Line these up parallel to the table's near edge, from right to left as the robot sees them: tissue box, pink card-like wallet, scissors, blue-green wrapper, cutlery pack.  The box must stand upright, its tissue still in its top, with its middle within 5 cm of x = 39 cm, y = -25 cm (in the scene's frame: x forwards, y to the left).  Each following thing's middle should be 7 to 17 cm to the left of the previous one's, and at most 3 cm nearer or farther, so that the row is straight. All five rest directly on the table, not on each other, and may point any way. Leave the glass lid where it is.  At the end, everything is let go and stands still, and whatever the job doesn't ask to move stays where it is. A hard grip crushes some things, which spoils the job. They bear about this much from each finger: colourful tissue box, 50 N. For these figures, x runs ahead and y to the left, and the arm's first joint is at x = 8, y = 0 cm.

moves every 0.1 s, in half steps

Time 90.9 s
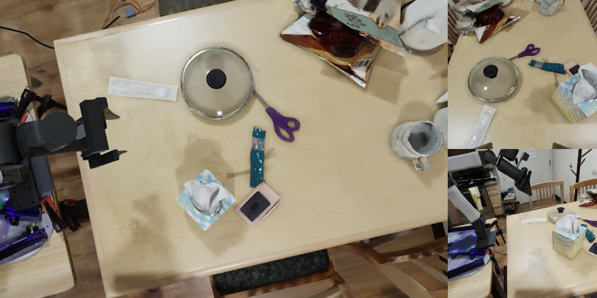C587 R446721268574566516521500402073

R499510510501508498500
R500522518503516497500
R499548531506528502500
R494582537508536509500
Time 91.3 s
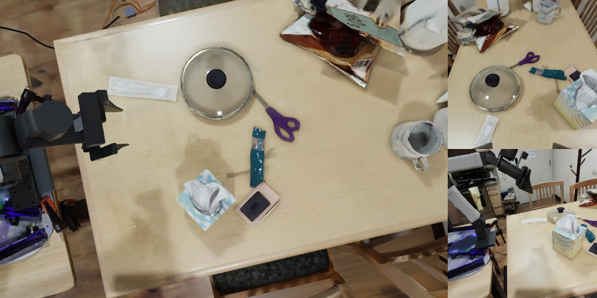C587 R448721273578561513516501401073

R493590529507536514500
R492600527504532520500
R489606530503526521500
R486612541503522521500
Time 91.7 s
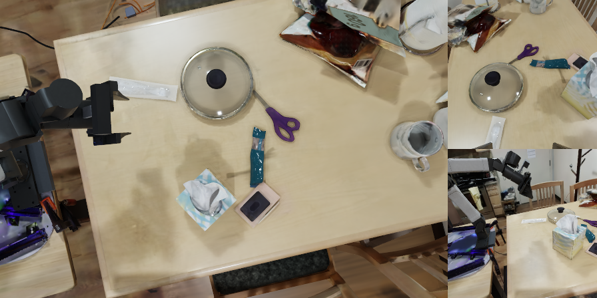C587 R448729279577563507505506400073

R485590524501516520500
R482590524499516520500
R482592530500514518500
R479610543499512523500
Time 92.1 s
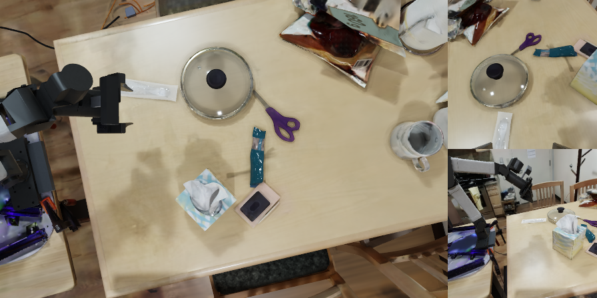C587 R448738285575566505499508400073

R477594523497510521500
R477592523497512521500
R476592527497512519500
R474608539497512521500
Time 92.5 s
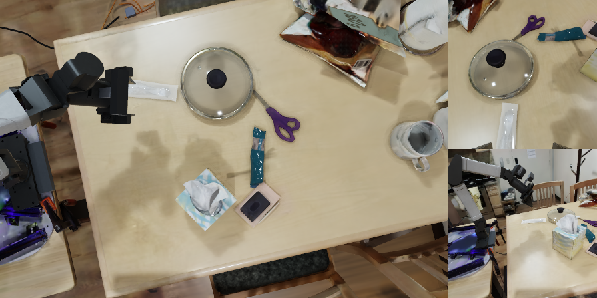C587 R447749293569572502494509401073

R476590521496510520500
R474590517496512520500
R473594522496512520500
R470608532493510523500
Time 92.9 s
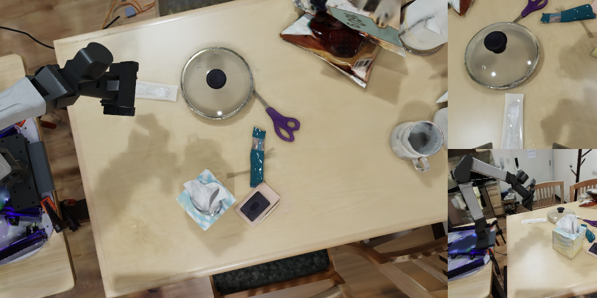C587 R445760298563578499489508401073

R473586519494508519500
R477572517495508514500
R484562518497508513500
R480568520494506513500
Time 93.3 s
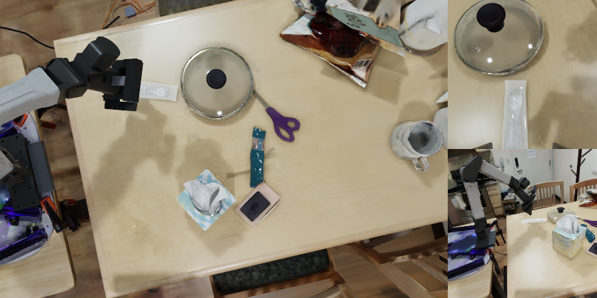C587 R442770302557582496486505401073

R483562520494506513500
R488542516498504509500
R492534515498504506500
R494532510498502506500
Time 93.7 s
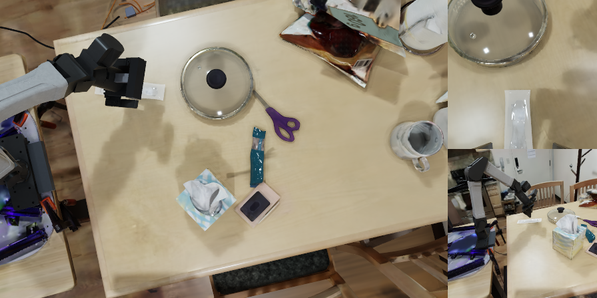C587 R441775304554584494485503401073

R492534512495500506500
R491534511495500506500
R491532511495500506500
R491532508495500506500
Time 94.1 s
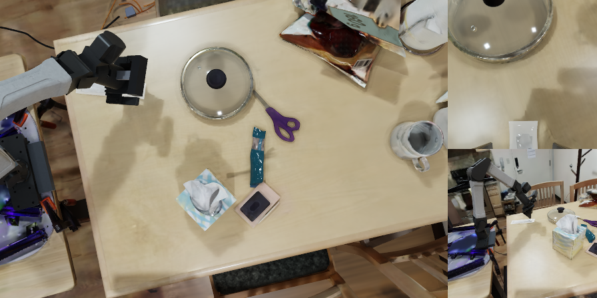C587 R440778306553585494485502401073

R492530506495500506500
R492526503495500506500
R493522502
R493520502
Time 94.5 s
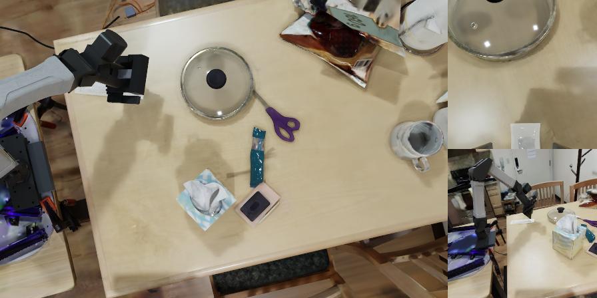C587 R441779307552585493485501401073

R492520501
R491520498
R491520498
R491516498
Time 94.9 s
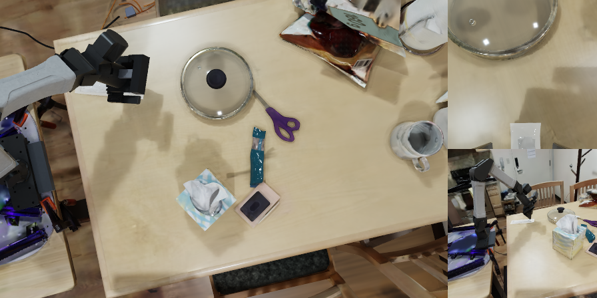C587 R440781307551586493485500401073

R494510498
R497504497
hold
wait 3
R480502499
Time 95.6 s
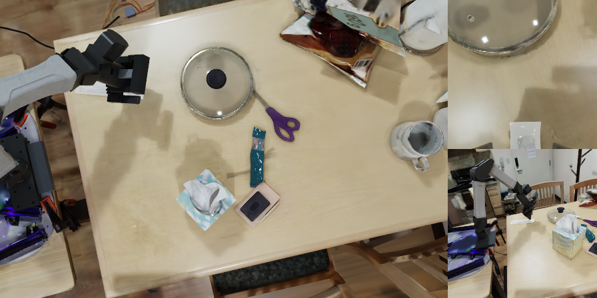C587 R440782307551586492485500401073

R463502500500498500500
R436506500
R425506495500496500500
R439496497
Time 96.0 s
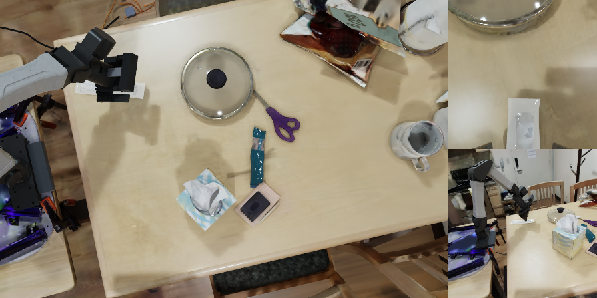C587 R430785307549587491488496401073

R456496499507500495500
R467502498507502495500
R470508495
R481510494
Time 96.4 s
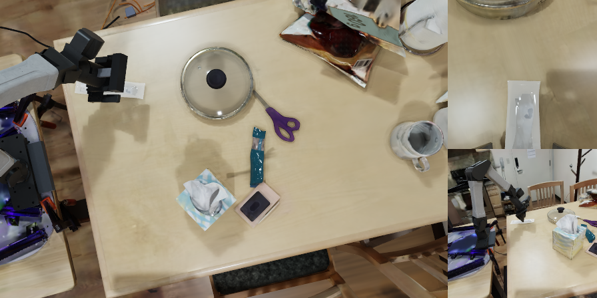C587 R425787308549587492489498401073

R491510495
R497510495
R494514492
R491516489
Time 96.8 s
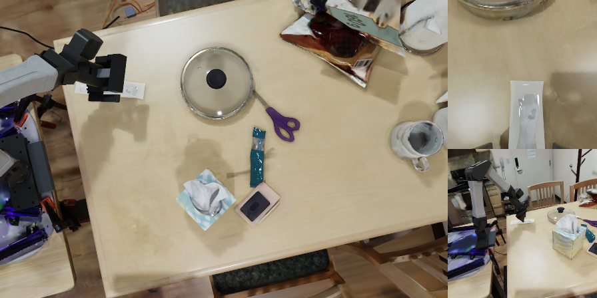C587 R425787309551586494488501401073

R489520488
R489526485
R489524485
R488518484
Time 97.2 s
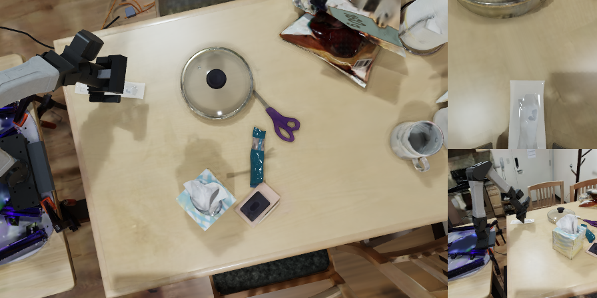C587 R425789309551586495488501401073

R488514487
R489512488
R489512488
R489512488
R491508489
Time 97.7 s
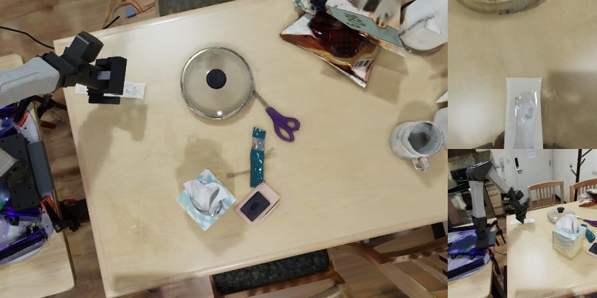C587 R424790308551586494488500401073

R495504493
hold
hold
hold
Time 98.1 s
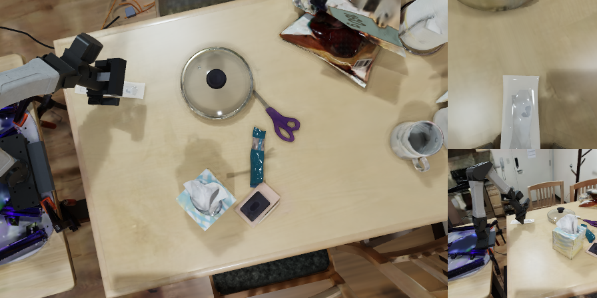C587 R424791307551586493488499401073

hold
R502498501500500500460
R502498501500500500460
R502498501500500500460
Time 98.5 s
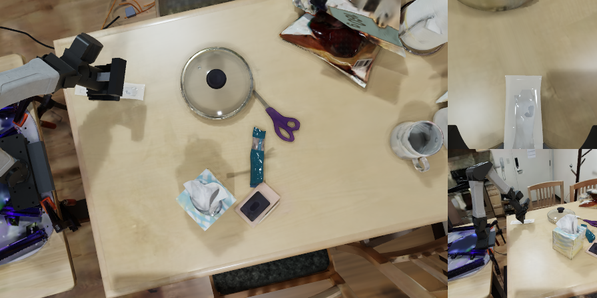C587 R424791307551586493488499401044

R502498501500500500460
R502498501500500500460
R502498501500500500460
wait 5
R508480509507500495490
R512460516511500491490
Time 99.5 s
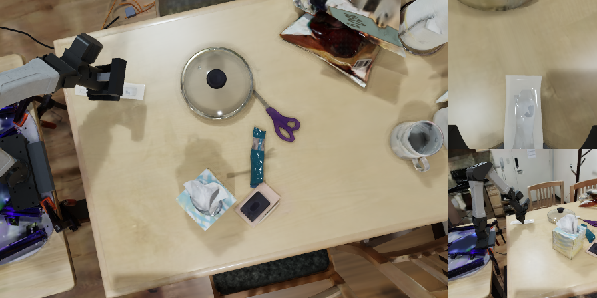C587 R424791307551586493488500401044

R511450518508492494490
R508442515503486497490
R512448523501470498490
R517452536503458497490
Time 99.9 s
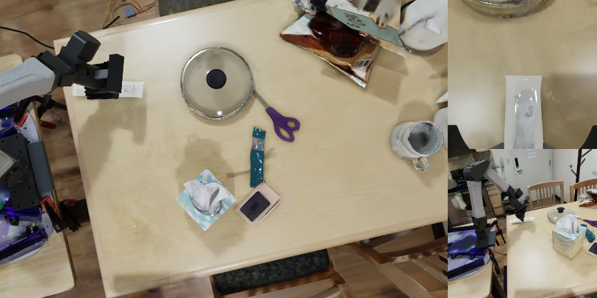C587 R424786307551586495495498400044

R523458547504448498490
R529462555505444497490
R544472562510454495490
R551486560508468494490
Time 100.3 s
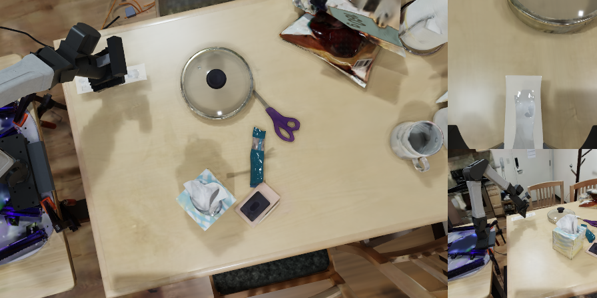C587 R428782315552585510518500402044

R553500549505478497490
R540508533503486500490
R530516521502492501490
R524518518
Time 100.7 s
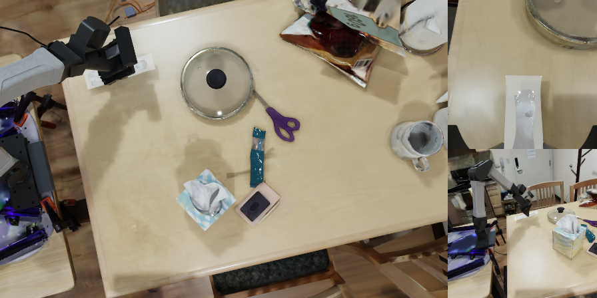C587 R433784320552585513525500403044

R519520514
R515514510
R515510508502498501490
R512510505
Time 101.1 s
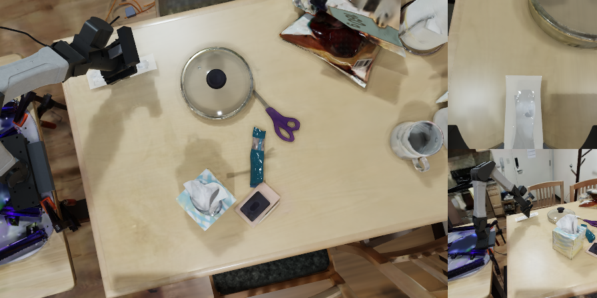C587 R433787320551585513525499403044

R512512505
R509512502500498503490
R505516497
R505512497
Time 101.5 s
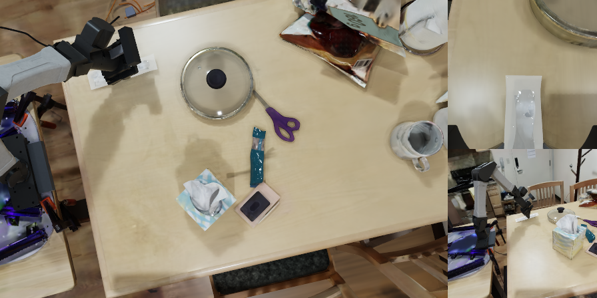C587 R433789321550586512526499403044

R507508498
R508506499
R508506499
R507506498
R508504499
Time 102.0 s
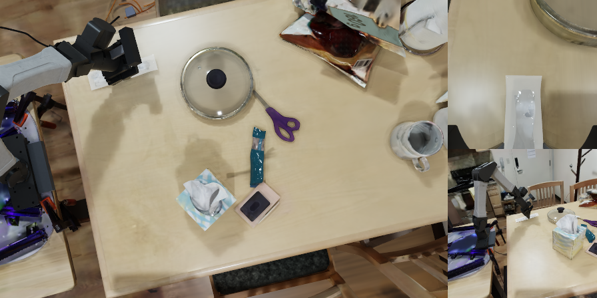C587 R433789320550586512526499403044

R506504500
R504502501
hold
hold
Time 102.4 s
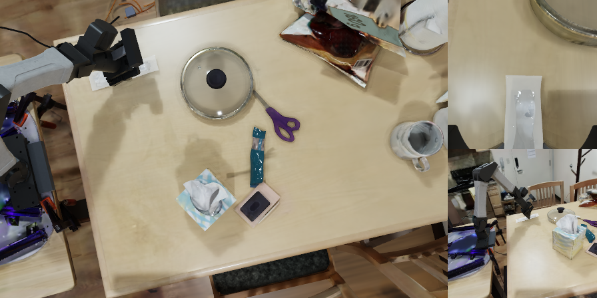C587 R433790320549586513526499404044

hold
hold
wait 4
R502498501500502500531
R500498500500502500531
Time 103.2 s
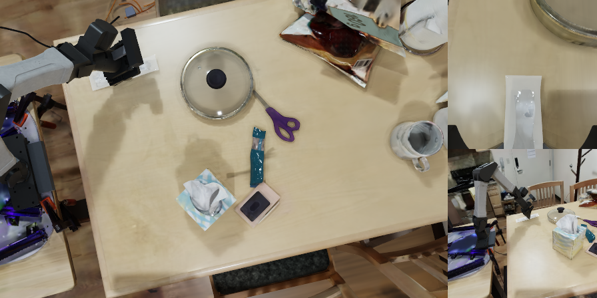C587 R434790320549586513526499404055

R505484504500502500529
R505470507501502498509
R513442503501498498500
R518420497503496497500
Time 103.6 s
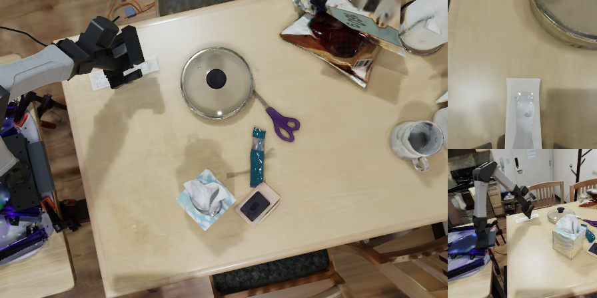C587 R434787320548587511526498404074

R541394480500490494500
R563374467498486493500
R575390462495488493500
R575414462492490493500
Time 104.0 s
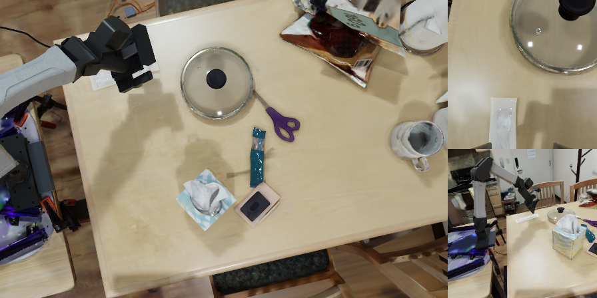C587 R445772314548587508528494404074

R567438463490492496500
R539462476491492498500
R542482476490494499500
R547498467483496504500
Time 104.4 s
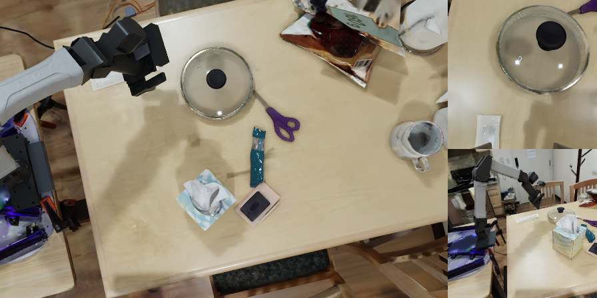C587 R454765310550587506529490405074

R564498457482498505500
R547496467486498504500
R547494467483498501500
R551494465479496503500
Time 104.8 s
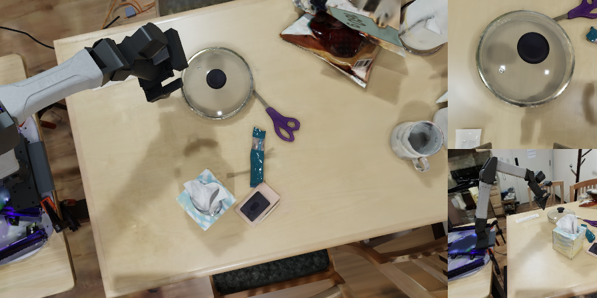C587 R463764305547588500529484406074

R568498456476498503500
R551500460480500501500
R548498454479500500500
R548496449475498502500
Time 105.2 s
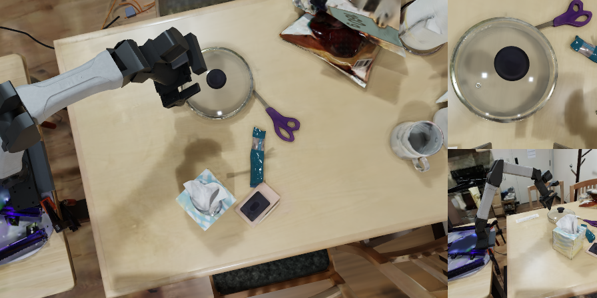C587 R473764299546589492529477407074

R560494441472498502500
R543498450477498502500
R539498443475498502500
R538496438469496505500
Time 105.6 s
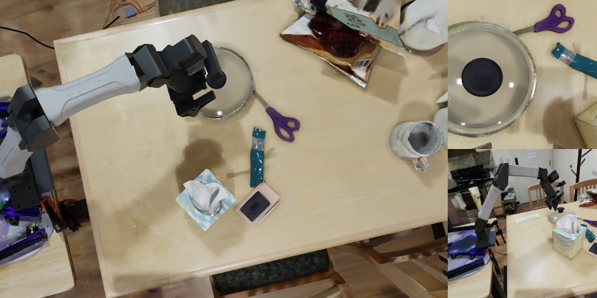C587 R481764291544588483530467410074

R549496429466496505500
R537498442473498503500
R532498435470498503500
R531494431468496504500
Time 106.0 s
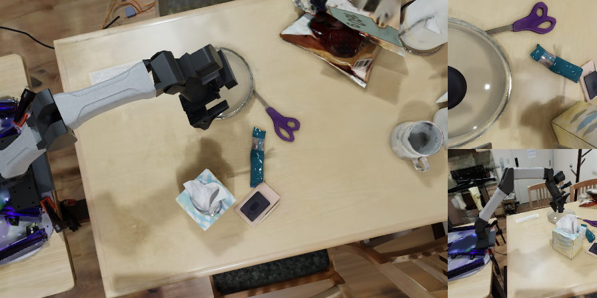C587 R488763282543586472531457415074

R537492424465494504500
R541492414463496503500
R546492410462496501500
R545490415462494498500
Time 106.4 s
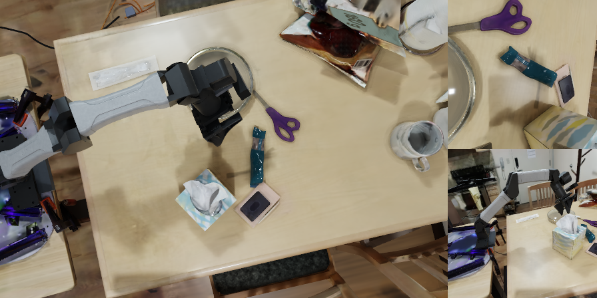C587 R496762270544580460531445423074

R547492419461494496500
R550492421461492493500
R550492424461494493500
R541500419459494496500
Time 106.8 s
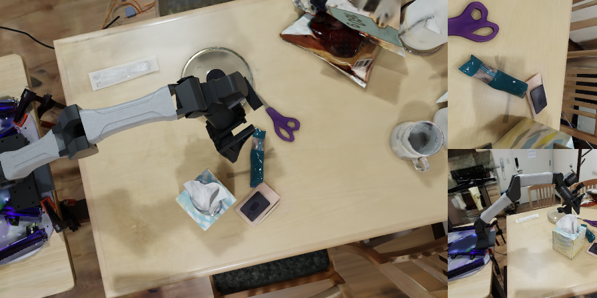C587 R507760259552569450527431433074

R537514415454496497500
R520522425458498503500
R488546431459500517500
R475562444465500522500
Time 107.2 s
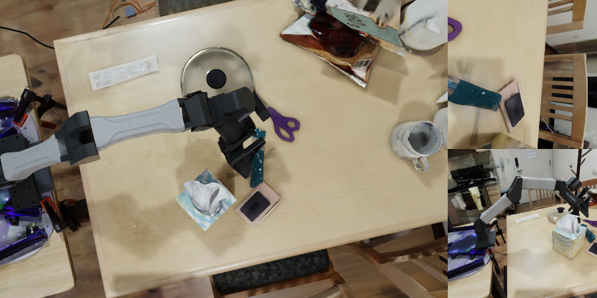C587 R513763248556557440523420445074

R466570454468500525500
R469552465474502520500
R467544477480502520500
R468544485486500519500
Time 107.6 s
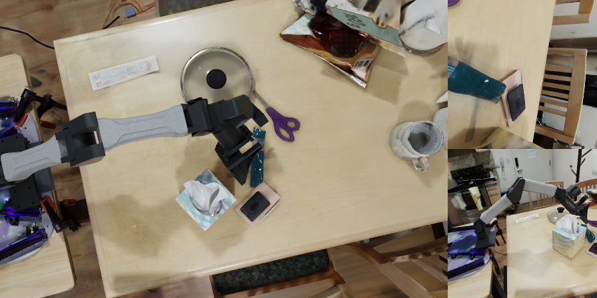C587 R511769244553554435528416453074

R467548492489500519500
R468548494490500518500
R470542495491500516500
R471542496491500516500
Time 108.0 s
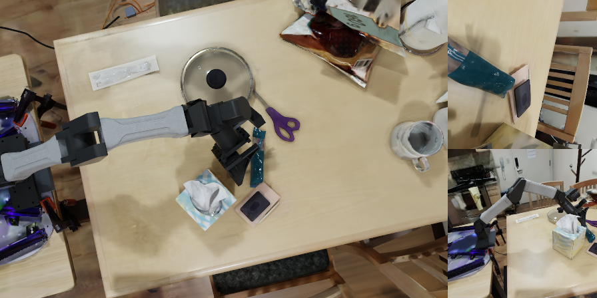C587 R509773243551555434532417455074

R473540498492500515500
R472540499492500515500
R472542499492500515500
R473538500491500513500
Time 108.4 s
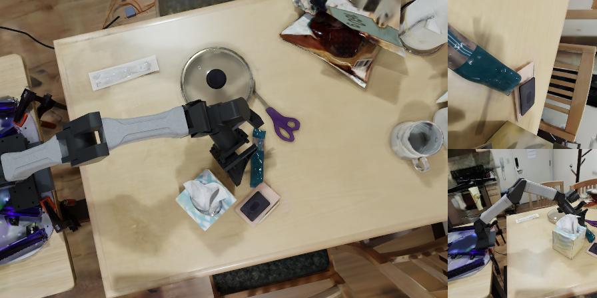C587 R507775242549556433534417456074

R476532500492500512500
R480528501494498510500
R482524503494498510500
R480524501494498510500
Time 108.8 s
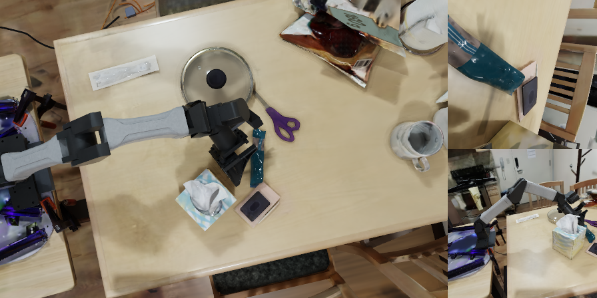C587 R506776242548556433535417456074

R482522503495500509500
R485518502496500507500
R490508502
R493504502
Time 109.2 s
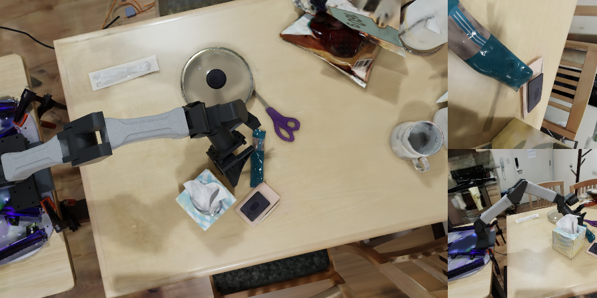C587 R505779241546556432537417458074

R496502502
hold
hold
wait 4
R491500495
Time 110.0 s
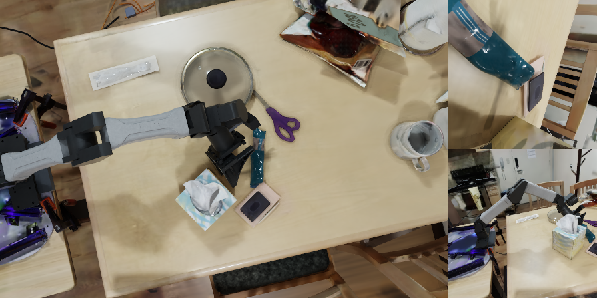C587 R504779241546556431538418458074

R482500484
R477496475500502500500
R484470470501506493500
R477468459502512494500
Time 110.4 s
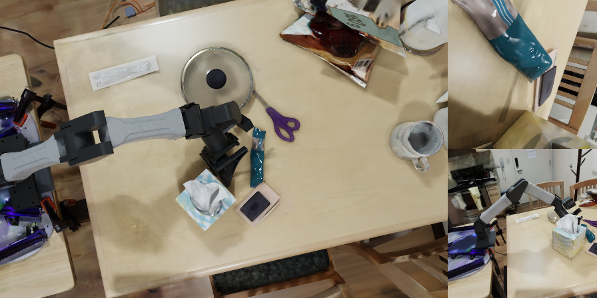C587 R500783240544556430541418460072

R472468444504520493500
R466468433504524493500
R459468425505526491500
R455468427504520490500
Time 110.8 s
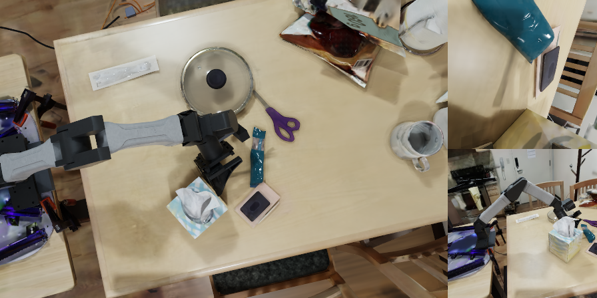C587 R493783234538557427538419456072

R453468432504514490500
R452468439502510491500
R452468442502506494500
R454468444502504494500
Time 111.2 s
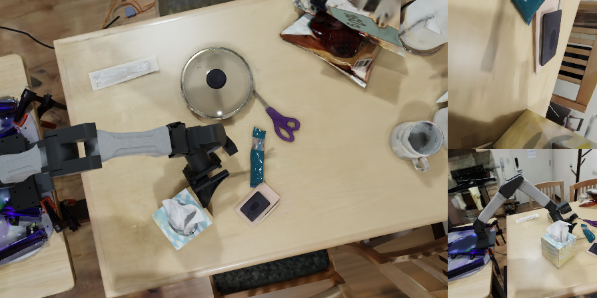C587 R484783227536556425535418455071

R455468445502502494500
R474468456504502495500
R478468462
R481468464504500493500
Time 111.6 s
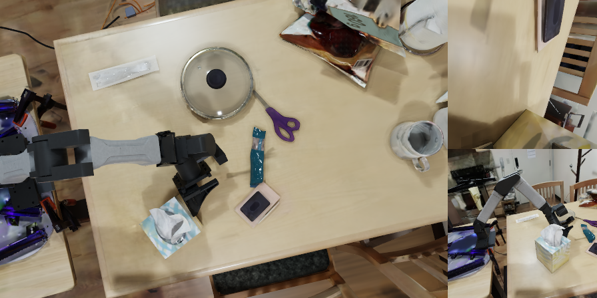C587 R478783222535556425535418455072

R478468465504500493500
R488468468502502494500
R492468472502502494500
R495466475502500491500
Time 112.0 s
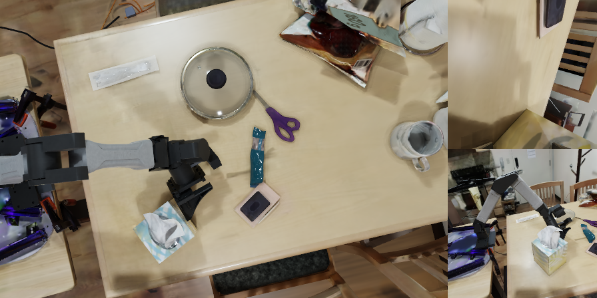C587 R474783219534556425535418455072

R494466473502500491500
R492466472504502493500
R494466473504502493500
R494466473504502490500
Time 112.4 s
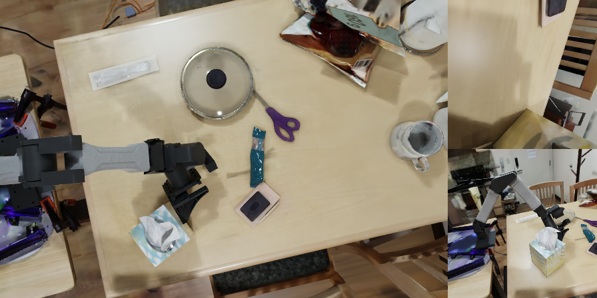C587 R471783217534557425536418455072

R497466476504500490500
R501466480504500490500
R507466482502500491500
R510466485502502491500
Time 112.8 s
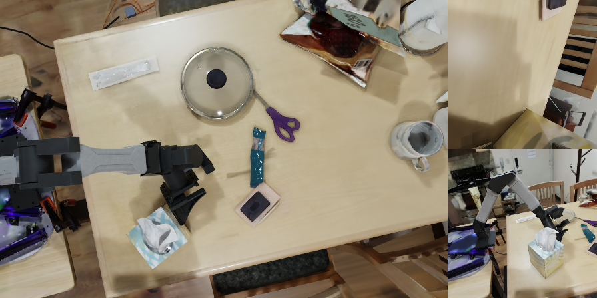C587 R470783216534557425536419454072

R510466485504502490500
R512466486504502490500
R511468488502502491500
R508476494501500493500
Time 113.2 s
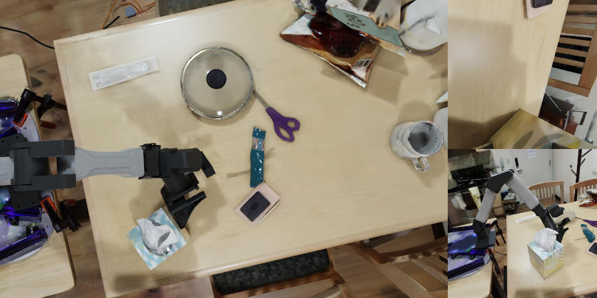C587 R471780214535557425533418453072

R506490500
R504498501
hold
hold
hold
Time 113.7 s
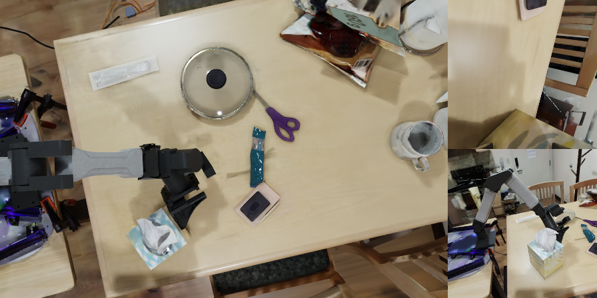C587 R471779214536556426532418453072

R508500507507502495460
R514496512515504492460
R524494524527506487460
R543488532538510475470
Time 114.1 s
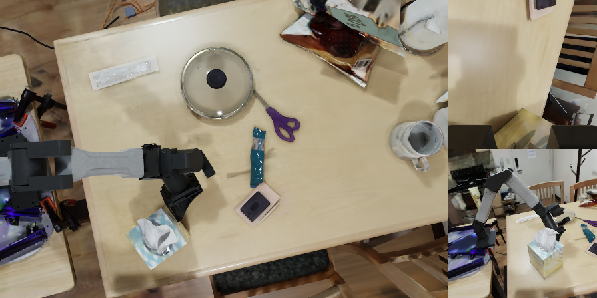C587 R471780216534562429533422447013

R558482543546512469491
R563480547550512470500
R567488551553512469506
R569496552555510471505
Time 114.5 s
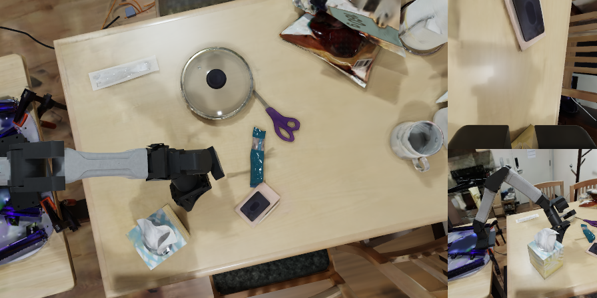C587 R479778222539572443521433429002

R572502552553508472505
R569508552554506475505
R572508552551504475500
R570512551551502475500
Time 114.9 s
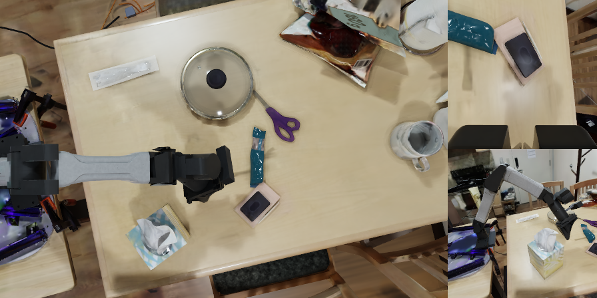C587 R490774229551577461510450414002

R570516551548500475500
R572520552548498475500
R572520552545494476500
R569518552545492476500
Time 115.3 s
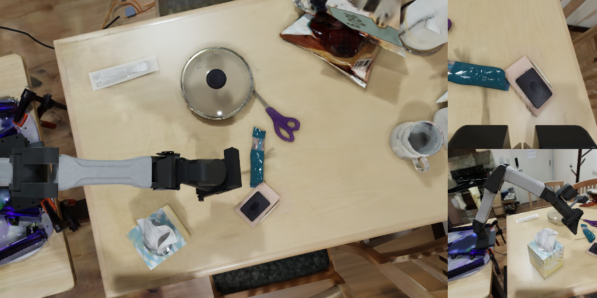C587 R501772235565573479505468405002

R567516551544490474500
R564516548542490476500
R544524538530492487500
R535528536528492490500
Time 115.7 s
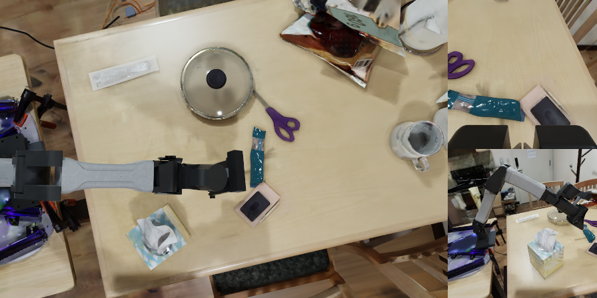C587 R510769240576564494507484402002

R536526532523492488500
R535524530523492488500
R523532523518494495500
R512548516516496500500
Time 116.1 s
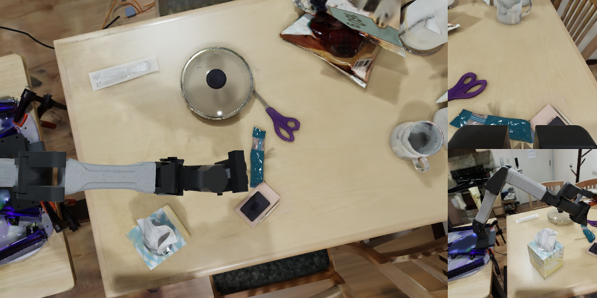C587 R516766244583556503510491401002

R505560512513498506500
R501568508512500508500
R498572509511500509500
R496570507511500509500
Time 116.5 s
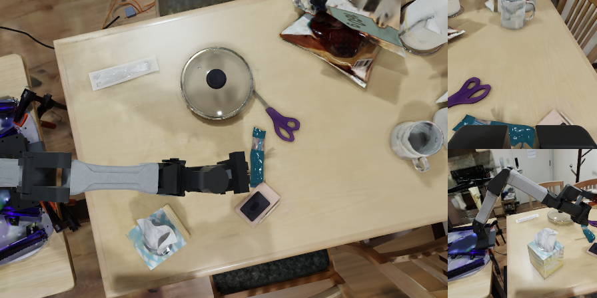C587 R518767245584553507511494401002

R493572508509498511500
R492572506509500511500
R489570504508500512500
R486566504505502512500
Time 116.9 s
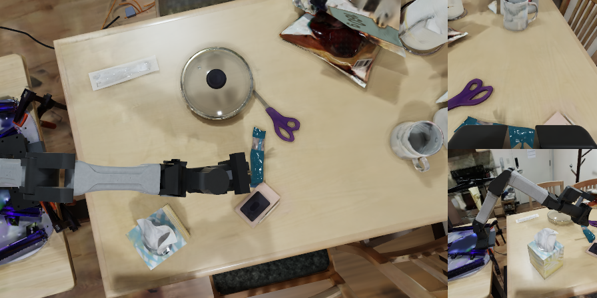C587 R519769246585552509513497401002

R486564501504502514500
R486562501504502514500
R486562501504502514500
R489554501504502511500
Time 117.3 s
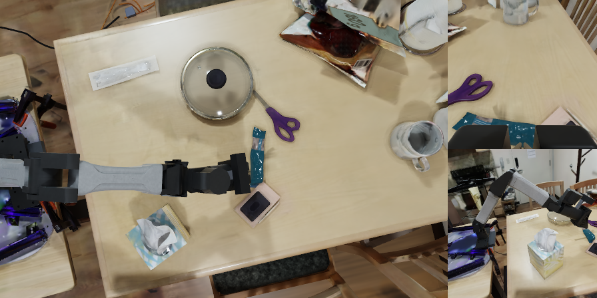C587 R518774246583554509512498401002

R492534501503502508500
R496512499
hold
R500496500
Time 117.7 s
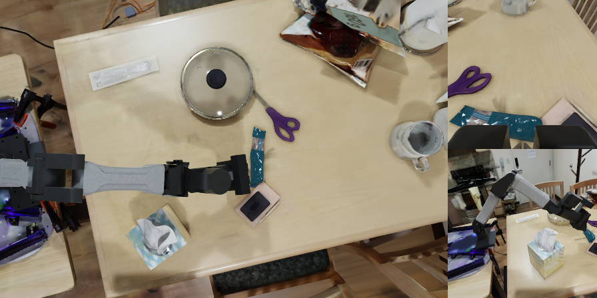C587 R517777246582557509512500401002

R502496501
R502496501
R502496501
R502496501
R502496501
R502496501
R502496501
R502496501
R502496501
R502496501
R502496501
R502496501
R502496501
R502496501
R502496501
R521498503
R540500506
R570498508
R587504510
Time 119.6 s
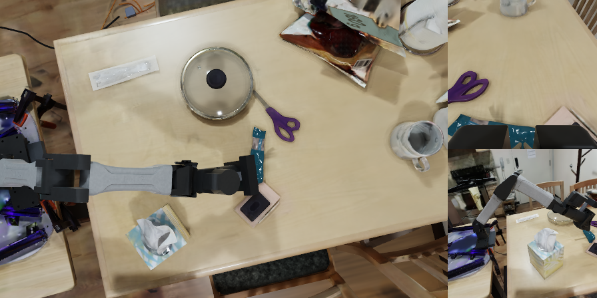C587 R523777246581558509512500401002

R563506507
R559512512
R562516514
R563522516
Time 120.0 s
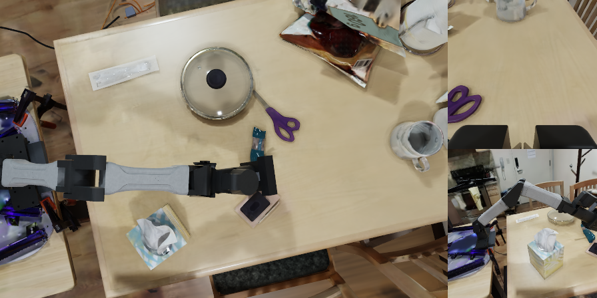C587 R533779246581557510512500401002

R552530516
R531538514
R516542512
R508540509
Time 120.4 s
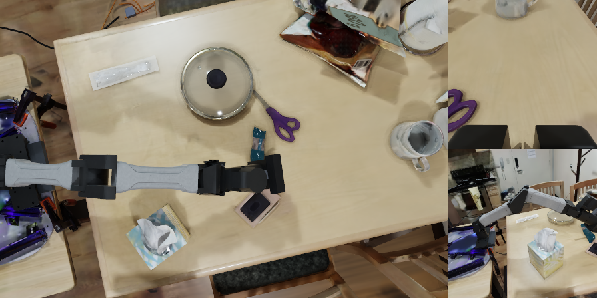C587 R537784247581557510512501401002

R506536508
R495530512
R481532513
R463534515
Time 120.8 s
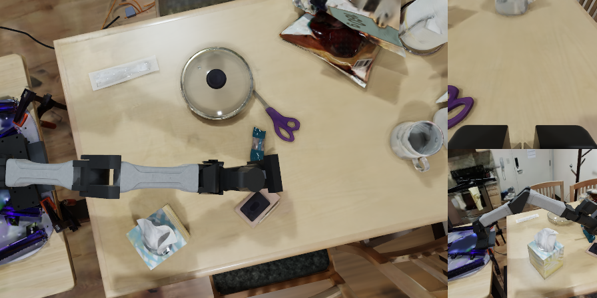C587 R537789247582556510512500401002

R461508517
R459492517
R457490519
R457490519
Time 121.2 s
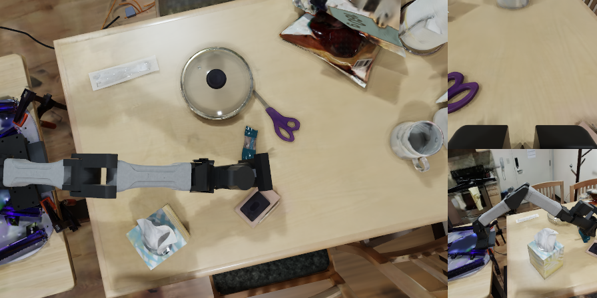C587 R530790248582556510512500401002

R456490517
R457490519
R456490517
R454490519
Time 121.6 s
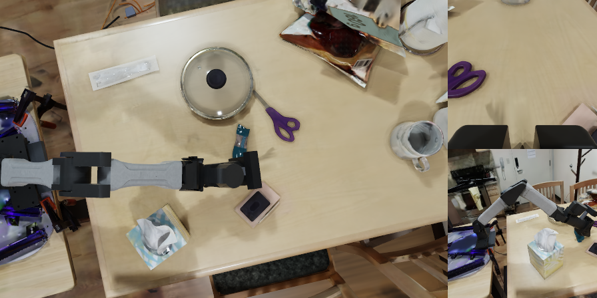C587 R524790249582556509511500401002

R456490520
R457490519
R457490519
R456490517
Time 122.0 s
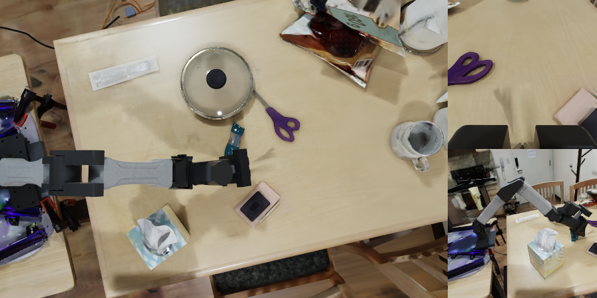C587 R517790250582557509511500401002

R456490517
R466472515
R475454513
R483426514497486503500
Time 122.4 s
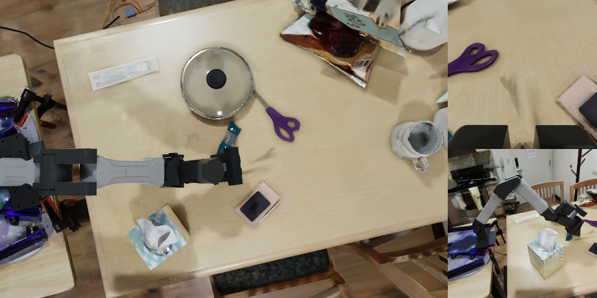C587 R511790251579560510512501401002

R491402513496472505500
R503398518496458499500
R521398524497450492500
R522410517495448490500
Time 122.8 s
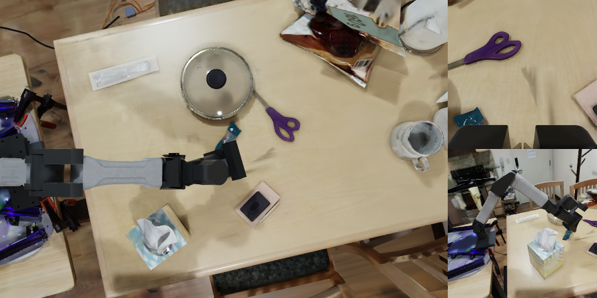C587 R506784255568569524530503405002

R518424516494446492500
R517438517492446493500
R517454517491446492500
R514478515491446495500
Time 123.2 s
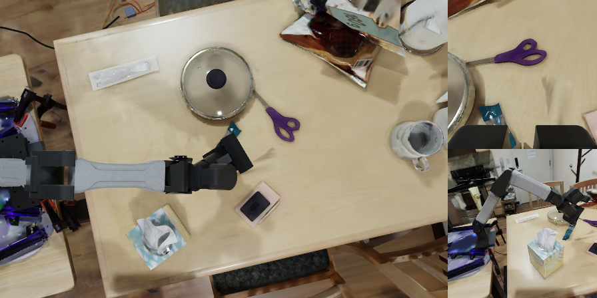C587 R506775258558572538553503415002

R508506512490450499500
R508518507491460498500
R510518504491466495500
R510512504493468496500
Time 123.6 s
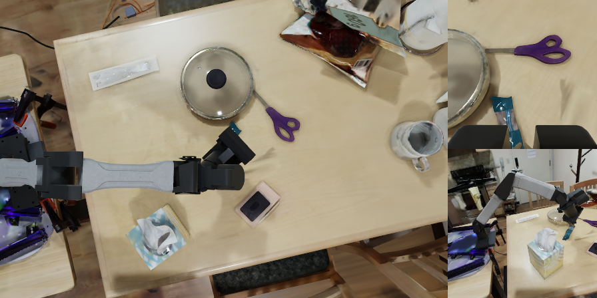C587 R504778260546575546568503427002

R510510504493468496500
R513508503492472493500
R514506499495482493500
R514504499497488492500
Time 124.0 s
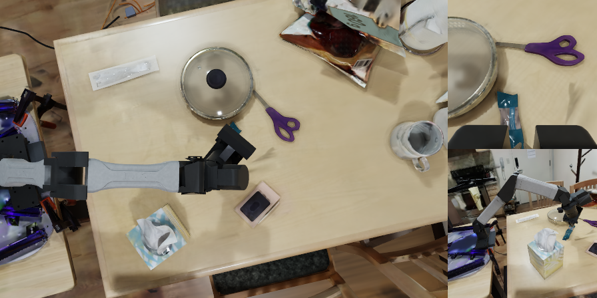C587 R504779261541577550576502435002

R514502499498494493500
R511502499498496496500
R511502499
R510502498
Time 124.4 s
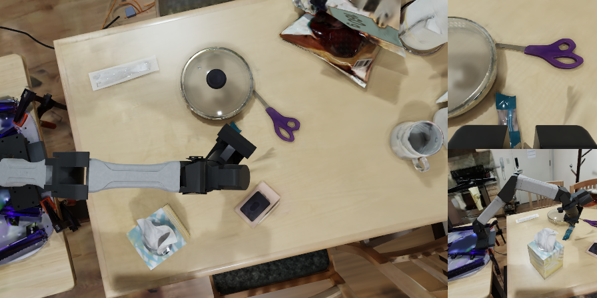C587 R505779261541576550577500436002

R504504498
hold
hold
hold
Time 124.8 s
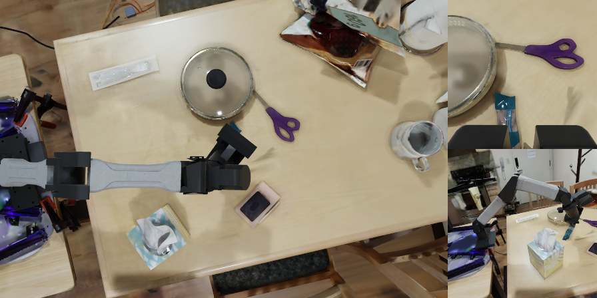C587 R506779261541576550578500437002

hold
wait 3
R496504502499498502540
R493506502499496502540
R489512504496492502540
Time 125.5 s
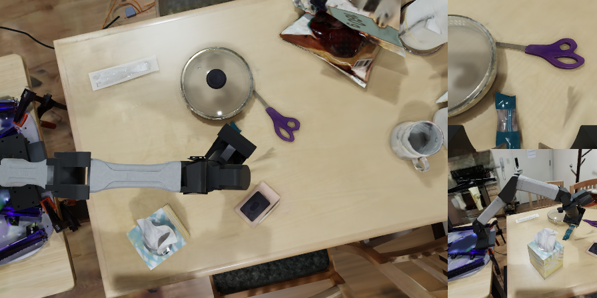C587 R505779261540577550578499438045

R485518505495488503531
R481522507493486505519
R479524508493484505500
R481520510492484503500
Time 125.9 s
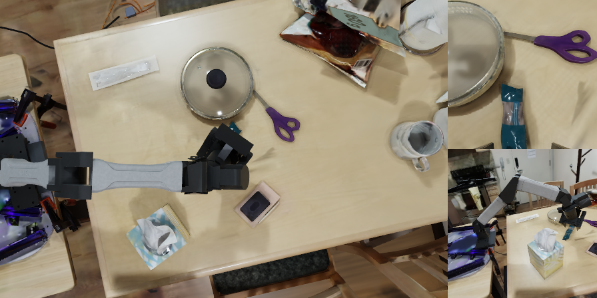C587 R502782260535579550581501442070

R484518510493484502500
R486514509492486501500
R488516511493486502500
R491520511494490500500
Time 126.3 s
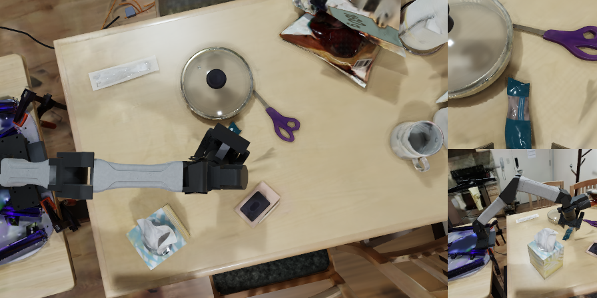C587 R500784260531581550585501447070

R495524512496492499500
R495524512496496499500
R492530512
R487532512496496505500
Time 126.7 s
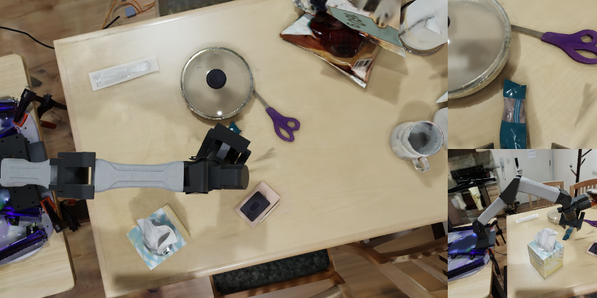C587 R502785260533580550585497448070

R481538513496496507500
R481542513496498507500
R482534511498498506500
R482528511498498506500
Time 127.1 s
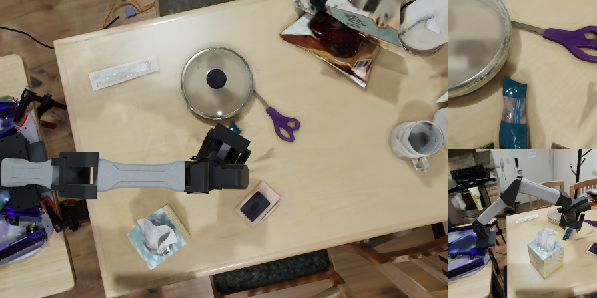C587 R502787260533580550585498448070

R481526513498498506500
R482524511498498506500
R481524513496498507500
R481524513496498507500
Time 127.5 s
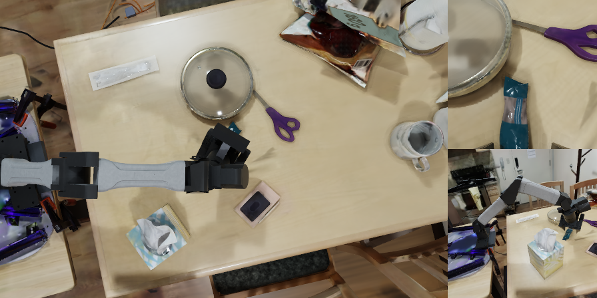C587 R501788261532580550586498448070

R484520510498498506500
R489514504
R497506497
hold
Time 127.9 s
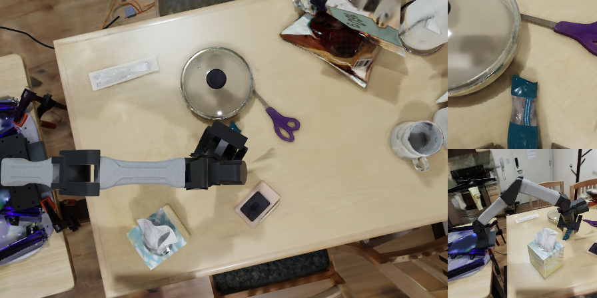C587 R499790262529582550586500449070

hold
hold
R501500498500500500460
R501498498500500500460
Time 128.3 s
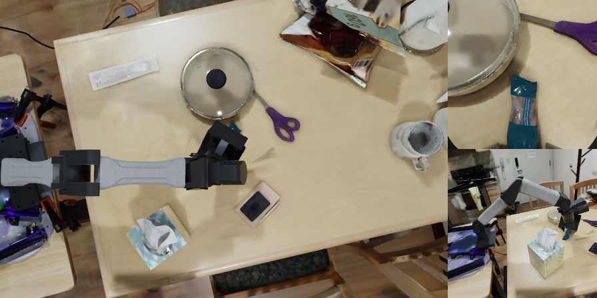C587 R499790262529582550586500449045

R501498498500500500460
R501498498500500500466
R501498498500500500468
R503496500500500500468
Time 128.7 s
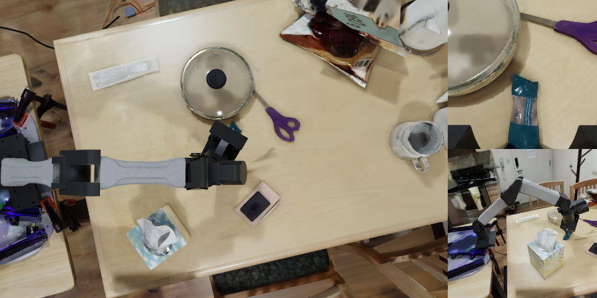C587 R499790262529582550586500449033

R501496498500500500468
R503496500
hold
R503496500
R503496500
R503496500
R503496500
R503496500
R503498500
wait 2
R507478501500500494490
R513458501501500490490
R517438496500506484490
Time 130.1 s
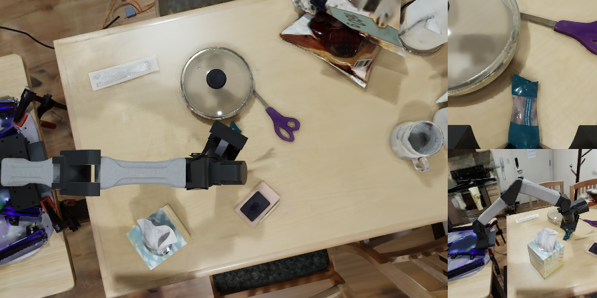C587 R500790262530582550586500449033

R521418492500510479490
R507410482501524474490
R490410475504536474490
R451432471505540486490
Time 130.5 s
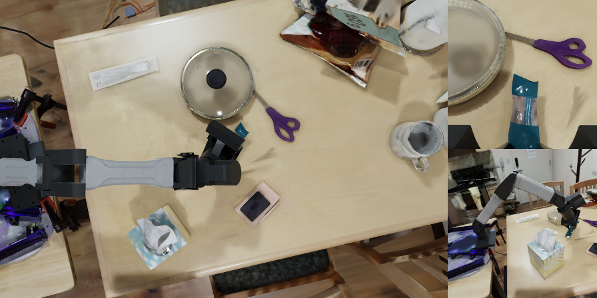C587 R502782261546576546580487442033

R421460466507540498490
R414480465508536507490
R412484463508538507490
R415478463507540504490
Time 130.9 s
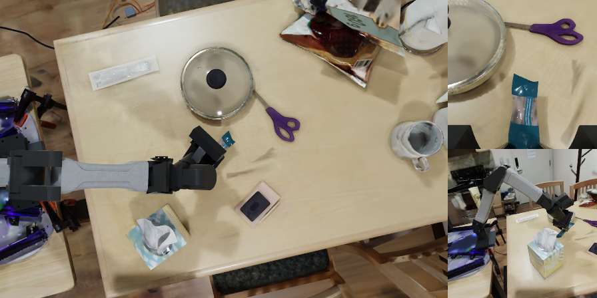C587 R490782256552576540570490429033

R417472465506540502490
R417472467506544502490
R412476471507548504490
R426482478506542505490
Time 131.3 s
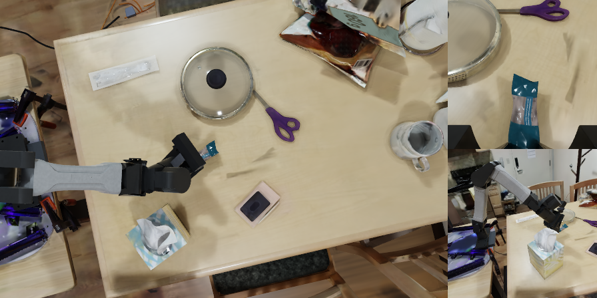C587 R477780253556577531555493417033

R425486485506544505490
R420488491507546504490
R426488497507540504490
R429490512507540504490
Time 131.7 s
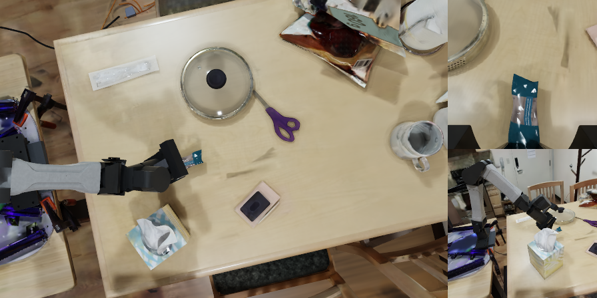C587 R466781251559578521538496407033

R428492530506540502490
R420494539505538504490
R427494548506538502490
R436494553506540500490
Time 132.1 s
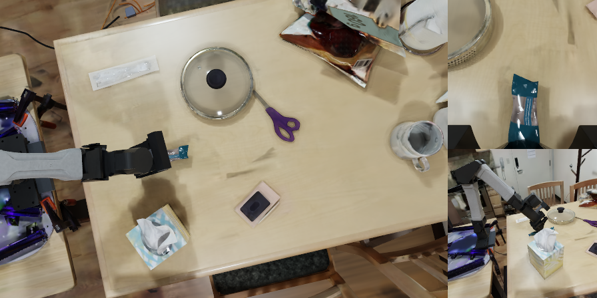C587 R455781258558580513524498403033

R439496561504540498490
R453496544504534498490
R463496545505528497490
R465496552505524494490
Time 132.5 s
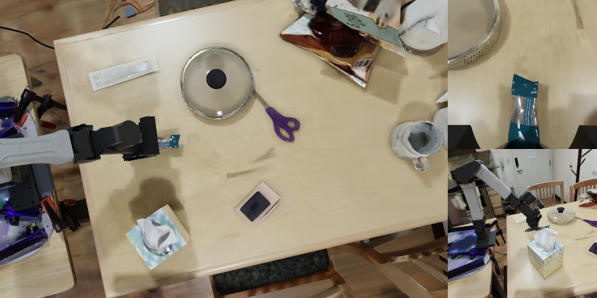C587 R449782268559581506512499401033

R461496569507520492490
R467496553507516492490
R472494553507508492490
R473496559505496494490
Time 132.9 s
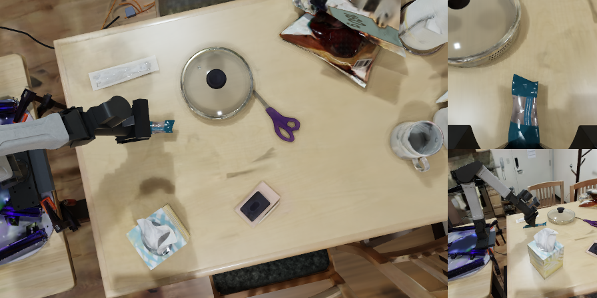C587 R445782279560579506510500401033

R468498573505488494490
R473500559505488497490
R472510544503490500490
R470518535502490501490
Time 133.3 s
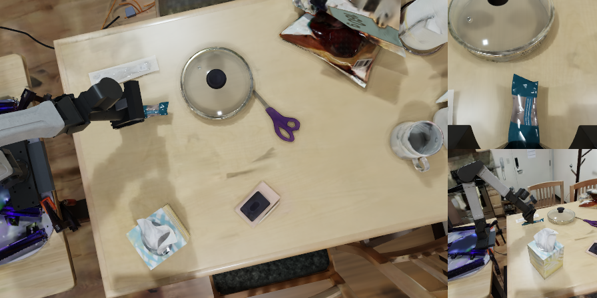C587 R442782290561578512519501402033

R467520535500490503490
R469518529500490503490
R474516517500494503490
R478516507
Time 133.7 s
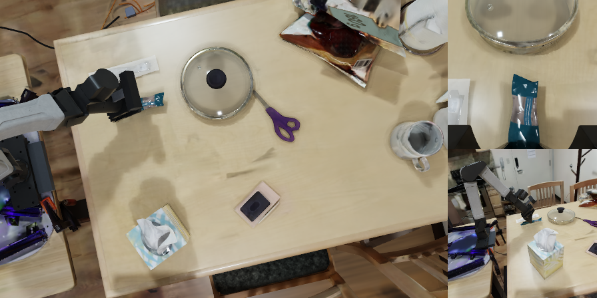C587 R439785295559579515524500403033

R479518500500498503490
R476522497
R474524493
R471524491498500506490
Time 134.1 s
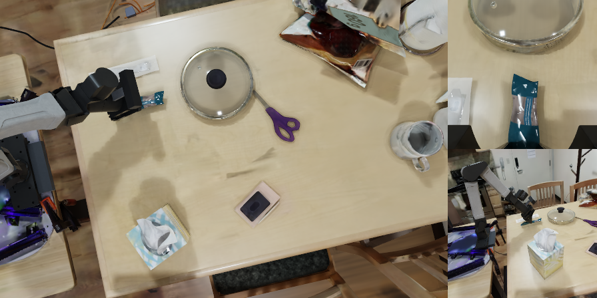C587 R439786295559579516525500403033

R471524488496500507490
R471522488496500507490
R472520489498500506490
R475516489
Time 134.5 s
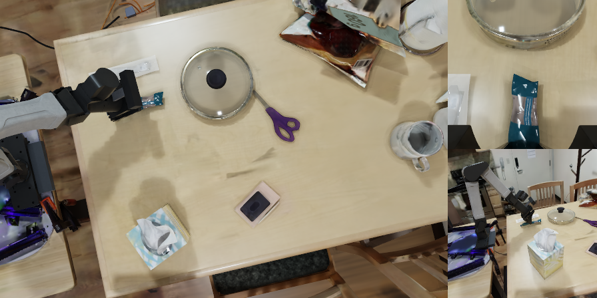C587 R438787295558580515525500403033

R475516489
R477514490
R477514490
R477512490
R482508493
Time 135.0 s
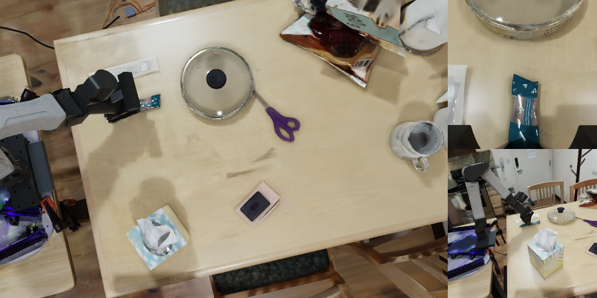C587 R435789294556582514526499403033

R493500499
R500494503
R502494504
R503494503
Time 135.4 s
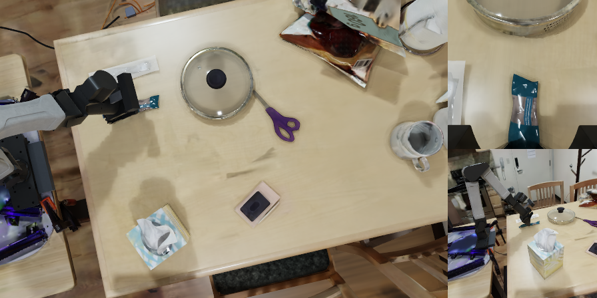C587 R435790294556582514525499403033

R503494503
R502494501
R502494501
R502494501
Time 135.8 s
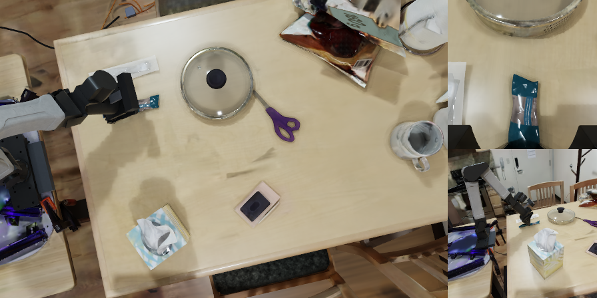C587 R435789294556581514525500403033

hold
hold
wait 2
R500500500500500500534
R500500500500500500534
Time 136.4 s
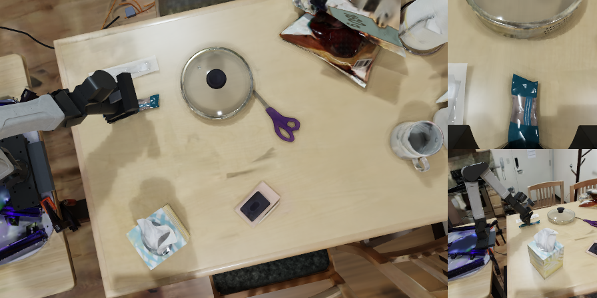C587 R435789294557581515525500403044

R503484503500500500532
R508468507501500498511
R527444502501498496500
R548424502502496491500
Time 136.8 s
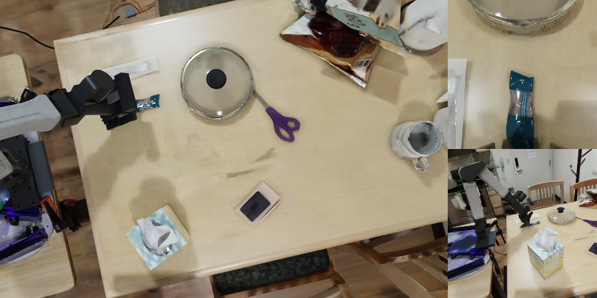C587 R434786292555583513526498403066

R576420498506496484500
R593428485510496479500
R593442472507498480500
R570458481505496486500
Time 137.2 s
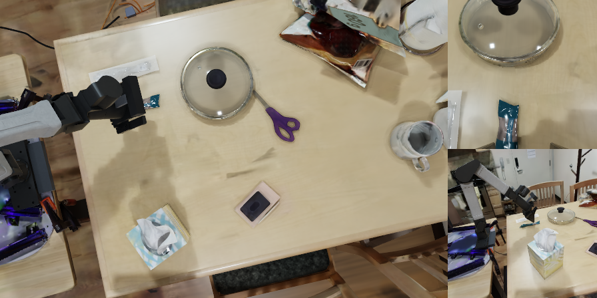C587 R444777289561578514524499403066

R572462481506498484500
R582464473506500484500
R592466461504504483500
R574476469503502487500
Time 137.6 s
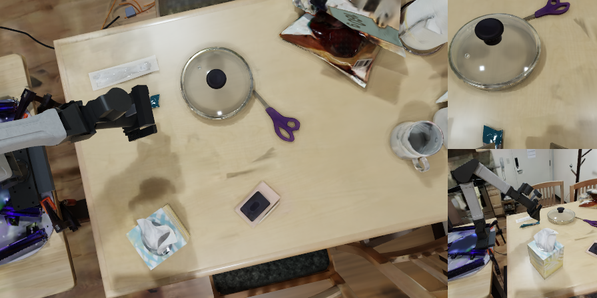C587 R455772284569571514520500402066

R569490467501502490500
R571502458501504493500
R583502448499508492500
R568500459500504494500
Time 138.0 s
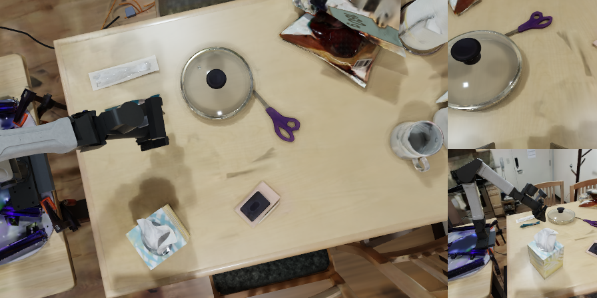C587 R463771277572568512516500401066

R568500461500504494500
R575500457501504493500
R586502445501508490500
R568502456499506492500
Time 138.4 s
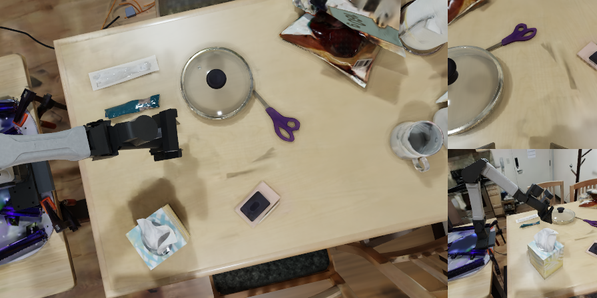C587 R474771269576565507510500400066

R565504456500504494500
R572506454500504494500
R585504442499508492500
R569504451498506493500
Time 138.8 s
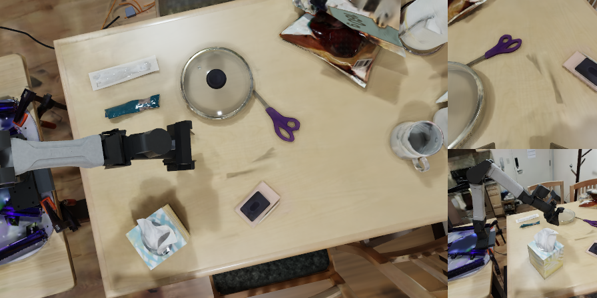C587 R483771262578562504505500400066

R568506453498506493500
R573506450499506492500
R584508438499508492500
R564510447500506494500
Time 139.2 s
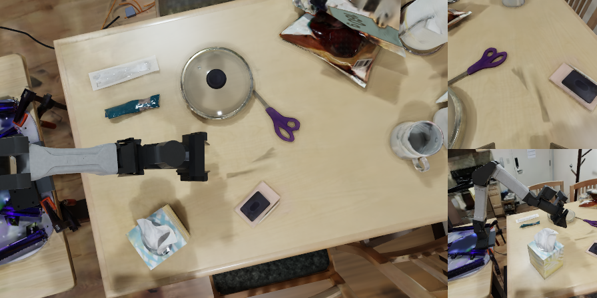C587 R492770255581559500499500400066

R566512449498506493500
R573512450499506492500
R584514440498508490500
R564514447498506493500
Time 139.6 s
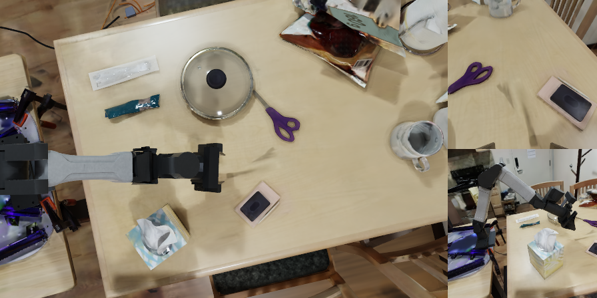C587 R502771248584555496495500400066

R563520446498508493500
R568524443498508493500
R576530437498510493500
R560530441497508495500
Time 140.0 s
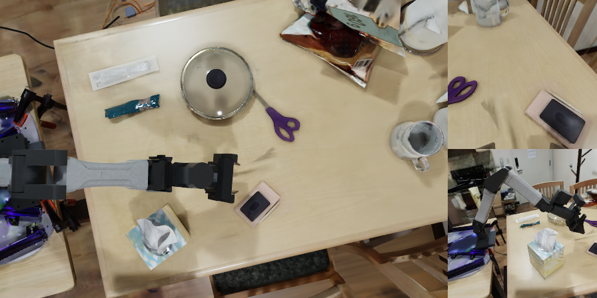C587 R512772242586551492490500400066

R552530447498506496500
R548530454497506497500
R547530459497504497500
R537532461497504497500
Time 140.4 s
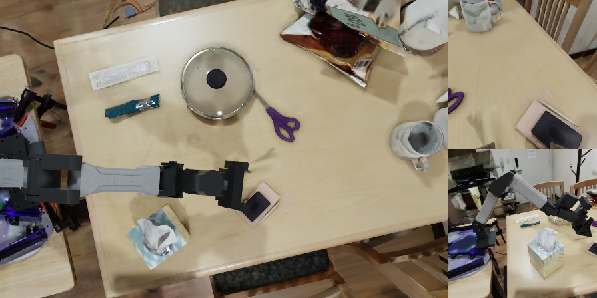C587 R518774238587549490488500401066

R530534463
R527532463
R527528466497504500500
R526526467
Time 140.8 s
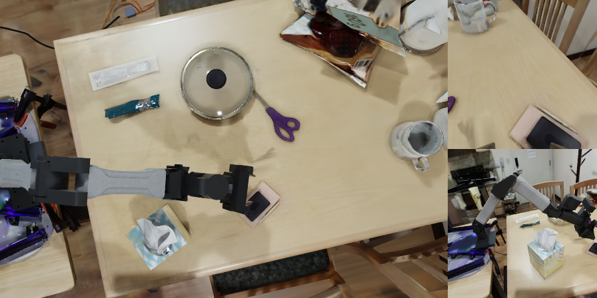C587 R521776235587548488486500401066

R522526469498504499500
R520530467
R516532469
R515528471
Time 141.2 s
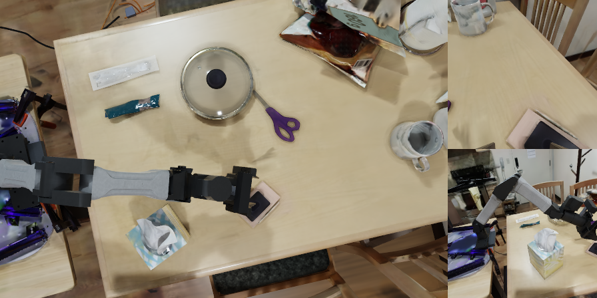C587 R523777234587547488486500401066

R511524475
R510522477
R510522477
R510524477
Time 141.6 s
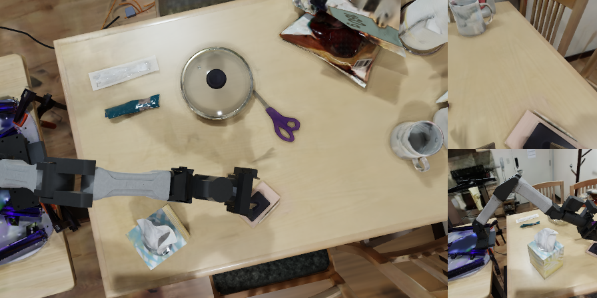C587 R524777233587547487485501401066

R504522480
R502514489
R503504497
R505496504
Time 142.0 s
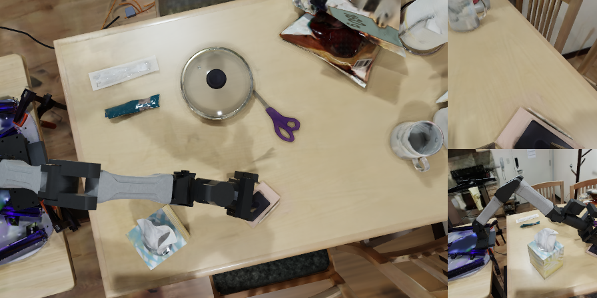C587 R524780230587548486484500401066

R505494504
R502498504
R502498504
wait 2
R515502498
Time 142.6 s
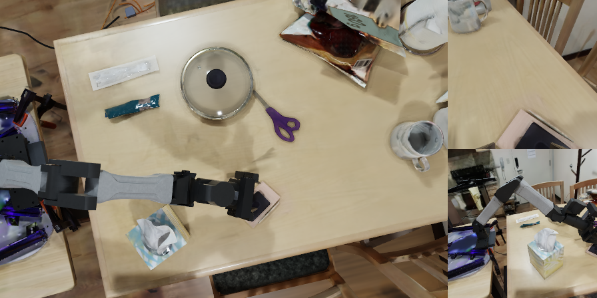C587 R524780230587548486485500401066

R529504491
R546508484
R555516476
R555522471
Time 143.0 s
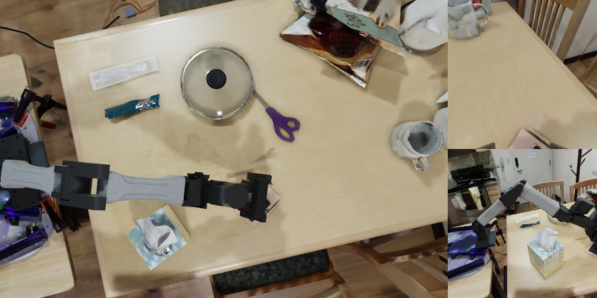C587 R534780229588547487485500401066

R552524468
R539530473
R531532479
R515536486
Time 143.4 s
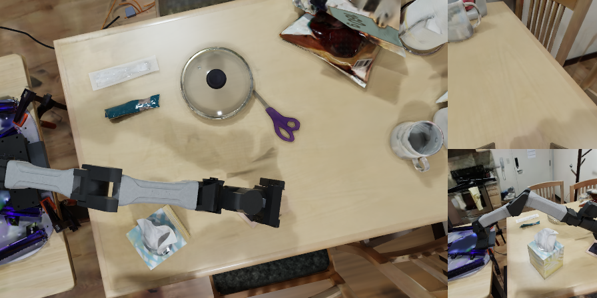C587 R541783226588546487485500401066

R504540493
R495536493
R495530493
R498520493
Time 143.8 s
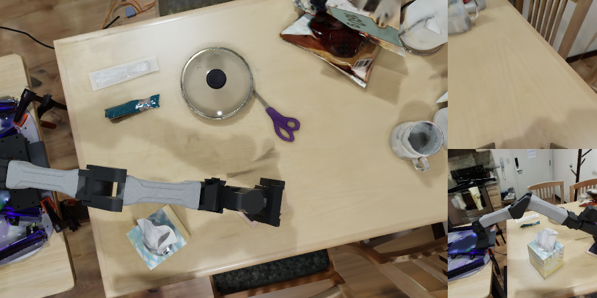C587 R542788226587547487485500401066

R498518493
R492516493
R490514494
R477518496
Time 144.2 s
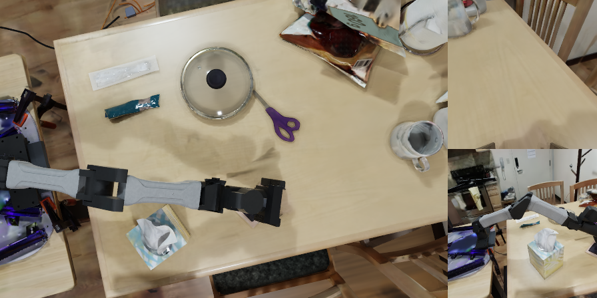C587 R542788226588545487485500401066

R460526497499502507500
R452520498501502508500
R448512499499502510500
R446512501499502510500
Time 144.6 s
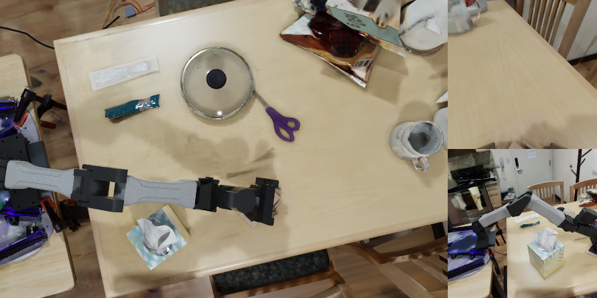C587 R539790226589543487485500401066

R446512501499502510500
R446512501501502511500
R443512501501502511500
R443512501501502508500
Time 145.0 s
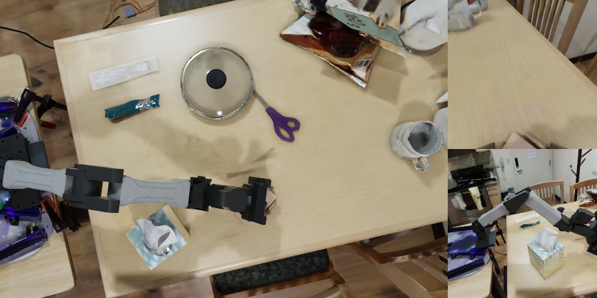C587 R533790227589544487485500401066

R443512501501502508500
R443514501501502511500
R442514503501502511500
R442514503501502511500
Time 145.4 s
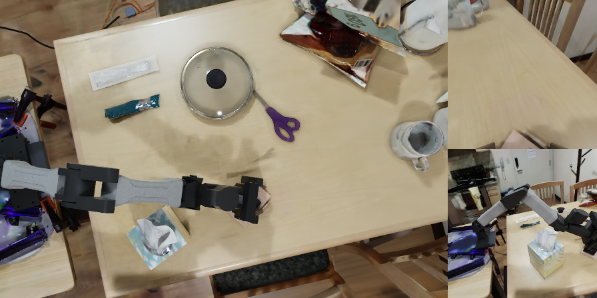C587 R529789227589543487486500401066

R441516504502502510500
R441516504502502510500
R441516504502502510500
R439518506501502511500
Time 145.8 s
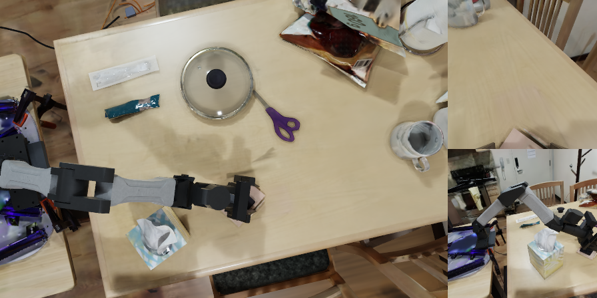C587 R524789228589543487486499401066

R438518504501502511500
R438518504501502511500
R437520506502502513500
R437520506502502513500
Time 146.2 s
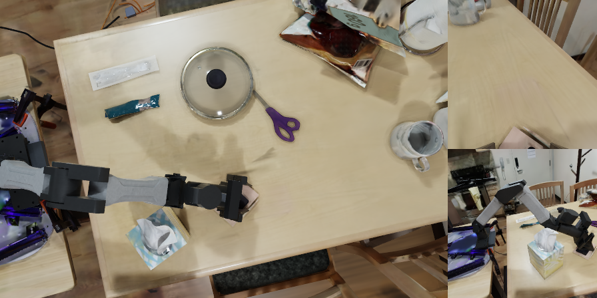C587 R519789228589543487486499401066

R437520506502502510500
R438520507502502510500
R442520505502502513500
R445522505502502513500
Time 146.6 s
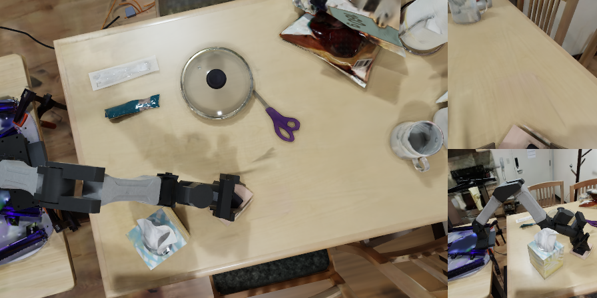C587 R514788229589543487486499401066

R454522505502502513500
R454522505504502511500
R451522505502502513500
R448522505502502513500
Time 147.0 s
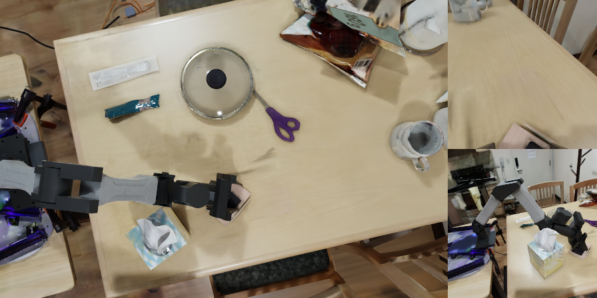C587 R512788229589543487486499401066

R449522506501502511500
R456522504502502510500
R459520504501502511500
R462522504502502513500
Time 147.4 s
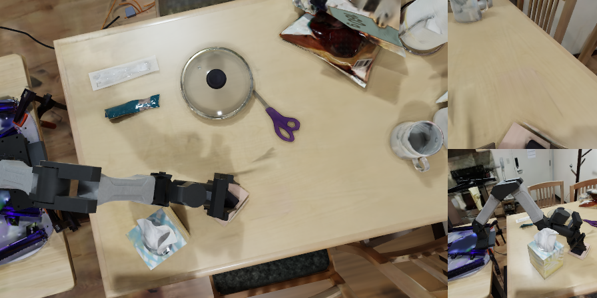C587 R511788230590543487486499401066

R463520503502502513500
R463520503502502513500
R465520504502502513500
R470520503502502510500
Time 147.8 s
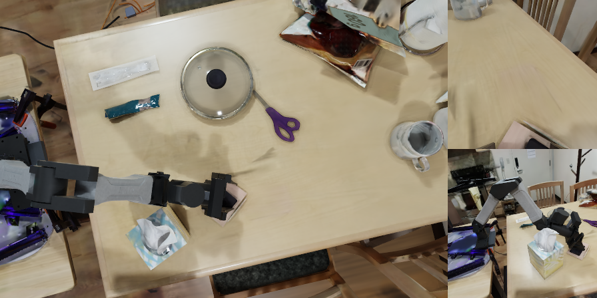C587 R508788230589544487486499401066

R479520503502502507500
R483518501500502506500
R489518501
R490518502
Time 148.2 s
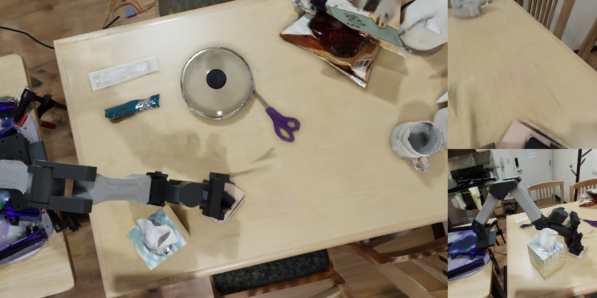C587 R507788230588545487486500401066

R492518501
R492518501
R500500500502502504507
R510484498500502503507
R518466497500502500506
R531450492500502494500
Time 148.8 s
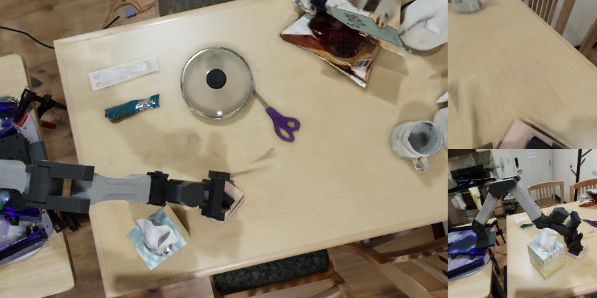C587 R506789230586549488486499401072

R541428493499500489500
R551404494498498485500
R553398509496482483500
R556394525496468483500
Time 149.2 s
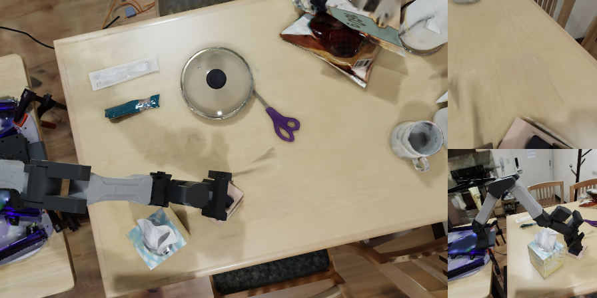C587 R506789231583555490489499401072

R552398535495456482500
R547400541495450482500
R540406540493446483500
R535410539493444483500
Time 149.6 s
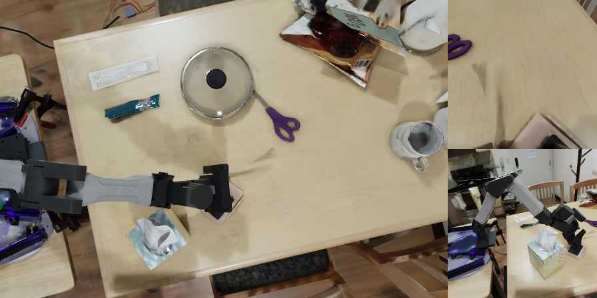C587 R504788238579561508511500401072

R534412540493444483500
R531416540493444483500
R531418538492442482500
R529420533492442479500
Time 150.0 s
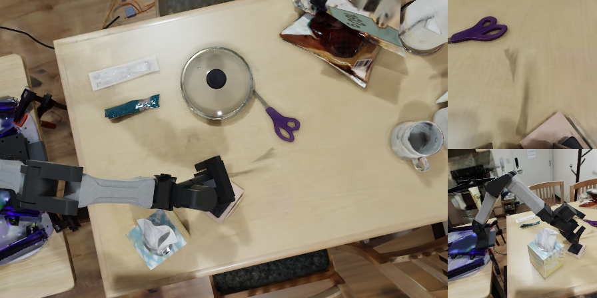C587 R500788243569567526535500406073

R536422505489442480500
R542426476486442480500
R555432449483444477500
R562448438481448476500
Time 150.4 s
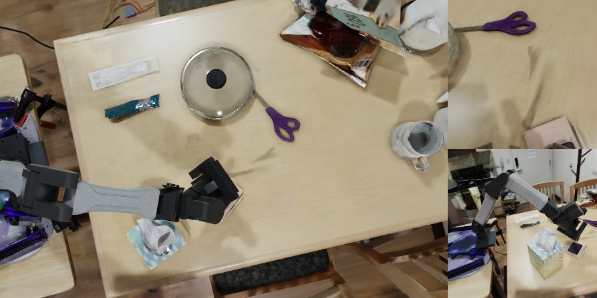C587 R499783241557571541558500419073

R554468454484460478500
R550476464486462480500
R547474467486466483500
R551470462487468481500
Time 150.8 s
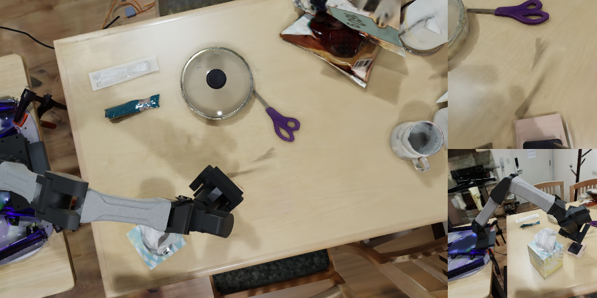C587 R498785236546575547572500430073

R553468461487476478500
R546470466492484482500
R538472472496488489500
R534474474499492492500
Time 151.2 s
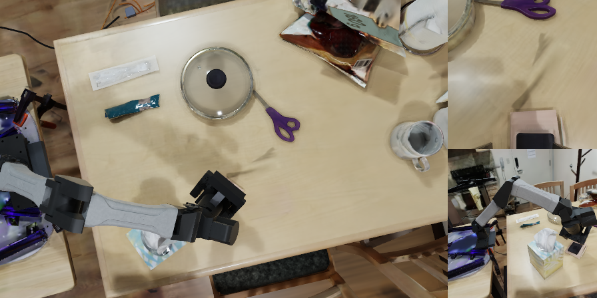C587 R498784233540577549577501436073

R535474469499496492500
R533474471499498492500
R538476475498498487500
R541476480498498485500
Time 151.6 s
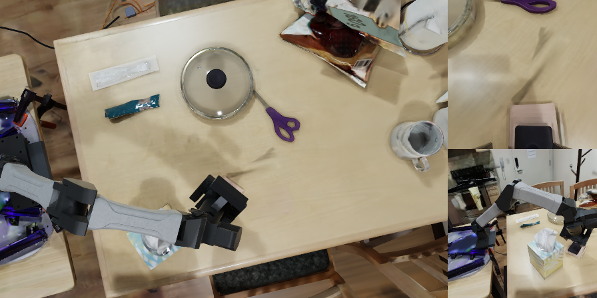C587 R498784231536579550577506436073

R539478483498498485500
R537478485499498483500
R536478486497498482500
R536478486499498483500
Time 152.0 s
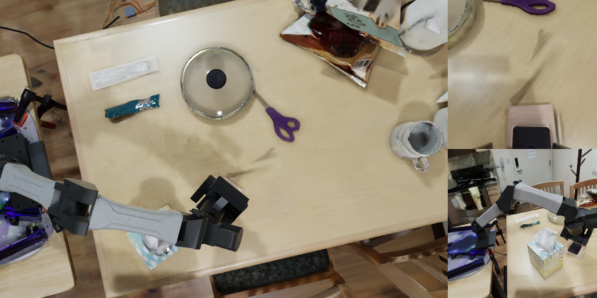C587 R498784231536578551577505437073

R530480487499500486500
R522484490498500490500
R511494496
R506498500
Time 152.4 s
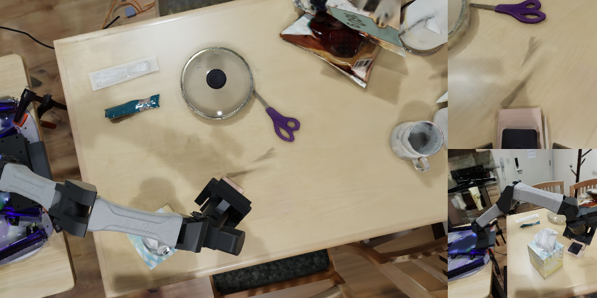C587 R502781229541576550578500437073

hold
hold
hold
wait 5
R505510510
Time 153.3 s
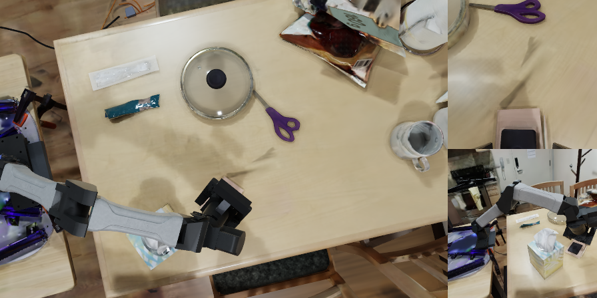C587 R502781229541576550578499437073

R510518516500498500500
R507524519
R504524520
R503520524
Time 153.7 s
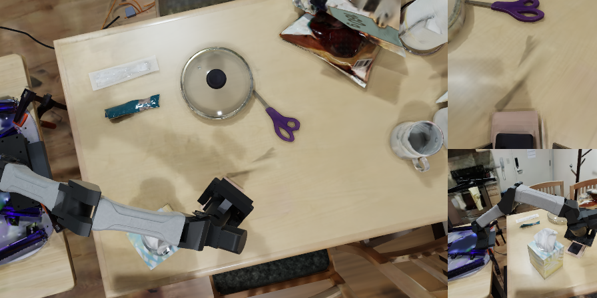C587 R504784229542576550578498437073

R503516524
R503516524500498503500
R500518521
R500518518
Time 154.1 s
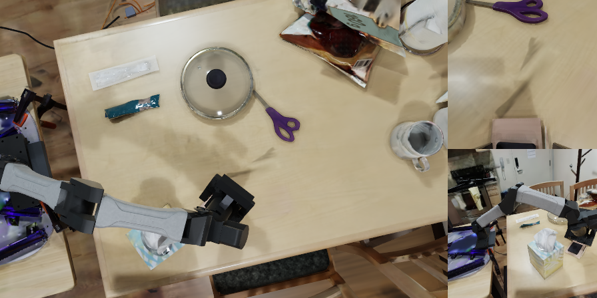C587 R505786232541576550579498438073

R501512514
R501504511
R501500508
R501500508
R501500508
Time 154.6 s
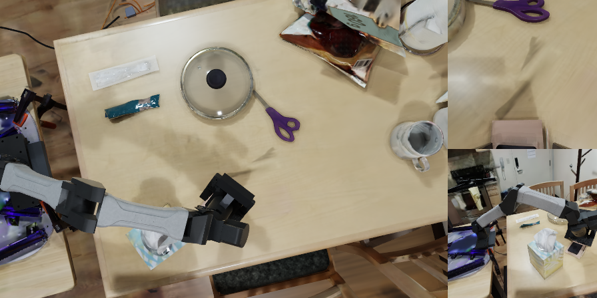C587 R505787232541576551579498439073

R499500510
R498502509
R498502506
hold
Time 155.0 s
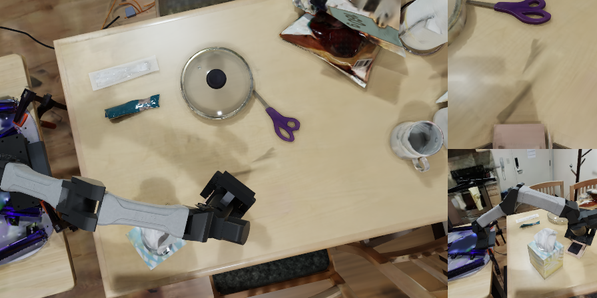C587 R505787233541576551579499438073

hold
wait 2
R502502510
R505504518
R507504525
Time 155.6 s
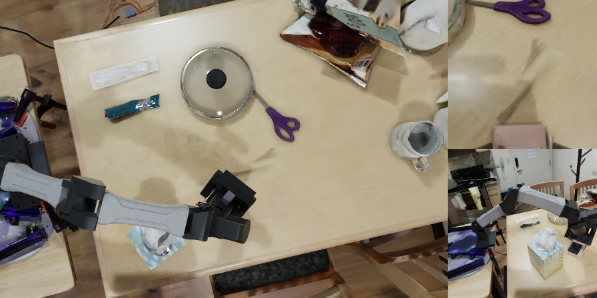C587 R506787234541576550578499438073

R508504528
R505506518
R501512508
R500518500
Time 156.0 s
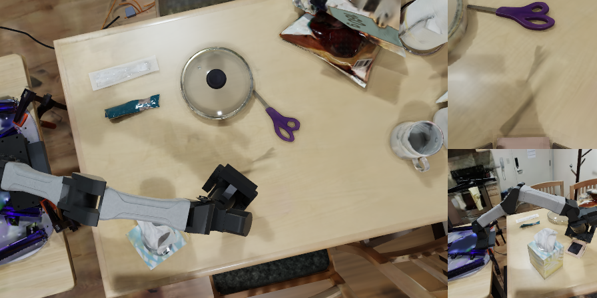C587 R507787237541576550579498438073

R498516499
R494524500
R494528500
R493524502
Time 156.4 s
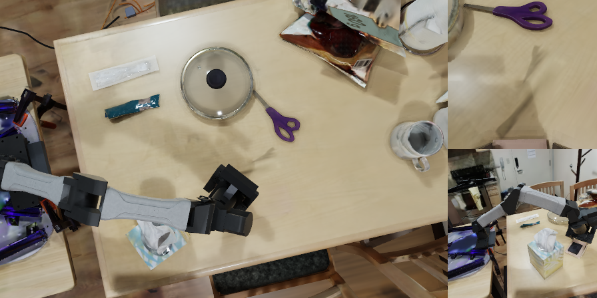C587 R508788237542576550579497438073

R490522502
R490518502
R490518502
R489518501
R489518501
R490518502
R490516502
R490516502
R496502502
R503490500500500500500
R503484500
R503480500
R498486499502500501500
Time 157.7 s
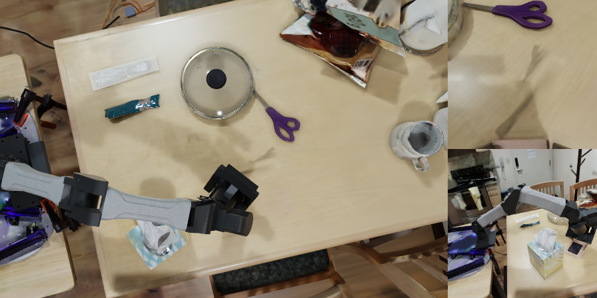C587 R508788237542576550578498438073

R494490498502500504500
R495490496
R501496496
R511492494
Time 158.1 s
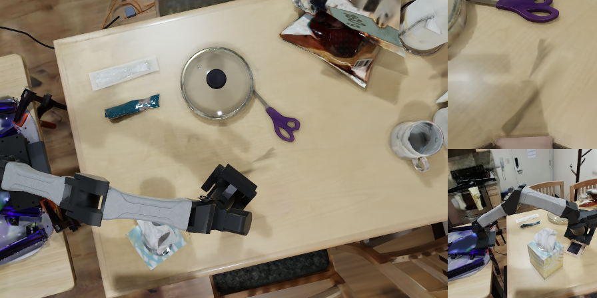C587 R505790238538577551579502438073

R512488495
R511496494
R511500494
R510502495
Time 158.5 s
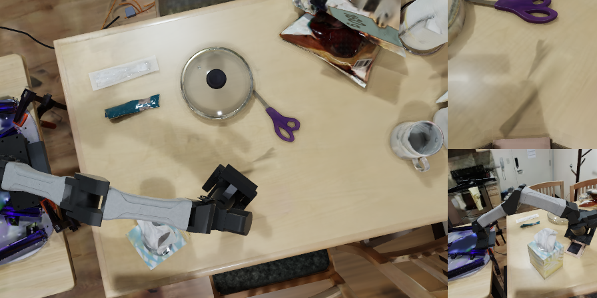C587 R506790237539577550579500438073

R507502495
R504502495
R504502495
R504502495
R504502495
R504502495
R503502497
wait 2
R503502500501500498460
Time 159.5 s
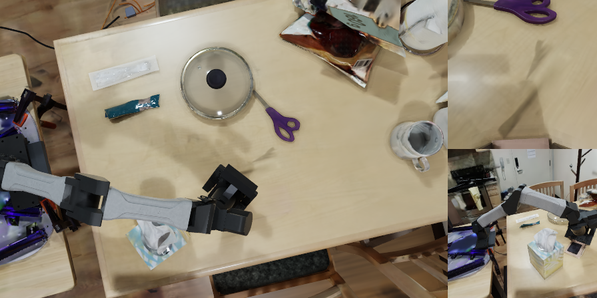C587 R507790237540577551579500438069

R503500500501500498460
R500502500500500500460
R500502500500500500460
R500500500500500500460
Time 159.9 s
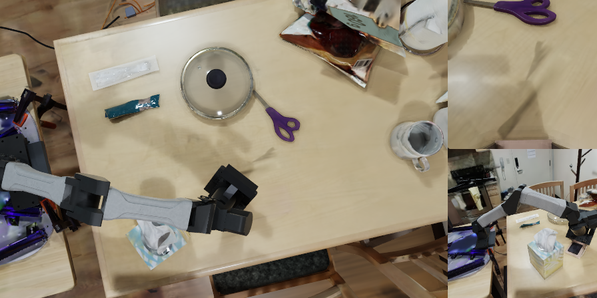C587 R507790238540576551579500438064

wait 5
R507476498498500496490
R513452498498500490490
R518434497498504485490
R520416496496510480490
R521402500497524476490
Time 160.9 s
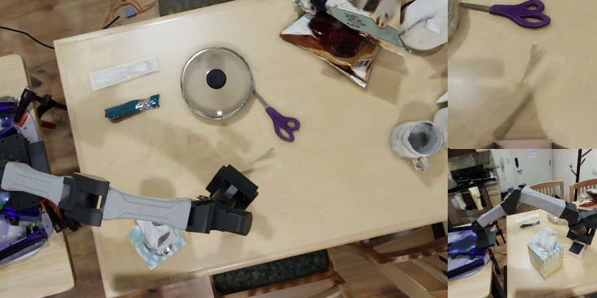C587 R509790237545574549577496436064

R524386503498536475490
R511382520503542479490
R494384540506544484490
R470404562508534491490
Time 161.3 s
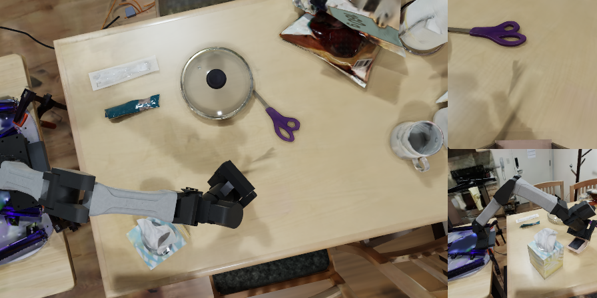C587 R511783240561569540563488423064

R454426568505522497490
R445442569506514500490
R463442545503510497490
R458442535501506496490
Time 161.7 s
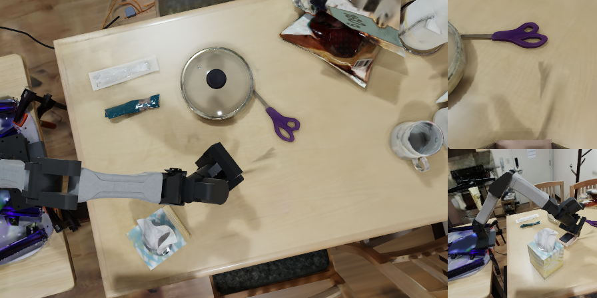C587 R502784251560570538559493420064

R451442532500504494490
R437444538500500494490
R460440534499500492490
R453444523498498493490
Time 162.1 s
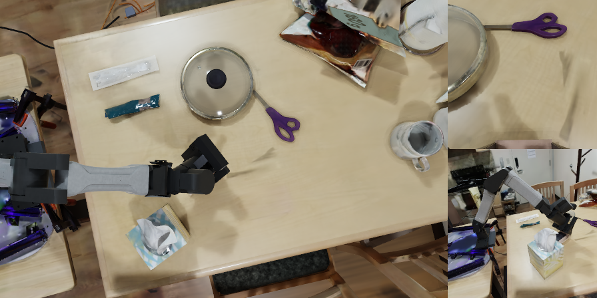C587 R492785256557572539560495420064

R443446511498498493490
R427450505498498496490
R454446505498498493490
R456448493498498490490
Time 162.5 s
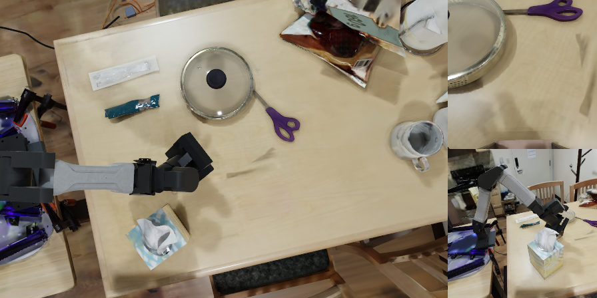C587 R481786257554574539561498420064

R446450482498498487490
R428454477498498490490
R453452478499498489490
R461454471499502489490
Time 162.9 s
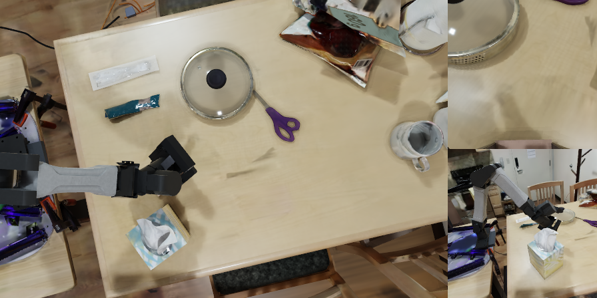C587 R470787254553576539561499421064

R465456470499506489490
R458458469499506492490
R466460473499506492490
R476460476499506489490
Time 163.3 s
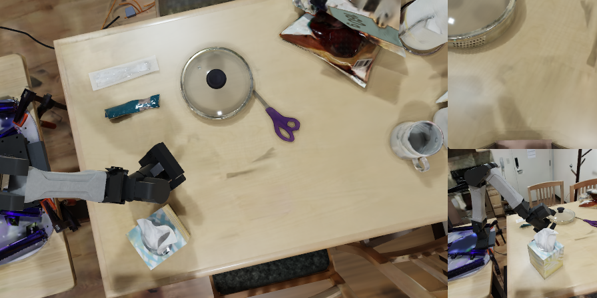C587 R463788250553577537557500418064

R485458484499504489490
R491464489501502490490
R494468492499500492490
R494472495499500492490
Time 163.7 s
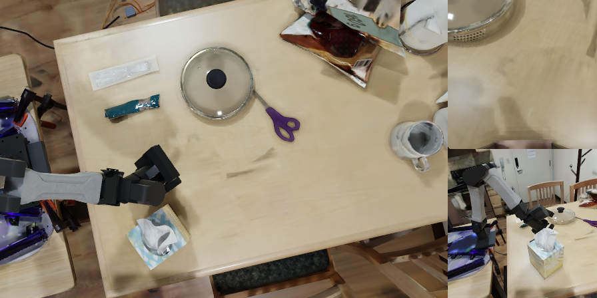C587 R460788249553577536556500417064

R494474495500500494490
R494476495
R492478493500500494490
R491480495
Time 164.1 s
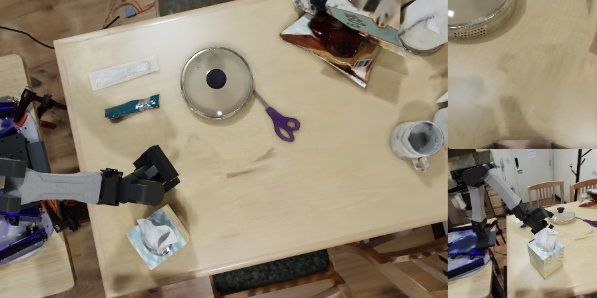C587 R459789249552578536556501417064

R494478495
R500474494500500494490
R502472494499500492490
R502472494499500492490
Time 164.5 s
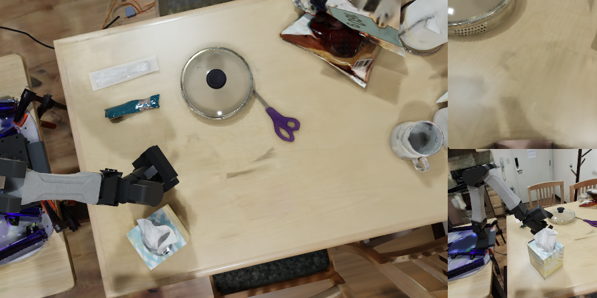C587 R458790249551578536556501417064

R503472497501500493490
R507474498501500493490
R503484500
R500494500
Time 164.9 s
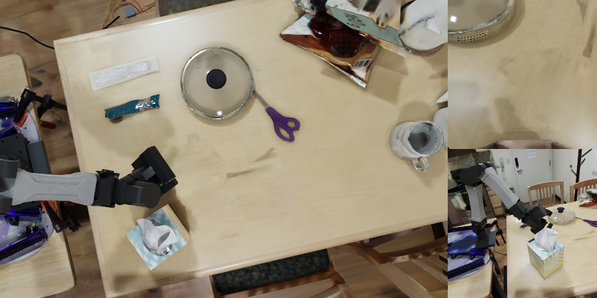C587 R459786249554576536556499417064

hold
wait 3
R497508500
R497512500
R500518500
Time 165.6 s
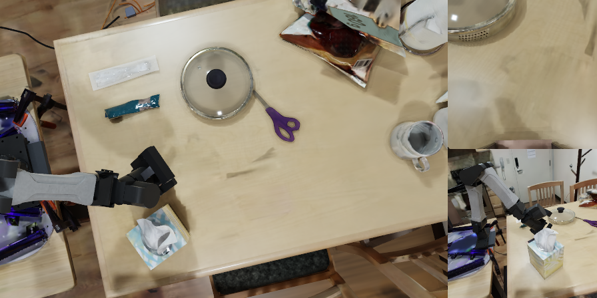C587 R458787249554576536556500417064

R503520500
R503522500
R497524500
R494524500
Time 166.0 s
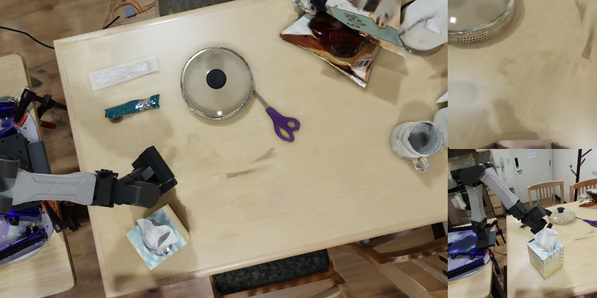C587 R459786249556575536556498417064

R494524500
R494524500
R497522500
R494518500
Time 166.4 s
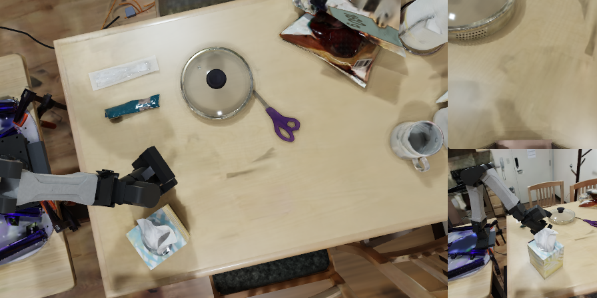C587 R458789249554576536556500417064

R498510499
hold
hold
hold
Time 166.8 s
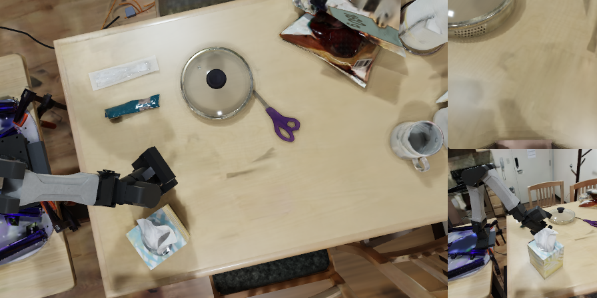C587 R458789249554576536556500417064

hold
hold
R502500501500500500514
R502498501500500500511
R503498500500500500510
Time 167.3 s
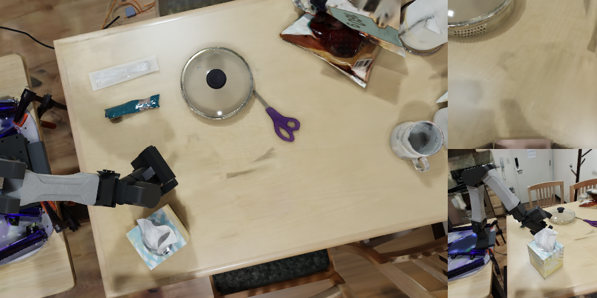C587 R458790249554576536556500417073

hold
R508482499
R513466498500500497500
R525444508500506494500
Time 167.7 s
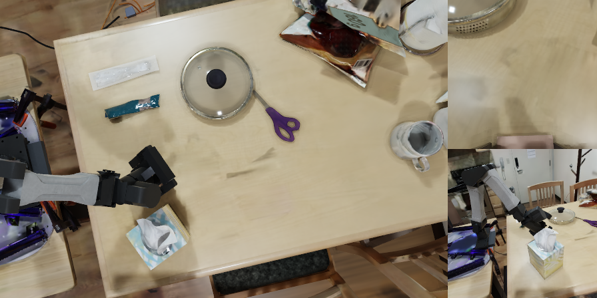C587 R456790249551578537556503417074

R545418518501512487500
R567408532503516479500
R581410544507516474500
R578424547508514475500
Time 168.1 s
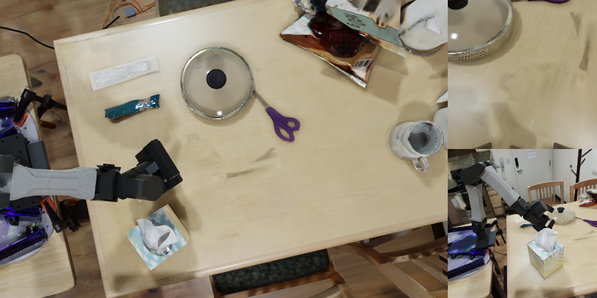C587 R464782253559573536552500415074

R584440531508516478500
R595450516509518481500
R604464506507520482500
R570482505505516491500
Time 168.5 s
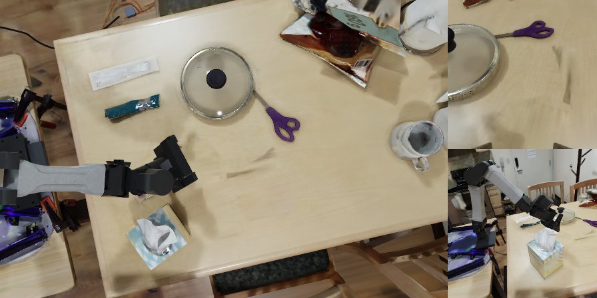C587 R478776255569564534546498411074

R567490505505516494500
R578488505506518490500
R600482505508520485500
R570482505505516491500
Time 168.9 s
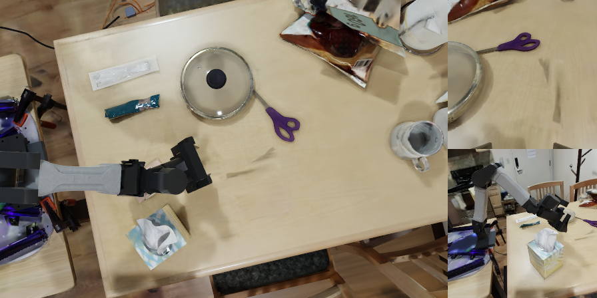C587 R489776254574560531539499408074

R569484515505518491500
R580484524505518488500
R597484529505520486500
R568486522504518490500
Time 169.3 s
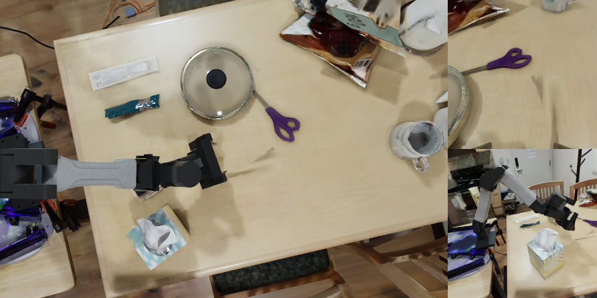C587 R500776257579555526532499405074

R564488527505518488500
R571488538505520488500
R584492550505520486500
R560492541504516490500
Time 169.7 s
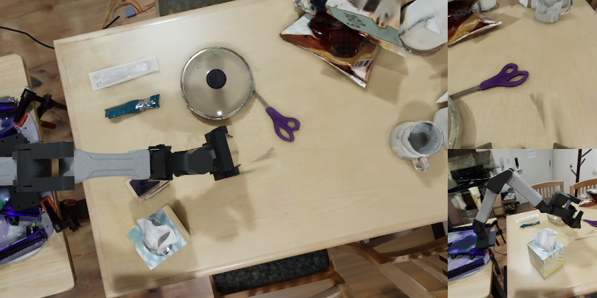C587 R510776262584550522526499403074

R555494543504516490500
R560494547504518490500
R569494555503520487500
R552494550504516490500
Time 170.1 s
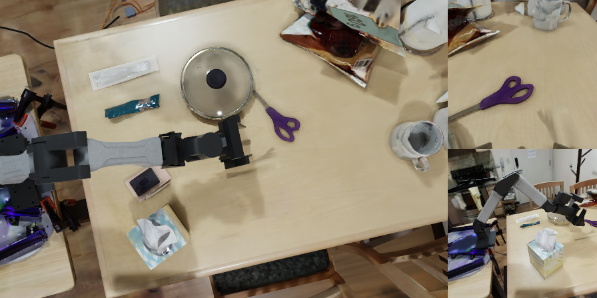C587 R519778269587546517520499402074

R541494547504510493500
R538490539502506491500
R537488537502504491500
R528492538502502491500
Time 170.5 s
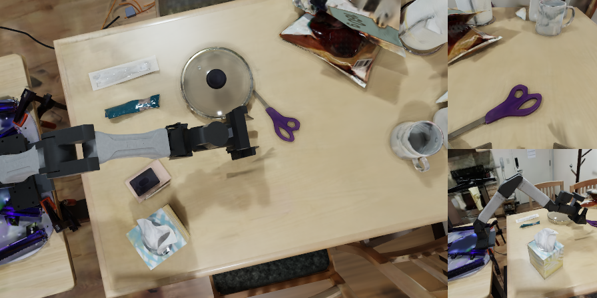C587 R523778273588544516518499402074

R524492539502500494500
R521492534502500494500
R521490531
R519490530502500494500
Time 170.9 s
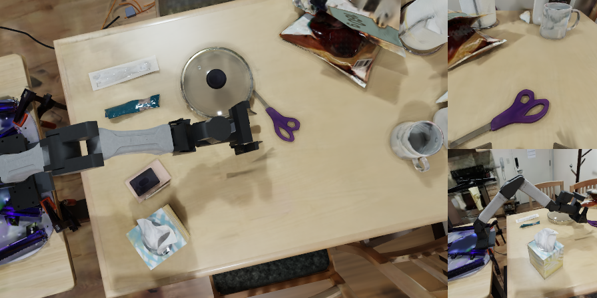C587 R526779277589542517519499402074

R518492531
R516492533
R513492527
R512490523
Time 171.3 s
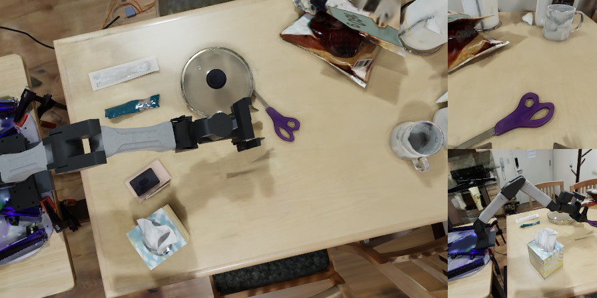C587 R527779279589541518520499402074

R510490516
R508492515
R508492515
R508492515
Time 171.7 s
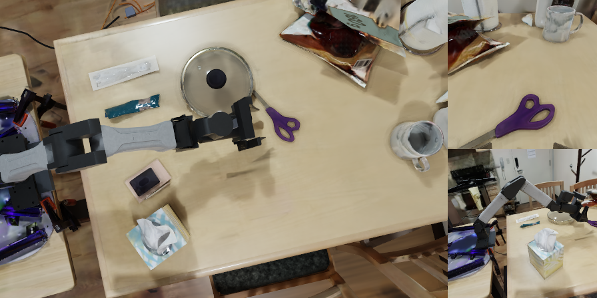C587 R528778280590540518520499402074

R505494515
R502496510
hold
hold
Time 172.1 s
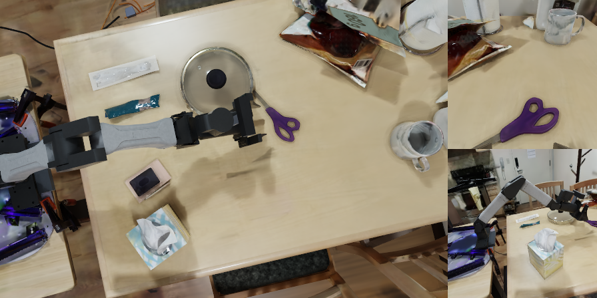C587 R528778282590540518519500402074

hold
hold
hold
hold
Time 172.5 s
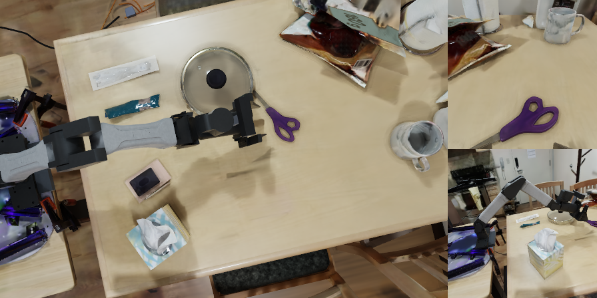C587 R528778282590540517519500402074

R514500502500498500460
R526504507500498500460
R543508511501498498460
R551512515500498500469
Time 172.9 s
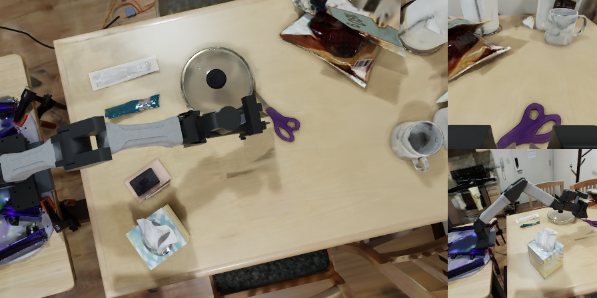C587 R533779283590540517519500402013

R551524515500498500490
R548530515
R529536512500498497507
R512538508500498500505
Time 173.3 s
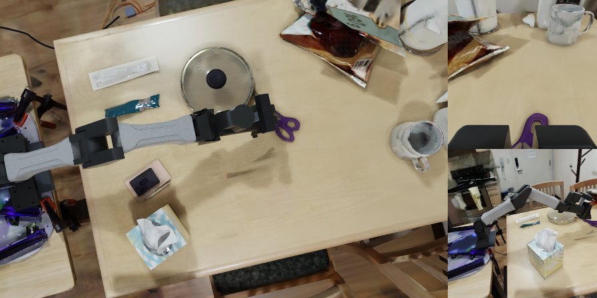C587 R540784284590540517519500402002

R503534505500498500505
R503522505
R503518505
R500526506
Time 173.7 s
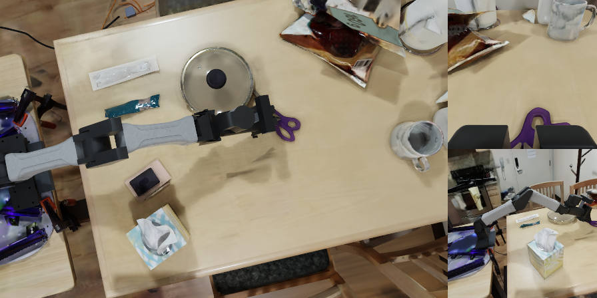C587 R541788284590539517519500402002

R499534504
R496542505
R490536496
R485530487
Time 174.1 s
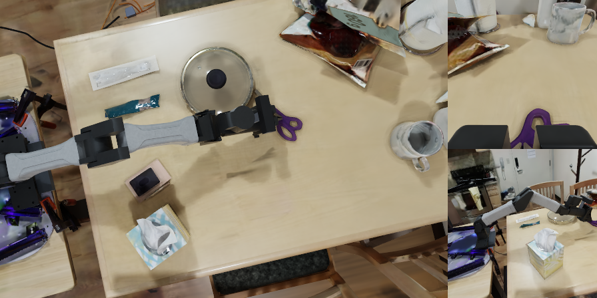C587 R542788284591537518519500402002

R481530470498498506500
R476532455498498506500
R467532434498496509500
R463530412497498513500
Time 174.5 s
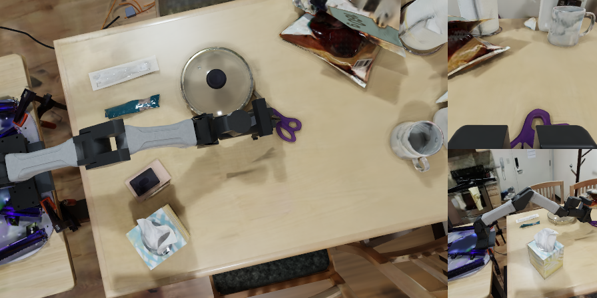C587 R541788283592534520521501402003

R463530396495500512500
R464532386494502510500
R463530388494500510500
R460530391492500512500
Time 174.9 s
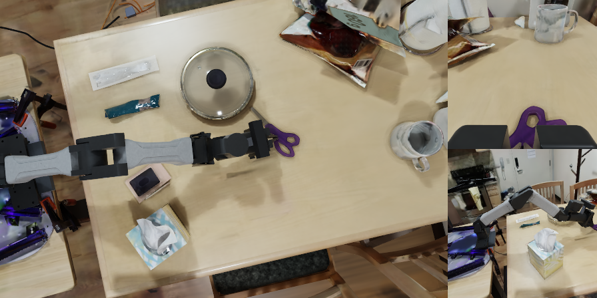C587 R539788269592535521521502402003

R459530395492500512500
R459530395494500510500
R458530397494500510500
R456530395494500510500
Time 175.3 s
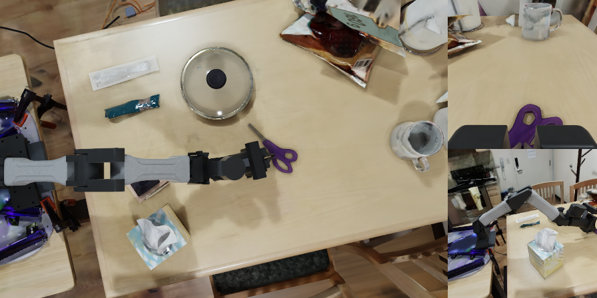C587 R536788256591535521522501402003

R461510420494502510500
R465490449494502510500
R470470471495502509500
R476452482495500506500
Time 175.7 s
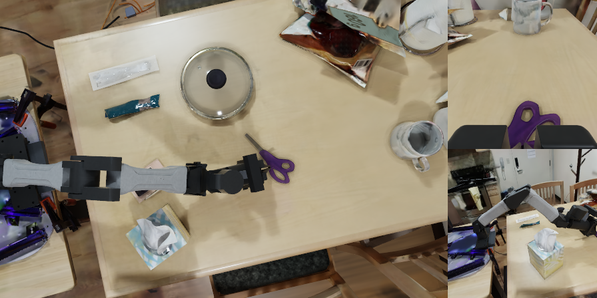C587 R533788250590540520521501402003

R483438483
R490424484
R495426482495500493500
R497432482497502492500
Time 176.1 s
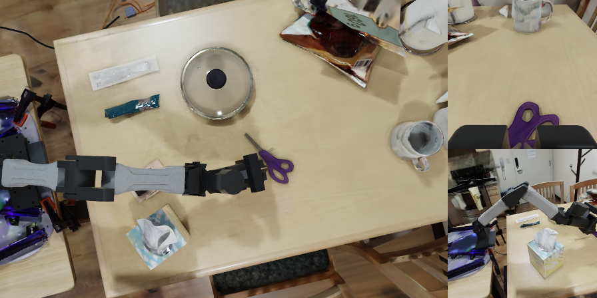C587 R532784250589542520521501402003

R497446482497502492500
R495456482497502495500
R493460483
R493460483
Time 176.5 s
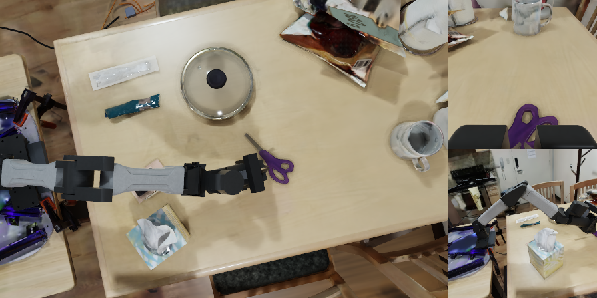C587 R532783249589542520521501402003

R496460483497500495500
R501466487
R500482494
hold
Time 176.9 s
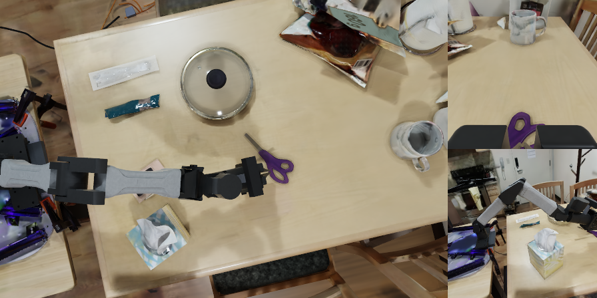C587 R532776247590539518520499402003

R495512506
R498512506
R500508506
R500506506
R500506506
R500506506
R500506506
R500506506
R500506503
R500506503
R500506503
R500506500
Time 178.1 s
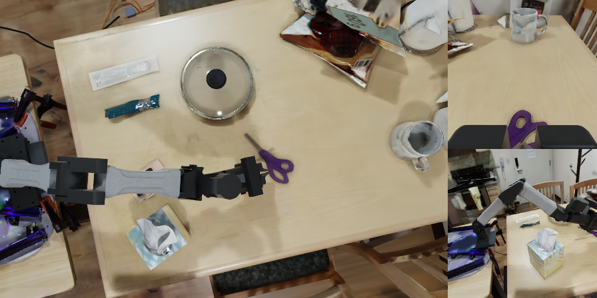C587 R532777247590540519521499402003

R500506500
R500506500
R500506500
R502508504500510503540
R502510507500518506540
R502514507501532508540
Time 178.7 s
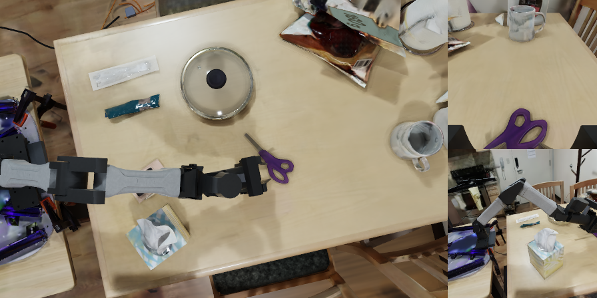C587 R531778247590541515517499402045

R504514517501542511535
R507512519501550511522
R512508513501554508505
R513508503502558507500
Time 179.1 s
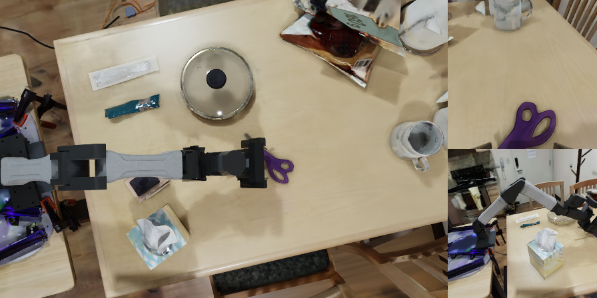C587 R531780253587549499499499400075

R510514498503560508500
R507518495503562508500
R507518501503560505500
R509512502503554503500
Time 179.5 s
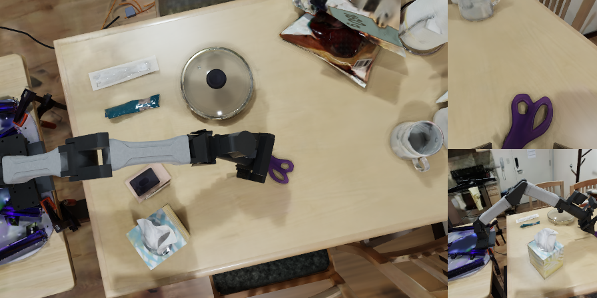C587 R531784254580557479476498403074

R509508502503548500500
R510510495502534494500
R509512492502524491500
R507518492501516493500
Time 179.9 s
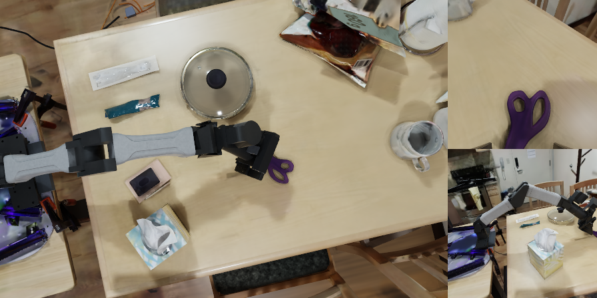C587 R531786255574558467461499408074

R507520495500510494500
R508514497500506494500
R507516498498506496500
R506520500500506497500
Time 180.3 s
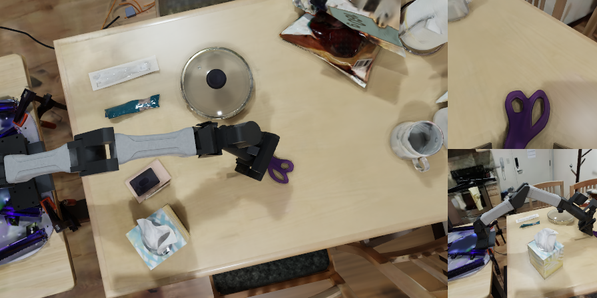C587 R531788254574558465458499409074

R504520498
R506514500
R507502501500504494500
R509500502500504494500
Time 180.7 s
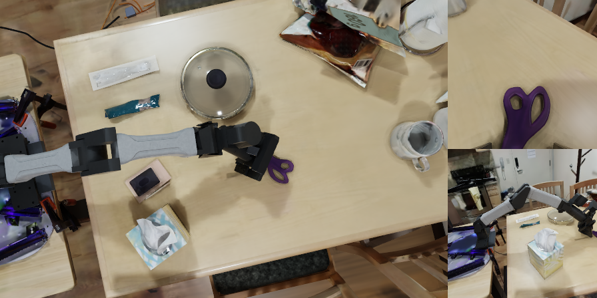C587 R531790254574558465458499409074

R507502501
R504504501
R503502503
hold
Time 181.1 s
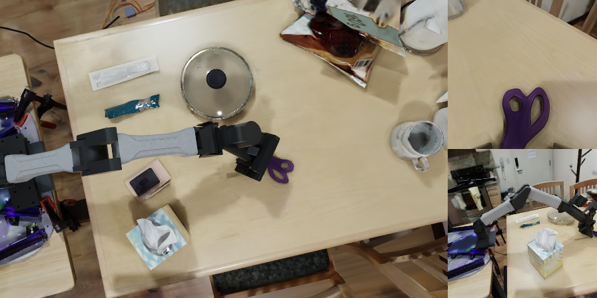C587 R531790254574557464456499410074

hold
hold
hold
hold
R500500500500500500460
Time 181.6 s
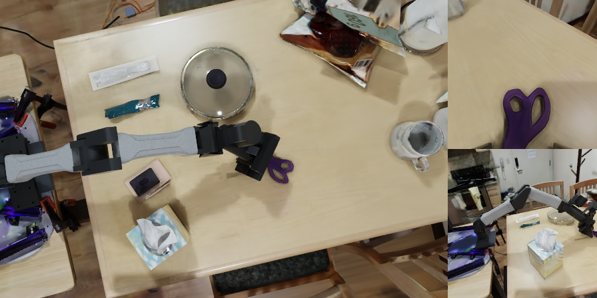C587 R532790254574556464456499410067

R500500500500500500460
R500500500500500500460
R498500499500500500462
R498500499500500500471
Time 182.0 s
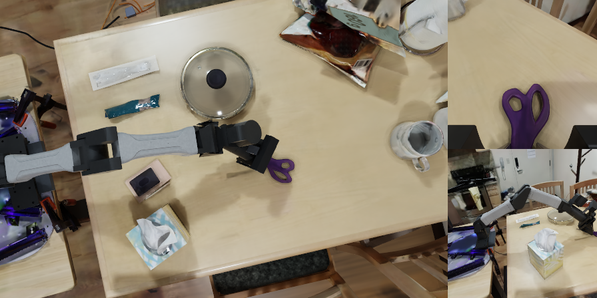C587 R532790254574556464456500410028

R498502499500500500472
R498502499499500502472
R498502499499500502472
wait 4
R504474501501500496490
R510448501502500491490
R505420504502498489490
R499392504502498486490
R497376513503488481490
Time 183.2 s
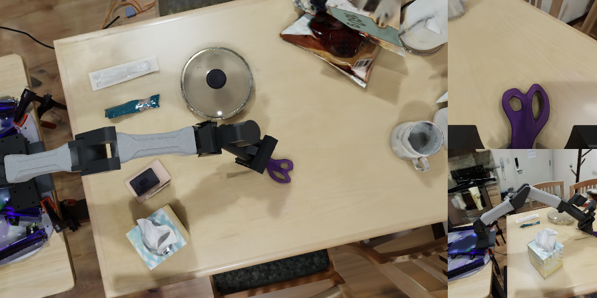C587 R531789254574557464456499410028

R502362523503478476490
R494364532500464473490
R481380537497452476490
R456406536493446483490
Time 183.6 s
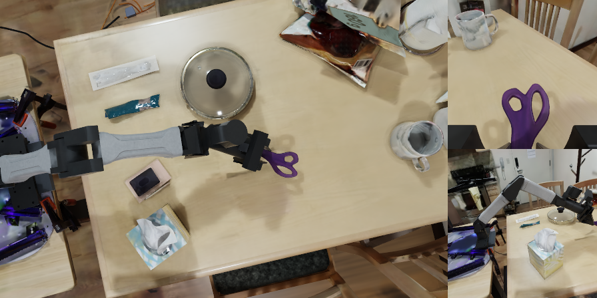C587 R530772258586544475470506405028

R438424531492442488490
R421448521491446495490
R413462512491452498490
R411468499490458499490
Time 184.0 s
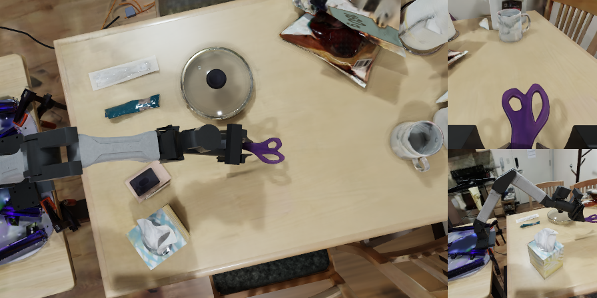C587 R518770263590543496494502400028

R412476492492464501490
R413478490493466499490
R414480492493468499490
R436476492497476497490
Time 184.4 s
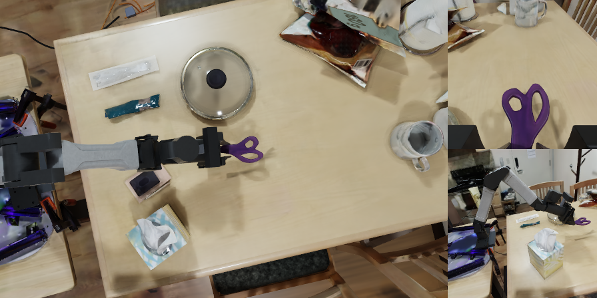C587 R505773262588547506508499400028

R436478494497476497490
R428480498497476497490
R415484497497472500490
R436480497497478497490
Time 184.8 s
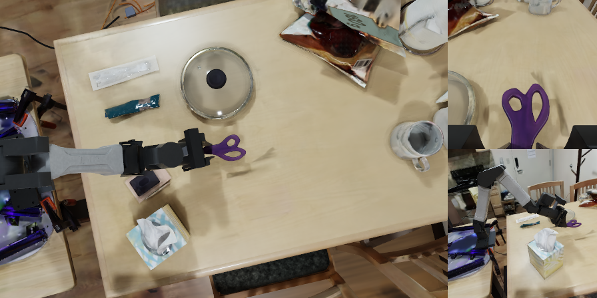C587 R492777262584552516520498402028

R436476500498478496490
R427474505500476494490
R411478507498474496490
R434476503500478494490
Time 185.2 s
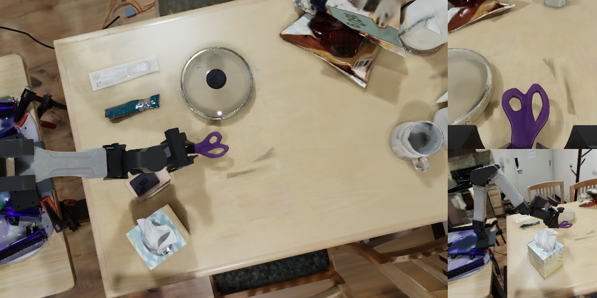C587 R481778263581554524530498404028

R434476509500478494490
R426474512501476493490
R412476516500472494490
R434476514499476492490
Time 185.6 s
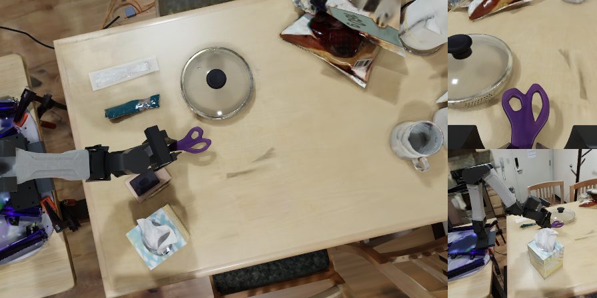C587 R469778265577555532540498408028

R436472519499474486490
R425472525499472483490
R414472531500470482490
R415488527501476487490
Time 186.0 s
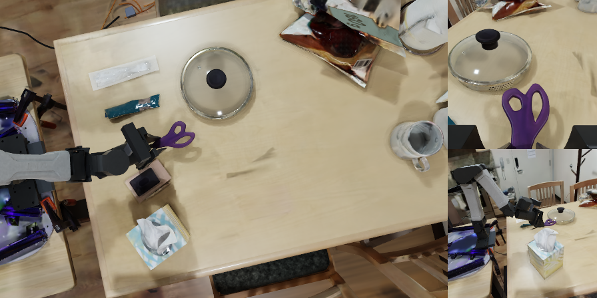C587 R460776267577551539548496412028

R415508521501482493490
R419520517500486497490
R432528515500490503490
R447524512500490503490
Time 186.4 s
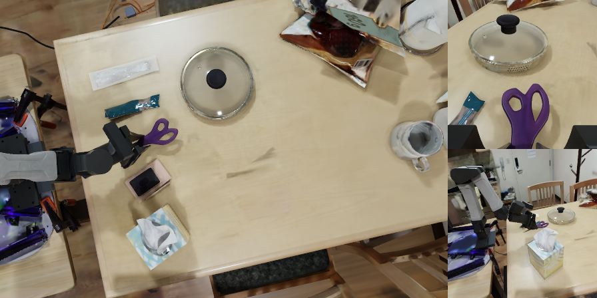C587 R448781269574551543553496415028

R458520511502492501490
R468516509502492501490
R467524508500494506490
R469522508500494506490
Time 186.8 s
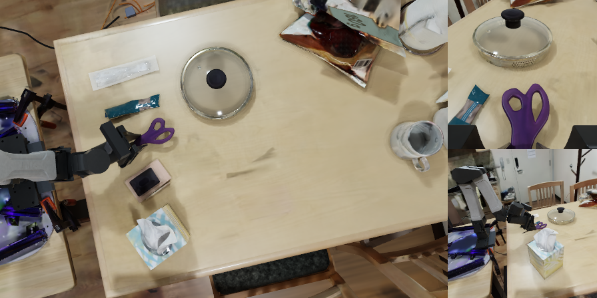C587 R445783270573552544554496416028

R469522508500494506490
R472520505500494506490
R472518505500496506490
R472516505500496506490
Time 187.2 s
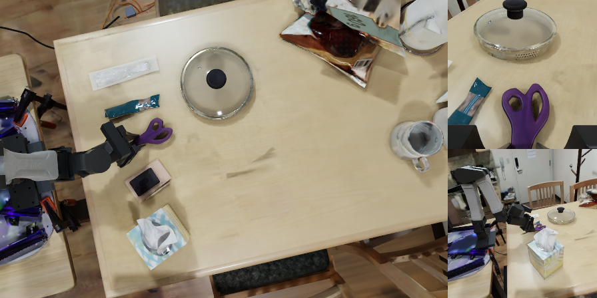C587 R444786270571555544554498416028

R472516505500496506490
R473514503500496506490
R476510503502496504490
R479506503
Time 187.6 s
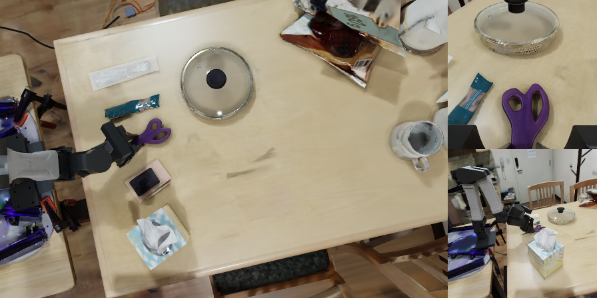C587 R443788270570556544554499416028

R480504504
R480502504
R482502503
R480502504
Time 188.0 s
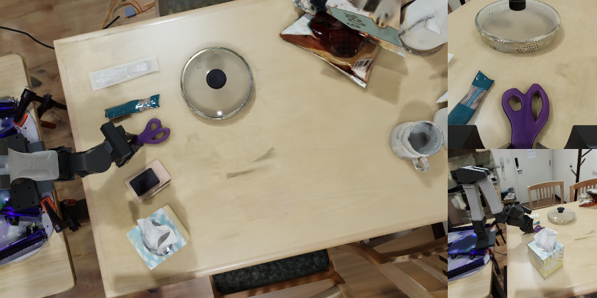C587 R441789270569557545555499416028

R486500504
R496496502
R502492501
R503492500
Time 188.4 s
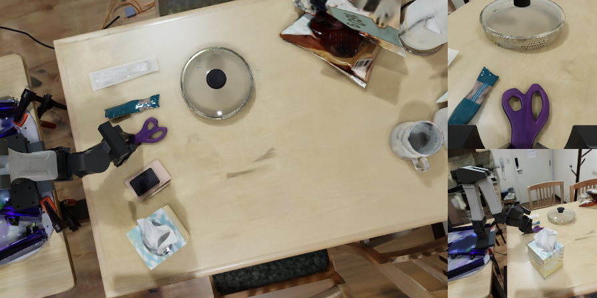C587 R440789271568557546556500417028

R503494500
R503494500
R501496498
hold
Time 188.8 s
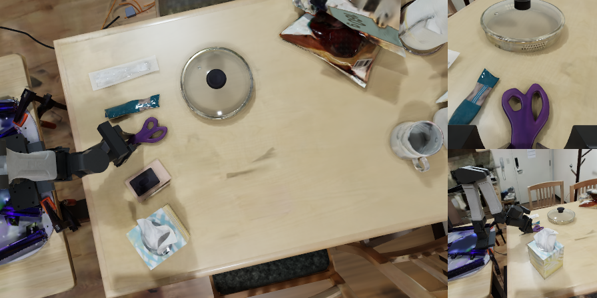C587 R440789271568556546556500417028

hold
hold
hold
R500500500499500502540
R500502500499500502540
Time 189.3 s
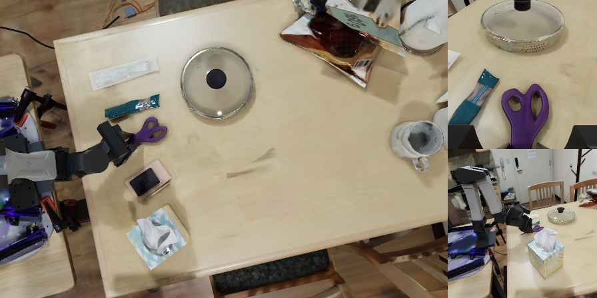C587 R440788271568556546556500417041

R506488500498500499540
R511476499498500499522
R517452499
R526430501501500493500
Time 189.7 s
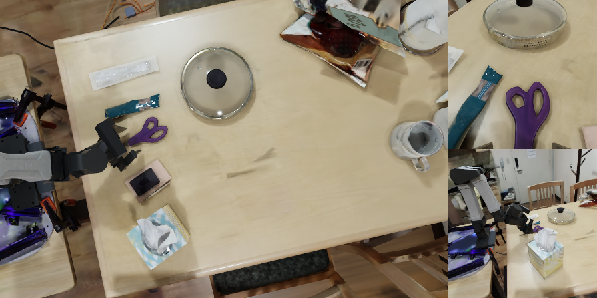C587 R438786270566559546556501417072

R523406501501500490500
R511396499501500490500
R500390497501500490500
R498384496501500490500
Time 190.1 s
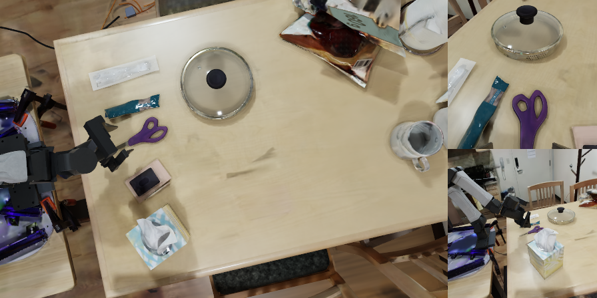C587 R434773270565560546557502418072

R510414498502500489500
R521444500501500487500
R518476497
R514486496
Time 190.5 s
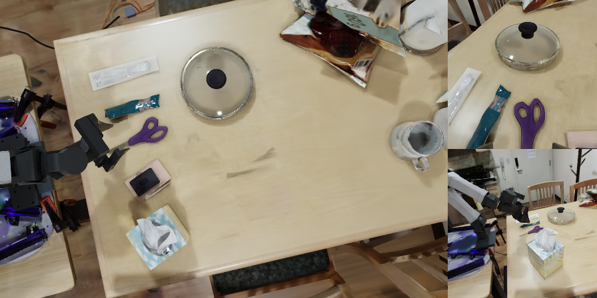C587 R435765270567557547557500418072

R514484496
R514484496
R514486496
R510492498
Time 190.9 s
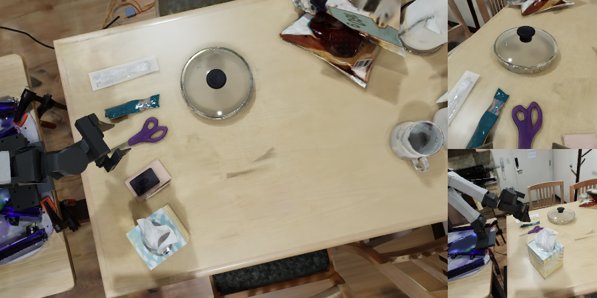C587 R436763270568556547557499418072

hold
R500504500
R498504499
hold
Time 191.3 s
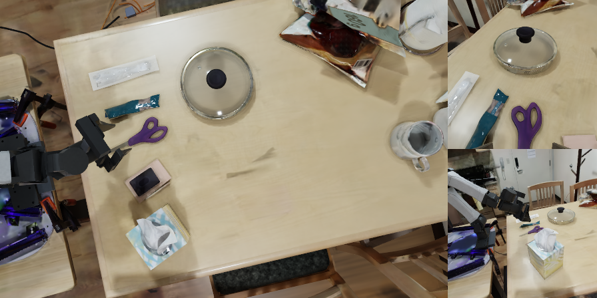C587 R436763270568556546557499418072

hold
hold
hold
hold
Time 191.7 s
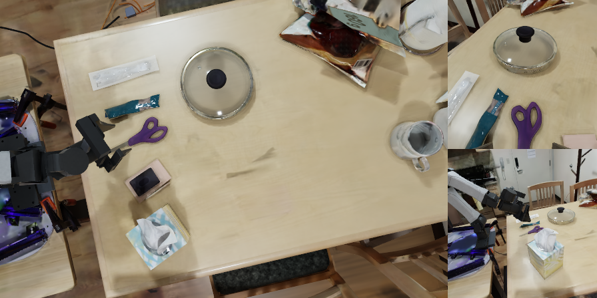C587 R436764270568557546557499418072

hold
hold
hold
hold
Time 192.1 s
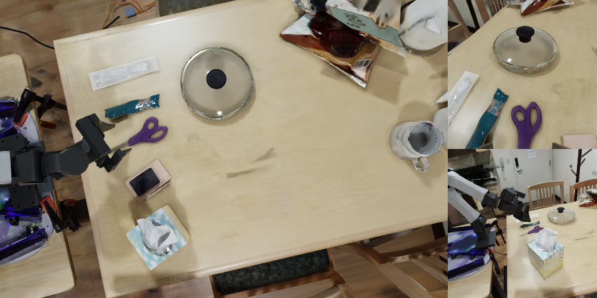C587 R436764270568557546557499418072

hold
hold
hold
hold
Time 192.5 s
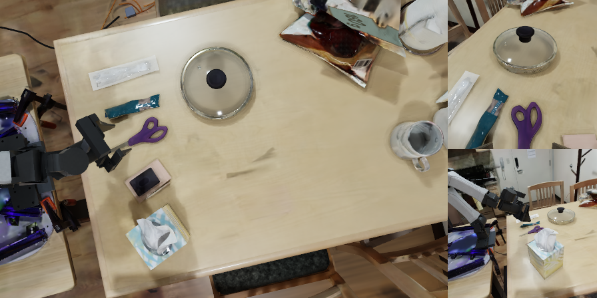C587 R436764270568557546557499418072

done
